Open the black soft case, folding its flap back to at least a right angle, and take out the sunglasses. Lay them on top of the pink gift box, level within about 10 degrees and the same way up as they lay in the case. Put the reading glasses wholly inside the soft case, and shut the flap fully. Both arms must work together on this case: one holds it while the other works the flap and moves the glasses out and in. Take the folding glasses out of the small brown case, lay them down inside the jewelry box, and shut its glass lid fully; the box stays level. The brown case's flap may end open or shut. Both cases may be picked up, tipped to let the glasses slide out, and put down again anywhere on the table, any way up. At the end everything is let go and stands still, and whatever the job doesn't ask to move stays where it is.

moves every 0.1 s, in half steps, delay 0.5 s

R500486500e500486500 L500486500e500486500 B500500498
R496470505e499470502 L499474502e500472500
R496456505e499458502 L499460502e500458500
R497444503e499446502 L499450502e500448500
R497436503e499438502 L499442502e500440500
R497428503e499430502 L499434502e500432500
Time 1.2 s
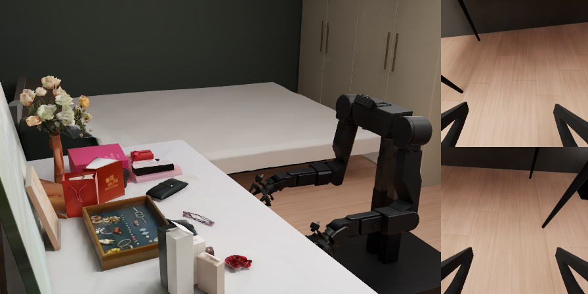C520 R540759771419555478467489594099e647734818 L584756642424552460461513591100e696734680

R497422503e499424502 L499426502e502424501
R496414500e500416500 L500420500e502416501
R496412500e500408500 L497418501e501408503
R495414502e500400500 L497418501e500400504
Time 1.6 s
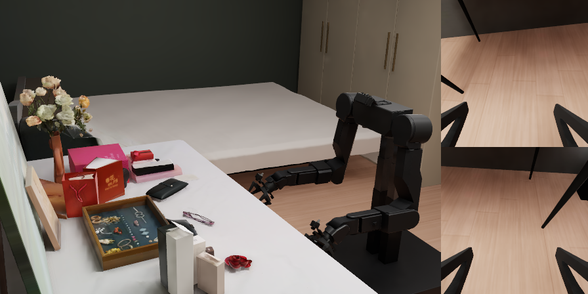C520 R540756771420556478467489594099e647732818 L584753642425553460461513591100e696731680

R492412504e500392500 L496420505e500394506
R494414504e501384496 L495418502e500386506
R494412504e504378495 L494418504e498378510
R492412504e505370491 L492416504e498372512
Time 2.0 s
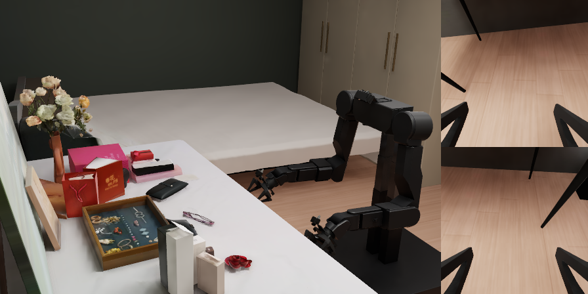C520 R540751771420556479467489594099e647729818 L585747642426554460460513591100e696728680

R492426504e505378491 L490428503e497378514
R491438501e506384489 L491440501e496384516
R493434502e507376488 L493438502e497378518
R493440502e507382488 L495442502e497384518
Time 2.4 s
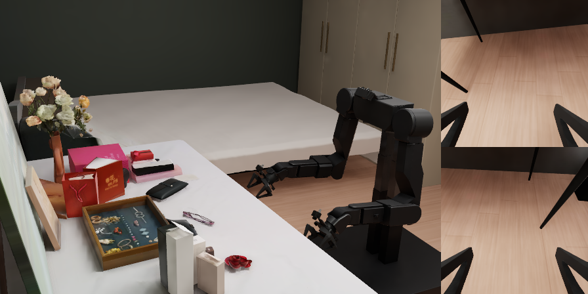C520 R541744771420557479467489594099e647725819 L586741642426554460460513591100e696725679

R492432504e507374488 L493434502e497376518
R492438504e507380488 L495442502e497382518
R492430504e507372488 L493434502e497374518
R492436504e507378488 L493440502e497380518
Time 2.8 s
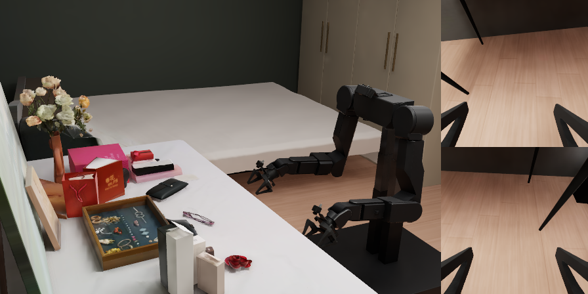C520 R541740771420556478467489594099e647722819 L585737642425553460460513591100e696722678

R490442503e507384488 L493446502e497386518
R492434504e507376488 L493438502e497378518
R492440504e507382488 L495442502e497384518
R492430504e507374488 L493434502e497376518
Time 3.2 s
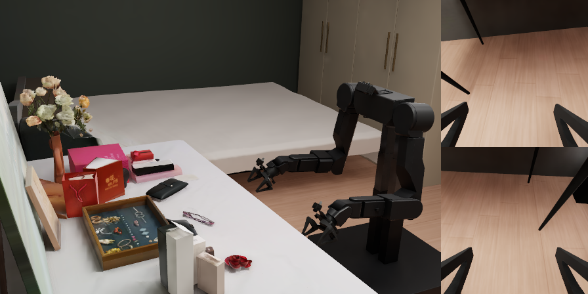C520 R541737771420557479467489594099e647719819 L585734642426554460460513591100e696719678

R492438504e507380488 L495442502e497382518
R492430504e507372488 L493434502e497374518
R492436504e507378488 L493440502e497380518
R490442503e507384488 L493446502e497386518
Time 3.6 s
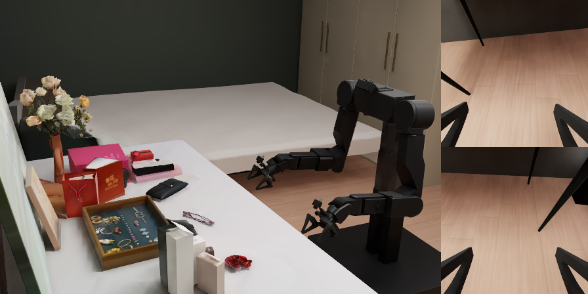C520 R541734771420556478467489594099e647716819 L585731642426553460460513591100e696716678

R492434504e507376488 L493438502e497378518
R492440504e507382488 L496444500e497384518
R492432504e507374488 L493434502e497376518
R492438504e507380488 L496442500e497382518
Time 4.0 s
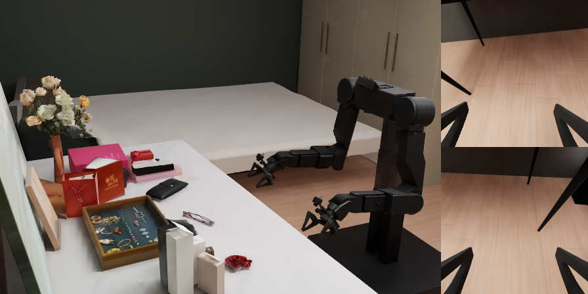C520 R541731771420557479467489594099e647713819 L585728642426554460460513591100e696713678

R492430504e507372488 L493434502e497374518
R492438504e507378488 L494440500e497380518
R490442503e507384488 L493446502e497386518
R492436504e507376488 L494438500e497378518
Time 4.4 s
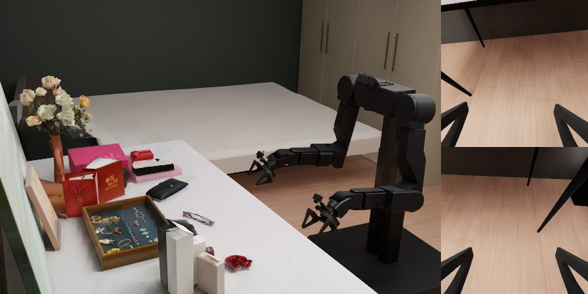C520 R541728771420556478467489594099e647711819 L585725642426553460460513591100e696710678

R492440504e507382488 L496444500e497384518
R492430504e507374488 L493436502e497376518
R492438504e507380488 L495442502e497382518
R492430504e507372488 L493434502e497374518
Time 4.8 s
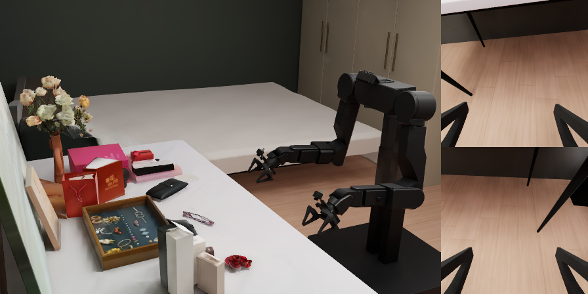C520 R540724771420556478467489594099e647707819 L585721642425553460460513591100e696707678

R492438504e507378488 L493442502e497380518
R490444503e507384488 L493446502e497386518
R492436504e507376488 L493440502e497378518
R492438504e507382488 L496444500e497384518
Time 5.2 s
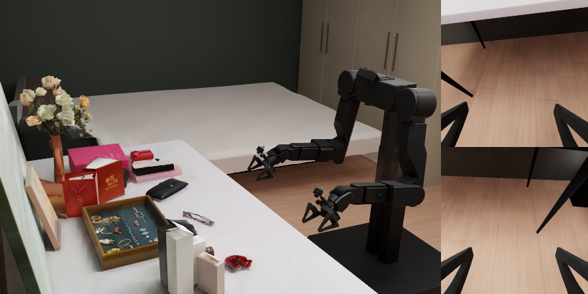C520 R541722771420556479467489594099e647704819 L585719642426554460460513591100e696704678

R492430504e507374488 L493434502e497376518
R492438504e507380488 L496442500e497382518
R492430504e507372488 L493434502e497374518
R492438504e507378488 L494440500e497380518
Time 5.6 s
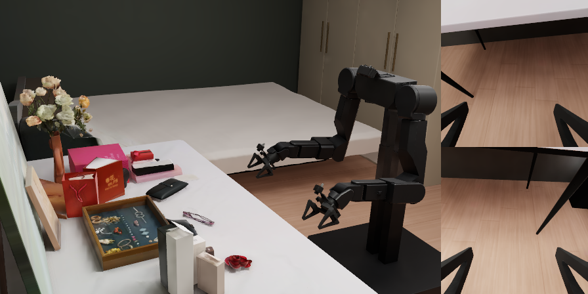C520 R540719771420556478467489594099e647702819 L585716642425553460460513591100e696701678

R490428503e507370488 L493432502e497372518
R492436504e507376488 L493438502e497378518
R490440503e507382488 L493444502e497384518
R490432503e507374488 L493438502e497376518
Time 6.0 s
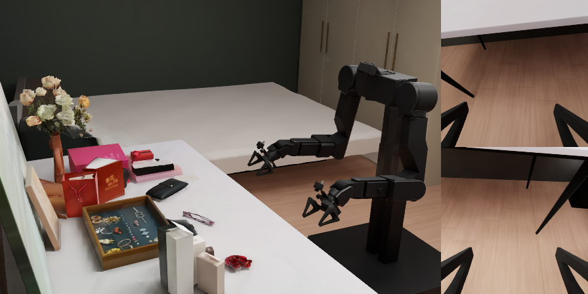C520 R541716771420556479467489594099e647698819 L585713642426554460460513591100e696698678

R492438504e507380488 L496444500e497382518
R492430504e507372488 L493436502e497374518
R492438504e507378488 L494442500e497380518
R490444503e507384488 L493448502e497386518
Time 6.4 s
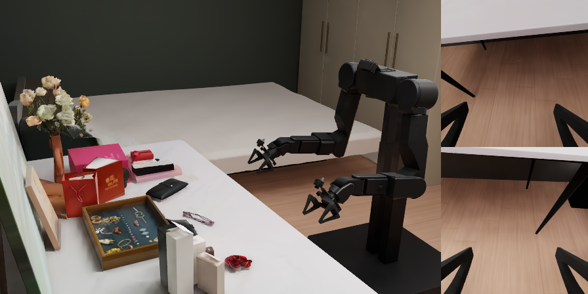C520 R541712771420556478467489594099e647695819 L585709642425553460460513591100e696695678

R492436504e507376488 L494440500e497378518
R492440504e507382488 L496444500e497384518
R492432504e507374488 L494434500e497376518
R492438504e507380488 L495442502e497382518
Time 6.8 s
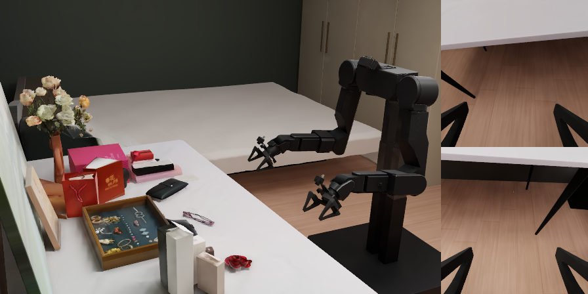C520 R541710771420556479467489594099e647692819 L585706642426554460460513591100e696692678

R492430504e507372488 L493434502e497374518
R492438504e507378488 L493442502e497380518
R490444503e507384488 L493448502e497386518
R492436504e507376488 L493440502e497378518
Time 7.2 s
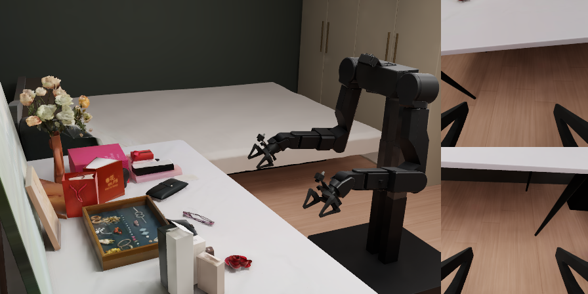C520 R541706771420556478467489594099e647689819 L585703642425553460460513591100e696689678

R492440504e507382488 L495444502e497384518
R493432502e507374488 L493436502e497376518
R492438504e507380488 L495442502e497382518
R492430504e507372488 L493434502e497374518
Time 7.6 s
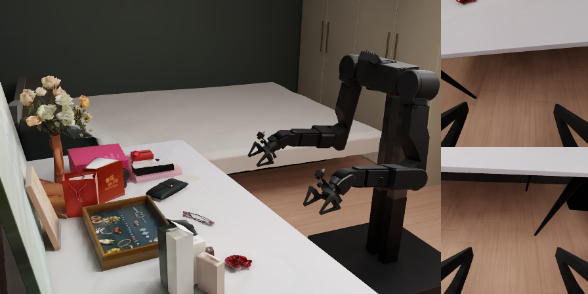C520 R540703771420556478467489594099e647686819 L585700642425553460460513591100e696686678

R492438504e507378488 L493442502e497380518
R492444504e507384488 L493448502e497386518
R492436504e507376488 L493440502e497378518
R492440504e507382488 L496444500e497384518
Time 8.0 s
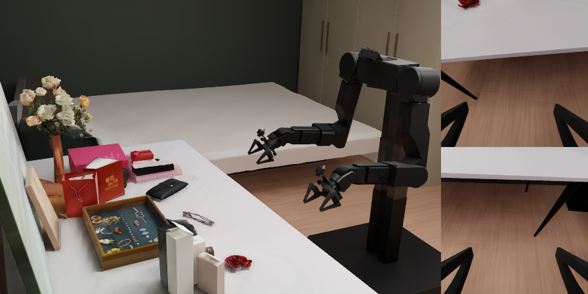C520 R541700771420556478467489594099e647683819 L585697642425553460460513591100e696683678

R492432504e507374488 L493434502e497376518
R492438504e507380488 L496442500e497382518
R492430504e507372488 L493434502e497374518
R492438504e507378488 L494442500e497380518
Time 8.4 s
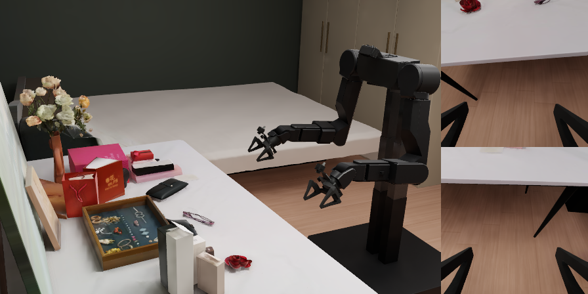C520 R541697771420556478467489594099e647680819 L585694642425553460460513591100e696680678

R490444503e507384488 L493448502e497386518
R492436504e507376488 L494440500e497378518
R492440504e507382488 L496444500e497384518
R492432504e507374488 L494436500e497376518
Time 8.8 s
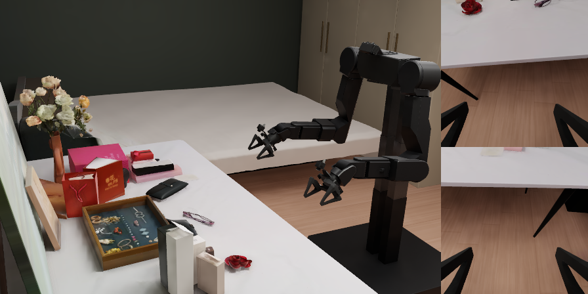C520 R541695771420556479467489594099e647677819 L585691642426554460460513591100e696677678

R492438504e507380488 L496442500e497382518
R492430504e507372488 L494434500e497374518
R492438504e507378488 L494442500e497380518
R490444503e507384488 L494448500e497386518
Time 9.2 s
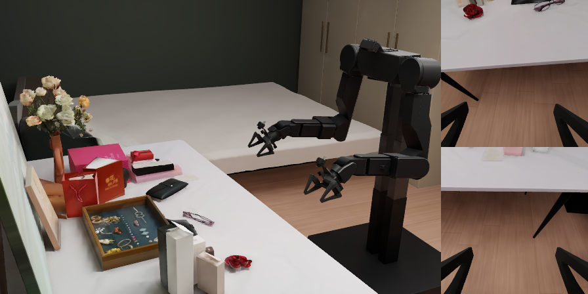C520 R541692771420556478467489594099e647675819 L585688642425553460460513591100e696674678

R492448504e507388488 L494452500e497390518
R494452504e507394488 L495456502e497396518
R494458504e507400488 L495462502e498402516
R496464505e506406489 L497466503e498406516
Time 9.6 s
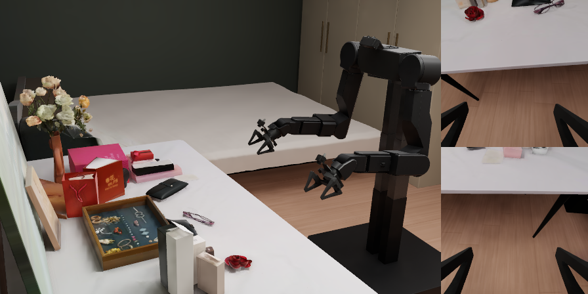C520 R541689771420556479467489594099e647671819 L585685642426554460460513591100e696671678

R497464503e506412489 L497464503e498412516
R496464505e505418491 L497464503e498418516
R497464503e505424491 L499466504e499424515
R497464503e505430491 L500468500e500430513
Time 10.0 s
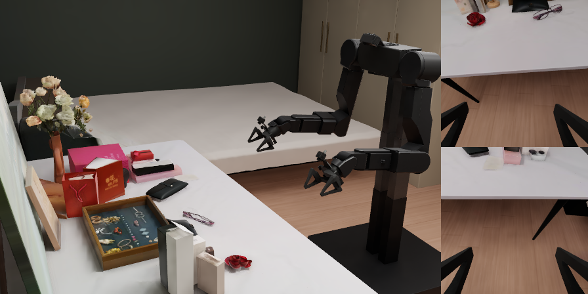C520 R540686771419555478467489594099e647668819 L585683642425552460460513591100e696668678

R498464499e505434491 L501466498e500434511
R501466498e505440491 L503468497e501440509
R501466498e505446493 L503468497e502446507
R500468500e503452497 L503470499e500452504
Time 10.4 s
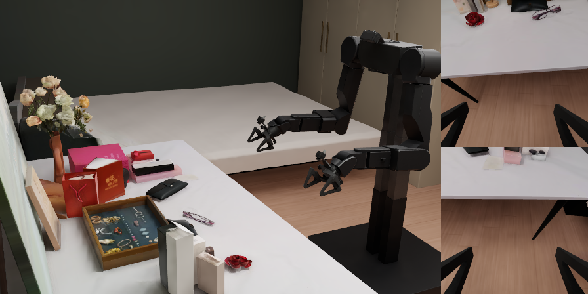C520 R540686772419555478467488594099e647665819 L584683642424552461461512591100e696665679

R500468500e503456499 L502470501e500458504
R500468500e503462499 L502470501e501462503
R500472500e501468498 L502474501e501468503
R500478500e503474499 L500480500e501474503
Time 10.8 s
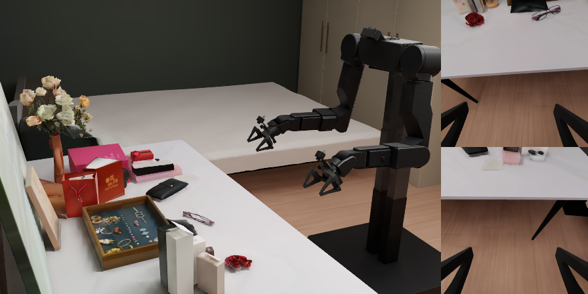C520 R540685772419555478467488594099e647663819 L584682642424552460461512591100e696662680

R500484500e503480499 L500484500e501480503
R501490498 L502492501
R501494498 L500496500
hold
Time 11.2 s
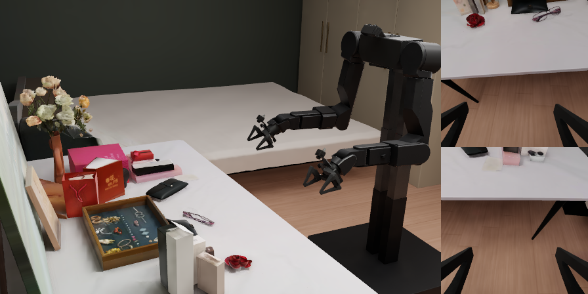C520 R539683772419555478467488594099e647660818 L584680642424552461461512591100e696659680

hold
R505492498 L509486503
R511484498 L517472506
R518470496 L528450510
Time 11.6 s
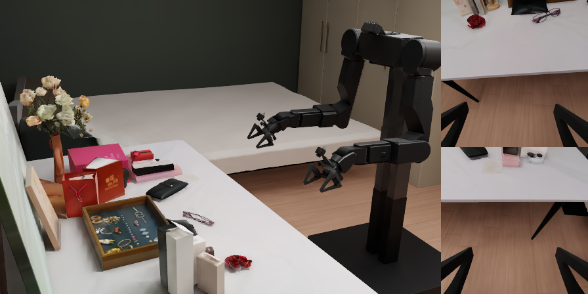C520 R540682772420556479467488594099e647658818 L584679642425553461461512591100e696658680

R527462495 L538440514
R536452494 L551422517
R539442493 L560406518
R541436492 L563406525496502505500
R542436490 L563416536495502507500
R544440491 L552442538485512512460
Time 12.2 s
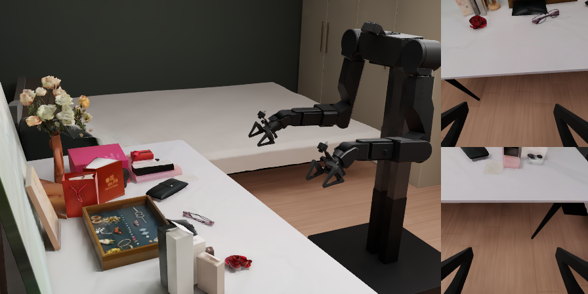C520 R542678772420557479467488594099e649658819 L588672644426554461461512591100e699658681

R547442490 L541464534475524516460
R550450491 L537486527467530513470
R552456492 L533494527464534512491
R557466491 L529498532464536512500
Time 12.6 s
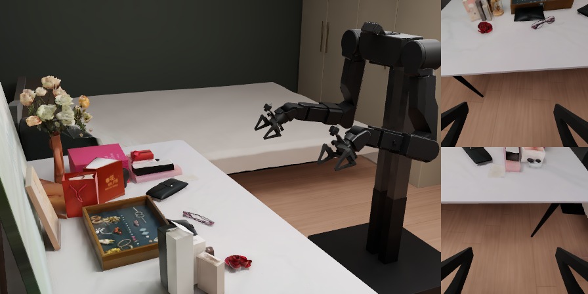C520 R550668772420557479467488594099e654659819 L600657650426554461461513591100e709657682

R557470491497498501500 L529502532462536511500
R560478493497498497500 L530506535464536512500
R559480496498498495500 L529512536466536511500
R561488497498498495500 L529518536464534510500
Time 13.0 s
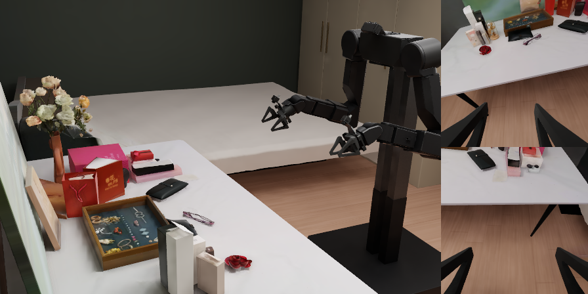C520 R557660771420556479467488594099e659659819 L605651654414537465473525593054e721654680

R563492498497498497500 L529522536464534510500
R567502497496498494500 L531528537467534509500
R569506498496498492500 L532528535465534508500
R569506498498500493500 L532528535467534509500
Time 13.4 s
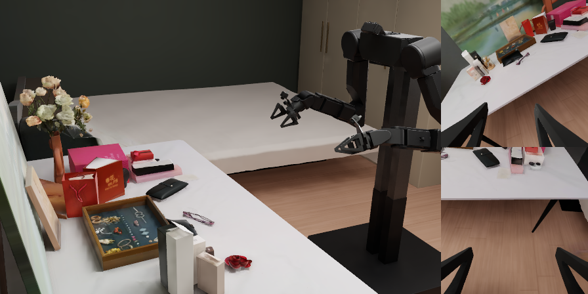C520 R569656771422559479467490594099e668659820 L610647661403514483492552585054e734646672

R568506500498500495500 L533528538467536509500
R571508499496498494500 L534528536465536508500
R570510500496498492500 L532528535465534508500
R570508500496498492500 L532528533467534509500
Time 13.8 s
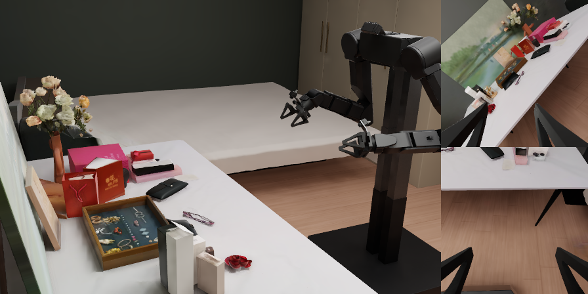C520 R580657771425562478466492594099e677657821 L614647667400501502502572570054e740640666

R568508500496498494500e557468525 L534526536467534509500
R570508500498500493500e555466529 L532526533464534510500
R571510499500496494500 L530522535466534511500
R559504501498496495500 L524522528471530509500
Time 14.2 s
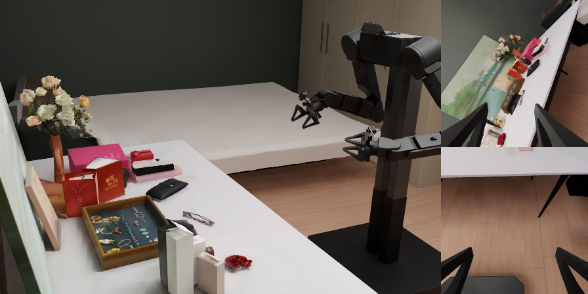C520 R593660772428566478466495594099e690654823 L619649675404494528507589546054e741635660

R552506504498498493500 L518512521476526508500
R534500500 L512508513478520507500
R528500500 L511508510486514503500
R515498499e505490517 L506508507493508502500
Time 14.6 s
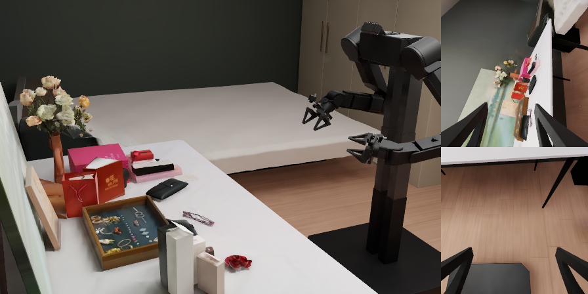C520 R608663772432570476466499594099e703647826 L627652683416495554504599515054e741632655

R510496497e495496513 L503506503496506499500
R501492496 L500506500
R500494500 L502504501
R498492499 L502504501
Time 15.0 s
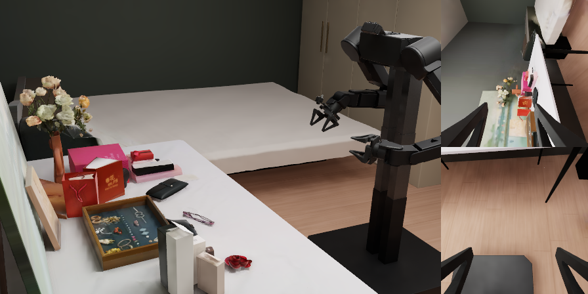C520 R615664773435572476465500594099e710643829 L629653687424499565499600501054e740630652

R500494500 L501506503
R499494497
hold
hold
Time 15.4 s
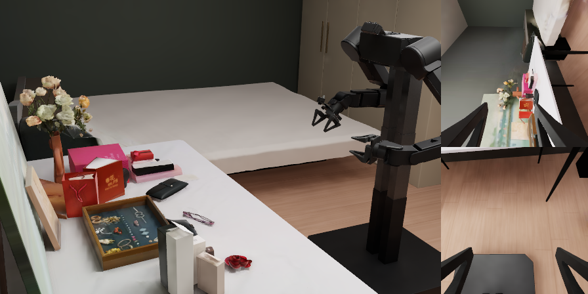C520 R616665773435572476466501594099e710642830 L629653687425499566498600500054e739630652

hold
B505500500
B510500500
B515500500
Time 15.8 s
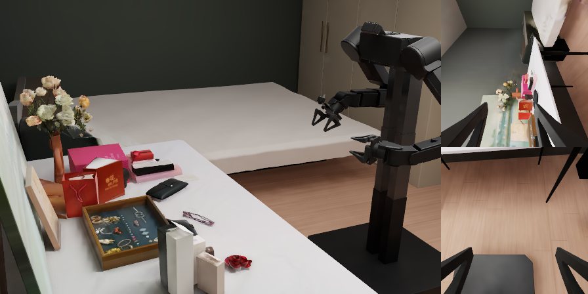C520 R616664773435572475465501594099e710642830 L629653687425499567499600500054e739630651

B519501500
B520501500
B521501500
B521501500
B521501500
B520501500
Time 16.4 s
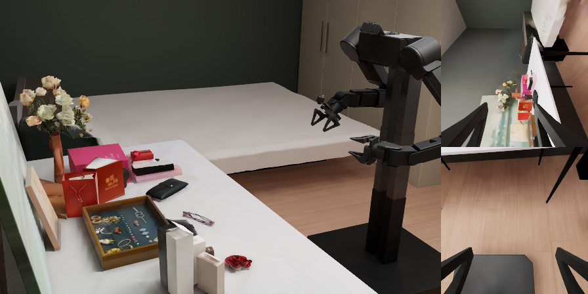C520 R615664772435572475465501594099e708642830 L628654687426500567499600500054e737630650

B520501500
B520501500
B520501500
B520502500
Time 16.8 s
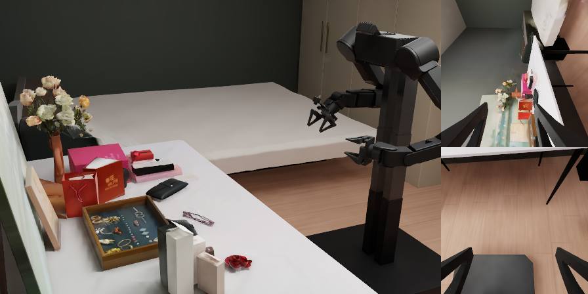C520 R610664770435572475465501594099e704642828 L623654685426500567499600499054e732630649

B520502500
B520502500
B521502500
B521502500
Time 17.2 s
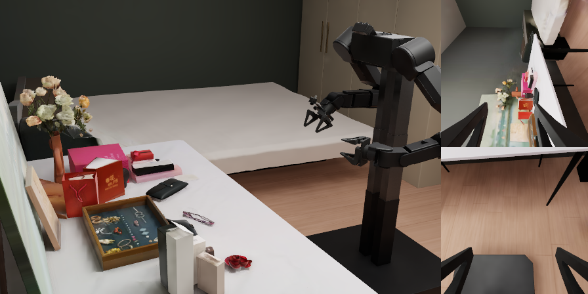C520 R605664769435572475465501594099e699642826 L618654683426500567499600499054e727630647

B521502500
B520502500
B520502500
B520502500
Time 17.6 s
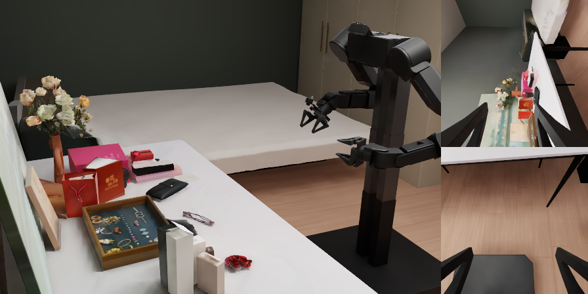C520 R600664767435572475465501594099e694642824 L614654681426500567499600499054e723630645

B520502500
B520502500
B520502500
B520502500
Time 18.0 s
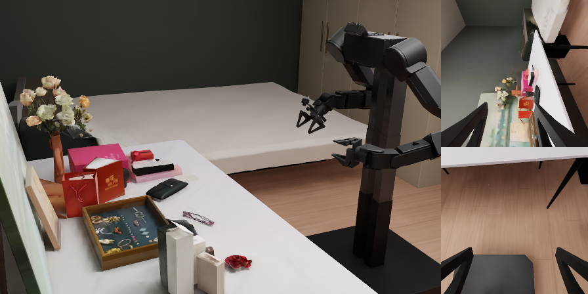C520 R596664765435572475465501594099e689642822 L609654679426500567499600499054e718630643

B520502500
B521502500
B521502500
B521502500
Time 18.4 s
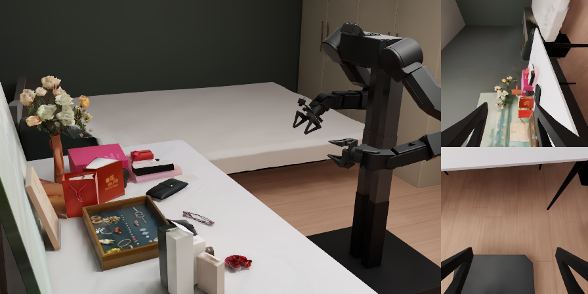C520 R591664763435572475465501594099e685642821 L604654678426500567499600499054e714630641

B521502500
B520502500
B520501500
B520501500
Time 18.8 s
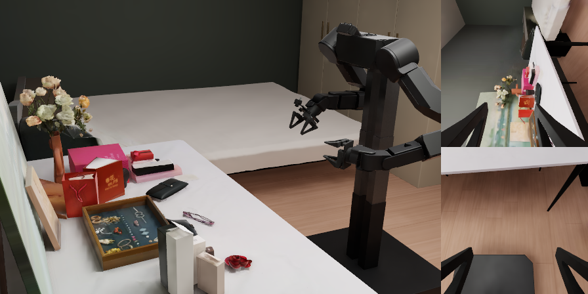C520 R587664762435572475465501594099e681642819 L600654676426500567499600499054e710630640

B520502500
B520502500
B520502500
B520502500
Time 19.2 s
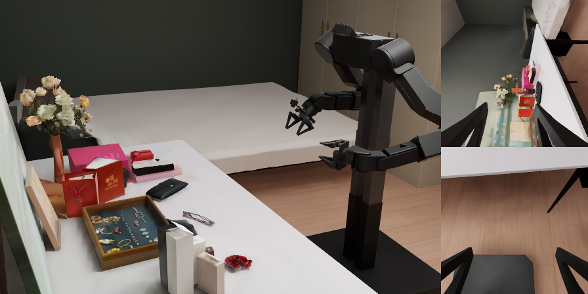C520 R582664759435572475465501594099e676642817 L595654674426500567499600499054e704630638

B520502500
B521502500
B521502500
B521502500
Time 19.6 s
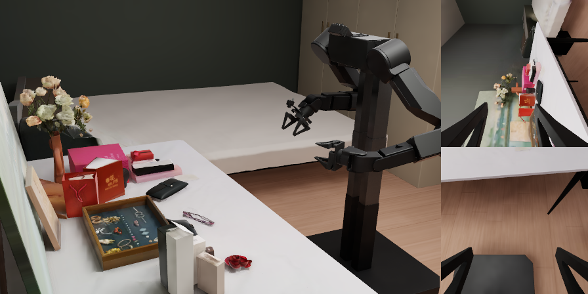C520 R578664758435572475465501594099e671642815 L591654672426500567499600499054e700630636

B521502500
B520502500
B520502500
B520502500
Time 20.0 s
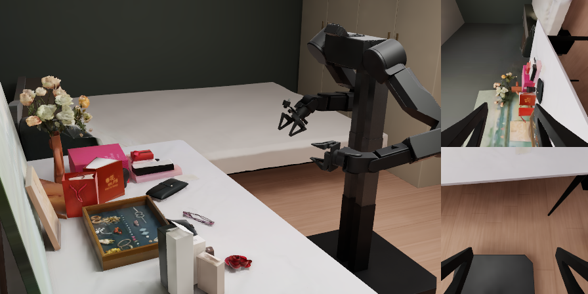C520 R573664756435572475465501594099e667642813 L586654670426500567499600499054e695630634

B520502500
B520502500
B520502500
B520502500
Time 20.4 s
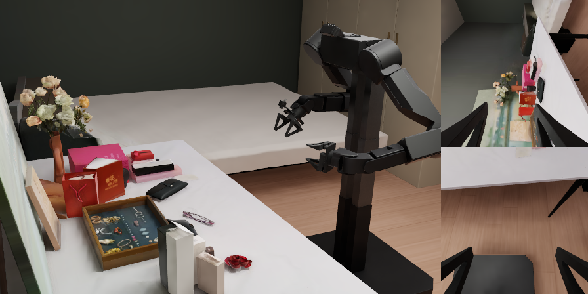C520 R568664754435572475465501594099e662642812 L581654669426500567499600499054e691630632

B520502500
B521502500
B521502500
B521502500
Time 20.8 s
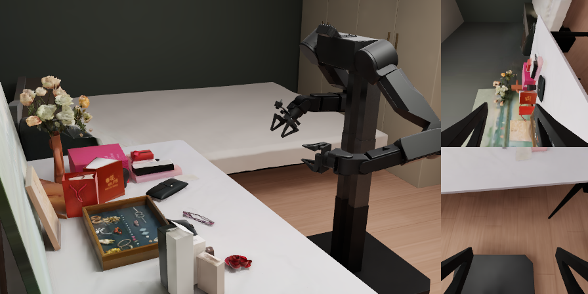C520 R564664752435572475465501594099e658642810 L578654667426500567499600499054e687630631

B521501500
B520501500
B520502500
B520502500
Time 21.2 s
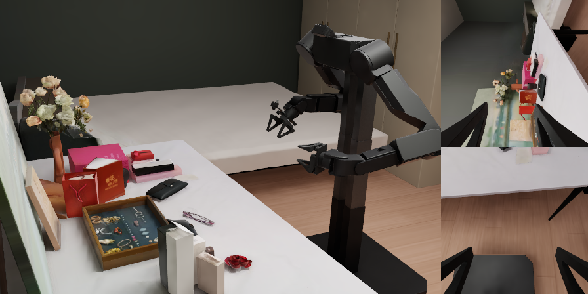C520 R560664751435572475465501594099e654642808 L573654665426500567499600499054e682630629

B520502500
B520502500
B520502500
B520502500
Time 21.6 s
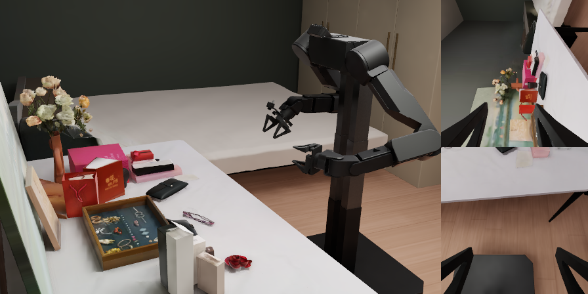C520 R555664749435572475465501594099e648642806 L568654663426500567499600499054e677630627

B520502500
B521502500
B521502500
B521502500
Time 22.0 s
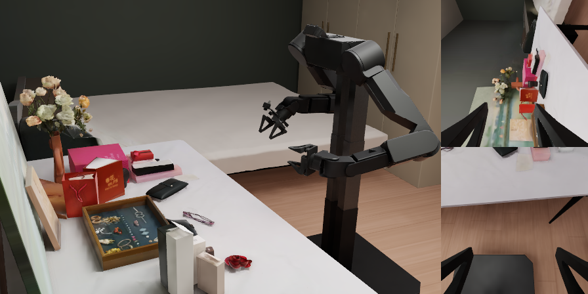C520 R550664747435572475465501594099e644642804 L563654661426500567499600499054e672630625

B520502500
B520502500
B520502500
B520502500
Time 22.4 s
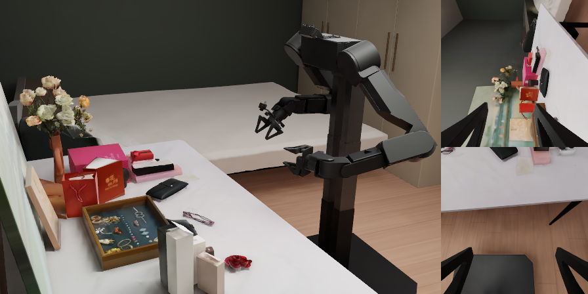C520 R546664745435572475465501594099e639642803 L559654660426500567499600499054e668630623

B520502500
B521502500
B520502500
B521502500
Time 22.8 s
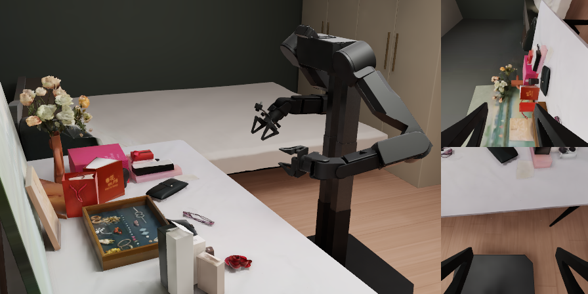C520 R542664743435572475465501594099e635642801 L555654658426500567499600499054e664630622

B520502500
B520502500
B520501500
B520501500
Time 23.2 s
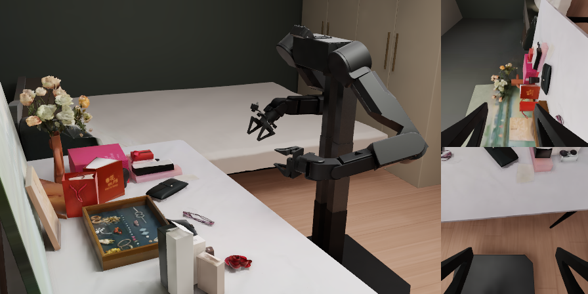C520 R536664741435572475465501594099e630642799 L550654656426500567499600499054e659630620

B521502500
B521502500
B521502500
B520502500
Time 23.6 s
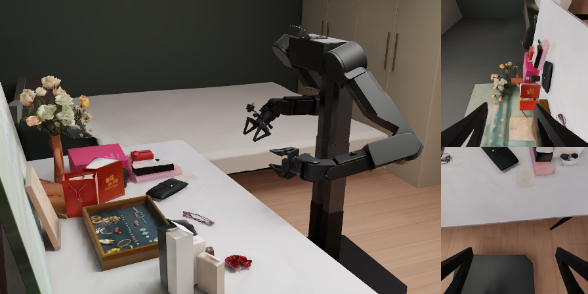C520 R532664740435572475465501594099e626642797 L546654654426500567499600499054e655630618

B520502500
B520502500
B520502500
B520502500
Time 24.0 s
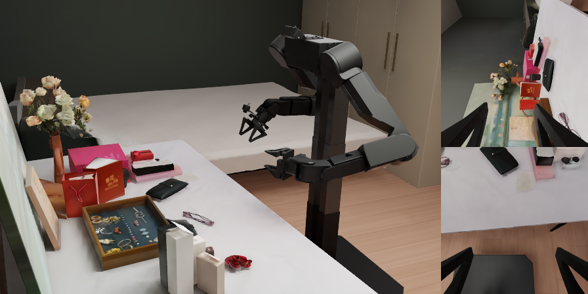C520 R527664738435572475465501594099e621642795 L540654652426500567499600499054e650630616

B520502500
B520502500
B521502500
B521502500
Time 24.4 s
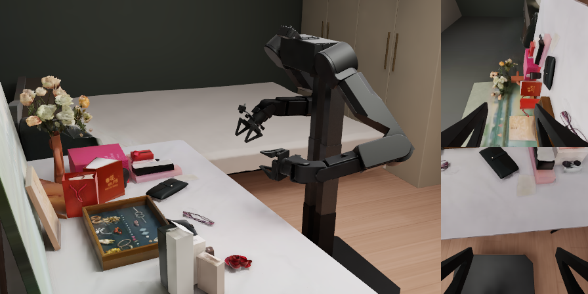C520 R523664736435572475465501594099e617642794 L536654651426500567499600499054e646630614

B521502500
B520502500
B520502500
B520502500
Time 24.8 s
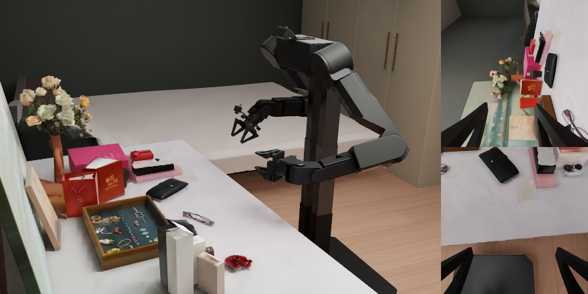C520 R518664734435572475465501594099e612642792 L531654649426500567499600499054e640630612

B520502500
B520501500
B520501500
B520502500
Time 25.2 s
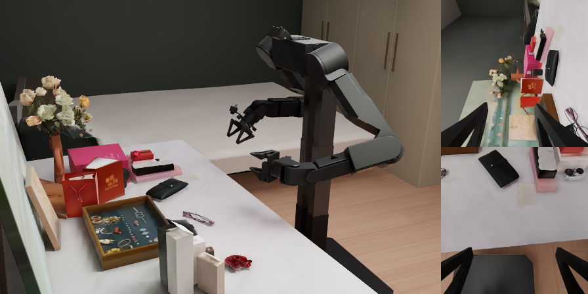C520 R514664733435572475465501594099e608642790 L527654647426500567499600499054e636630611

B520502500
B521502500
B521502500
B521502500
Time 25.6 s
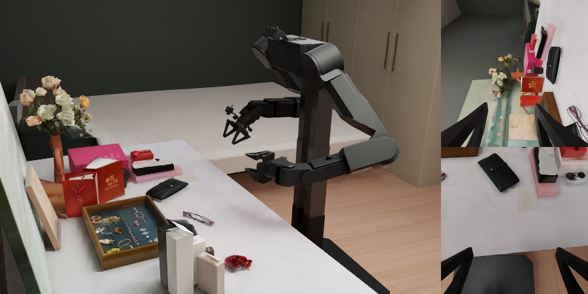C520 R510664731435572475465501594099e603642788 L523654645426500567499600499054e632630609

B521502500
B520502500
B520502500
B520502500
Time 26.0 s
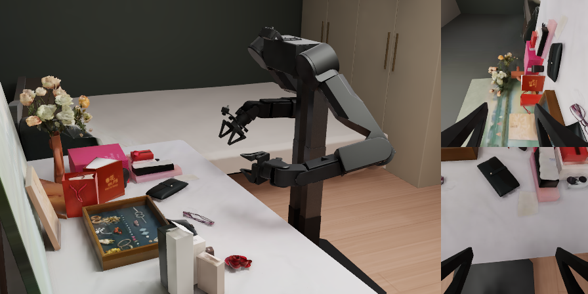C520 R505664729435572475465501594099e598642786 L518654643426500567499600499054e627630607

B520502500
B520502500
B520502500
B520502500
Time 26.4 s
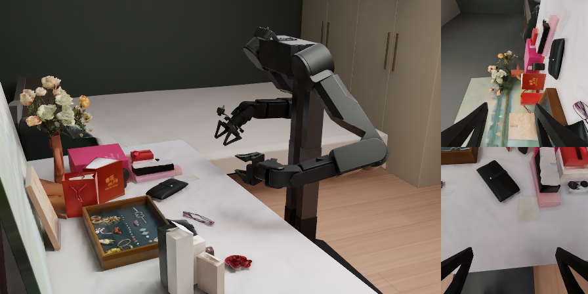C520 R500664727435572475465501594099e593642784 L513654641426500567499600499054e622630605

B520502500
B520502500
B521502500
B521502500
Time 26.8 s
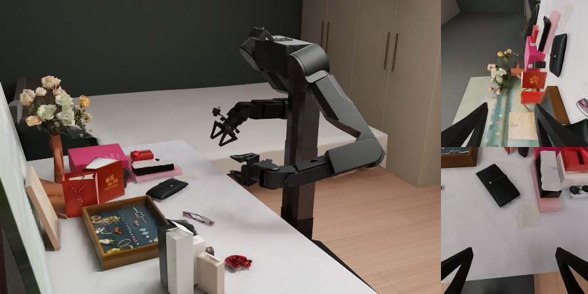C520 R496664725435572475465501594099e590642783 L509654640426500567499600499054e618630603

B521502500
B521502500
B520501500
B520501500
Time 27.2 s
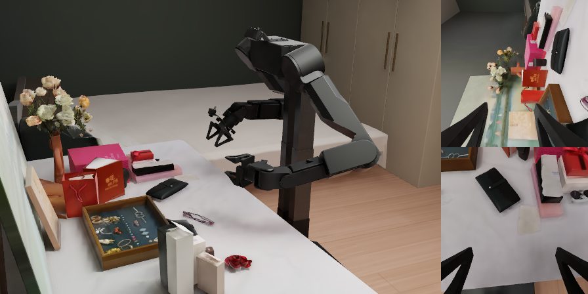C520 R491664723435572475465501594099e584642781 L504654638426500567499600499054e613630601

B515501500
B510501500
B506501500
hold
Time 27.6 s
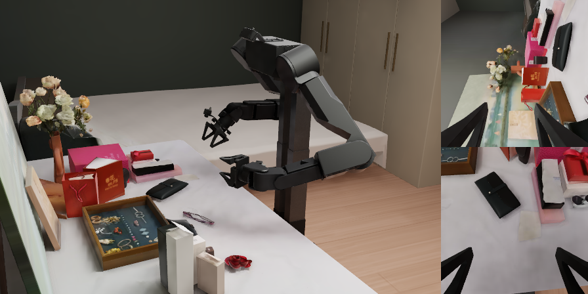C520 R486664721435572475465501594099e580642779 L499654636426500567499600499054e609630600

hold
hold
hold
R493506495503496497500 L489504507499500502500
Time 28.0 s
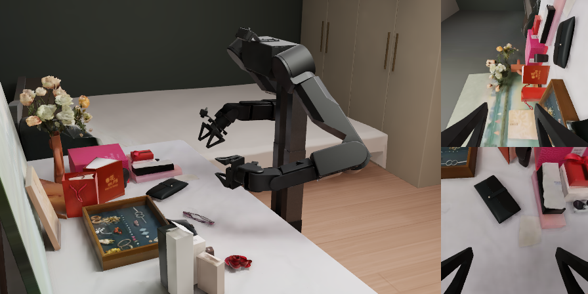C520 R483664720435572475465501594099e577642778 L496654635426500567499600499054e605630598

R487512489505492493500 L480510514497502503500
R470520478507486492500 L461518526495504507500
R463528473508484490500 L449524534495504509500
R453544466511478487500 L432532545496506511500
R450552462513474481500 L424540551493508512500
R441554459515472482500 L417544552492508510500
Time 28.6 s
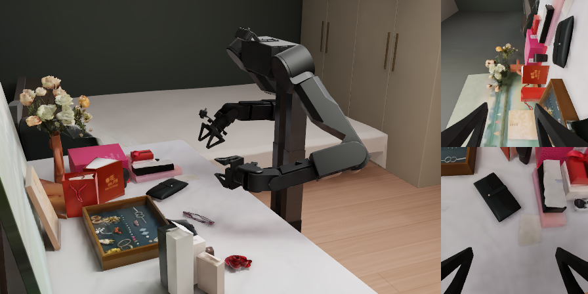C520 R482664720437574475463500593099e573644778 L495655636426501568499600497054e603632599

R442554460514472484500 L417546552492508510500
R447556459515472482500 L417546552491508512500
R447560463518474481500 L416548554492506510500
R444558460518474481500 L450530531
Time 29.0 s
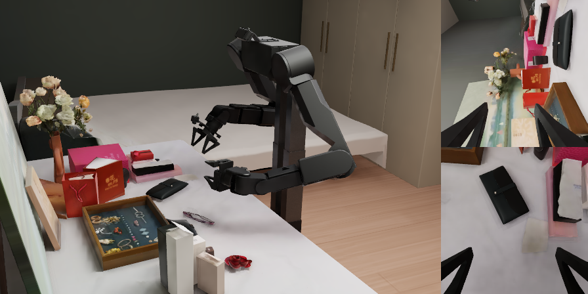C520 R475671713449581471449498586099e557651777 L483661644430500571491599491054e591641603

R444558460517474478500 L481514510
R450552467515476482500 L501504498
R458546476514480486500e409490488
R474538484509486486500e431488496
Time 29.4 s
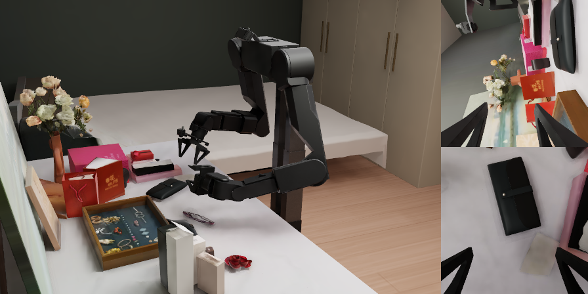C520 R465680705465589471432497573099e534656774 L467669654434500576481597484054e575649609

R479532492510490491500
R489518494507496494500
R500510496
R502504494
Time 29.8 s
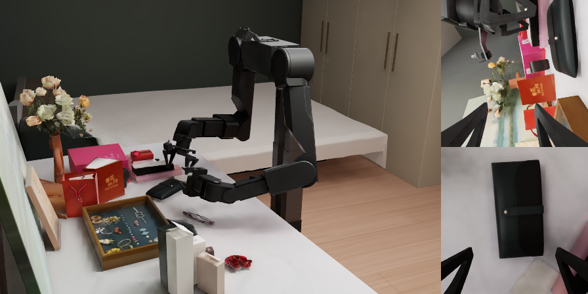C520 R456688697480594474420500560099e516657770 L464671656435500576481597484054e569651612

R502504494
R502504494
R501504496
hold
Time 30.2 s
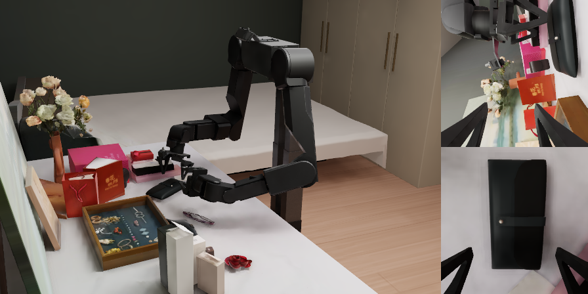C520 R453691696484596478417499556099e509656770 L464671656435499576481597484054e569651612

hold
hold
hold
hold
hold
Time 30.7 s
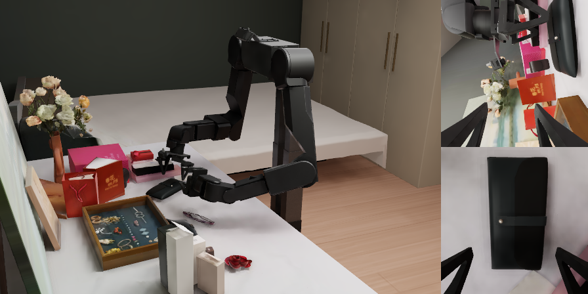C520 R453692697485596478417500556099e508656769 L464671656435500576481597484054e569651612

R498504495
R496508492
R496512492
R497512490498500499500
R497514490e485494505
R496512492e483492506
R494512498
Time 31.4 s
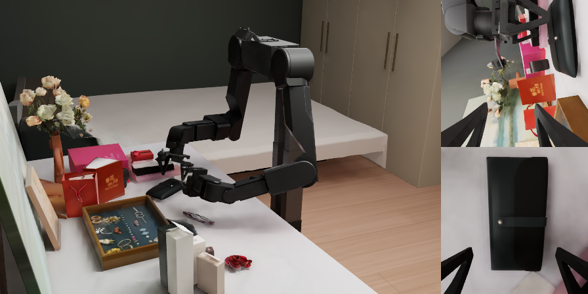C520 R452693696485597478417500556099e508656769 L464671656435500576481597484054e569651612

R491516507
R492516505502502501500
R493514502
R494516500
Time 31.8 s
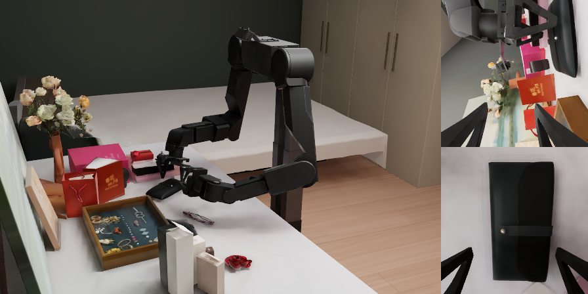C520 R453695692486596476417502555099e506656768 L464671656435500576481597484054e569651612

R500500500500500500500
R500500500
hold
hold
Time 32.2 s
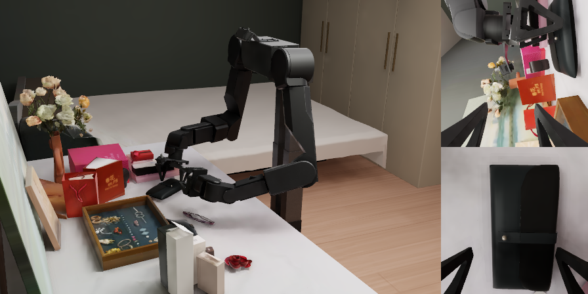C520 R451697692486596475417502556099e505656768 L464671656435500576481597484054e569651612

R500500500499500502495
R500500500499500502495
R501500503500500500491
R501500503500500500491
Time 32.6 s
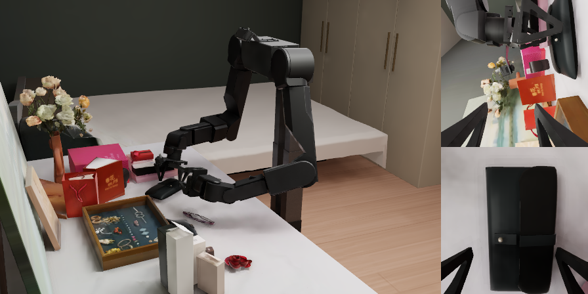C520 R450697692485596475417501556099e504655768 L464671656435500576481597484054e569651612

R501500503500500500491
R501500503500500500491
R502500501500500500491
R500500500500500500491
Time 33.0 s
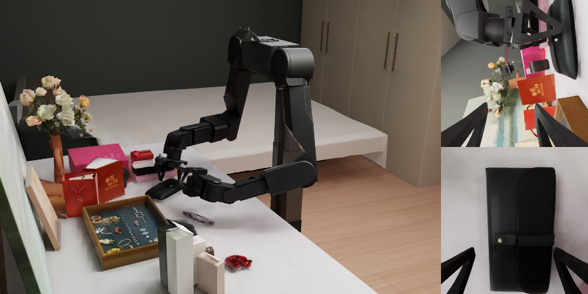C520 R450697692485596475417501556093e504655768 L464671656435500576481597484054e569651612

R500498500500500500491
R500500500500500500491
R500498500500500500491
R500500500500500500491
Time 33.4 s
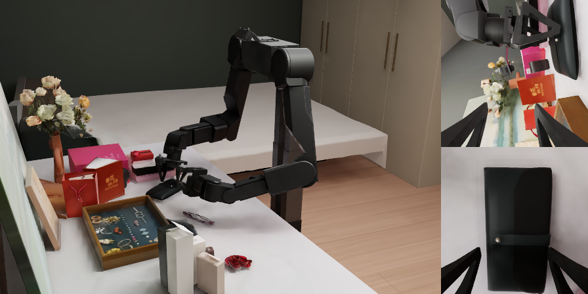C520 R450697692485596475417501556076e504655768 L464671656435500576481597484054e569651612

R500498500500500500491
R500498500500500500491
R500500500500500500491
R500500500500500500491
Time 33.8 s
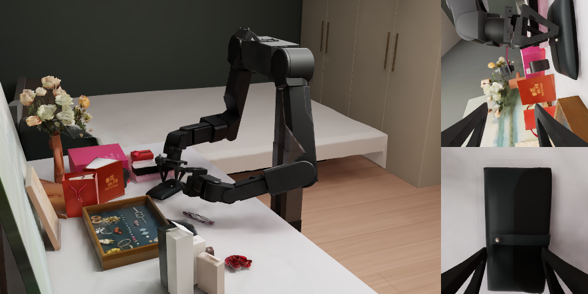C520 R450697692485596475417501556063e504655768 L464671656435500576481597484054e569651612

R500500500500500500491
R500498500500500500491
R500498500500500500491
R500500500500500500491
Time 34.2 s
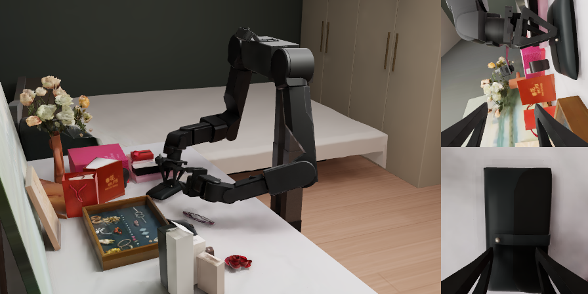C520 R450697692485596475417501556046e504655768 L464671656435500576481597484054e569651612

R500500500500500500491
R500498500500500500491
R500500500500500500491
R500498500500500500491
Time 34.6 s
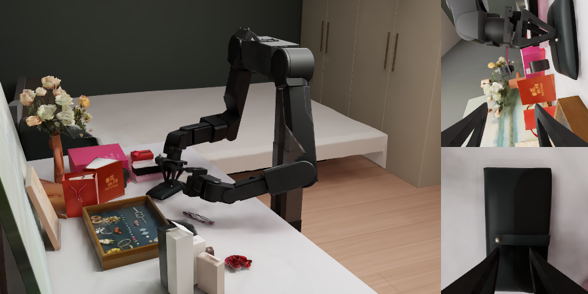C520 R450697692485596475417501556032e504655768 L464671656435500576481597484054e569651612

R500500500500500500492
R500500500500500500494
R500498500500500500495
R500498500500500500495
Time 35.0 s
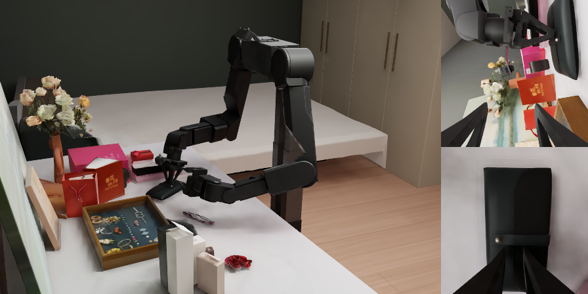C520 R450697692485596475417501556017e504655768 L464671656435500576481597484054e569651612

hold
hold
hold
R500500500500500500506
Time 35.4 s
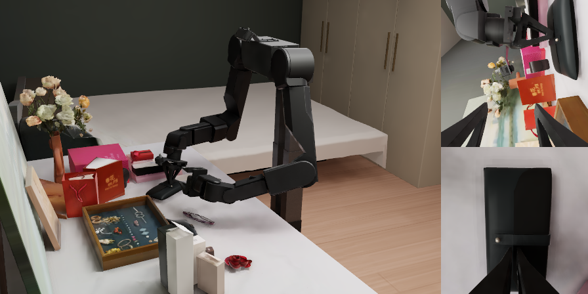C520 R450697692485596475417501556001e504655768 L464671656435500576481597484054e569651612

R500498500
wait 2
R496496501502502501540
R494492500504504499540
R495492496502502501540
R494492493501500503540
R494494493499500502540
R495494492499500502540
R496494492499500502524
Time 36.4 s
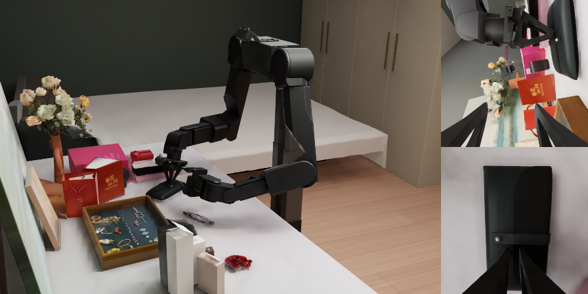C520 R450697692486596477418501557032e504655768 L464671656435500576481597484054e569651612

R496494492499500502509
R498494495
R499496497
hold
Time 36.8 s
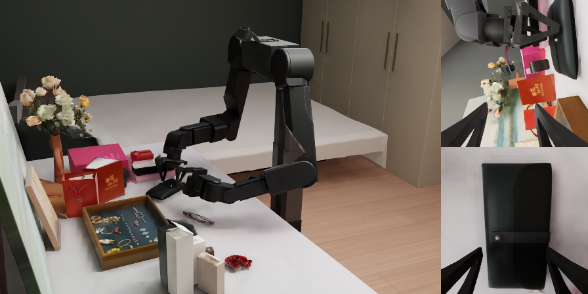C520 R450697693485596478418501557090e504655767 L464671656435500576481597484054e569651612

hold
hold
R498506499
R498512499
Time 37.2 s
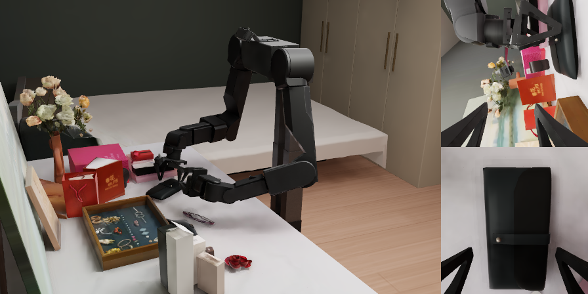C520 R450696692485596478418500557099e504655767 L464671656435500576481597484054e569651612

R500516500
R501520503
R501520503
R501518504e491494507
R501518503e488494509
R500518506
R496522516
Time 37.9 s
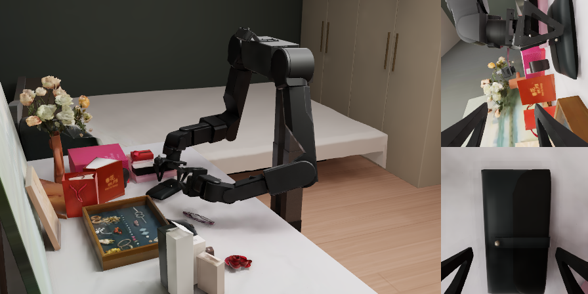C520 R449698691484596477418500557099e503655766 L464671656435500576481597484054e569651612

R498522516
R499522515
R499520515
R499522515
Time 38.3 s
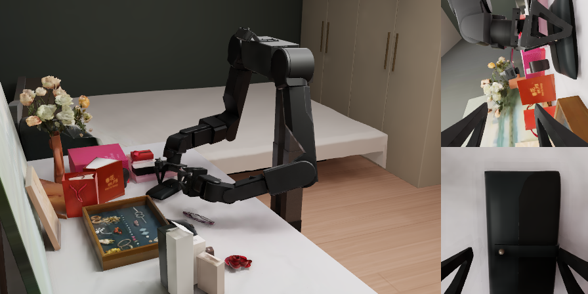C520 R450700689484596476417500556099e503655766 L464671656435500576481597484054e569651612

R500522513
R502522513
R500522513
R500500500500500500500
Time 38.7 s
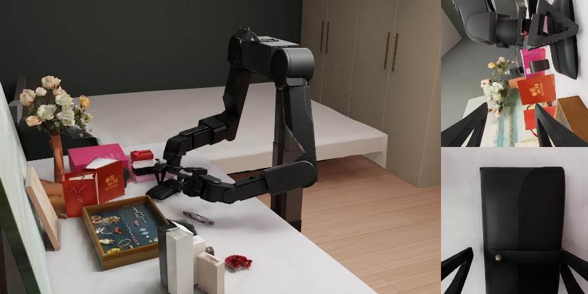C520 R449703690484596476418501557099e502655766 L464671656435500576481597484054e569651612

R500500500
hold
hold
R501502504
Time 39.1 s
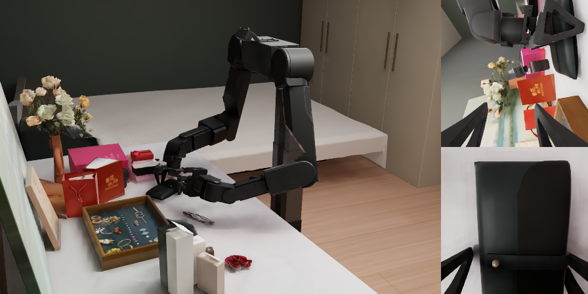C520 R449705690484596476418500557099e502655766 L464671656435500576481597484054e569651612

R501502504500500500495
R501502504500500500495
R501502504500500500491
R501502503500500500491
R501502503500500500491
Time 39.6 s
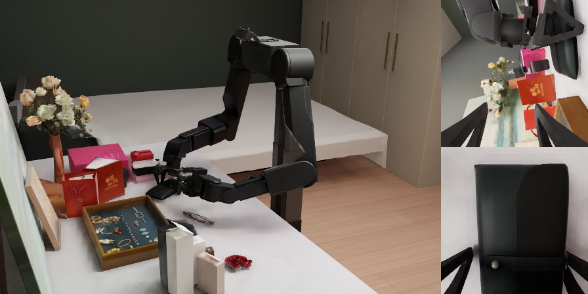C520 R449705689484596476418500557099e502655766 L464671656435500576481597484054e569651612

R501502503500500500491
R502502501500500500491
R502502501500500500491
R502502501500500500495
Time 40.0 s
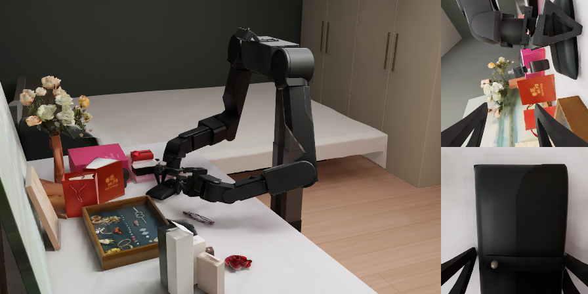C520 R449705689483596476418500557089e502655766 L464671656435500576481597484054e569651612

R500500500500500500495
R499500502500500500495
R502500501500500500505
hold
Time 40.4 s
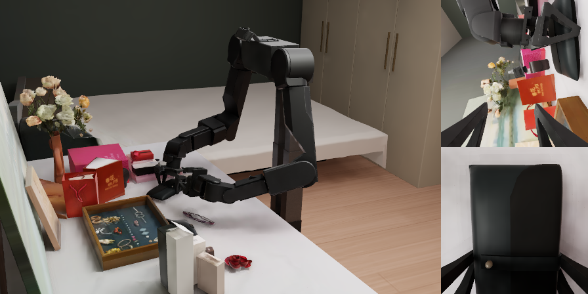C520 R449705689483595475418500557081e502655766 L464671656435500576481597484054e569651612

hold
R502486501
R503470499
R503448497
R501426492
R511416476488508509500
R517416466484518515500
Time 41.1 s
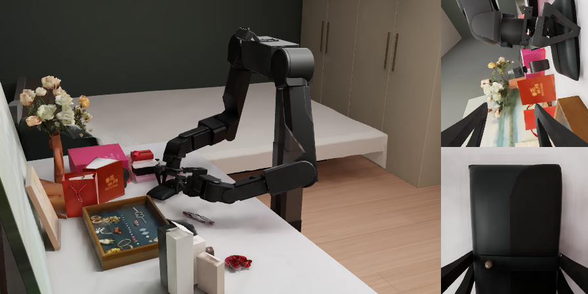C520 R449705689483596475418500557080e502655766 L464671656435500576481597484054e569651612

R539424452479522516500
R554426435475522516500e563522461
R549432441477520515500e554516462
R541440451481514512500
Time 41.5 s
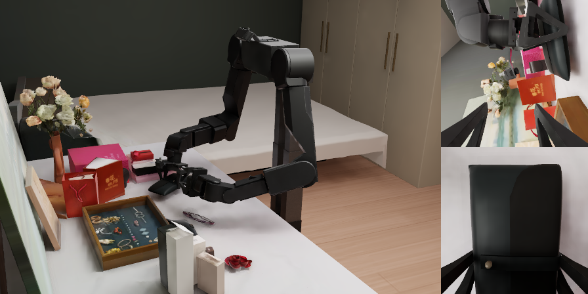C520 R450695689483596477419500559080e505656765 L464671656435500576481597484054e569651612

R528454463484510509500
R524464470487508506500
R512476485494506504500
R509484488
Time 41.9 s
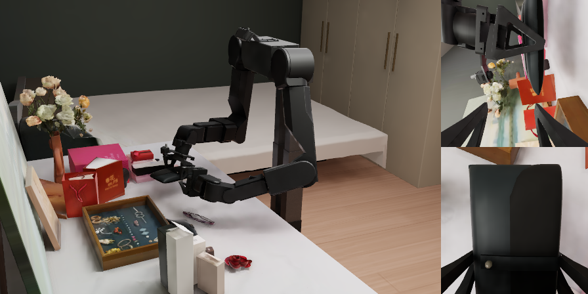C520 R457684682467590472431498572080e513659760 L464671656435500576481597484054e569651612

R503486492
R502488494
R502488494
R502488494
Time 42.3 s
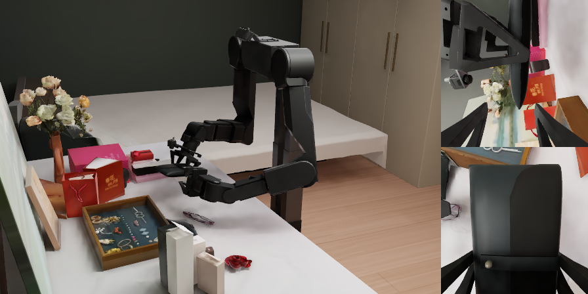C520 R461679677462587469436499577080e519660756 L464671656435500576481597484054e569651612

R501490496
R501494498
hold
hold
hold
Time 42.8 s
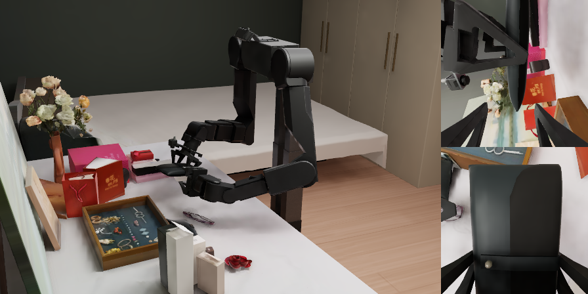C520 R461678676461586468436499577080e520660756 L464671656435500576481597484054e569651612

L493498508
L488496515
L480494527
L469488538
L459482547501504503500
L459484547
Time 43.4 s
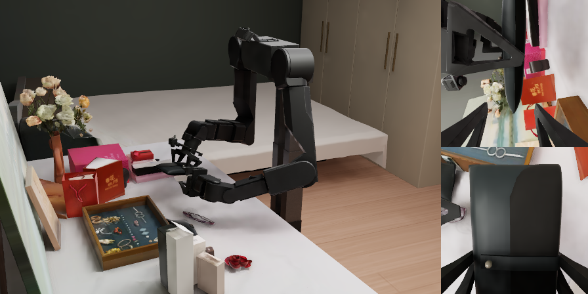C520 R461677676461586468436500577080e520660755 L464671656435500576481597484054e569651612

L467488537
L476492530
L485496518
L490496509
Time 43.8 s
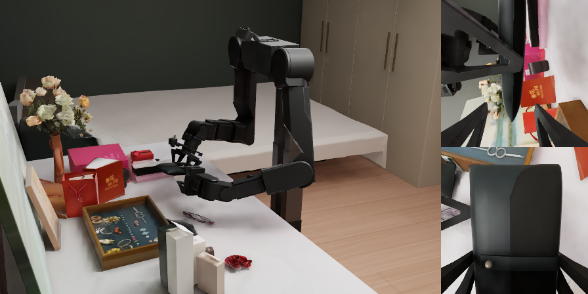C520 R461677676461586467436500577080e520660755 L460671661435501576482597484054e566652614

L492494505501500503494
L492494505501500503494
L492494505500500500489
L491492507500500500489
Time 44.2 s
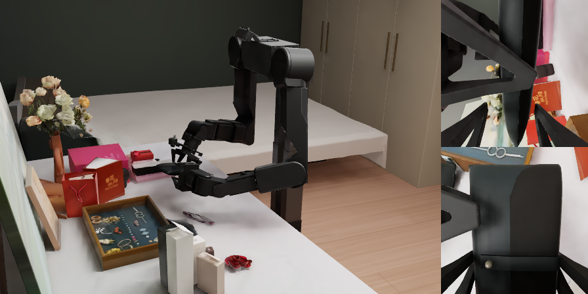C520 R461677676461586467436500577080e520660755 L457670666435500576482597484054e562653616

L493490506501500503489
L498494506501500503489
L499496504500502500489
L499496504500502500489
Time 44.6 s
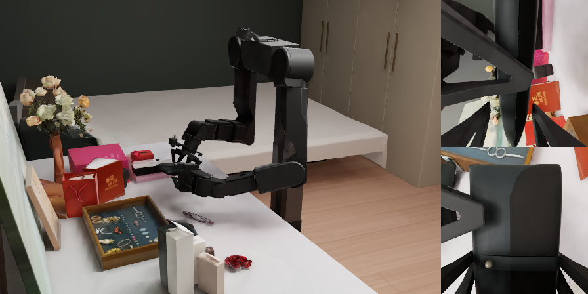C520 R461677676461586467436500577080e520660755 L456671666435501576482597484044e561653616

L499496502500500500489
L499498502500500500489
L501498503500500500489
L501498503500500500489
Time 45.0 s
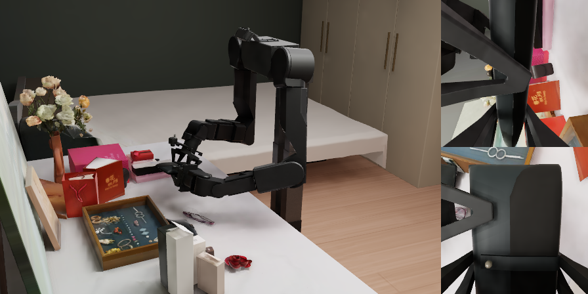C520 R461677676461586467436500577080e520660755 L456671666435501576483597484027e561653616

L501498503500500500494
L501498503500500500494
L501498503500500500494
L501498503500500500505
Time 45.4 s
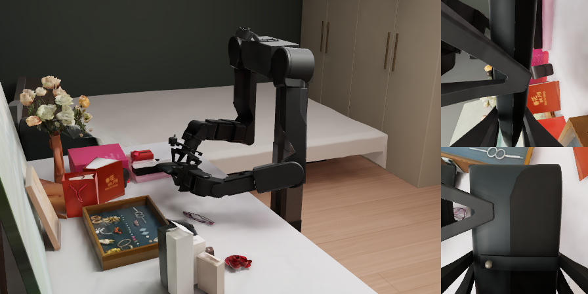C520 R461677676461586467436500577080e520660755 L455671666435501576482597484023e561653616

hold
hold
hold
R501498498500498500520
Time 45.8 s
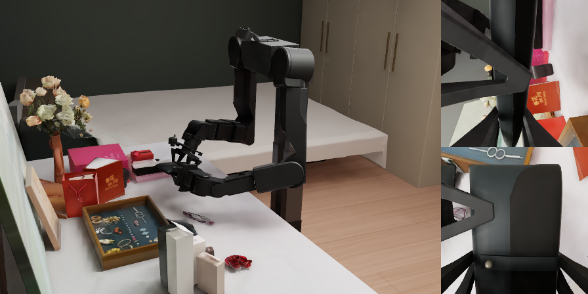C520 R461677676461586467436500577080e520660755 L455671666435501576482597484023e561653616

R501498498500498500520
R499500502500500500513
L500504494
L501504492
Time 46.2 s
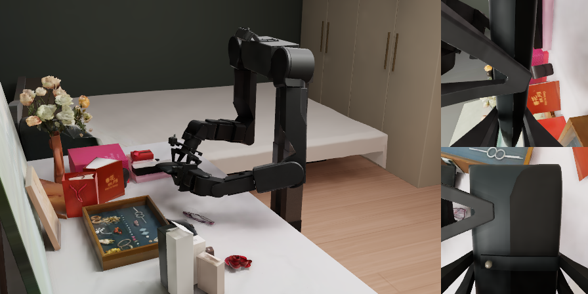C520 R461677676460586467436500577080e520660755 L455671666435501576483597484023e561653616

L499504491
L498504493
R514474509 L500504494
R527450520 L499502496
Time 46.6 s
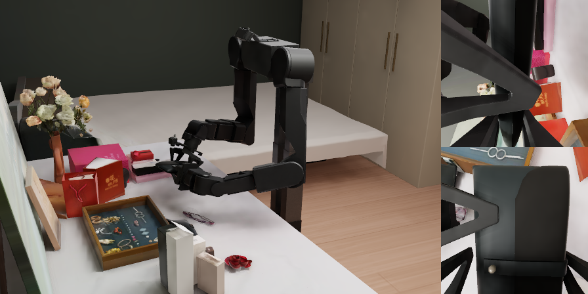C520 R461677676461586467436500577099e520660755 L455670667435501576482597484023e560653617

R530430524 L499500496
R529430530
R500448517496502518495 L498504495513502494500
R474462501492504529495 L496510494526504486500
R467482497494504528491 L491520495530504481500
R465488496497502526491 L487514500530504483500
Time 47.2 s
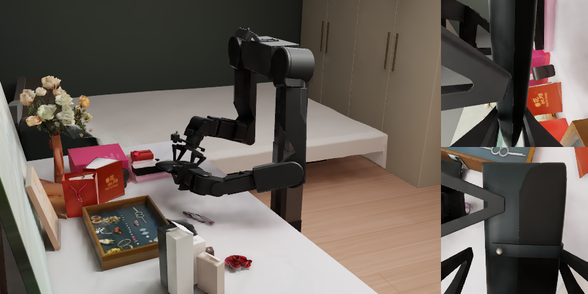C520 R465672678463587467435501576099e521660756 L455670667435500576482597484023e560653617

R469508497501500515491 L485506499516502491500
R468526499503500503491 L488500498
R475538504504502499491 L490494498
R480540508504502501491e507500505 L490490498
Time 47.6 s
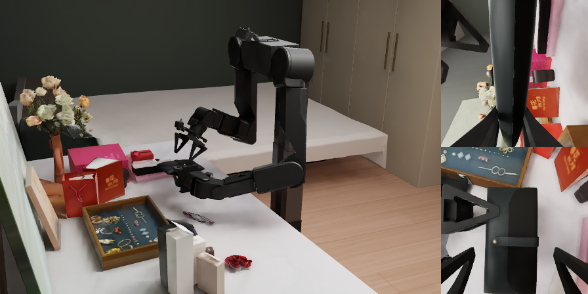C520 R463662679451579464437496578093e522660757 L457671666438495578488599497023e560654617

R489546513504502499491 L490490498
R494552515503504497491 L490490498
R493538519503502497491 L493492502
R487520529506502496491 L497496501
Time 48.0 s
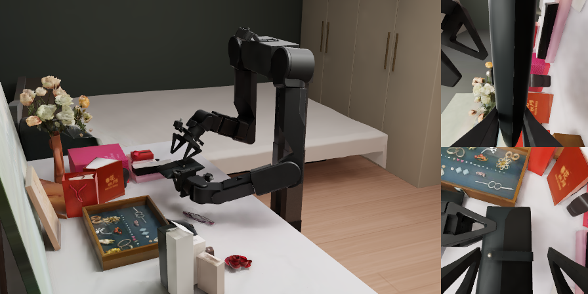C520 R459663677444573462437492577078e521660758 L456674667439492578494600506023e558654619

R478510537505502498491 L497496501
R470504540504504501491
R466506545506504502491 L499494497
R466508545506504502491 L499494497
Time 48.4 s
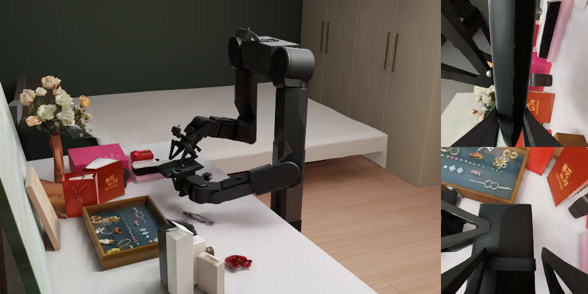C520 R457669677443572461437492578061e522660759 L455674666438492578495600506023e558654619

R464510546506506502491 L499494497
R460512556508508503491 L499494497
R449500571509508503491 L501494496
R441486581510508502491 L499494496
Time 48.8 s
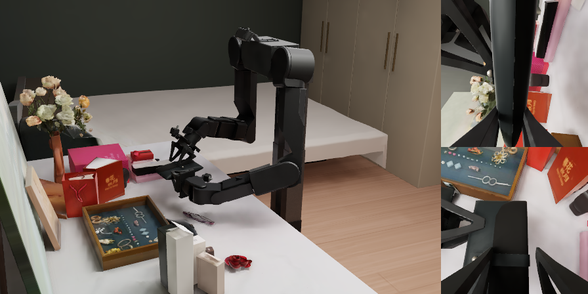C520 R456670680445573461436493577049e521660762 L455675666438492578496600507023e557654619

R457456553508506503491 L500494494
R480432518501504504491 L500496494
R508424473493502506491 L503502497
R524434451493500506491 L502506501
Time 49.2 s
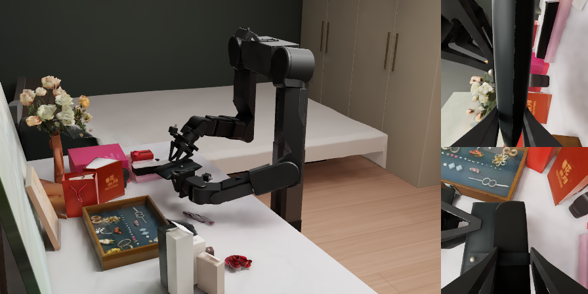C520 R452670684445573460435493576034e519659766 L455675667438492578496600507024e557654619

R542466432495498502491 L503504503
R545488436497500503493 L501504503
R547504434496498501495 L503504503
R552516438499498497495 L503504503
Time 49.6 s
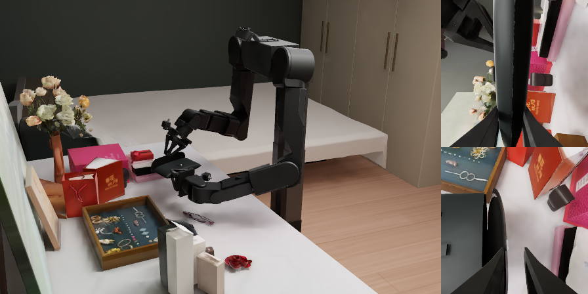C520 R448664692445576466438489578021e515657769 L454673666438491578494600507024e557654619

R534538466501500496495 L503502503
R516548485 L501504503
R505558504
R504560506506500496500
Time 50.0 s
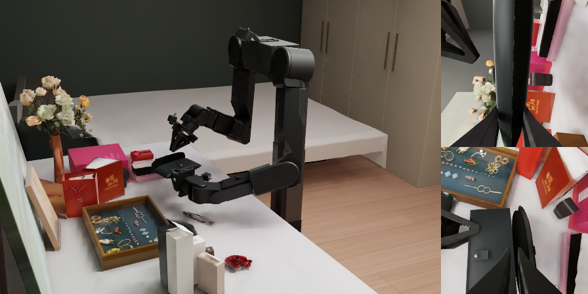C520 R454657680442573464439489578006e517660758 L455673666438491578494600507024e557654619

R492540523506500496506
R481516535
R466498545
R465492545
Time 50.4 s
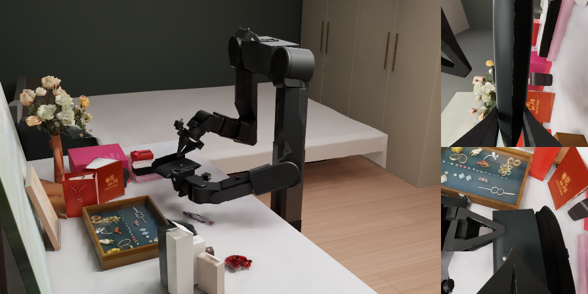C520 R460663673441572462438491578000e522661754 L455673666438491578494600507024e557654619

R458476544502488505500 L502492494500504500500
R453466547505474508500 L500484487498508499500
R449472547507468515500 L497476478498510499500
R463486531504466512500 L493464474497512503500
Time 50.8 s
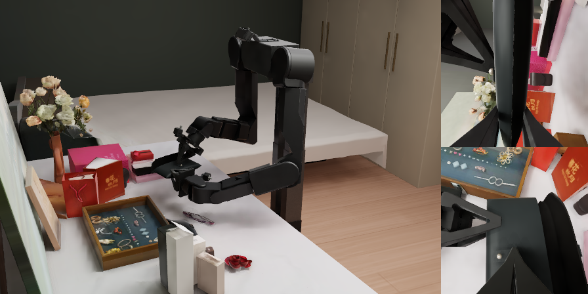C520 R459669677445575463437491577000e521660759 L455673666438491578494600507024e557654619

R480504520507464511500 L491462478496512505500
R483512513507464511500 L492464480497512503500
R488522504507462511500 L495466479496512501500
R495528496505462508500 L496464477497512501500
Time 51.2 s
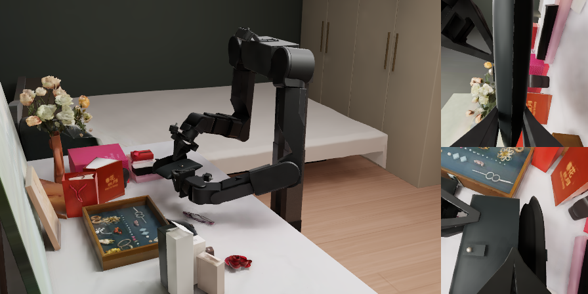C520 R453666683450574455424488564000e513656770 L456673664441493581498600507024e557653617

R502526488505464508500 L496464477497512503500
R502524482505464510500 L494466481497512503500
R507516475503466510500 L496466482497512503500
R503514475504468508500 L495468483497510503500
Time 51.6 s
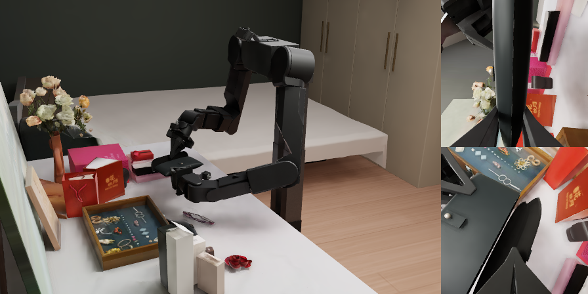C520 R452667684460571442410481540000e502650781 L455668660448495585499600506024e554650611

R496490492497462520500 L495476490497506501500
R483468513490456533500 L495484496
R479460528491456537500 L497488503
R476454523490456539500 L497490501
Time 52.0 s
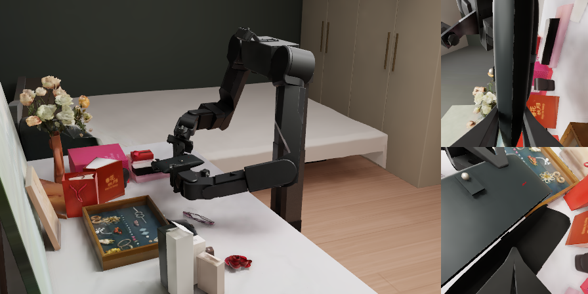C520 R456671679473569433404475513000e494645785 L455664657456496590499600504024e552648607

R487462512484458539540 L496490500501502503500
R494472511477464539540 L496490500501504503500
R504490512477468534540 L496494500499504502500
R505500510477470534528 L496498500499504502500
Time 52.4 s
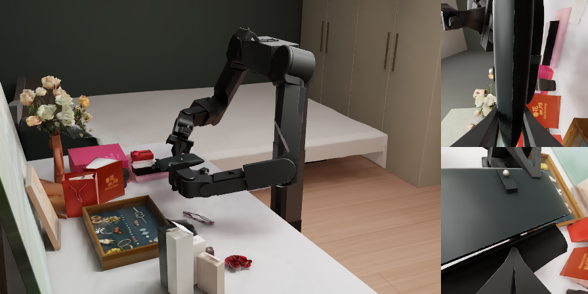C520 R456667678485560421411458485000e485638789 L455662655458497591500600503024e551646604

R505508510477472534516 L499500502498506499500
R503516516477474532506 L497500501498506499500
R504522518480474531500 L497500501500506500500
R500522517479474533500 L496502500501506498500
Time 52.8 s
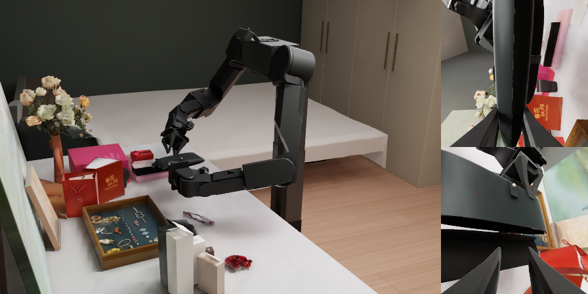C520 R454659679495541409434430472044e480631794 L454660655459496591498600503024e550646604

R497520514479474533500 L497502501499506497500
R496522511479476533500 L495500502500506500500
R495516502481478527500 L497500503499506502500
R494516498485482522500 L497502503500504500500e484488490
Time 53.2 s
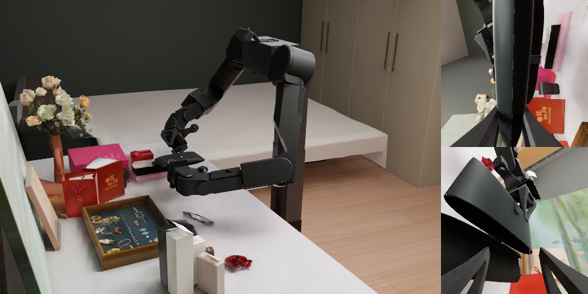C520 R457657679508520402463410479059e480629796 L454660656463497593498600503024e549645604

R490508498491488520500 L498500506e485488488
R487506500493494514500 L502506501496506499500
R492502499497496509500 L500504489
R493504495 L498502493
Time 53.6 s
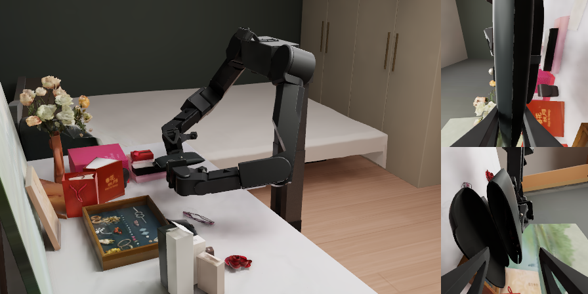C520 R459658682525506403489401491059e480631795 L454660655466498594498600502024e547644603

R495498496 L499498497
R495498496
R495498496
R495498496
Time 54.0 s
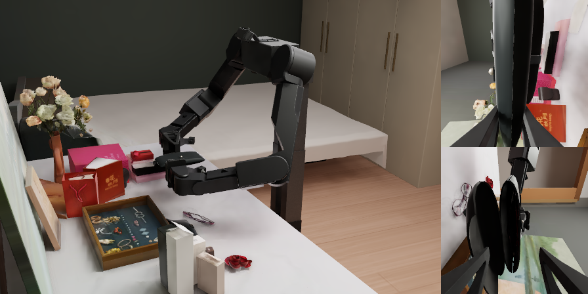C520 R458659682532503405500400497059e479632792 L454660657468497595499600502024e545643602

R497498497
hold
hold
hold
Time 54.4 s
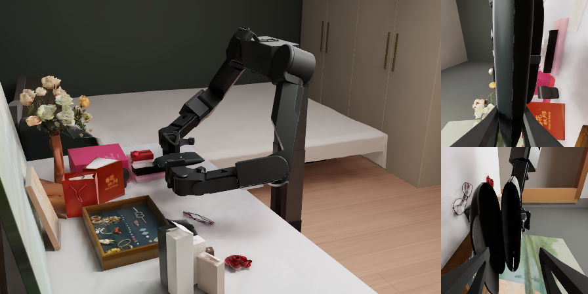C520 R458659682532503405501400497059e479632791 L454660656468498595499600502024e545643602

hold
R502500488498498499500 L500498500500500500508
R505502476
R505502468499496497500
R505500470499494497500
R501502481506496502500 L499490504485500494500
R499502491513500505500 L498482506470500489508
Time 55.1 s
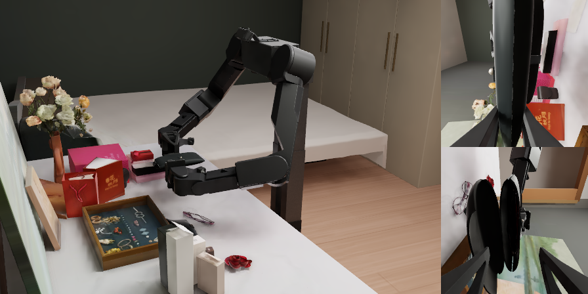C520 R458659681532503405501400497059e479633790 L454660656469498595499600502024e545643601

R503498499516500508500 L503462510462504494500
R506490500516498510500 L498452516462506494500
R503488503514498509500 L502456524466506494500e474456461
R504488501512498509500 L502462524467506496500e471458468
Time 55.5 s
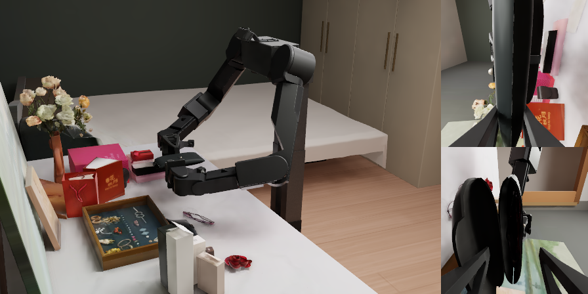C520 R459661675535504406501400495059e477634786 L453662656466503594504600499025e544641599

R506492502511498506500 L506472519472506496500
R508490503509496505500 L501474520477504498500
R502492505507498505500 L500482517480504497500
R500492504507500505500 L499482515482504498500
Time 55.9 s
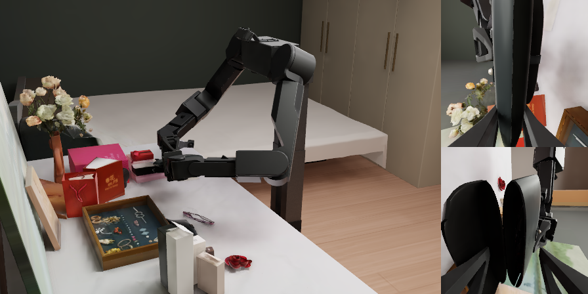C520 R459662674534518408504402483059e474632786 L452657657468531590514595473026e542634592

R502494505509500505500 L498484512482502498500
R505492504507498505500 L498482516482504498500
R505492504505498504500 L498480518483504500500
R505494504507498505500 L497480520485504501500
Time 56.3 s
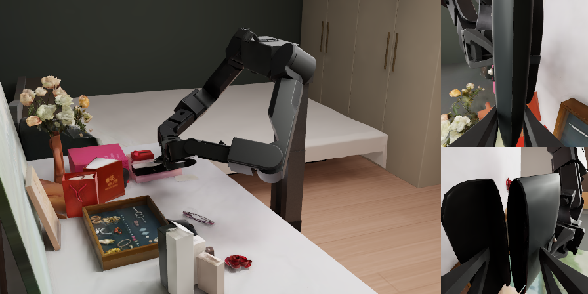C520 R459663673534525409507403476059e472630786 L452654659473548583519588456026e537628588

R505496504507498505500 L497482525485504499500
R505494504507498505500 L496480528485504499500
R505494504 L497480526492506504500
R508492503 L497482526502506507500
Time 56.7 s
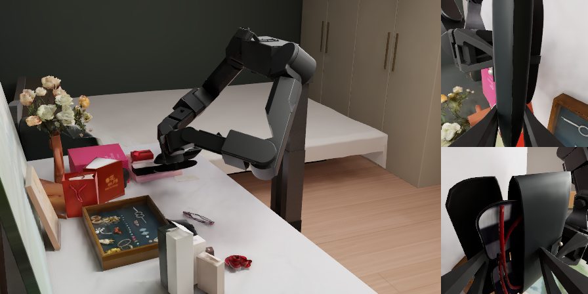C520 R459663673533531411509405470059e471628786 L452653659475561575524579444026e532624587

R509494503491498497500 L503494516523504513500
R509492505481498493500 L506504507542504520500
R509500505479500488500 L512524490552498515500
R508512507480502486500 L512540479551496512500
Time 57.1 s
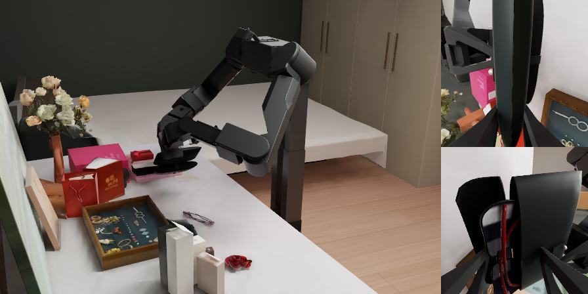C520 R458663673532536413511407465060e470627787 L451652659477569568527572436026e529622587

R502510507479502488500 L507542475551496512500
R494508511479504488500 L503546474550494510500
R492504510481504489500 L500552483550494508500
R495506509481504487500 L502554490549494507500
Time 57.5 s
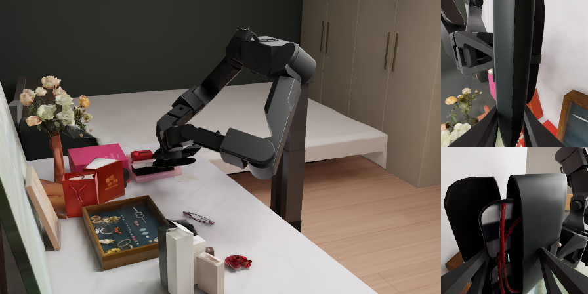C520 R459659674534526410511403477060e471628787 L452651661473547584512588454026e534627588

R495508507488504491495 L498544493528492500500
R499514504498504495495 L498528499508494495500
R501506503499502497495 L502506501e501498498
R502504501501500498495 Le499496496
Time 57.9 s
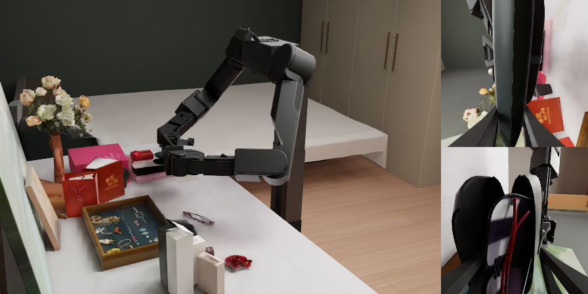C520 R459659675536511407505401491060e474632786 L454654657471514595500599485026e543635593

R504504501499500497495 L505506504
R502502501498500499495
R502502501500502500495
R501500503501502498495
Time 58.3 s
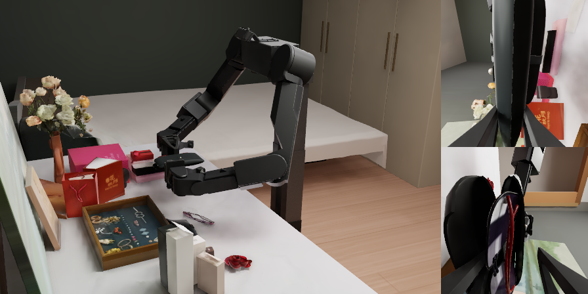C520 R459660675535503406501400497055e476634785 L453660656469498595499600502026e543641600

R505498504499500497495
R505498504498500499495
R503500503500500500495
R501500503500500500495
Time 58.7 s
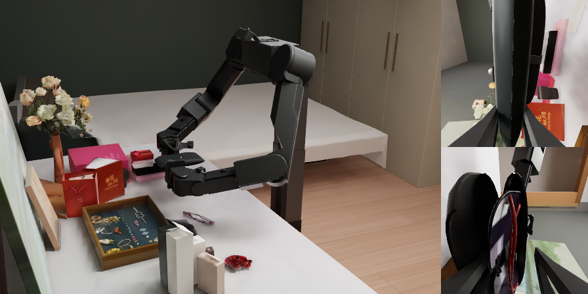C520 R459661675535503406501400497046e476634785 L454660656469498595499600502026e544641599

R499498502500500500495
R499498502500500500495
R499500502500500500495
R500500500500500500495
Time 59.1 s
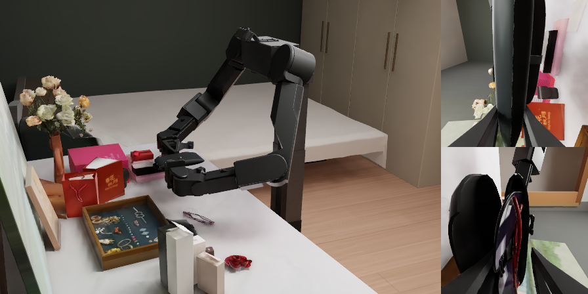C520 R459661675535503406501400497038e477634785 L454660656468498595499600502026e544641599

R500500500500500500495
R500498500500500500495
R500500500500500500495
R500500500500500500495
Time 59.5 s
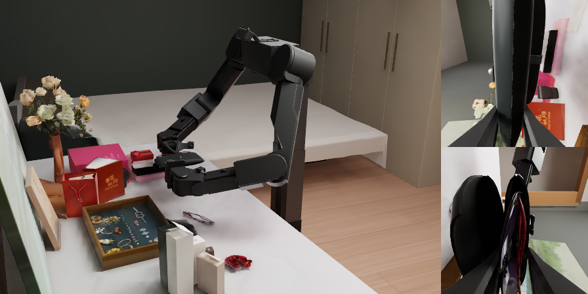C520 R459661675535503406501400497030e477635785 L454660656468498595499600502026e544641599

R500500500500500500495
R500500500500500500495
R500500500500500500495
R500498500500500500495
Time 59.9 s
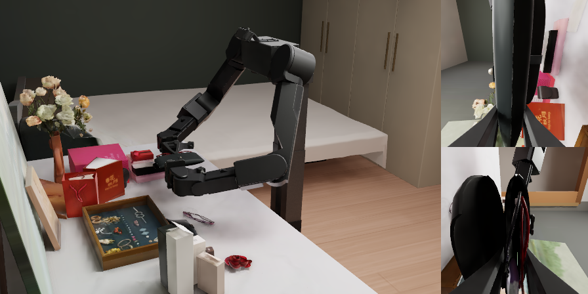C520 R459661675535503406501400497023e477635785 L454660656468498595499600502026e543641599

R500500500500500500508
hold
hold
hold
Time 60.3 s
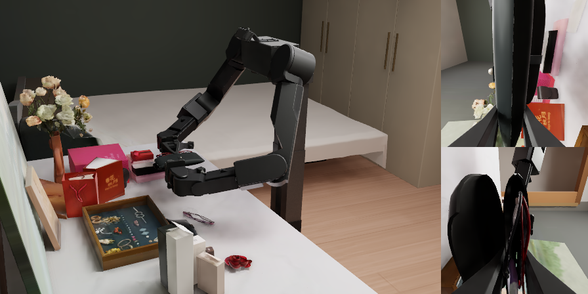C520 R459661675535503406501400497022e477635785 L454660656469498595499600502026e543641599

R494498523
R484498543
R471492568
R464484581
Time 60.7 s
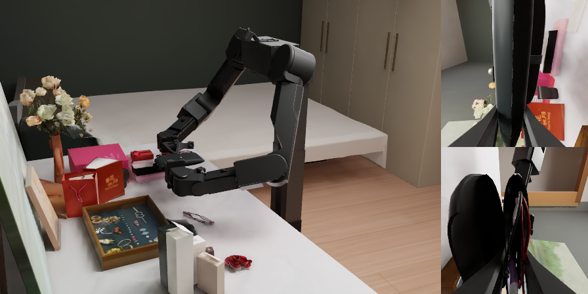C520 R459661675535503406501400497022e477634786 L454660656469498595499600502026e544641599

R448476590504506501500
R435476591504508500500
R429484572511520500500
R428494552517534500500
R430494545518534498500 L527486474504490501500
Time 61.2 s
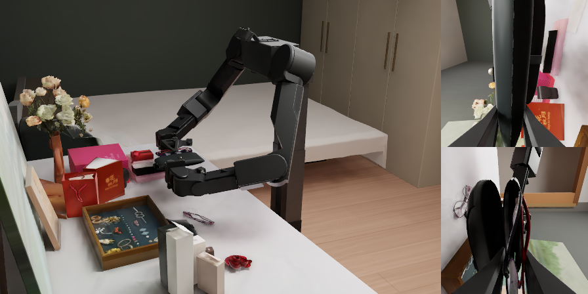C520 R455660686536502407500400498022e477630791 L454660656468498595499600502026e544641599

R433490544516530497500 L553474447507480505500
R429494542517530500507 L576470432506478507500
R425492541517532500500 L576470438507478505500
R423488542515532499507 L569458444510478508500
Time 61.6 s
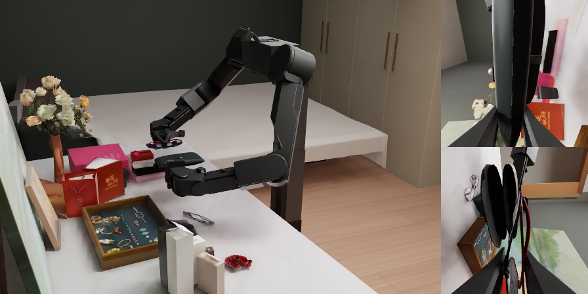C520 R442658700522510403497401490022e478623801 L454660656468498595499600502026e547640598

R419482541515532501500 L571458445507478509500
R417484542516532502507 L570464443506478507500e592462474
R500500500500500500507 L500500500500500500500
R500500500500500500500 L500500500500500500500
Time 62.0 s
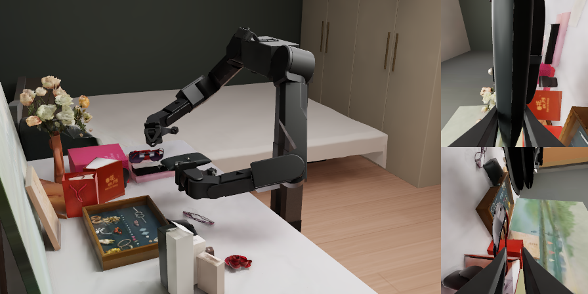C520 R430660708502522402490403478019e478617806 L463657645455494589496600505026e559639594

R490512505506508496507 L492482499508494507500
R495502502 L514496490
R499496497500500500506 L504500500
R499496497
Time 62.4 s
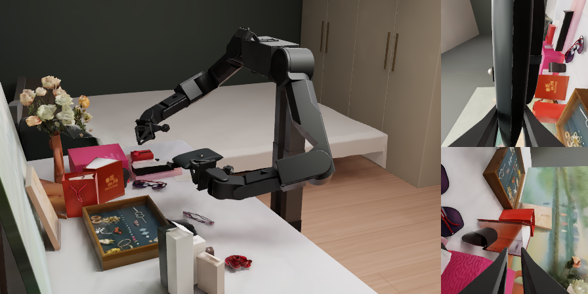C520 R417659715485530406486405472014e478613809 L476652634444491583493600506026e576634589

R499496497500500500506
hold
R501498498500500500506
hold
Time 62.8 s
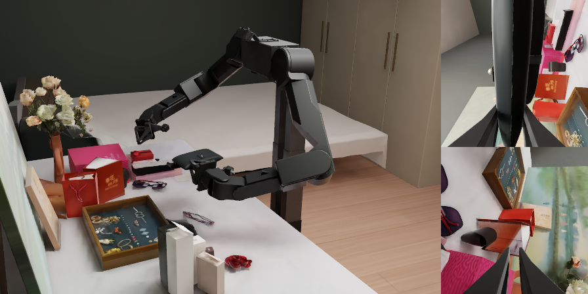C520 R417661715482533407483406470010e477613808 L475651634442487581490599509026e576634589

R498498499499500502506
R498496499
R498498499500500500506
hold
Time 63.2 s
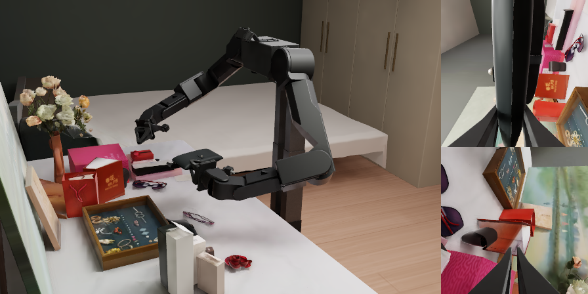C520 R417661715482533407483406470005e477613808 L475651633442487581490599509026e576634589

R498498499499500502506
hold
hold
hold
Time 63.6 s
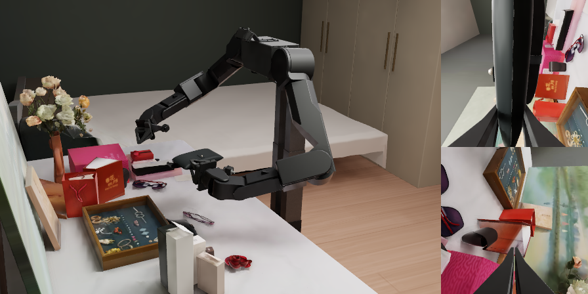C520 R417661715482533407483406470000e477613808 L475651633442487581490599509026e576634589

hold
R503500499498506495540 L509496493500496500500
R505502498493512491540 L519492484502494501500
R513504494488520487540 L534486472502490501500
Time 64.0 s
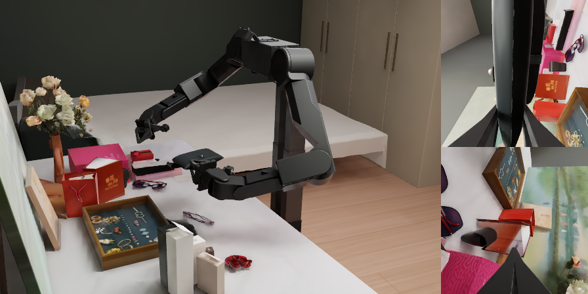C520 R417661715482533407483406470000e478613809 L475651633442487581490599509026e577634589

R520510492487526482540 L539482459501488503500
R529512485483530477535 L555476450503484503500
R529506479477536475520 L561474444503480503500
R532508476476538474506 L570474445503482503500
R534508476476538474500 L566472443503482503500
R532506478475538476500 L564470443503480503500
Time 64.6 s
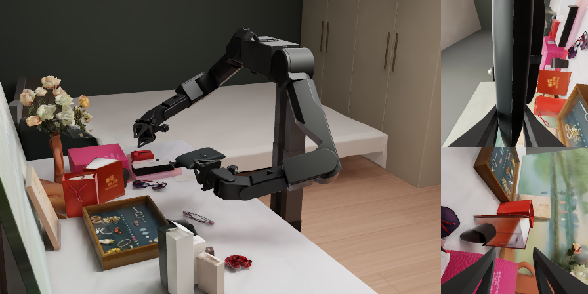C520 R416662716470530410471407479060e480616809 L480648629437484576488599511026e584631589

R529504479475538476500 L566472443503480503500
R528506481476540474500 L540484468502490501500
R529504479474540473500 L512496492
R529504479473540475500 L496496500
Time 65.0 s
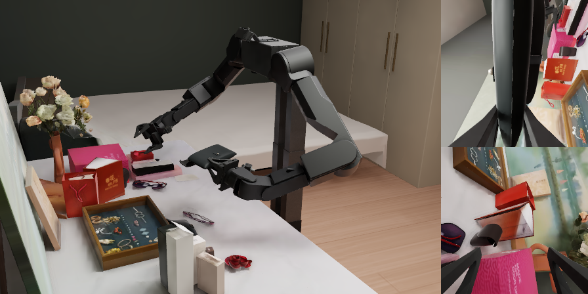C520 R418664715450525417454411501079e487621810 L491643619428479567483598513026e596624587

R529504481475540476500 L496494499
R528506483474542473500 L496496499
R526504482474542473500 L496496499
R526506482474542473500 L496496499
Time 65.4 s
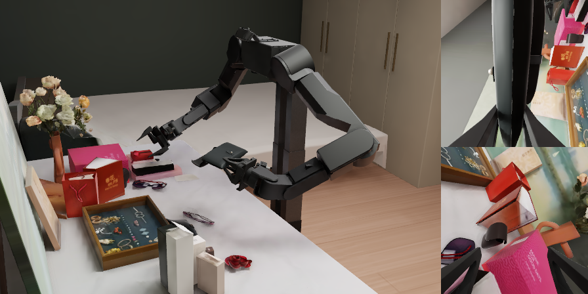C520 R421667712430525433443423530079e496631806 L502640610422476558480597514026e606616587

R525508484476542474500 L496496499
R523510485476542474500 L496496499
R522510487475542476500
R519510490475544476500
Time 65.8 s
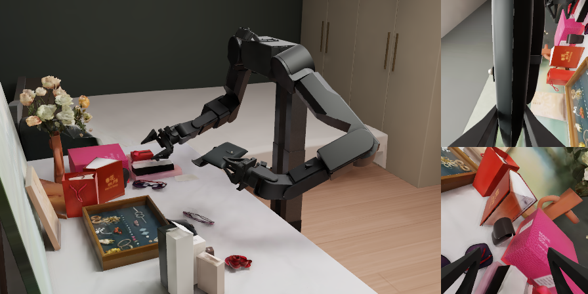C520 R425669710416531456447443563079e507644795 L502640610422476558480597514026e606616587

R519514490476544474500
R517518489477542475500
R515520488477542475500
R515548482480542473500e531516394
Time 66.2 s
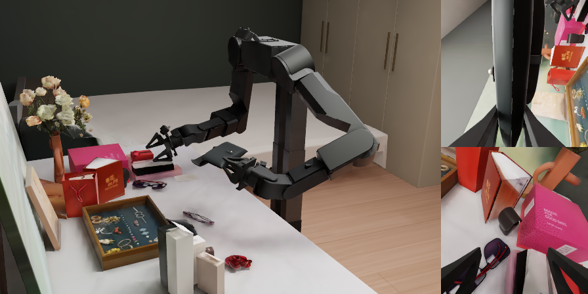C520 R429671707412542478462465585079e516654779 L502639610422476558480597513026e606616587

R516568470481542476500e523510393
R517580470484536475500
R511576476489526479500
R503556491493522485500
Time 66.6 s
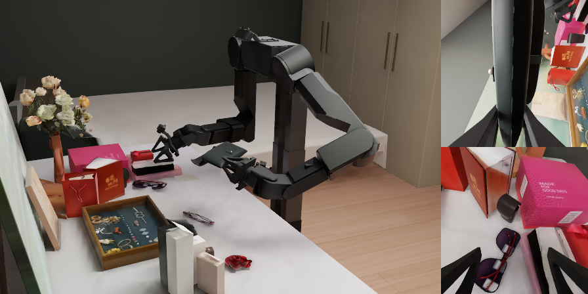C520 R433674706418557497486485598079e523660761 L502639610422476558480597513026e606616586

R503544493494516487500e471498487
R503524493496508492500e473498505
R494506498
R497504507
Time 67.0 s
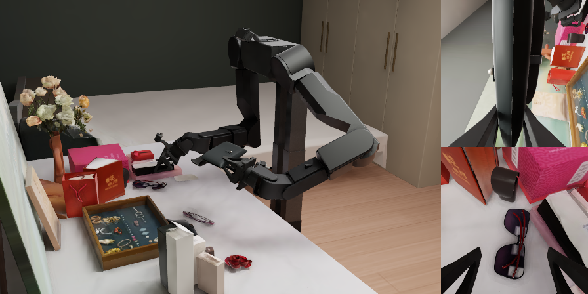C520 R436686700427568509511498599079e526661745 L502639610422476558480597513026e606616586

R499506508
R499504508
R499504508
R500504506
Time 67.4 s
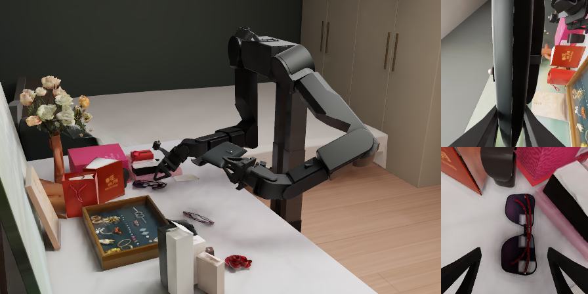C520 R436691698432572511518501598079e523661741 L502639610422476558480597513026e606616586

R500502504
hold
hold
hold
hold
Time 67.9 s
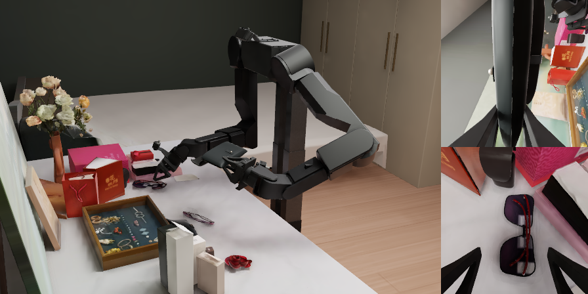C520 R436691698432573512518500598079e523661741 L502639610422476558480597513026e606616586

hold
R496520505
R492538510497500501500
R495548513
R498538512e478498519
R501532503e474498518
R494518498
R497514490
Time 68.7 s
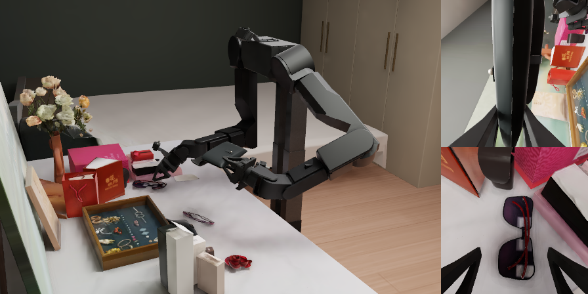C520 R435694699431572511517501598079e523661742 L502639610422476558480597513026e606616586

R500510489
R500512489e482498504
R500512489e478496507
R495508492
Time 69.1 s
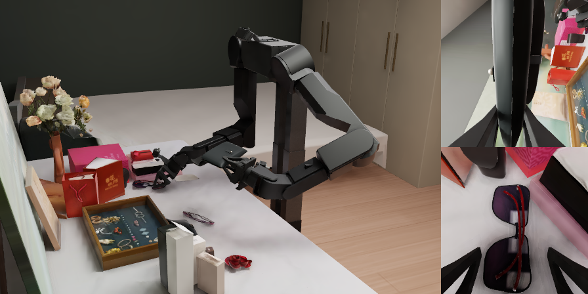C520 R435701702432572513519500598079e521661745 L502639610422476558480597513026e606616586

R497510497
R500506494
R500504494
R501504492499500497495
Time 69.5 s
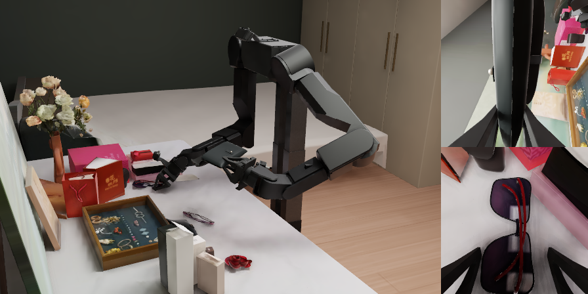C520 R435704701432572512519501598079e520661745 L502639610422476558480597513026e606616586

R501504492499500497495
R501504492499500497494
R503504493499500497494
R502502494498500499494
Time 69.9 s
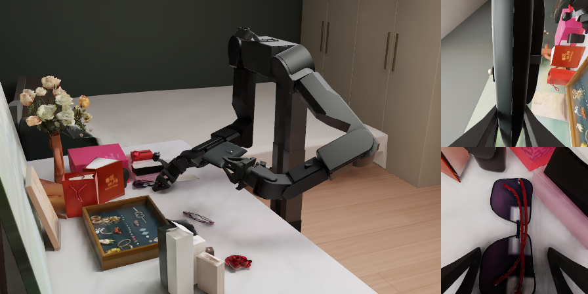C520 R435704702431572513518500598079e518661746 L502639610422476558480597513026e606616586

R503504499500500500494
R503504499499500497494
R503504497499500497494
R503502499499500497494
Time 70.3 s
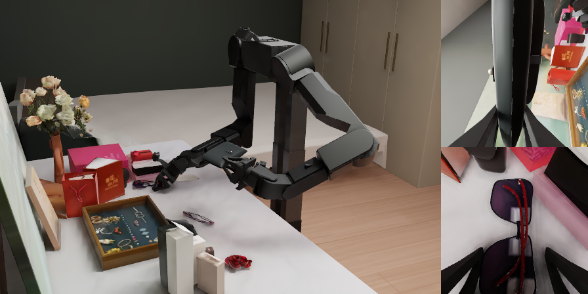C520 R434704701431572513518500598070e518661746 L502639610422476558480597513026e606616586

R503502497501500498494
R503502497500498500494
R503502497500498500494
R503502499500500500494
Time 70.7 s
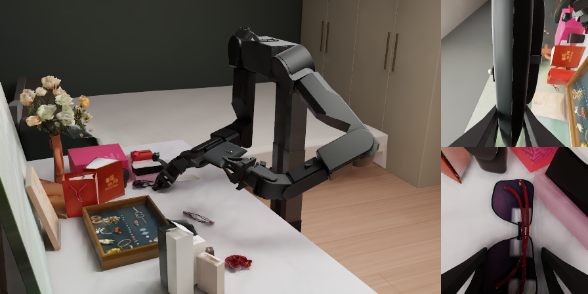C520 R434704701431571513518500598063e518661746 L502639610422476558480597513026e605616586

R501500498500500500494
R503502499498500499494
R503502499498500499495
R503500499500500500495
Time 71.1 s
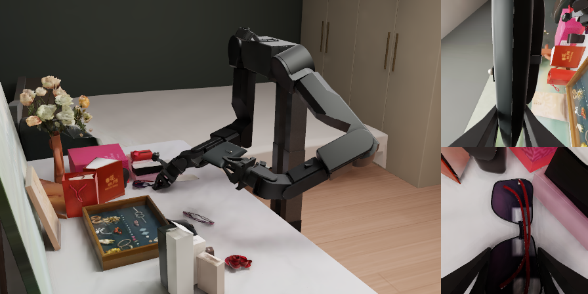C520 R434704701431571513518500598053e517661746 L501639610422476558480597513026e605616586

R503500499501500498507
hold
hold
hold
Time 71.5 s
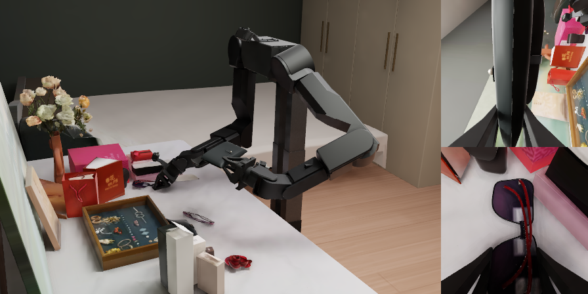C520 R434704701431571513518500598050e517661746 L501639610422476558480597513026e605616586

R503488499
R502474501
R498450499
R494430498
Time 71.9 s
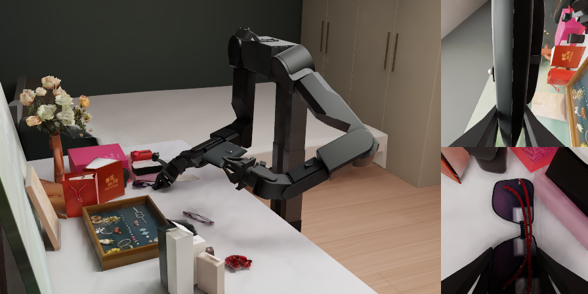C520 R434704701431572513518500598050e517661746 L501639610422476558480597513026e605616586

R487404501497498509500e467494532
R486388503497498509500e456492533
R473380505497496514500
R467384503495498513500
R467404515497492509500
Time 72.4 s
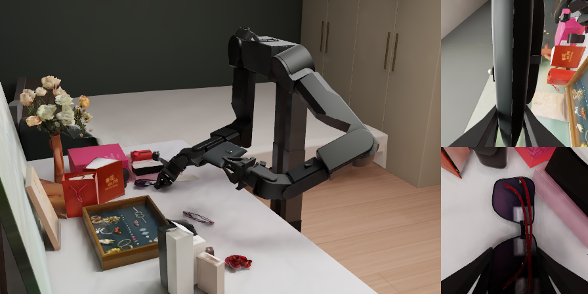C520 R436700701435575514519498598050e516660747 L501639610422476558480597513026e605616586

R462418527497486509500
R455432545497476509500
R451440546497466509500
R442444566500466513500
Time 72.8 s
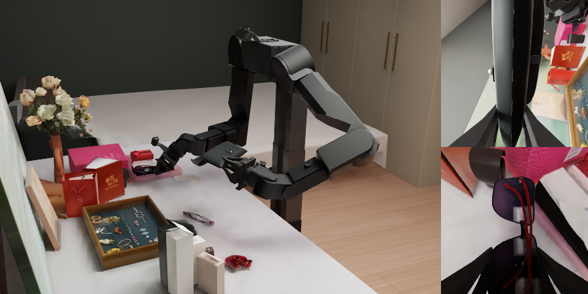C520 R435683703435575514518498598050e510659753 L501639610422476558480597513026e605616586

R438452569498466510500
R436456574499466508500
R436460574499464508500
R433460578500466511500
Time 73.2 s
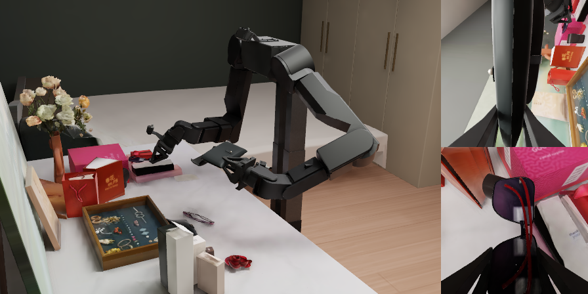C520 R429675708434575500499500600050e503655766 L501639610422476558480597513026e605616586

R434468580504468508500e479432586
R434478580504468506500
R430480581502470505500
R428482578505470504500
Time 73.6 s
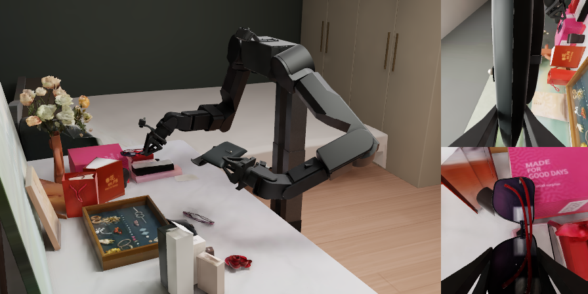C520 R419672719437575478471503596050e497645787 L501639610422476558480597513026e605616586

R425484570505470504500
R419490547503478503500
R414500536504488501500
R408508496
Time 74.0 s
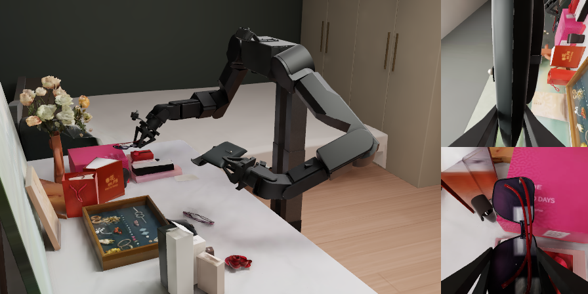C520 R411669729443573461447504585050e493634802 L501639610422476558480597513026e605616586

R399516467
R421526447
R445536458
R474544490
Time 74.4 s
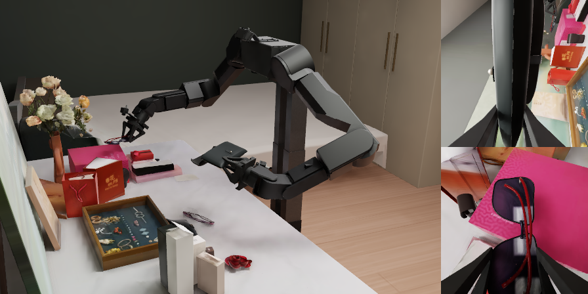C520 R397667740451572451430501571050e484622806 L501639610422476558480597513026e605616586

R490542505
R497526501
R498516495
R497504490
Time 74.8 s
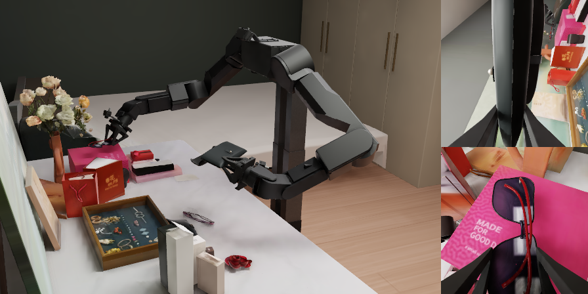C520 R379671732451571449429501570050e471621795 L501639610422476558480597513026e605616586

R499502491
R501502492
R501500492
R501500492
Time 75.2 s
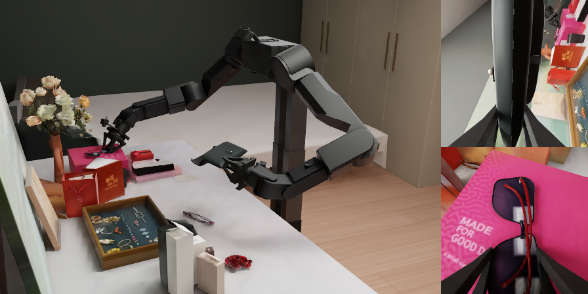C520 R378678734451572451430501571050e468622791 L502639610422476558480597513026e606616586

R501500492
R501500492
R503500493
R502500494
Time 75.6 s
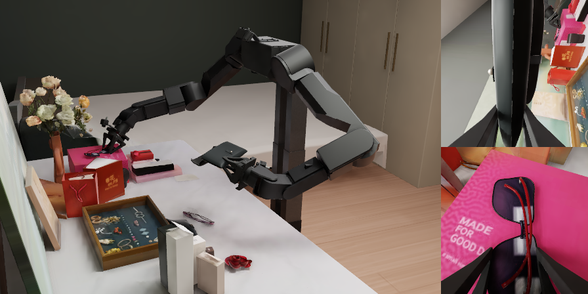C520 R378678734451572451430501571050e468622790 L502639610422476558480597513026e606616586

R501500496
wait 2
R503500499500500500530
R501500498500500500530
R502500501500500500519
R499498508
R498498510
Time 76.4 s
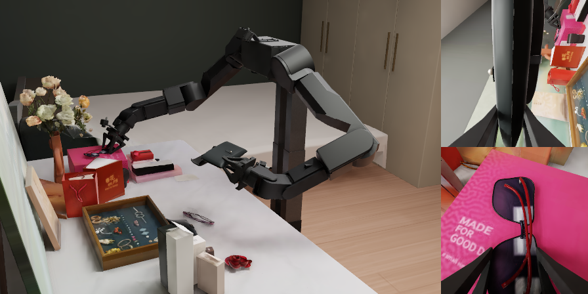C520 R378678733451572451430501571050e468622790 L501639610422476558480597513026e605616586

R498498510
R500498506
R504474508
R506450513
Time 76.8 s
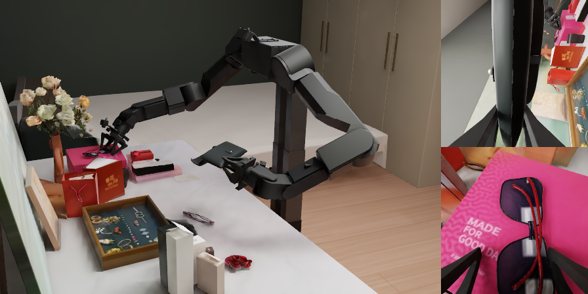C520 R378678731452572450429501570079e468622790 L501639610422476558480597513026e605616586

R507432515
R501422513
R500418504498498506500
R504422501
R534456466496478505495
R562488431496460505495
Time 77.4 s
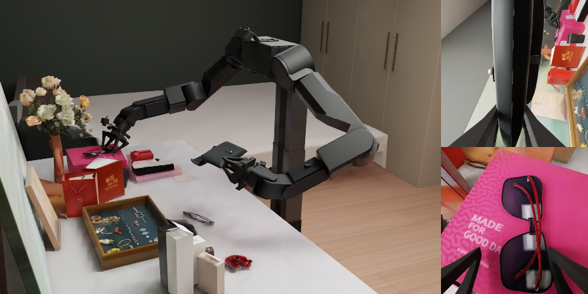C520 R380673734453574452430501571079e469621793 L501639610422476558480597513026e605616586

R581516415499454502494
R583520409500452500494
R580516404500452500494
R577512401499452502494
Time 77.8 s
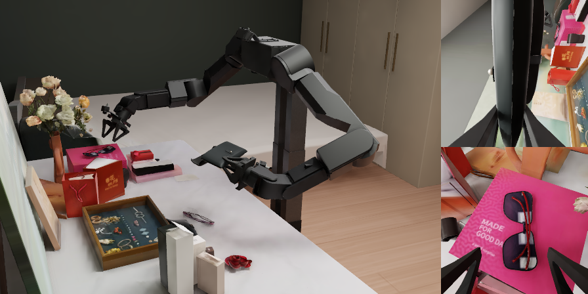C520 R382661733454573449426500567078e470619797 L501639610422476558480597513026e605616586

R575506400497452503494
R571500400496454505494e479516452
R570502402497454503494e477516447
R574502399496452500494
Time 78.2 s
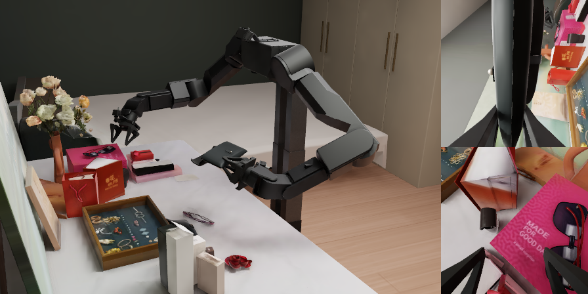C520 R399666718474574438408500539068e470620795 L501639610422476558480597513026e605616586

R568504404499454504494
R566508409499456504494
R571512411500454500500
R570512409500454500500
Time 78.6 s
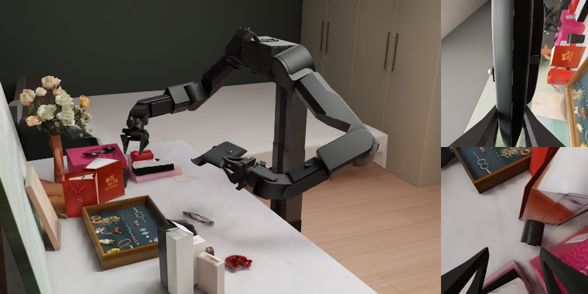C520 R414670703493574433401500510059e468623789 L501639610422476558480597513026e605616586

R566508407497454501500
R568510408498456499500
R568512410500456500500
R570512409502454501500
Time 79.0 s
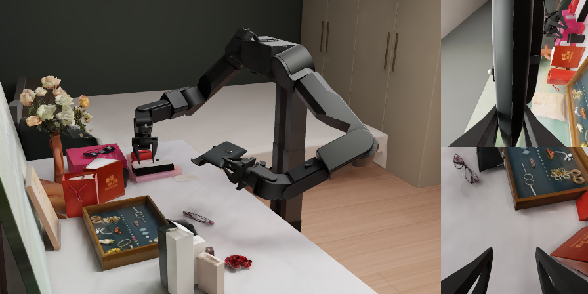C520 R433674683519574435404499471050e462625774 L501639610422476558480597513026e605616586

R570508409500456500500
R568508408500456500500e468444373
R561532420502474501500e486462393
R545560436506490507500
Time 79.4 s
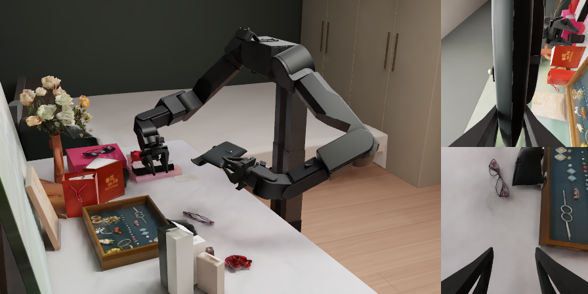C520 R446677668536573443417497444050e458626759 L501639610422476558480597513026e605616586

R550566452
R547568464505502498500
R534546472
R524528477
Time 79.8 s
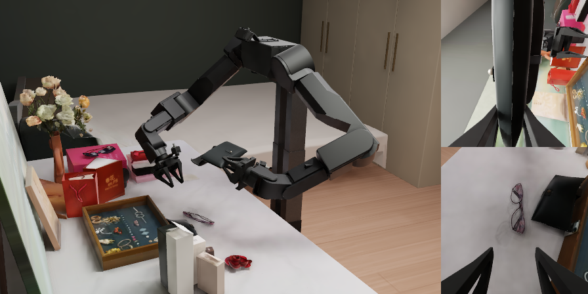C520 R463682647552574457440496420050e455622735 L501639610422476558480597513026e605616586

R509514488
R503506497
hold
hold
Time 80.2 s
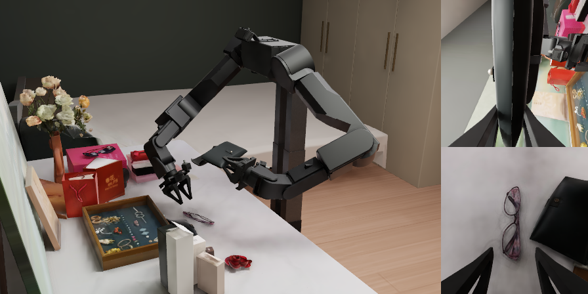C520 R472693639552574457440497420050e458622723 L502639610422476558480597513026e606616586

R505514504503498499495
R511526506503496499495
R509530503
R506526500
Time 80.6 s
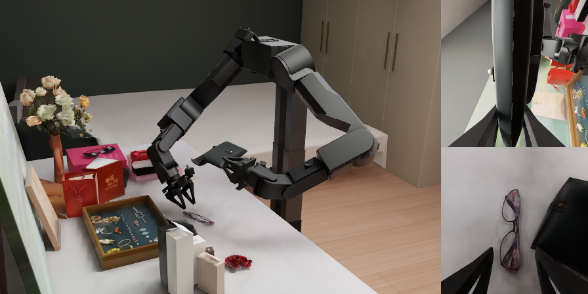C520 R473695637552574457440497420050e460623719 L502639610422476558480597513026e606616586

R504518501
R502516501
R501514498
R503516499
R503510499
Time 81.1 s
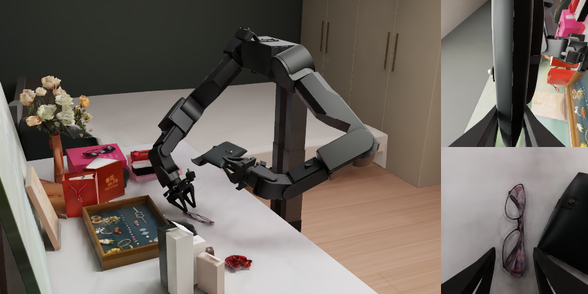C520 R474699638553574459441497419045e461623718 L502639610422476558480597513026e606616586

R503512499
R503514499
R503510497
R505508498
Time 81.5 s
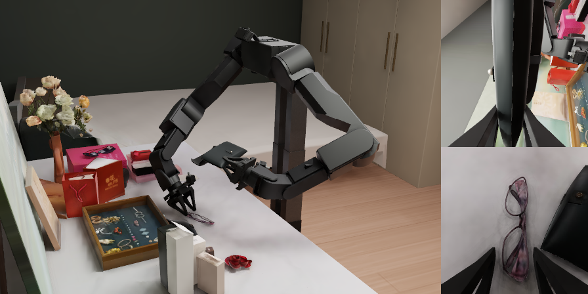C520 R474703638553574459441498419045e462623715 L502639610422476558480597513026e606616586

R504506500
R504508501502500501495
R502506501502500501495
R502506501501500503494
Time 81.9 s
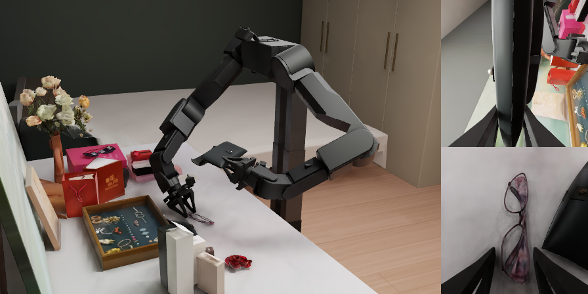C520 R474704638554573458440498420045e462623714 L501639610422476558480597513026e605616586

R501506498501500503494
R501506498499500502494
R499506497499502502494
R497506497499502504494
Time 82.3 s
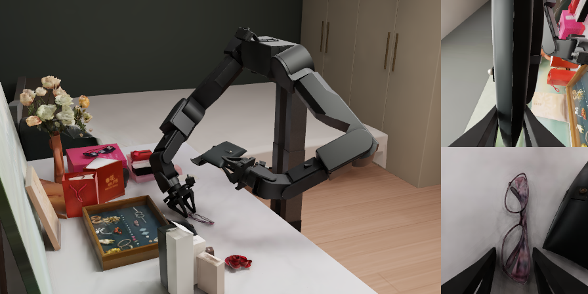C520 R474704639554573459441499420041e462623714 L501639610422476558480597513026e605616586

R498506495499502504494
R498506495499502504494
R497506497499502504495
R496506494499502504495
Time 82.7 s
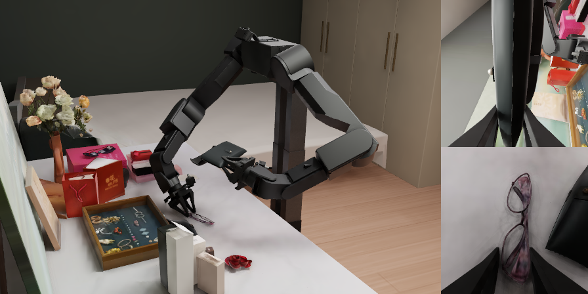C520 R474704639555573459441500419034e462623714 L501639610423476558480597513026e605616586

R495506496499502502507
R495506496
R495506496
R497506497
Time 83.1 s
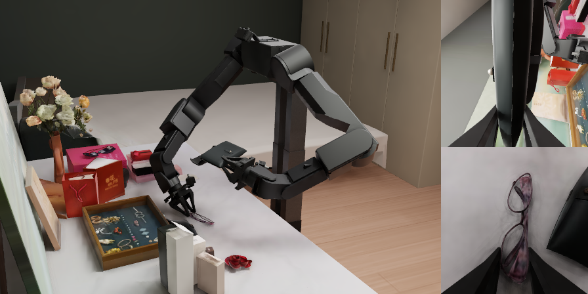C520 R474704639555573460441500419032e462623714 L501639610423476558480597513026e605616586

R497506497
R497506497
R497506497
R497506497
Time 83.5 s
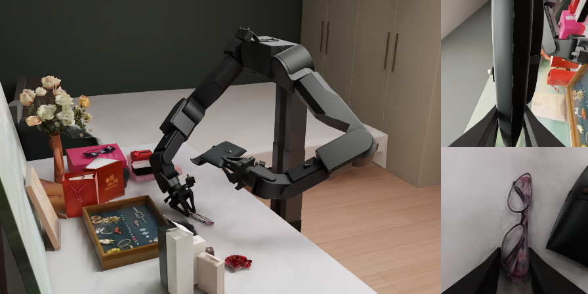C520 R474704639555573459441500419032e462623714 L501639610423476558480597513026e605616586

R497494497
R494480498
R496458499
R495438502
R480432527496506499500
R468432548499510497500
R455442577501514496500
R447452587503518497500
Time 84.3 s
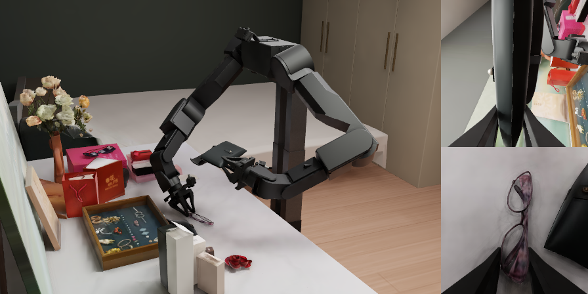C520 R474702639553576461441500420032e461623717 L501639610422476558480597513026e605616586

R447452587501518498500 L482516515499496502500
R449450588503516499500e478476601 L463532531497494501500
R447450587503516499500e472460594 L454540543501494503500
R439456597509512503500 L455546541501494503500
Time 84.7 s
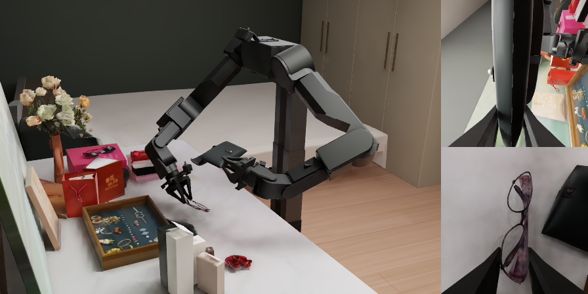C520 R468691649551576461435504424032e458625732 L501639610422476558480597513026e605617587

R440448589506514500500 L453546536499492502500
R444448584507512505500 L452544538501492503500
R452444572508514503500 L454544538501492503500
R458442563508514503500 L454546538499492502500
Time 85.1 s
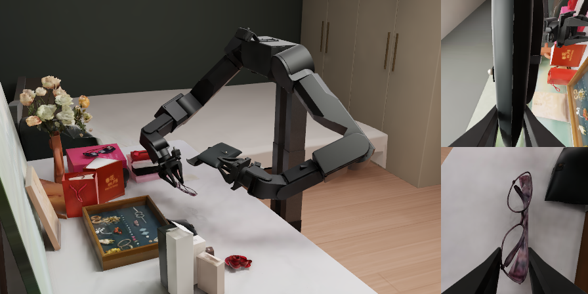C520 R461685664550575457427509432032e457625750 L497642614422476557478597511026e602621589

R467420550510520502500 L452544538499492502500
R471398543513526499500 L452544538499492502500
R485380529515522501500 L451546540501492503500
R495376509515524501500 L453548542502494501500
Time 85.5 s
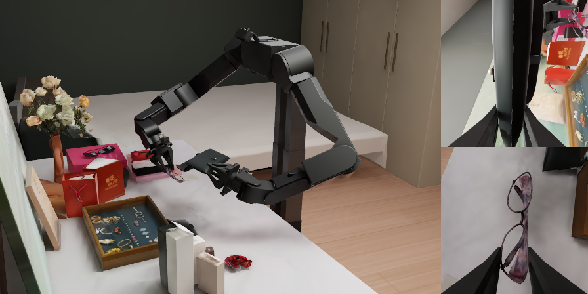C520 R449676684545578457419516444032e453615768 L486651623419475553476597508026e595634597

R519424488506508502500 L463528536
R532472478497494503500 L473506526
R532506476 L478492524
R534508472 L477486528
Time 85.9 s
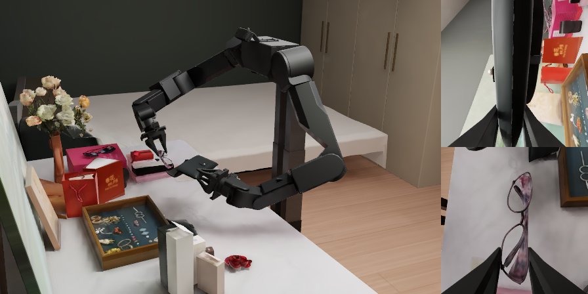C520 R442659693538582457409525466032e450603779 L477659630417474549473596505026e588643605

R534504470 L477484534
R531504473 L479480535
R521500482 L485484524
R516498491 L494488515
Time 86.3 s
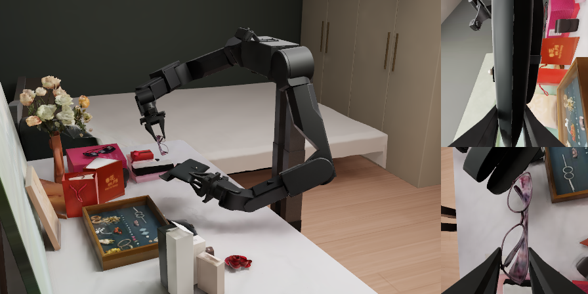C520 R444651691535583457407525472032e449596783 L471663634415476547475597504026e582648610

R508496495 L497492509
R508494496 L497494509
R508496496 L498494510
R508496496 L498494510
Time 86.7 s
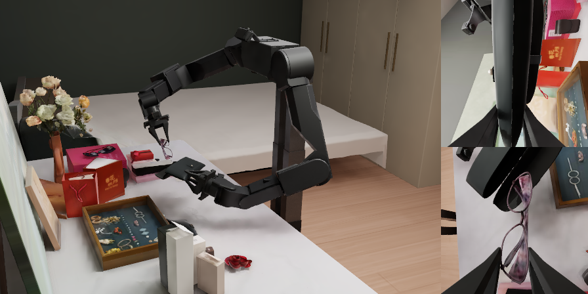C520 R447652688535583458407525471032e449598781 L468662638415476547475597504026e580649611

R506496496 L497494508
R503498497 L498496506
R503498497
hold
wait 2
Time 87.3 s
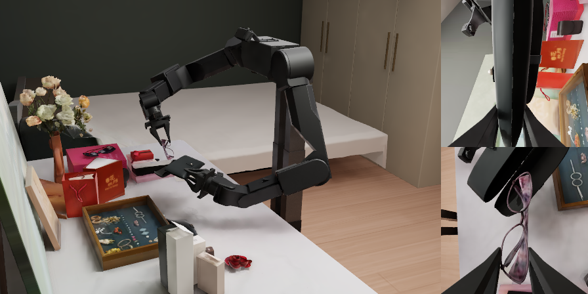C520 R448652687536583457408525470032e449599780 L468661639416475547474597505026e580649612

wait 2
R498504493499498502500
R498508487499494502500
R497510480498494499500
R492514482500496500500
R488512485
R494508483
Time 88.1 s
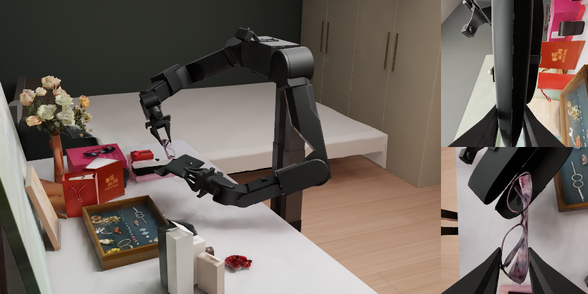C520 R449652686536583457408524469032e449599779 L468661640416475548474596505026e580650612

R499506478
R499506478
R499506480
R499508480
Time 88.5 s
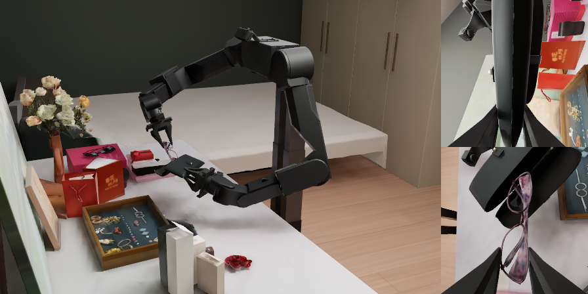C520 R451653682538582458410523464032e448600775 L468661640416475548474596505026e580650612

R501508475
R505508468
R507508458
R510508450
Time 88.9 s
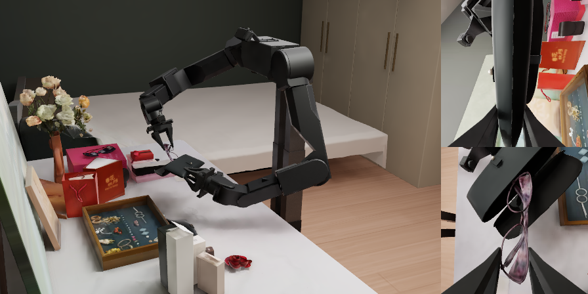C520 R452654677538582458410523463032e447602771 L468661640416475548474596505026e580650612

R509510446
R509508446
R500506470
R492504493
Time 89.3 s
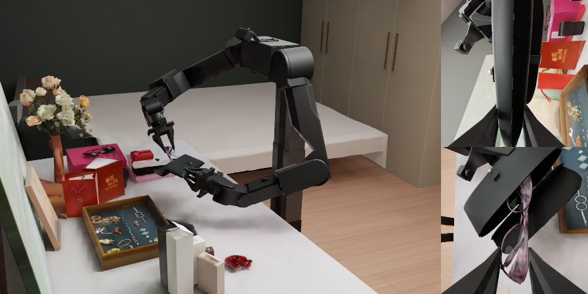C520 R454654670538582458410523464032e446604765 L468661640416475548474596505026e580650612

R485504505502502501514
R485504505502504501514
R487504506502504501508
R487502506
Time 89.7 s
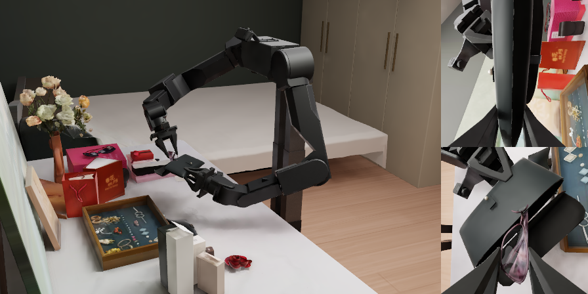C520 R458655660539582458410524463032e446606757 L468660640416474548474596505026e580650612

R490502505
R492502504
R490486511
R484470520
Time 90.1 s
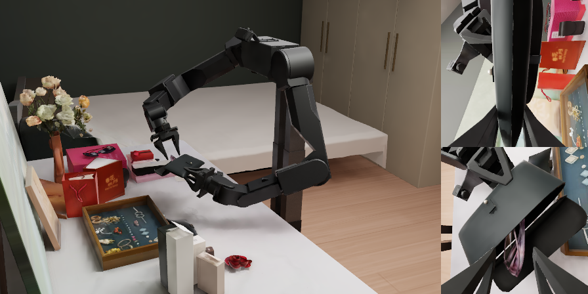C520 R458656660539582458410524463044e445606756 L468661640416475548474596505026e580650612

R478456526
R476450525
R489436530484498513500e504486553 L500500500521498506500
R494424538473496526500e513490580 L500496500545498510500
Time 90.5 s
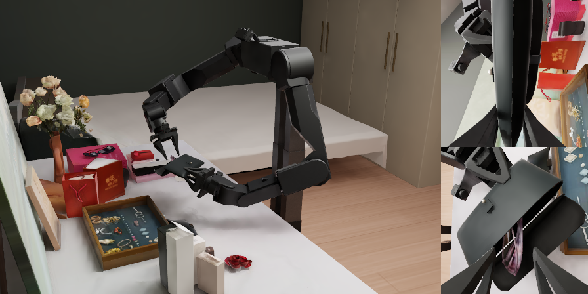C520 R457656660538583459410524464044e445605757 L468661640416475548474596505026e580650612

R502418552470494529500 L496508505554498509500
R510428553472494530500 L496512505552500509500
R512426549470494529500 L495504502552498509500
R513424550470492529500 L497494503550498510500
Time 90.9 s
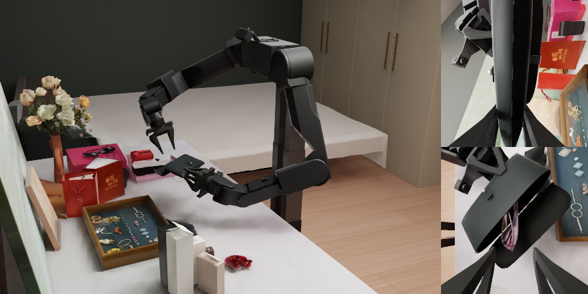C520 R452649666535583457408520465044e445601764 L468658639417469546470595511026e579651614

R509426550472494530500 L500478504538498518500
R509426550474494531500 L504468506527496525500
R509438544474494531500 L507442498511488538500
R510448536472496530500 L508418496495484547500
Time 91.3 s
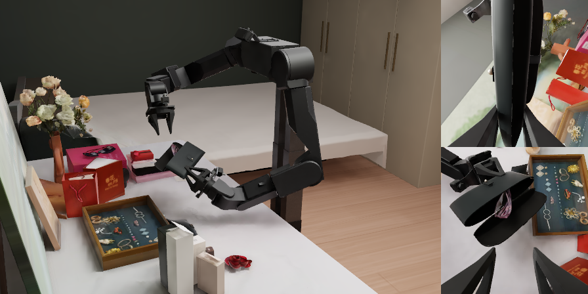C520 R449634675517578440408492462044e449598780 L468658639420447528463580547026e575655623

R514472525486496516500 L506404489495482549500
R518486515 L509400488494482551500
R510486502 L514396492493484553500
R511490500 L511392493493484553500
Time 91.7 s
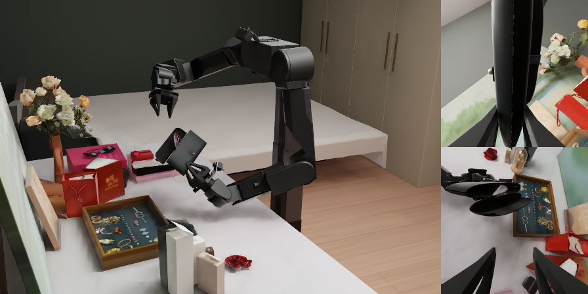C520 R447620684502567426414464465044e455595794 L470651643433428516448561560026e571658632

R510492497e503510499 L512402492493484547500
R510494495 L511414493496486541500e447492482
R511500493 L507462492497494520500e472490466
R514506490 L497502503490504498500
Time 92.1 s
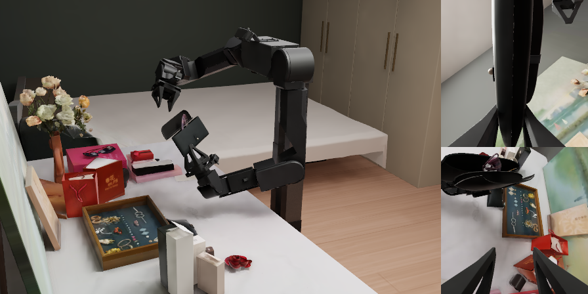C520 R448617688498563422416456467044e459595800 L472633643460409515424542550026e562660637

R513504488 L489562500484506473500
R512506490 L479600505476510455500
R517516483 L478628502472510443500e541486434
R521526478 L482632502471510445500e534484436
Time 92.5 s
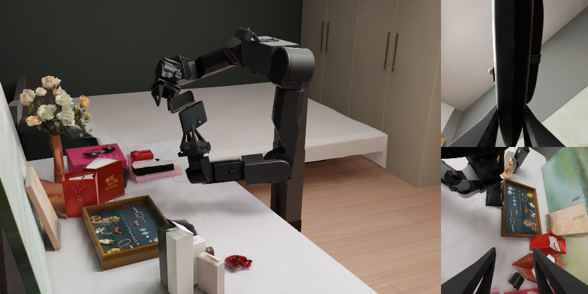C520 R448616688497563422417456467044e459595800 L473617643485403517411521542026e553659637

R529526474 L485614505474510454500
R529524479 L485596501480506461500
R525516486 L493572502486506469500
R519512488 L498556493489504477500
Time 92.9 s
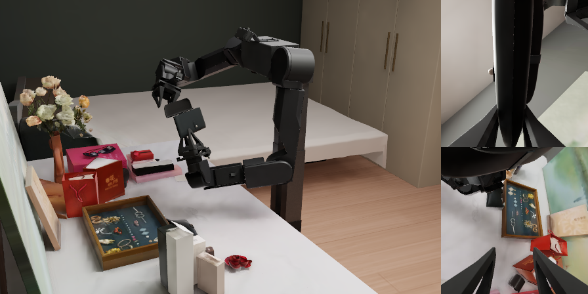C520 R448618687497562422417455467044e459597799 L469629645465412531422546542026e554657630

R519506490 L503532492494500487500
R515502493 L506518496498500495500
R515500495 L508510496
R514502497 L506510496
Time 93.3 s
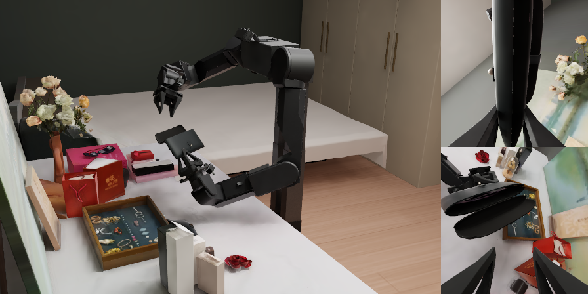C520 R450622683497562422417455467044e459601797 L464647647447429546440570538026e557655622

R514502497 L506510496
R514500497 L506510496
R510500495 L504510495
R508500496 L504508495
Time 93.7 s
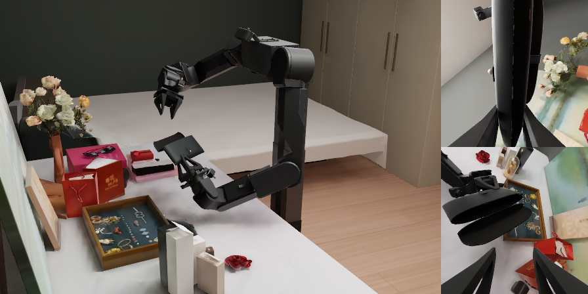C520 R450623683497562422417455467044e459602796 L464650647444433549443574536026e558655620

R504500500 L503504497
R502500501 L503502499
hold
hold
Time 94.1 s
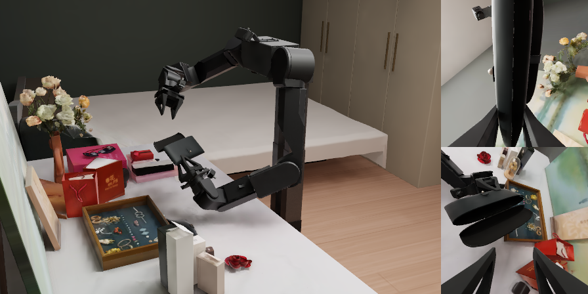C520 R452623682498562422417455466044e459602796 L464650646444433549443574536026e558655620

hold
R497510501497500497494 L501502503501500498505
R494522504493498495494 L500504504
R488540510490498492489 L502510511497502497500
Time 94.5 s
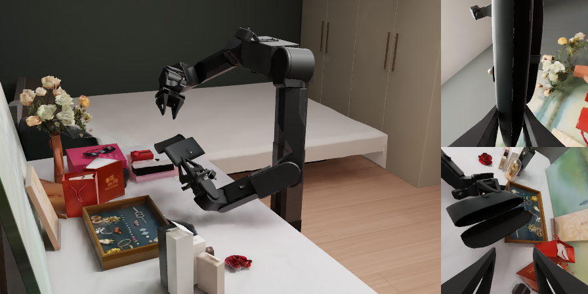C520 R452623682499562422417455466044e459602796 L465651646443434549444575536026e559655620

R477548515489498490489 L501512513
R466564522487498484489 L502518518495504496500
R461576526483498483489 L501522522496504494500
R460586528483500483489 L501524526496504492500
R463586525485500482490 L501522526496504492500
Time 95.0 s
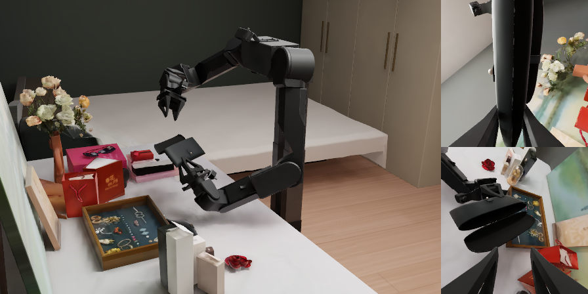C520 R455626681505556417418455465034e461605796 L465652646443434549444575536025e559655620

R467590515476504474492 L501520526488506485500
R468596505466508466494 L499518525481508476500
R480614503465508462495 L509510516479510475500
R478614502466510464500 L508498514478512479500
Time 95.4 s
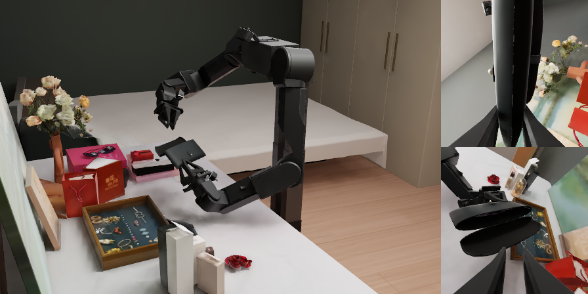C520 R453639684516542411416458465015e466612798 L465655649441438552448578535025e560655620

R484612496468510465500 L504494523479514482500
R490616492468510465500 L504494525479512482500
R510576478485508477500e524556445 L502490518486508491500
R528538465505506491500e529538479 L504480508497504503500
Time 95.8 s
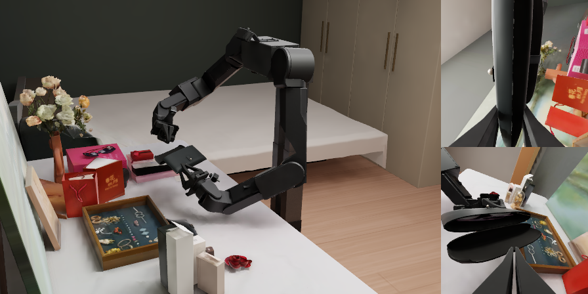C520 R450654685523513404409467474000e471621794 L465662653433456560465590527025e563653616

R523476479510504502500 L500488506
R506452489521506506500 L500492506
R488438508523506508500 L498492506
R483440522523504508500 L500492506
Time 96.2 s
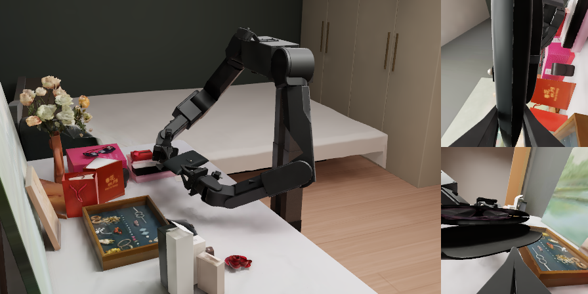C520 R451673681519488403403483483000e474632785 L465664656433475570481597517025e566650609

R491444514524504509500 L500496504
R494442504524504509500 L499498504
R504440495523502508500
R510446489523502508500
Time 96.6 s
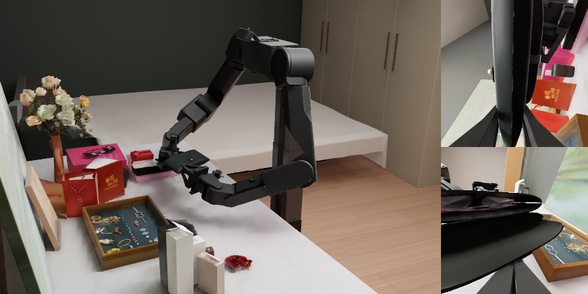C520 R454670677515504401402485484000e478635786 L465663656433474569480596517025e567649608

R516448480520502510500
R522454474521500508500
R530462471521498508500
R536470466521498508500
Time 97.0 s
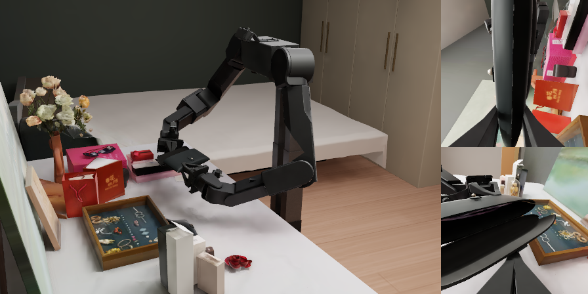C520 R454665680511524404402486485000e478631792 L465662656433474570480596517025e567649608

R542474462520498503500 L499496502
R544478461522498504500 L500494504
R544480461522498504500 L499488504
R544482461523498502500 L498484506
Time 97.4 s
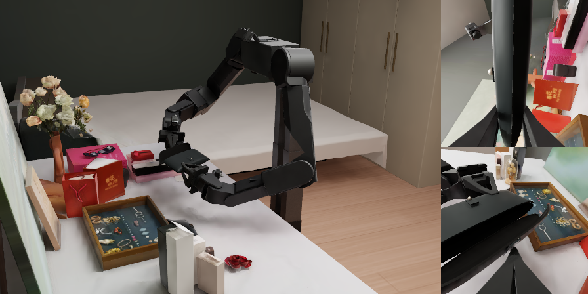C520 R454659679503548412402483487000e476628792 L465663656433474569480597517025e567649608

R544492461523496502500 L498486506
R540502466525498503500 L499486504
R522514480515500501500 L499490502
R514522486 L498492499
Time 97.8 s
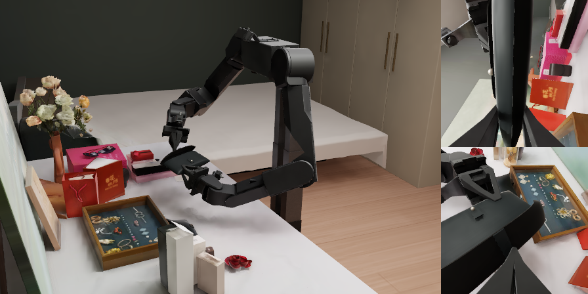C520 R458657674498565424402482488000e473630787 L465665656432476569482597516025e567649608

R500522500
R499522504
R502506501
R507490498
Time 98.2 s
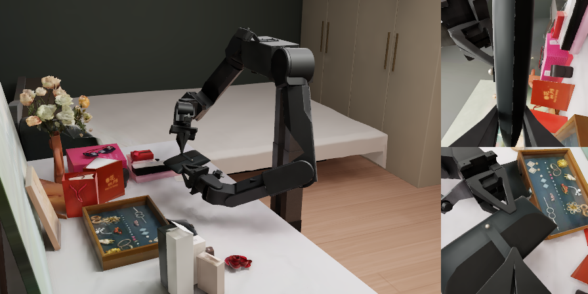C520 R465656669497575434403483485000e470632779 L466663657433474570481597517025e567649608

R509474493e500508483
R509462488e496504482
R515448506 L498502495
R521442529 L498504495
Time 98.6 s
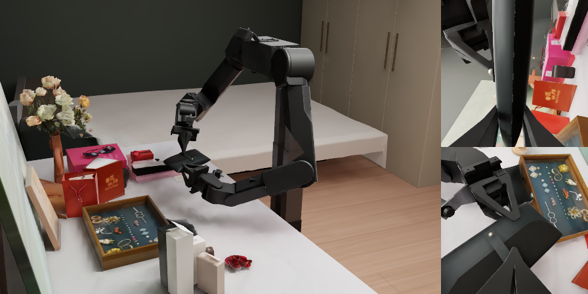C520 R466656667497575434403482484000e470633776 L466663657433474570481597517025e567649608

R515450533 L498504495
R508464531 L498504495
R503482516 L500504496
R497492507 L500504496
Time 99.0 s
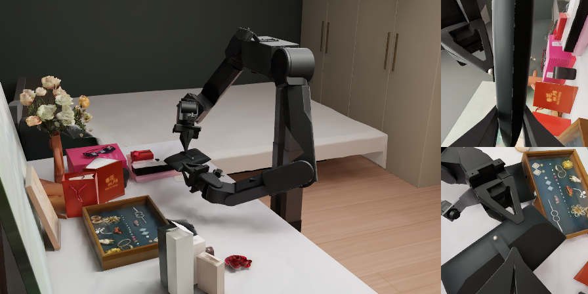C520 R469653667498577436403484484000e470634775 L466662657434473570480596517025e567649609

R493500506 L499502497
R493500506
R493500506
R492500505
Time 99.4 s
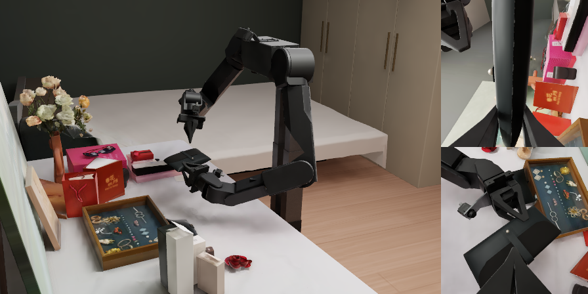C520 R473645671498576435403483483000e470632778 L466662657434473570480596517025e567649609

R493500506
R497500503
hold
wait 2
L500508504495502496500
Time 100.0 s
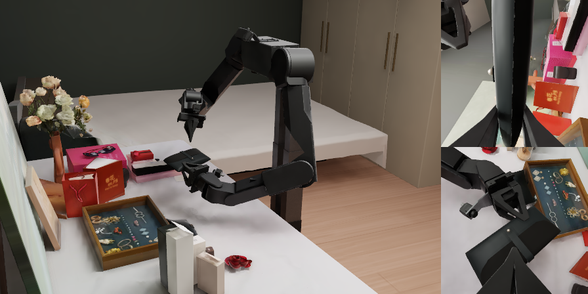C520 R473645672498576435403483484000e470632778 L466662657434473570479596517025e567649608

L502516511492504493500
L504526523487506489500
L508532531482508485500
Re490488503 L511536545479512482500
Re489488502 L512540549476512478500
L510542553474514478500
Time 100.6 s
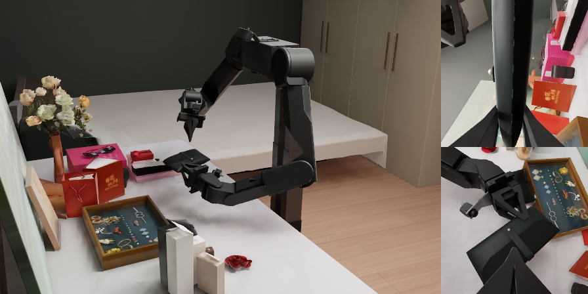C520 R473645672497576435403483484000e470632779 L465664657433477570482597515025e567649608

R498496499 L512540554474514478500
R499496497 L510540553476514478500
L512540554476514478500
L510542555476514478500
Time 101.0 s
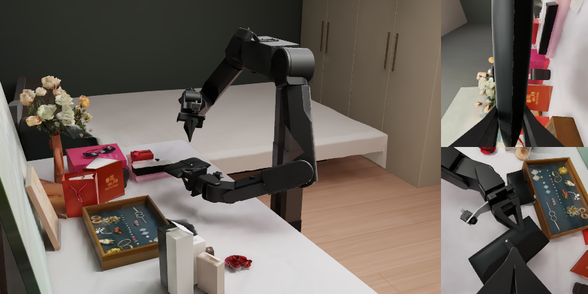C520 R472645672498576435402484485000e470632779 L465672662433496574496600502025e566648607

L508538558478514479500
Re490488503 L505526549489510490500
Re488486504 L506518534498508499500
L507532515
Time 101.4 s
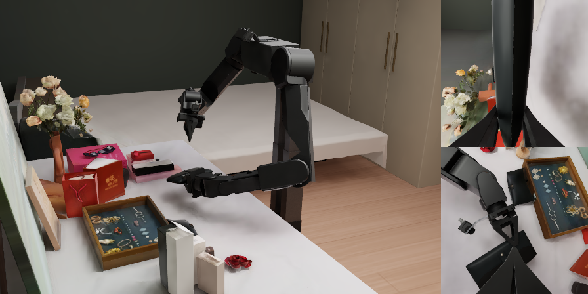C520 R472645672497576435403483485000e469631779 L466685671442527577517596479025e561648605

L507538509
L507528509499502497530
L508514512499502497530
L508506512501504498519
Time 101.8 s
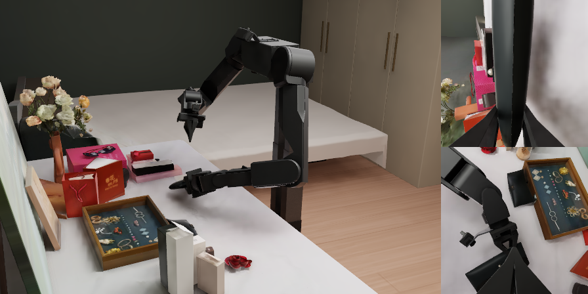C520 R472645672497576435403483484000e468630779 L466690678449539577523592469025e556648606

L508504514
L506506513
L506506513
L505504510
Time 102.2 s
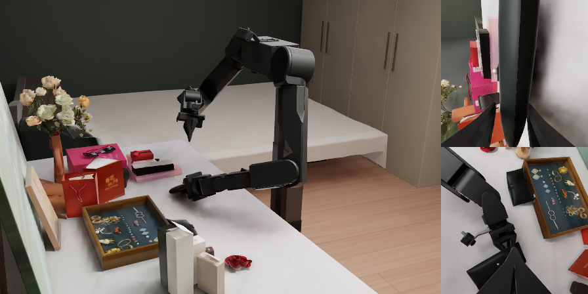C520 R472645672497576435403483484000e467629779 L466694678449540576524592468051e555648608

R479518488494518498540 L515502488
R458534474487538495540 L524502470
R457554471487544489540 L532504454
R458560465486542486540 L535506447
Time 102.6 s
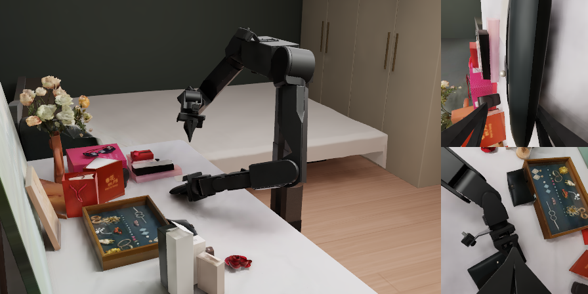C520 R472645672497576435403483484000e468630779 L467695679450540577524592468054e555648607

R446556467485544488540 L536480454
R447558470487546489540 L535454457
R451560471487546489525 L533424457
R454560468488544487510 L533408457
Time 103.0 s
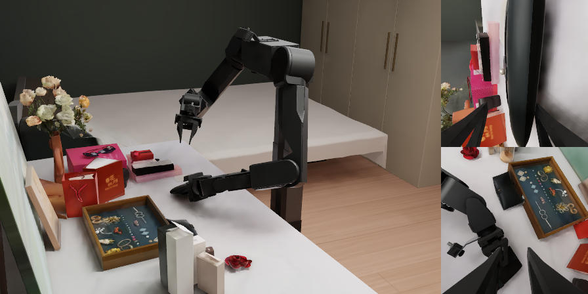C520 R467647669487571431401483502037e471633779 L468695677451540577523592467054e556648606

R449562470488546487500 L517434455514484497540
R449562470487546489500 L501468451529470491540
R454568470490544488500 L498502448532466484531e541500505
R455570473490544488500 L497514439531464480512e538500508
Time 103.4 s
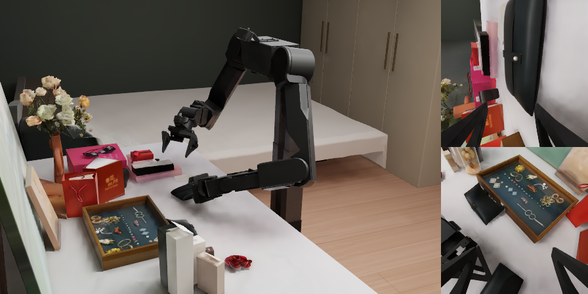C520 R456656662466562429408493538098e482644770 L474689666451542577525591467054e564643599

R453568472488546487500e553528413 L494512436528464481500
R455570473488546485500e550520410 L493512431530462481500
R457572473488546485500 L496512437530464481500
R457572473490544486500 L494512440530464481500
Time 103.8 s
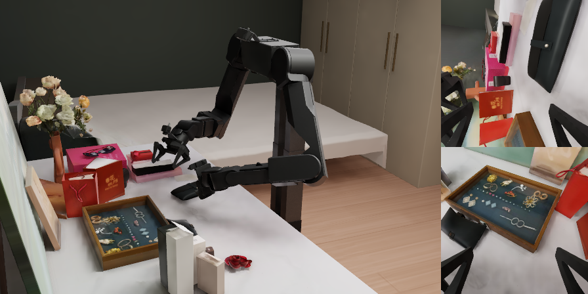C520 R445665655448557436424504565099e492652758 L474678658441530575533594488096e571639594

R476554485496526488500 L494508440532464482500
R494530493503506492500 L494510440532462482500
R493510506e478494509 L494510440530462483500
R493506508e472492513 L496510443532464484500
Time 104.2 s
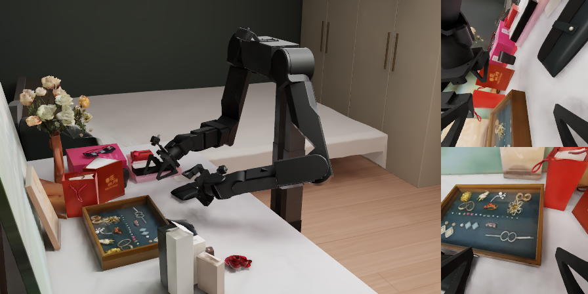C520 R434673649431552449450518585099e499656742 L471678646426522564543588519100e577640597

R492502505 L496508441532464482500
R497502501 L497510439532464482500
L499508440532464484500
R499504502 L498510442532464484500
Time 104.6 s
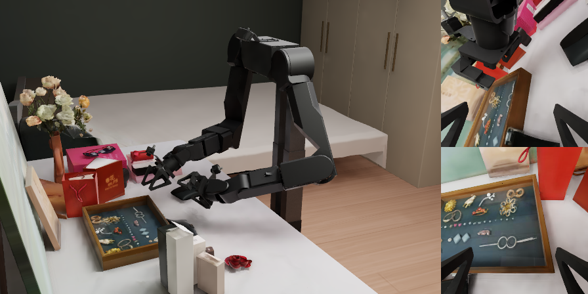C520 R432680646430556456462523589099e502656733 L468678634414518548543575550100e581642600

Re478494507 L498508442532464484500
Re476492508 L496508441532464482500
R496498500 L498508442532464484500
R496502505 L498508442531464486500
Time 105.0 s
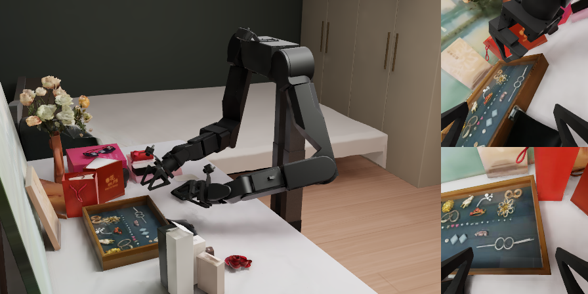C520 R431679647429555456461521589099e499655735 L465677623406519529535555576100e583645605

R500504504 L496506441533464485500
R501504503 L493502438533464485500
Re480494508 L490496434530464488500
Re478492507 L484490434529464490500
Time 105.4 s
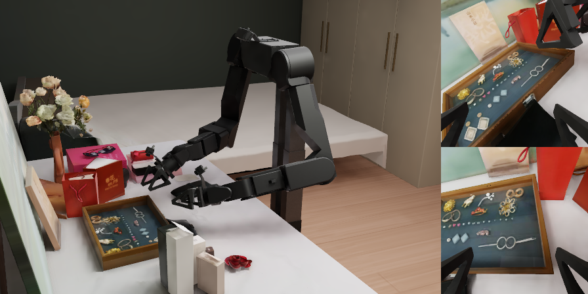C520 R431679646429555455460521589099e497655735 L462678611404526510519532593100e584648611

R496494499 L485492437530464488500
L486496439532464488500
L488494446527468491500
L490496453522472491500
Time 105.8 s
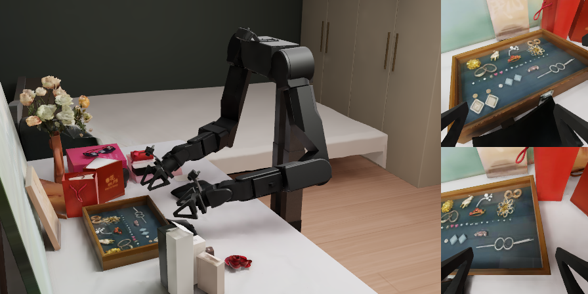C520 R432680647429556456462522590099e496654735 L461680601408538494497507600100e581652617

L494496466518480496500
L495496473513486499500
Re485494505 L502500484508492496500
Re485494505 L502498490
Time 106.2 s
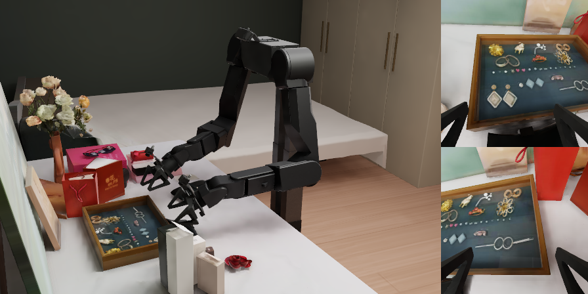C520 R431680647429555456461521590099e494654736 L459680589415550481472488595100e574655621

R497500503 L502498494
R499502504 L502498494
R501502503 L502498494
L501498496
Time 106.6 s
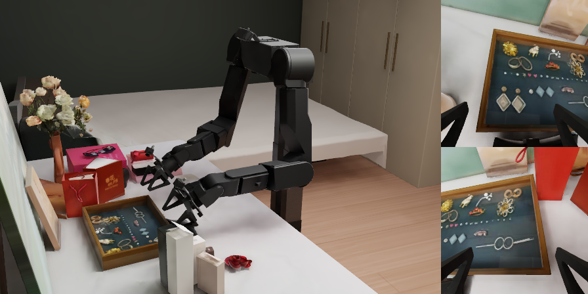C520 R431680646429555456461521590099e494654736 L458679585419554478463481591100e570656623

hold
R501504503
hold
hold
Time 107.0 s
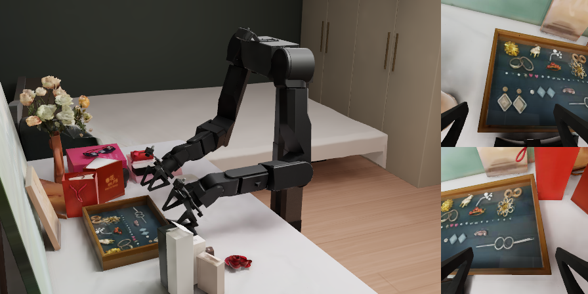C520 R431680646429555456461521590099e493653736 L458679584419555478462480590100e569656623

hold
hold
R502520501 L502520505
R503542503 L504542508499498502500
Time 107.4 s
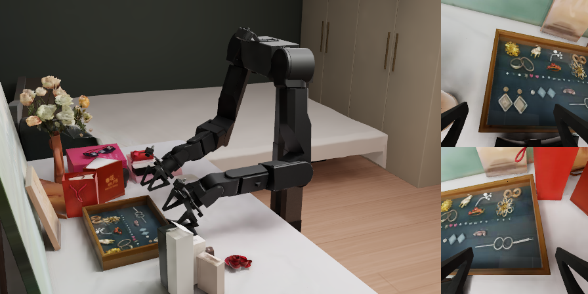C520 R431680647429555456461520590099e492653737 L458679584419555478461480590100e569656623

R506556507501500496500 L508560512
R510564508503500493500 L511564517502500494500
R509556505502500494500 L512558515500500494500
R505546504 L509554516500502494500
R508530501 L509540516500504494500
R510518497 L508526512498502493500
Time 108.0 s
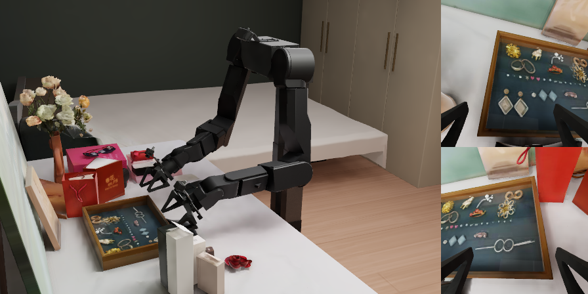C520 R431684646428553455460521589099e493653737 L457683584418552476460478589100e569656624

R509508493 L507514509
R509506493 L505510510
R508504495 L505510510
R508504496 L505510510
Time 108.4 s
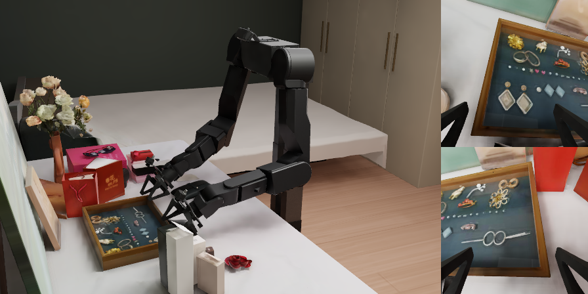C520 R430691648429554455459520589099e494654737 L457689585419553476459478589100e569656625

R508506496 L505508508
R505504498 L507508505
L505506504
hold
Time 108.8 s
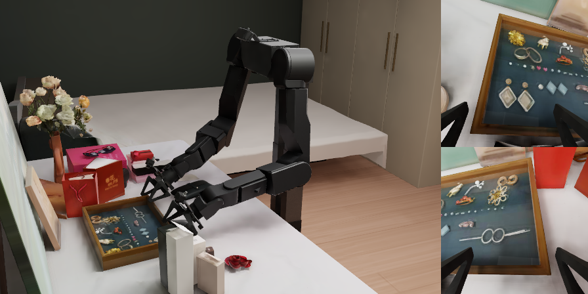C520 R431692648429555456460520589099e494654737 L457690585419553476459479589100e569656625

hold
hold
R504496489 L497500509502502501500
R510494480497498501500 L493500519502504501500
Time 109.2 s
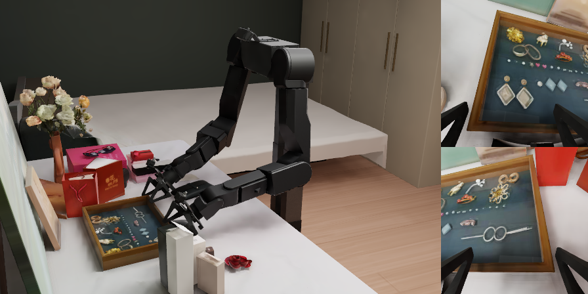C520 R432692647429555455460521589099e495654736 L458691586419554476460479589100e569656625

R514486469495496502500 L490498526503506503500
R516482470494494500500 L489496530503508503500
R521476461492492499500 L486500537504510501500
R526472452491490501500 L481500546504512501500
R528472448489488500500e488492485 L479498550506512502500
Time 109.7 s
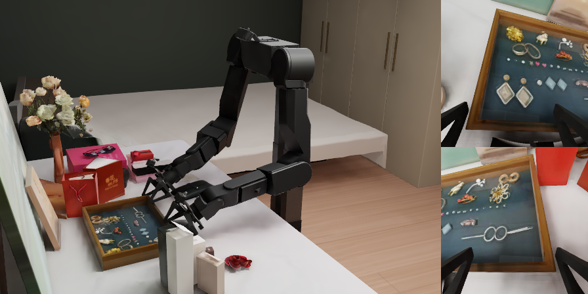C520 R432692646429555455460522589099e495654736 L458692587419554477460479589100e569657625

R531470445489488500500e487492484 L478498554506514502500
R531464445494484500500 L474486552506512502500
R528450442492486499500 L473476550506512502500
R528436442493486497500 L467460548506512502500
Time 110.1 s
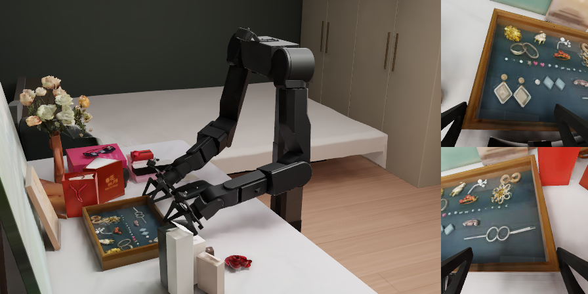C520 R432692646429555455460522589100e495654735 L458692587419554477460479590101e569657625

R525422439493486497500 L462444544506512502500
R517406438492486499500 L459430540506512502500
R512394434490484498500 L453416536506512502500
R508386433490484498500e448468474 L446408531506512502500
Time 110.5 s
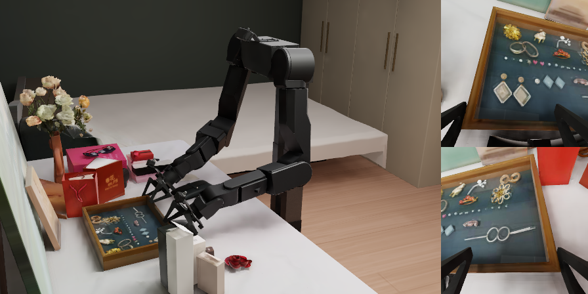C520 R432692646430556455461523589101e493653736 L458692588420556477461480590101e569657625

R504382431492486499500e442462468 L443404526506510502500
R500380432492484499500 L442402525506510502500
R502384432493484497500 L442406523504512501500
R501390434494484498500 L442410523504512500500
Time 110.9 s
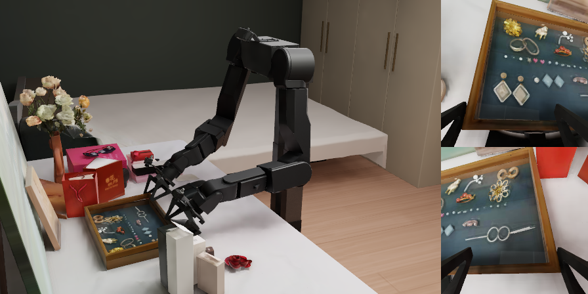C520 R433689647436565459464522591101e490652735 L459689589426564480459480589101e568656625

R500392436494486498500 L440414523504510500500
R498394435494486498500 L439414522504510500500
R497396435494486498500 L439418520503512497500
R495402434495486496500 L438422518503512497500
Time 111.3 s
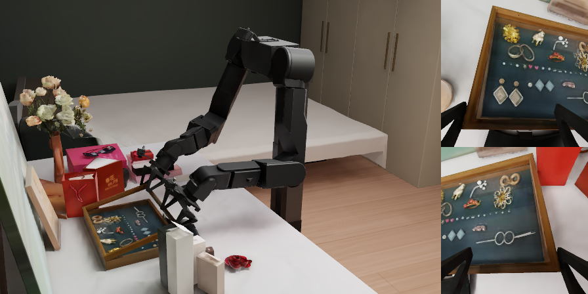C520 R430678645444573461466522591101e480645733 L456678587433572484456480588101e561655621

R495410434496488494500 L439430516504510495500
R497416433496488492500 L441436514504508495500
R499420434496488492500e459436450 L442438513504508495500
R504430437494488498500 L449448517503510499500
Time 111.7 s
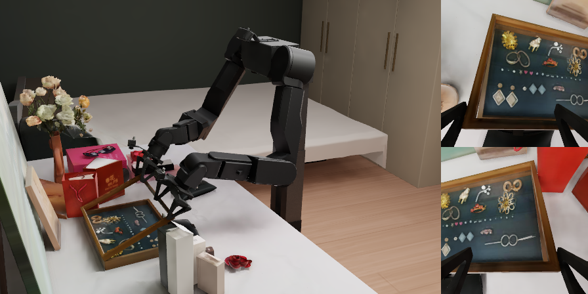C520 R425668643451579464467521592101e471638729 L452668585440579487454479587102e552652616

R512438440495486502500 L454456519501510503500e464472472
R525456445495486502500 L468472524503508503500e480480480
R528458447492488504500 L471476526500510504500
R530460447492488505500 L472476528502508507500
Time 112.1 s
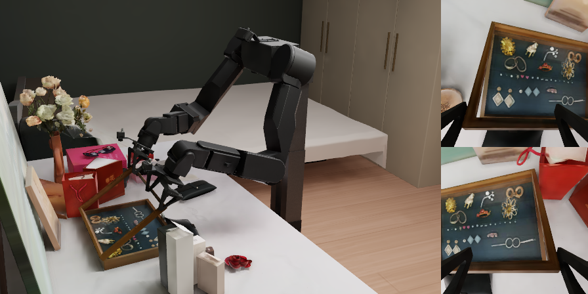C520 R419660641459585467469521593101e464630726 L446660583448585491452480586102e542648611

R530458447492488505500 L474476529502508507500
R530460447492486504500 L474476529502508505500
R530460447492486504500 L474476529502510505500
R530460447492488505500 L472476528502510507500
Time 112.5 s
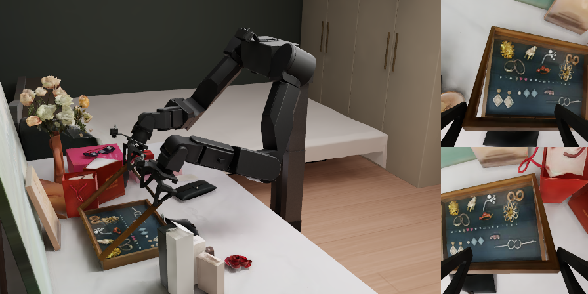C520 R417657640460586468469520593101e460625724 L444658582449586491452481586102e539645607

R530458447492488505500 L472476528502508507500
R532460448492486504500 L474476529502508507500
R523470462495490502500 L488488515501504503500
R514480473495494502500 L500500500502500501500
R507490488497498501500 L507498488
R501500498500500500500 L511496476e519484466
R496498511 L532482482e535486464
R492494523 L553468490
R509480533 L558456511
R527468542 L556448515498502506500
R542456537500498506500 L540466530497512525494e575502483
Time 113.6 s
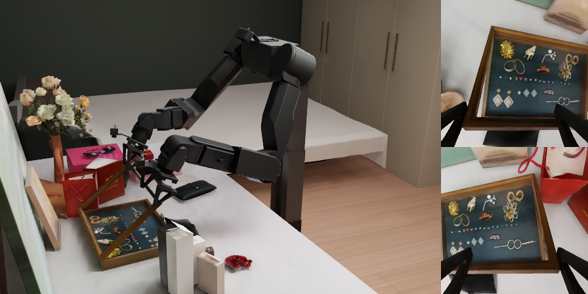C520 R417657640460586468469520593100e460625724 L444657582447585493454478586101e541644606

R553452530498496506500 L522490549496522539494e593508496
R535482556500504523494 L530518562494526534489
R513516586502514539494e512530571 L521518576501528539489
R517554604506516536489e531548582 L520512567502526541489
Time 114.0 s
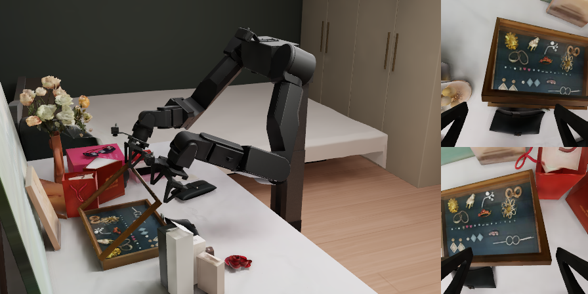C520 R420655645461587468471521593100e459626728 L455653583450586493453480586101e550644603

R514552606509516538489 L521512565502526539489
R515542597506516536489 L520518561501524537489
R513538592505516538489e582570567 L519518563503524537489
R514546599506518536489e603578566 L517524562504524536489
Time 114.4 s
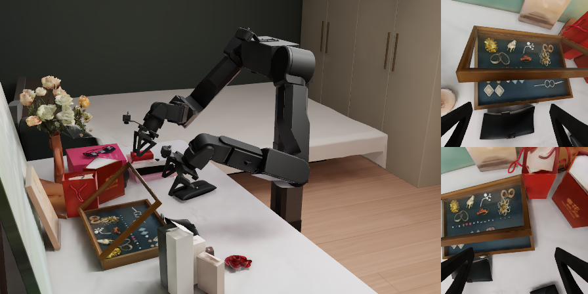C520 R425650653450581470473519594095e459627735 L457654594429571501474473593087e564647604

R517558604503522531491 L519534563503524533490
R508546605504522536495 L517536564503524533495
R501540607506524536500 L518538566503526533500
R484550567504514517500e578532525 L517538564501526532500
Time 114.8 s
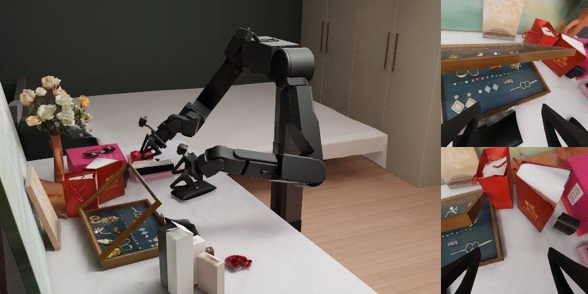C520 R425659675421560483483506598075e471640750 L460654611411541520508471596067e579649610

R464564527504504500500e543518499 L515538563503524531500
R447550510 L512534564503524531500
R444544503 L510530566503526533500
R447538506 L504520553502522530500
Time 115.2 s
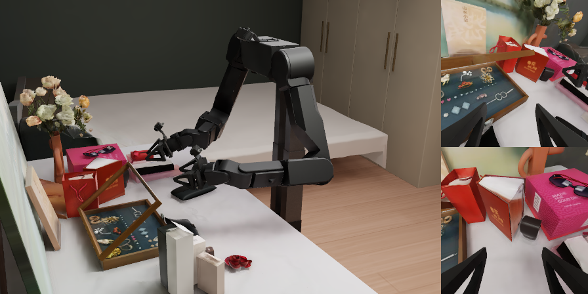C520 R428667692408538495496503600066e489651760 L463657624408516536532477592056e583649613

R452530508 L494512538503518527500
R465520502 L494506528501514520500
R472514500 L492506521500510513500
R480500497 L491498507499504508500
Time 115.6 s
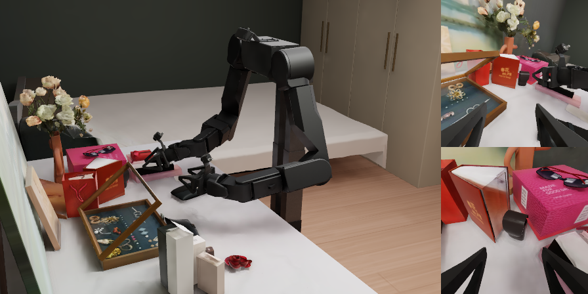C520 R421681698407536498498501600066e498655761 L469665642418489556557491582056e581651615

R485492499 L487496500
R489488496 L488492493
R489488496 L488492493
R489488496 L488492493
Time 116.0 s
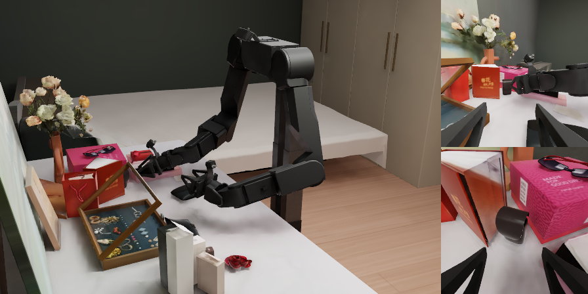C520 R416687699407536499500500600066e498655759 L470667649427478564566499575056e577651614

R489486496 L487492495
R492490497 L491492497
R496494499 L496496499
hold
hold
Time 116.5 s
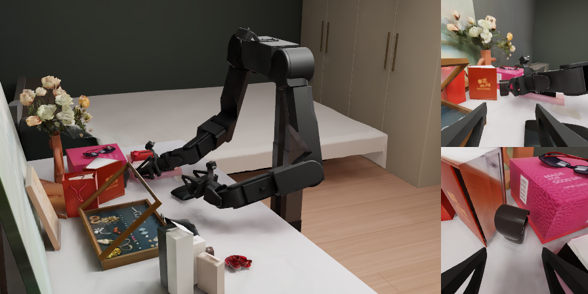C520 R415687699407536500500500600066e497655758 L470667649428477565567500574056e575652614

R482508497500508500500
R465518496499514502500
R459524491500514500500
R460526498501512496500
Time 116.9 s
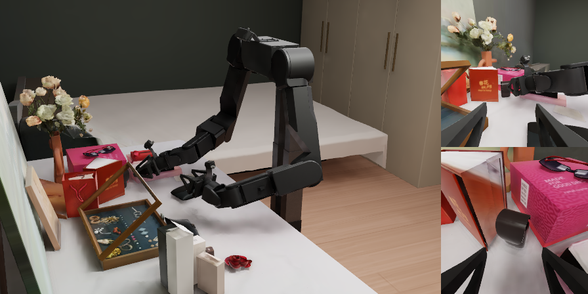C520 R414686699406535500500500600066e496654757 L469667649428476565567501574056e574652614

R460524509503508497500
R462516511
R464512512
R464510510
R478508507
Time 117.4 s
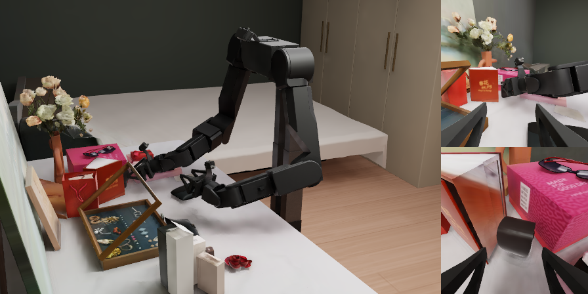C520 R406689697406534507508501600066e493654750 L469667649428476565567501574056e574652614

R492506504
R503508499499500497495
R504506500499500497495
R503504503501500498494
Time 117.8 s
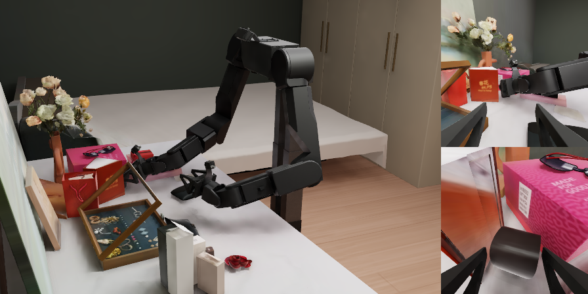C520 R399691698406534509509500600066e489652747 L469667649428476565567501574056e574652614

R501502503500500500494
R502502501500500500494
R503504503501500498494
R502504501500500500495
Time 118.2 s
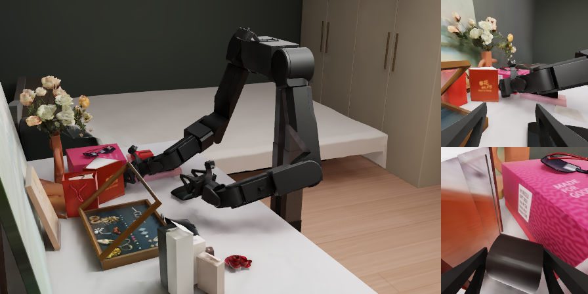C520 R397691698406534509510500600062e487651746 L469667649428476565567501574056e574652614

R500500500500500500495
R501502503501500498507
hold
hold
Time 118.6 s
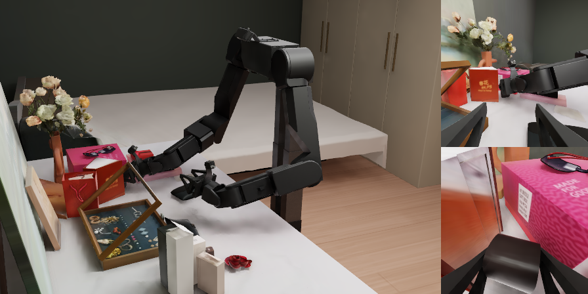C520 R397691698406534509510500600056e487651746 L469667649428476565567501574056e574652614

hold
R504492500
R507484498
R514474497
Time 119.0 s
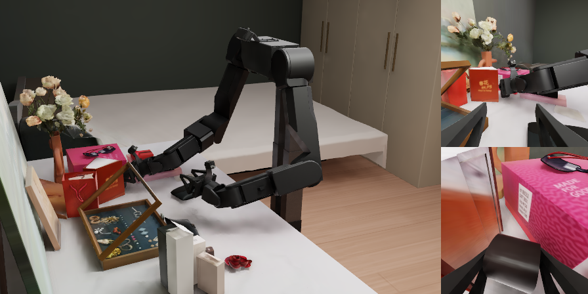C520 R397691698406534509510500600056e487651746 L469667649428476565567501574056e574652614

R518462498
R551448495
R584440491498498506500
R600444471492490504500
R596448461489488502500
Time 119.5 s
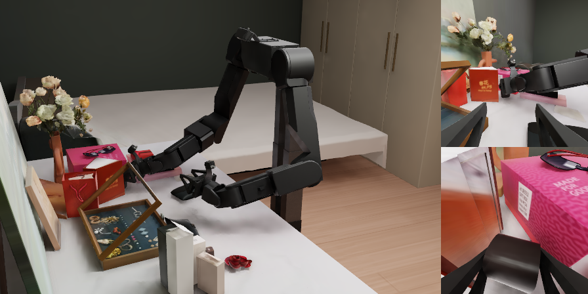C520 R399690698408537510511500599056e488652747 L469667649428476565567501574056e574652614

R565450462472478500500
R545462464455468494500
R540468485454470492500
R534466489455472494500
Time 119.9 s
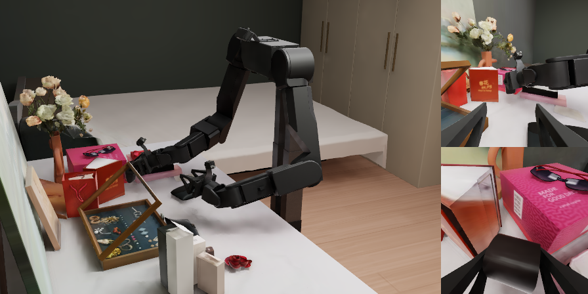C520 R413681697408537510511500599056e493654752 L469667649428476565567501574056e574652614

R534464476455470496500e550504550
R535468475455470494500e546502543
R536474479455472490500
R530474483458472493500
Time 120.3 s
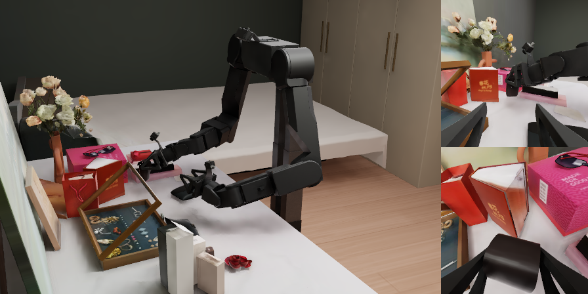C520 R424676688410541485494521597056e500656758 L469667649428476565567501574056e574652614

R528474483460472494500
R531482480460472492500
R532488478459470489500
R529498479462470488500
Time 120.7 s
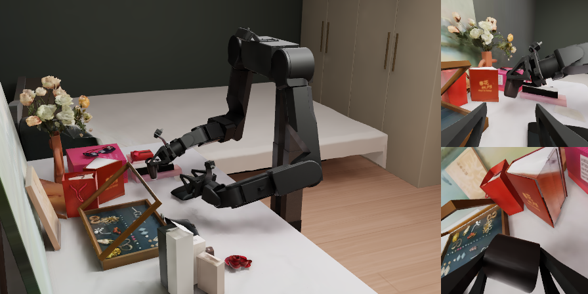C520 R433671679424535446473558577056e509656769 L469667649428476565567501574056e574652614

R526506482466472489500
R527504480464472489500
R520504480468476488500e492504482
R513504477473480492500e489506472
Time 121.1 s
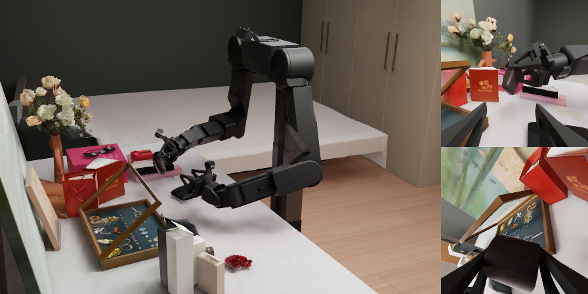C520 R442662671442514420462582542056e511655774 L469667649428476565567501574056e574652614

R510500478479486494500
R505502481487490495500
R502500488492494497500
R497502490
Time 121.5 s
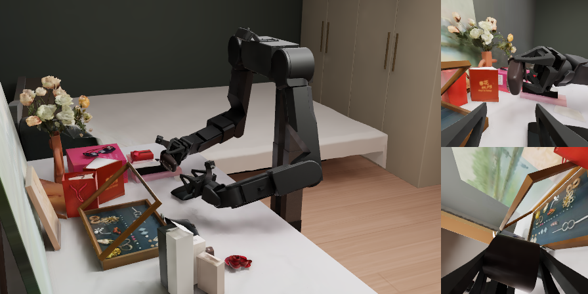C520 R449661667462494408462592510056e510655774 L469667649428476565567501574056e574652614

R498496493
R498494493
R498494493
R500496496
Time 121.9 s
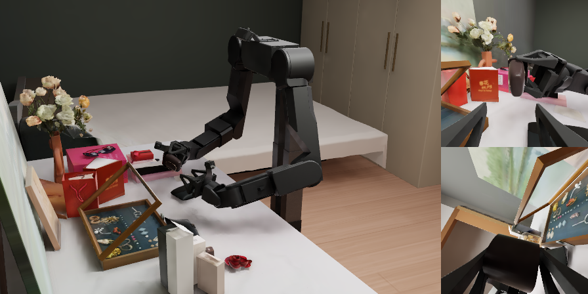C520 R451660665469484406465594496056e509656772 L469667649428476565567501574056e574652614

hold
hold
hold
L493498508
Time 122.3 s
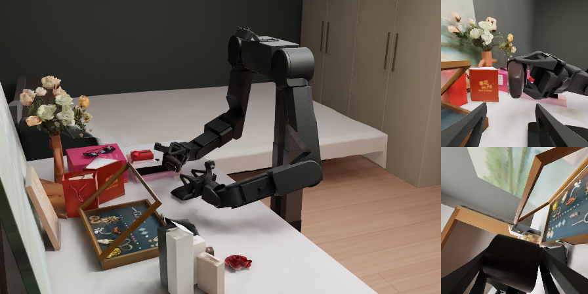C520 R451660664469484406465594496056e509656771 L469667649428476565567501574056e574652614

L486496514501498503500
L475488527504496506500
L470488536505496504500
L466488545504496506500
L464486546506494507500
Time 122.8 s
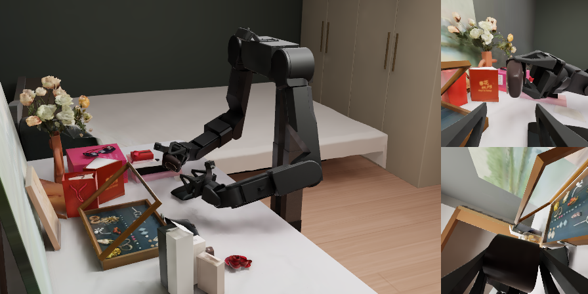C520 R451660664469484406465594495056e508656771 L469667649428477565567501574056e574652615

L465488542505498504500
L469490538
L482498519
L495500509
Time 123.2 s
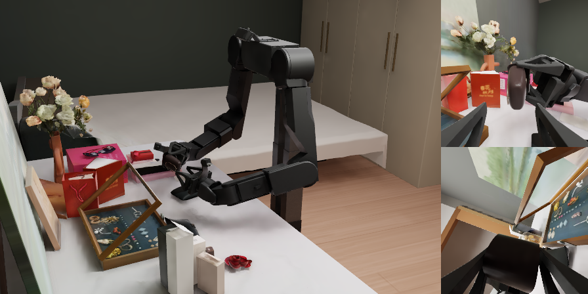C520 R451660664469484406465594495056e508656771 L463664654426472561563501578056e570654619

L502506505499500497495
L502506505499500497495
L504504506500500500490
L504504506500500500490
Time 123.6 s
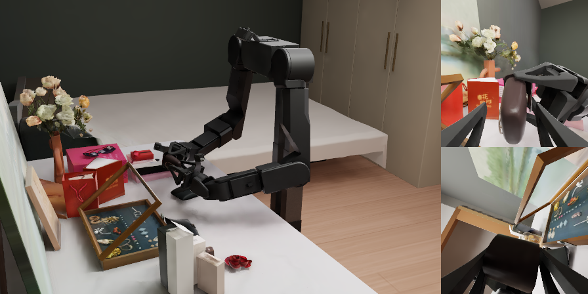C520 R451660664469484406465594495056e508656771 L457661660426468559562501578056e566656623

L504504506499502497490
L502502505501502498490
L502500501500500500490
L499500497500498500490
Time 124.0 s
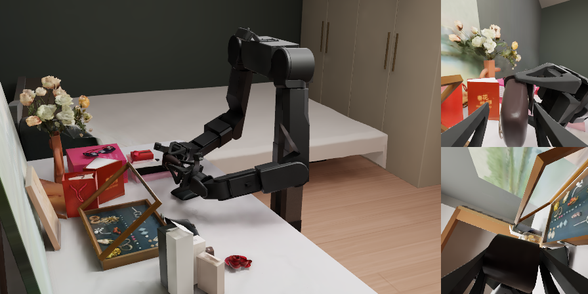C520 R451660664469484406465594495056e508656771 L457661660425469559562501579047e566656624

L499500497500498500490
L501502498500498500495
L501500498500498500495
L501500498500500500495
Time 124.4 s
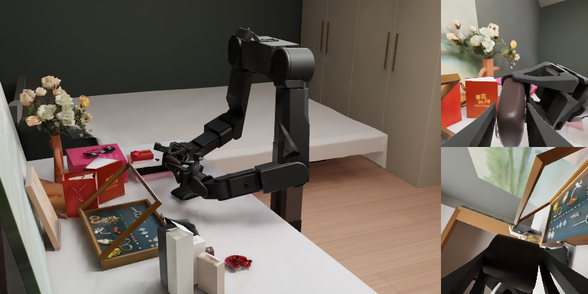C520 R451661664469484406466594495056e508656771 L457662661426470560563501578033e566656624

L501502498500500500505
hold
hold
R500500500500500500520
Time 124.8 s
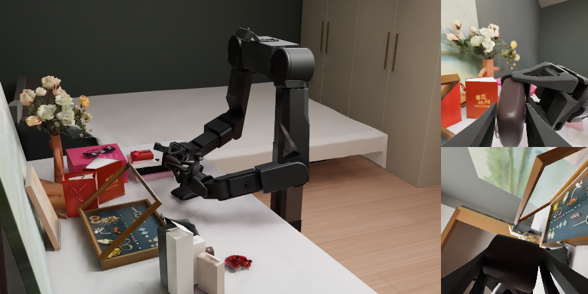C520 R451660664469484406465594495056e508656771 L457662661426470560562501578033e566656624

R500500500500500500520
R500500500500500500513
hold
hold
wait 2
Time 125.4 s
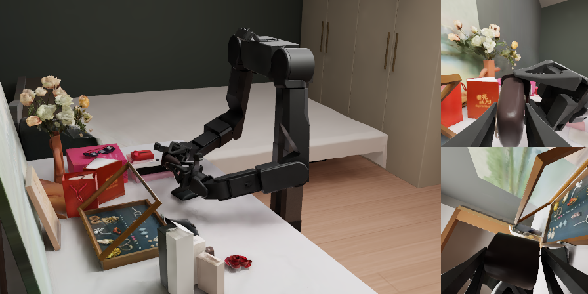C520 R451660664469484406465594495074e508656771 L457662661425470559562501579032e566656624

R499496504501514496500 L499498497499496497500
R499494508503526492500 L497496497497494497500
R512484509499528491500 L500494496499492497500
R510482508499530491500 L496488499499490497500
R502478511500532494500 L496484499501490498500
R502476511500530494500 L497482501503492499500
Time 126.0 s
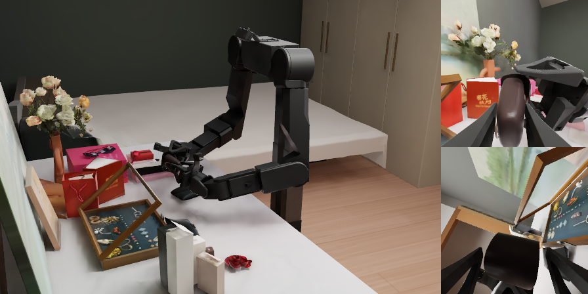C520 R449661664465486408467594498075e511656770 L456663661425472559562501579032e566656624

R502480511500526496500 L498486499501492498500
R500482511500522496500 L496488499501492498500
R499488508501518496500 L498488499
R499488508501514498500 L499488502502496501500
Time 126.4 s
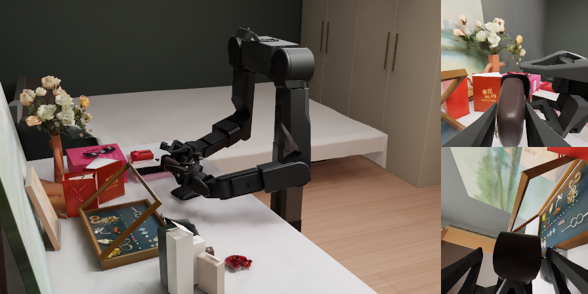C520 R450661665447491416473596506075e519658769 L456663659421475556557502582032e568657626

R500492506498506499500 L499492502
R498494506 L501494503
R497500508 L499494502
R497502508 L499496502
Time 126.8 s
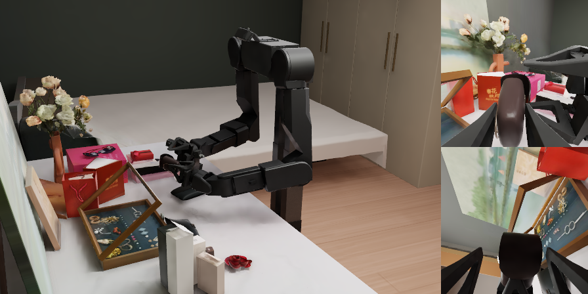C520 R450659667432495427480597512075e527659765 L455662659418477552554501584032e569657628

R497502508 L499494502
R498502506
hold
hold
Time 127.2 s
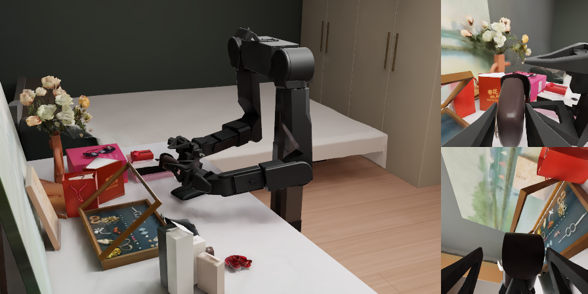C520 R450658667430495429480597512075e529660764 L455661659418477552553501585032e570657628

hold
hold
R499500497502502501495 L503498499501500503500
R496498494502502501495 L503498499505500504500
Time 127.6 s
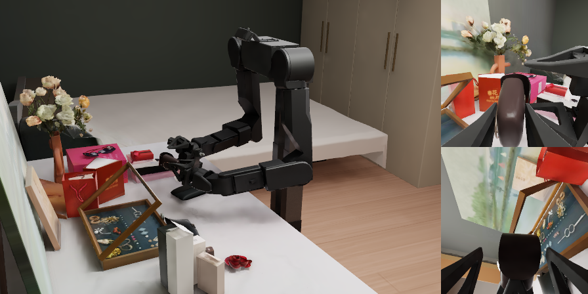C520 R450658667430495429480597512075e530660764 L455660659417476551552501585032e570658629

R495498492501500498494 L503500499504500506500
R493494489498500499494 L503504499505500504500
R495492492497500501495 L502508501
R494494493 L501508503
R494494493500500500494 L501508503
R494494493500500500495 L501508503
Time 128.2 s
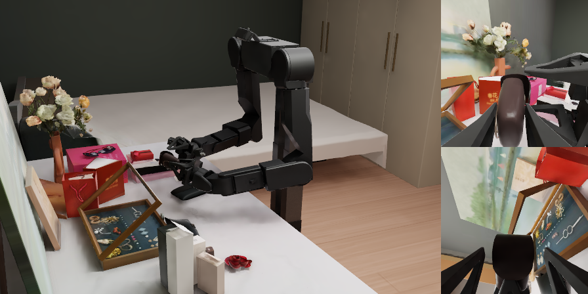C520 R450659668429496430480597514070e530660764 L456659659418473550552501585032e570658629

R493496495500500500494 L499506502
R495496496499500502494
R497496497500500500494
R499498497500500500494
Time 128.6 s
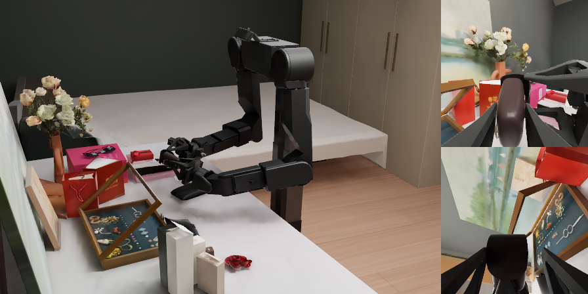C520 R450658667429496430481597514062e530660763 L456658658418470550552500585032e570658629

R501498498498500499494
R501500498500500500494
R501500498500500500494
R501500498500500500495
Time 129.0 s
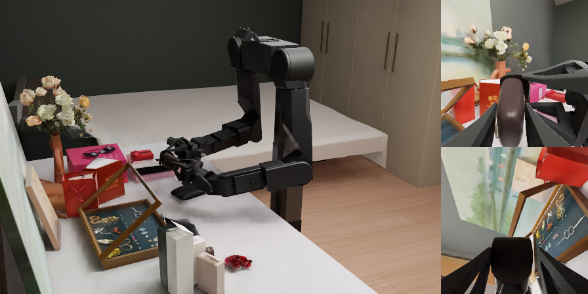C520 R449658667429496430481597514052e529660763 L456659658418470550552500585032e570658629

R500498500500500500495
R497496501503486497507 L501498503499508502500
R492494505508474495500 L501498503499516502500
R488490510511470498500 L499496502498522499500
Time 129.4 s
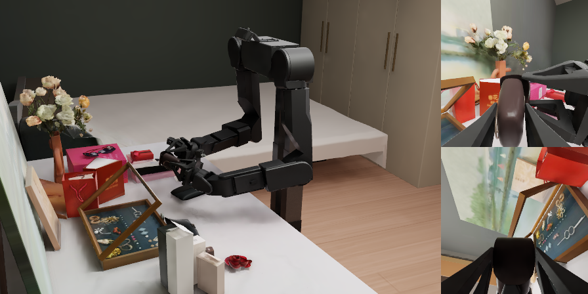C520 R449658667429496430481597514048e529660763 L456659658418471549552500586032e570658629

R482482515509470499500 L499498504498522499500
R483482511510470497500 L500500500498522499500
R483486511510472495500 L501500503498522499500
R484486509510472495500 L501500503498522499500
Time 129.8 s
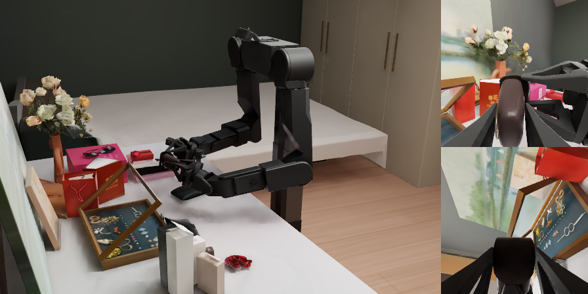C520 R449659666436500423484598514048e526659765 L456660658420470552555499584032e569657627

R485486507508470496500 L502502501499520497500
R483488506508470496500 L499500502499520497500
R482492504508472495500 L502502501499520497500
R485496501509472493500e445480505 L503508499499520497500
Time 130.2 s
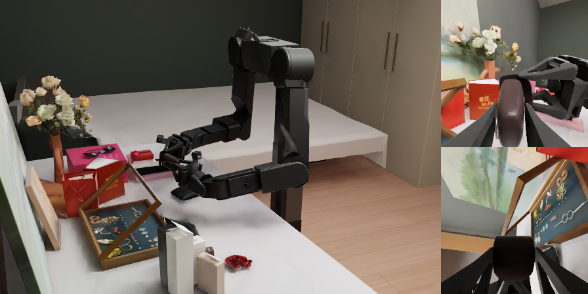C520 R447658667455508411485597517048e515656772 L456659657428470563566500575032e563655620

R487498501509472493500 L503508499499522497500
R485500501508472490500 L502506501497522497500
R485500501508472490500 L499506502494520498500
R486502497508472490500 L500506500496520499500
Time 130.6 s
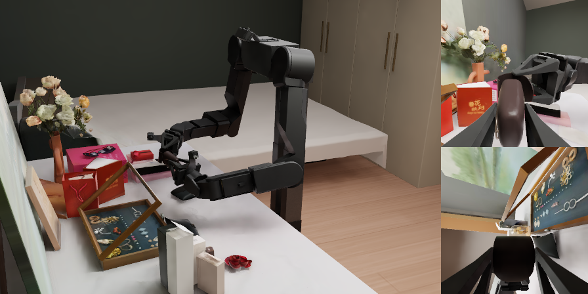C520 R446655668478515404485597519048e503652776 L456657657438469572575501566032e557652614

R489504496508472490500 L502508501497520497500
R489504494508472490500 L500508500495520496500
R489504494508472490500 L502506501494520498500
R492506493506472489500 L502506501494520498500
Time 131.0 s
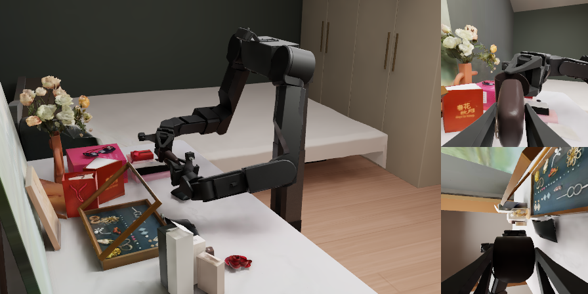C520 R445654668499520402487597520048e494649776 L456656657447468579583500556032e552649609

R493508491507472488500 L502508501494520498500
R494508487505472487500 L500506500496520499500
R494506483505472487500 L499504497494520498500
R496506482505472487500 L500504494494520498500
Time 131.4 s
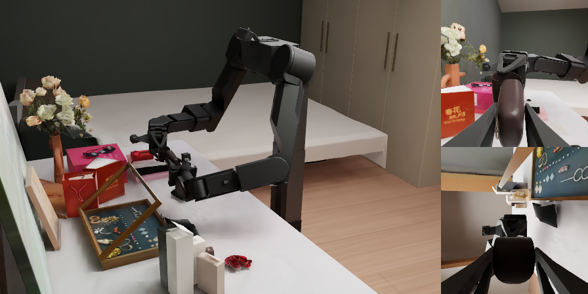C520 R444654667525524406489597522048e481643773 L457656656459468585590500543032e543644604

R498508482505472487500 L498504493496520499500
R499508487503486491518 L498504495494512498500
R496508492501500496518e482484496 L497506497494502498500
R501508503501500498511e491488507 L500502496
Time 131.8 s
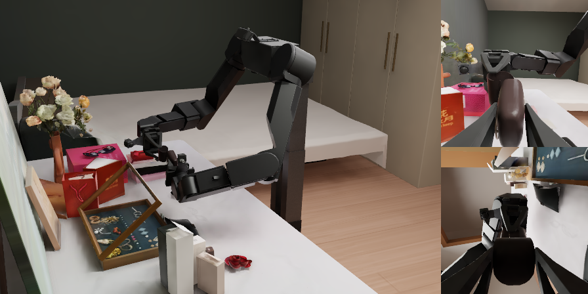C520 R444654666548524416492597523048e472638767 L457656656472468590595500530032e535638600

R498512512 L500500496
R491508514 L500500496
R491508514 L500500496
R492508510
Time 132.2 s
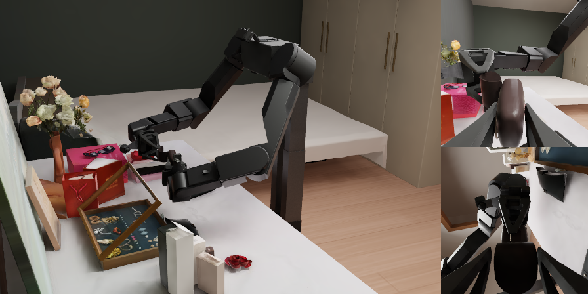C520 R445653662559521422495597522064e467635761 L457656656480470593598501521032e529634598

R483500523
R473492537
R459486547
R457484546e477466532 Le495488490
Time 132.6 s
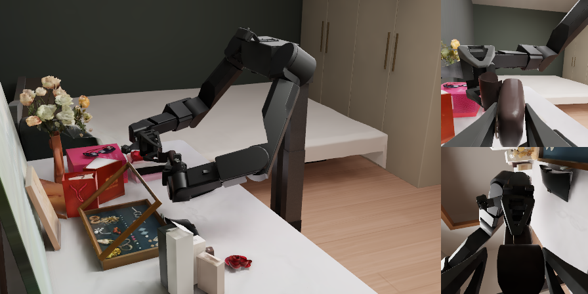C520 R445654663560522423495597523065e466634761 L457656656480470593598501521032e529634598

R474488524e482474519 Le495488490
R491502512 L505508498
R505506498 L494492498
R508504495 L494492500
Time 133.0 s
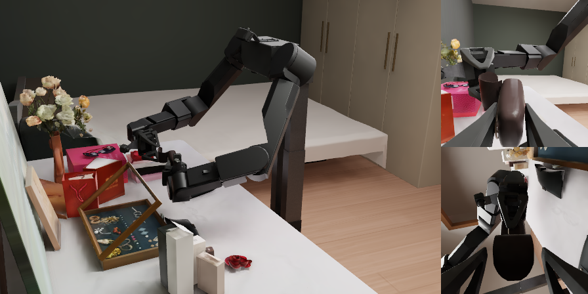C520 R441654669560523423494597525065e464632764 L457657656480470593598501521032e529634598

R508504495 L494492498
R508506495 L498496499
R508502495
R507502494
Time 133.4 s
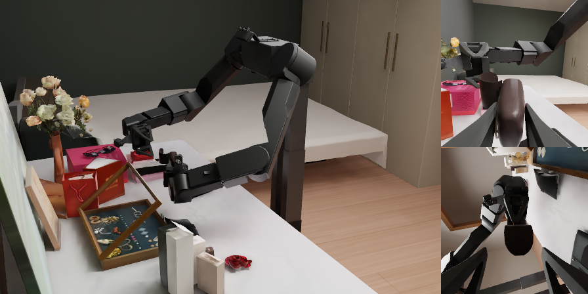C520 R436652673558523422494597524065e462629768 L458658656480471593598500521032e529633597

R505500498
R503500499
hold
hold
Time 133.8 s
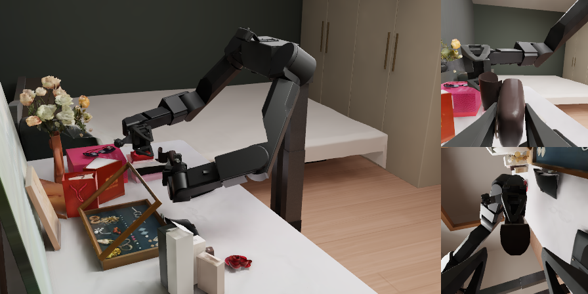C520 R437652673559523422494597524065e462629768 L457656656480470593598500521032e528633597

hold
R502488507500500500495 L502504494496496505500
R501474513501500498495 L505506487491492512500
R499452525498500499491 L515510478489488517500
R495434537497500503491 L522510474487486523500
R488438526503506514491 L533520469481482529500
R488448504509510522491 L533520463476476536500
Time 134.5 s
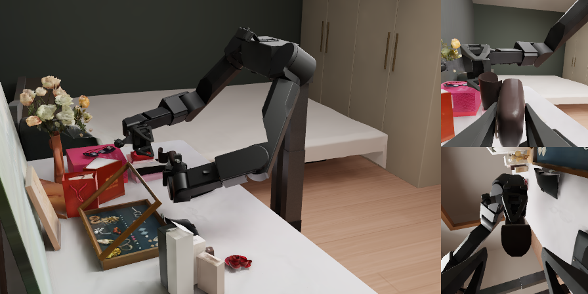C520 R437652673559523423495597525063e462628768 L457657655479472594597502523032e530632596

R492460486515512535491 L532516459475476538500
R492470480519516546491 L532516461475478538500
R500480477523514547491e476460513 L525516460476478536500
R503484469523514547491e475464499 L524518458478476537500
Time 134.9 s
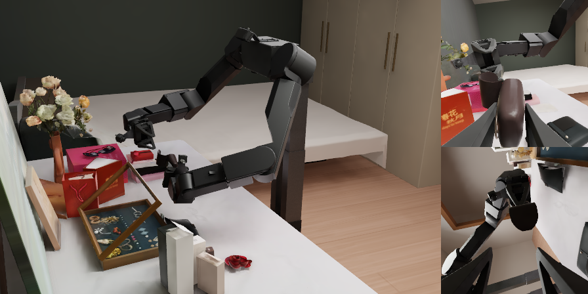C520 R438646676559523422496596526051e462627772 L458658650474477594593519531032e535632593

R502486465525512548491 L518518456477476539500
R506486460522512544491 L517522453476476536500
R506490455522514544491 L512520451476474536500
R511488447522512544491 L509522446477474534500
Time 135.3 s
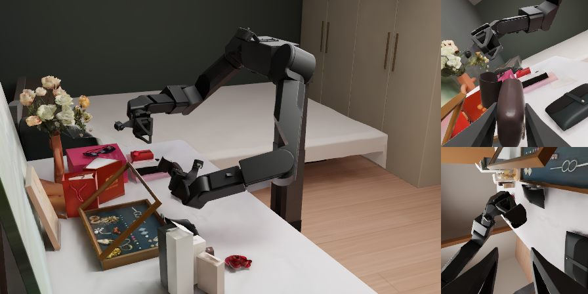C520 R435643672536550421477587544034e459622775 L462662639461487591574554540032e550634590

R514488445522510544491 L504526442477474534500e523510508
R510488448523510542493 L499530438475472533500
R508492450523512542495 L496538441476474532500
R504494448523514542495 L494538442479472533500
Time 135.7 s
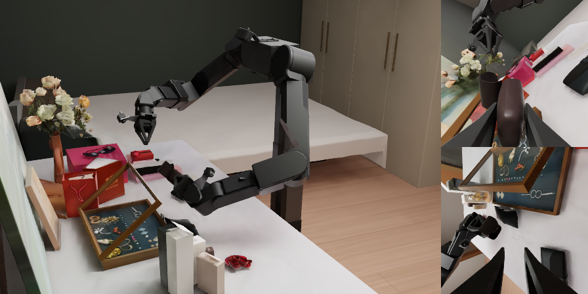C520 R432645668508571430461567564021e455617772 L463664631450489586549578539032e558635589

R506496449525514541495 L485542454480472531500
R499498451526514544500 L480538461478472530500
R487504442523512536500e504476384 L470544472486482514500
R481510435517512528500e517488391 L460544481494492498500
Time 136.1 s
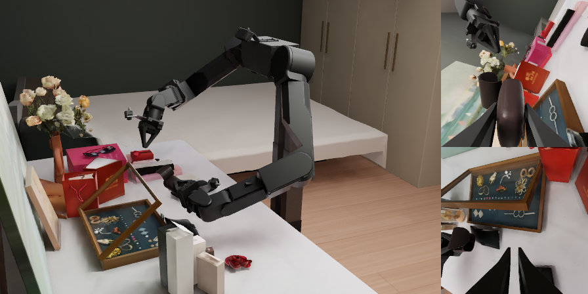C520 R431646659470581449454535582005e449612754 L462665617438487577512596525032e561637592

R472522419510510512506 L443548492494496493500
R464520406508504503500 L435552504493498491500
R462506448502508501500 L450548509488498481500
R471498491500508500500e507504488 L477538511483500472500
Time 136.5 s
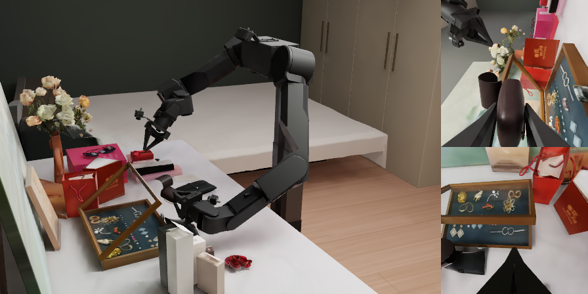C520 R432645648442574465455507589000e448608732 L459672610429484569488599511032e555641597

R475496514 L499530502477502475500
R482500515 L501524503476504478500
R489508513 L497530514480504478500e503480475
R490506511 L491526518482506480500e492480480
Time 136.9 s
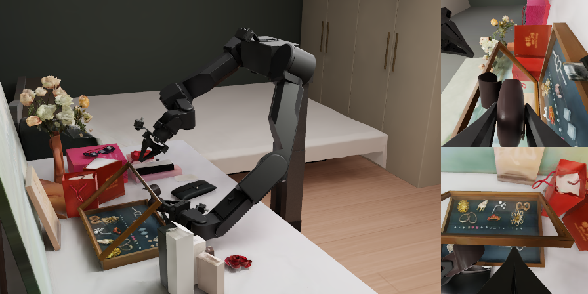C520 R430649631438572470457501590000e452607716 L447680608426493567495600504032e543640599

R490504509 L493524514480506480500
R493502506 L490518509481502482500
L498514512482506485500
L495510513483506487500
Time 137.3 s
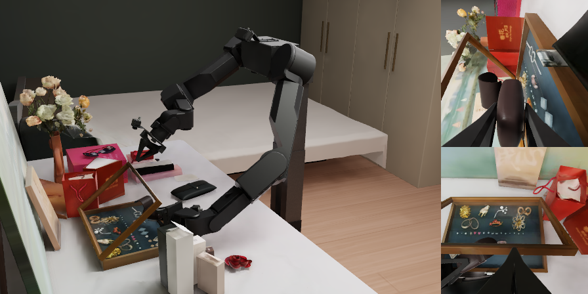C520 R428648631437571470458501591000e453607714 L446686607426515565512599490032e542637595

Re506512500 L496504511487504489500
Re506512500 L496498511488504491500
L498498510491504495500
L499498508
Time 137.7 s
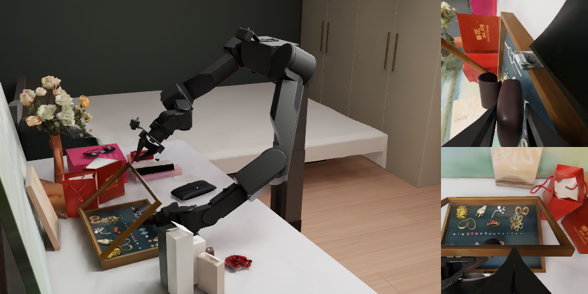C520 R427648632437572471459501591000e452608715 L444692608431536563528593476032e542633591

R499494497 L500500506
R499494497
R499496497 L508498496
R501496498 L515494488499500502500
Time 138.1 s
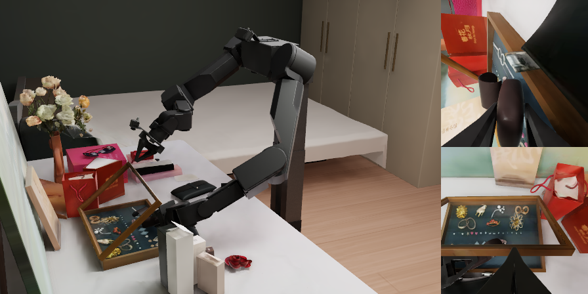C520 R427649632438572471459501591000e453609715 L443693609434546560534589470032e541631590

L525492479501500503500
R501496496 L532494476503500503500
L539496474506498502500
Re506512500 L542500473506498500500
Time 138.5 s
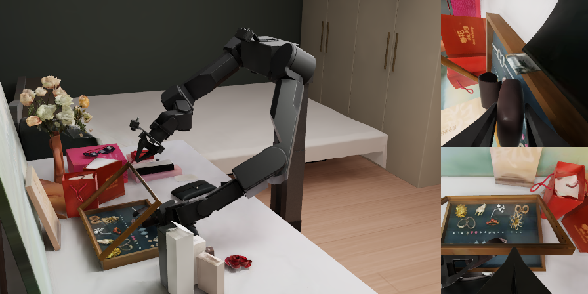C520 R427649632437572471459501591000e453609715 L444693609435546560534589469032e541631589

Re506514500 L543496471506498502500
R504512501 L541492470
R506510502 L540484472
L538472473
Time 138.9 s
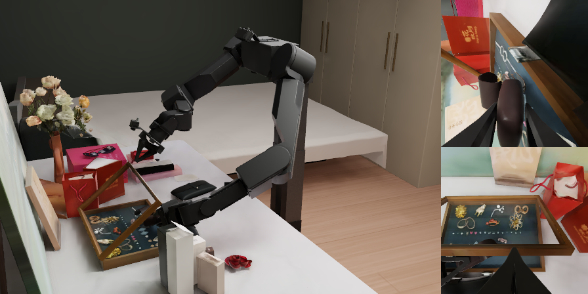C520 R427649632437572471459501591000e453609715 L448690604434544561531590469032e545629586

L530464481
L524464487
L518474498
L515480501
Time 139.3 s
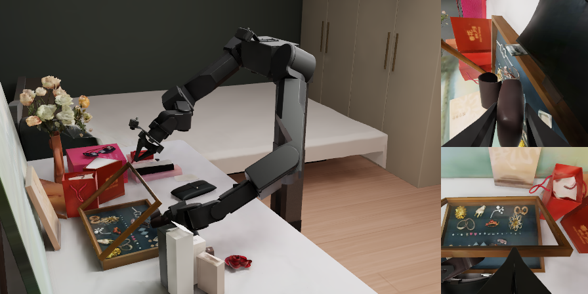C520 R426649633437572471459501591000e453610715 L455688598433542561531591471032e552627583

L512494502
L509500503
L508504503
L508504503
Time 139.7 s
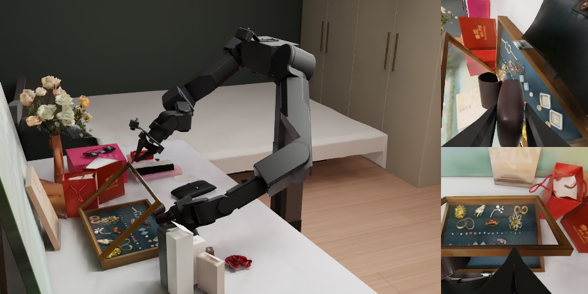C520 R427649633437572471459501591000e454611715 L458680594433542561530591470032e557624580

L508506501
L508506501
L506504502
hold
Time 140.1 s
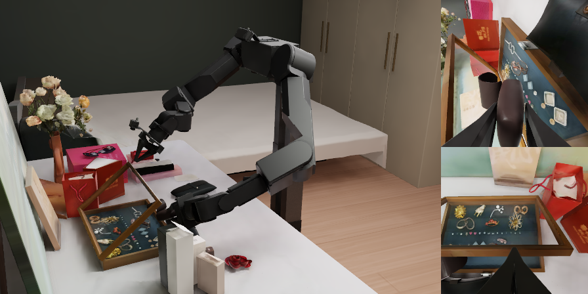C520 R427649633437572471459501591000e454611715 L459679594433542561530591470032e559623579

hold
hold
hold
hold
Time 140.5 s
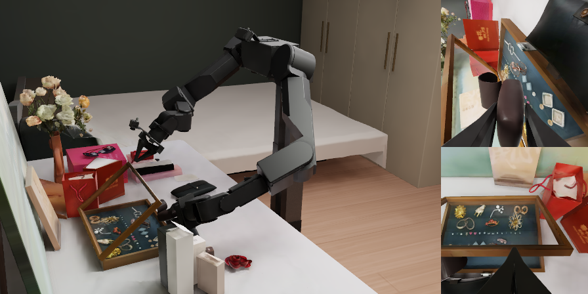C520 R427649633437572471459501591000e454611715 L460680594433542561531591471032e559623579

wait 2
L511502510
L520502520
L539502538502500501500
L546498549501498503500
L562498568499498502500
L571496580
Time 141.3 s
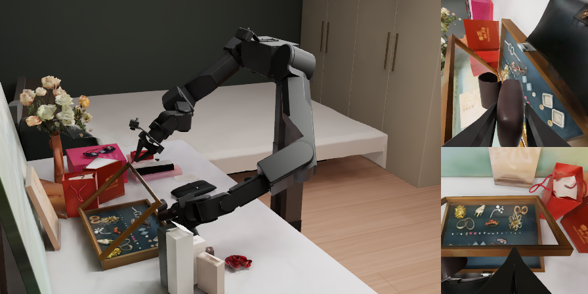C520 R427649633437572471459501591000e454611715 L460679595433542561530591472032e561623579

R482520491 L576494588502502501500
R465542485502502501500 L572494587502500501500
R480562501503506499500 L574492587501500503500
R506566513502506501500 L574496587499500502500
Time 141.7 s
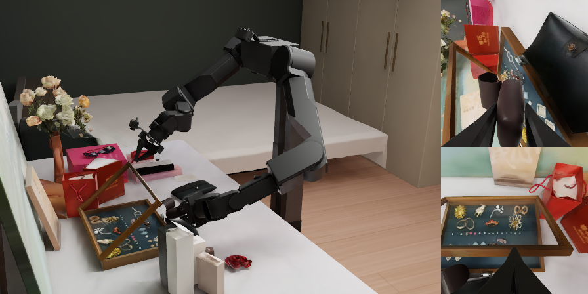C520 R427649633437572471459501591000e454611715 L469681602430542558531591473032e570622579

R527564519501502503500 L570508575500500500500
R537564520500502504500 L565518567
R540568519499500504500e544566520 L557546547
R542572518499500504500e547568522 L554570537
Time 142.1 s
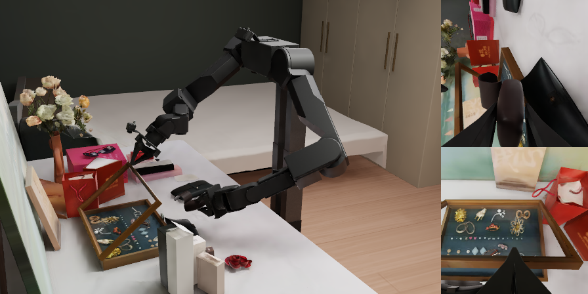C520 R423652630436570470458501591000e456614715 L482681616428541556532591475032e581621580

R538576518497502501500 L536572524
R530570516499500504500 L528574510500498494500
R525570513499500504500 L513554505
R523576513499502504500 L509546505
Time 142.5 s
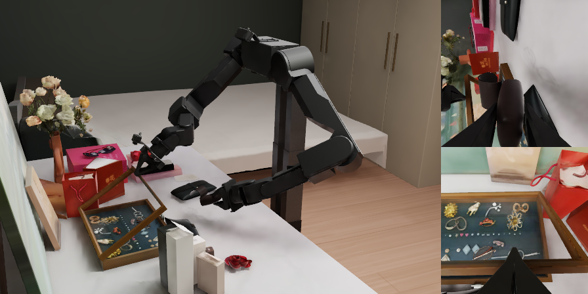C520 R427663633432567471460499592000e461623716 L495683628427540555531592474032e590620582

R517570511 L506530507501502498517
R514562509502502501500 L502518505500500500517
R504544506 L500510504498500499511
R504540508 L499508508
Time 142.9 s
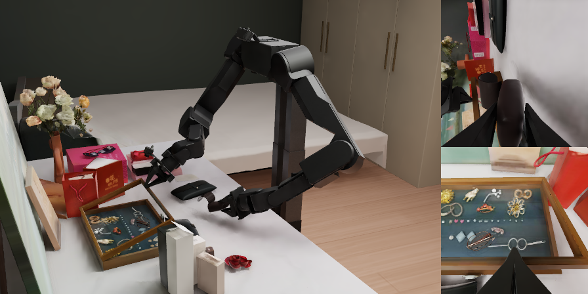C520 R434677635429562467459501591000e472636720 L500693632427539555531592475032e592625586

R502538507501502498500 L499506508
R502538507 L499506508
R504530508 L517506495
R504518506 L534506478
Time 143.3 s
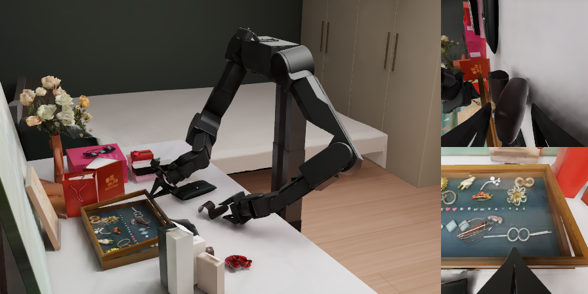C520 R437688636426559467459500591000e478642721 L501696632427539555531592476047e592627588

R502488505 L545504465
R502460505 L553502456498500495500
R504436508499500502540 L540454455
R498420512497496508540 L532416459
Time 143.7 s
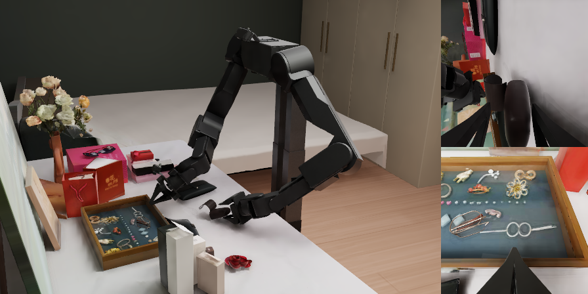C520 R437692636426558466459501591000e481643721 L501696633427539556530592476048e592627588

R503418544497496508540 L529382472
R516422572498496506528 L521374484
R527432587497494503515 L514422497
R529430583494494504505 L505468504
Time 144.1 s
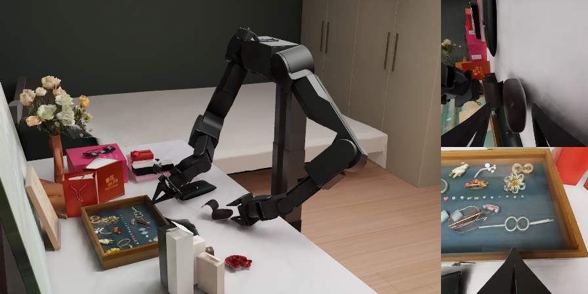C520 R439689638428562470461500592012e479642723 L510696627428541556533591476048e595619584

R528432568494494504500 L498492506
R526442557497494503500e479486556
R518456539497494503500e492496544
R515478533
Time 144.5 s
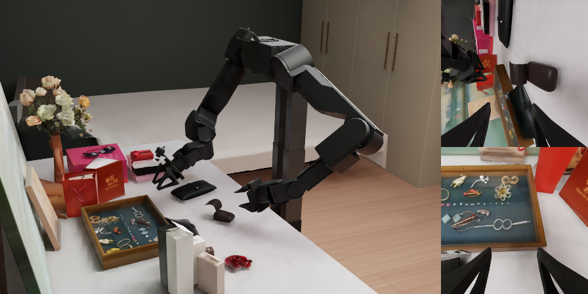C520 R442677653427561471462499593059e472640733 L516676621428541556531591474048e599603576

R511496523 L497496501
R504494508e502500511
hold
R501502503
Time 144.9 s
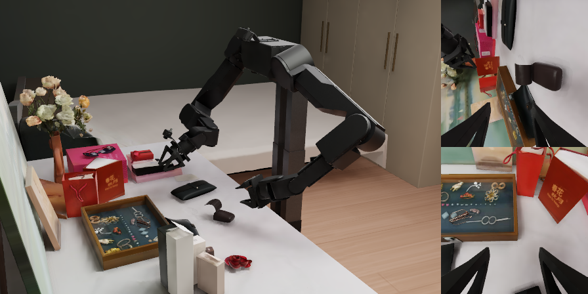C520 R446665664425558467460500592059e467637744 L516676622428541556531591474048e599601575

hold
hold
hold
hold
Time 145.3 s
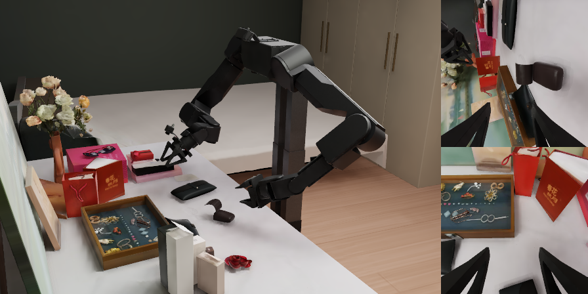C520 R447664667426559467460500592059e467637747 L516675622428540556531592474048e599601575

hold
hold
hold
hold
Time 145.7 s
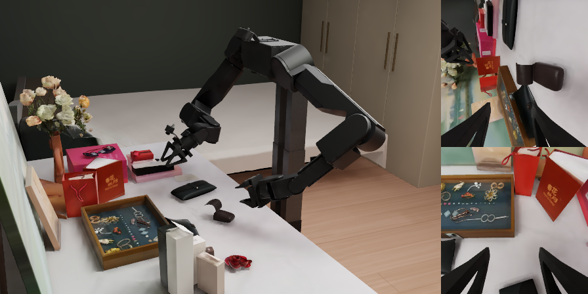C520 R447665667426559467460500592059e467637747 L516675622428540556531592475048e599601575

hold
hold
hold
hold
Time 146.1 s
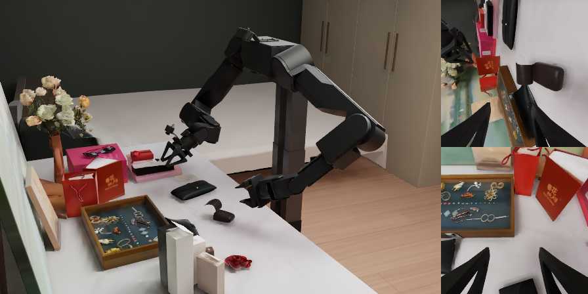C520 R447665667426559467460500592059e467637748 L516675622428540556531592475048e599601575

hold
hold
hold
hold
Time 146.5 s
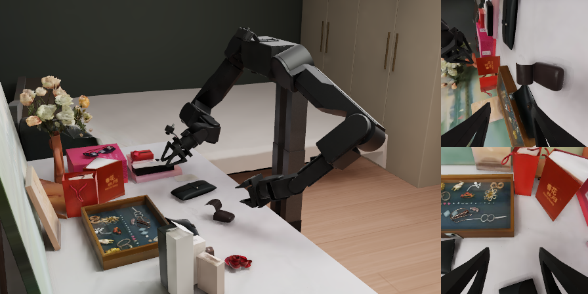C520 R447665667426559467460500592059e467637748 L516675622428540556531592475048e599601575

done
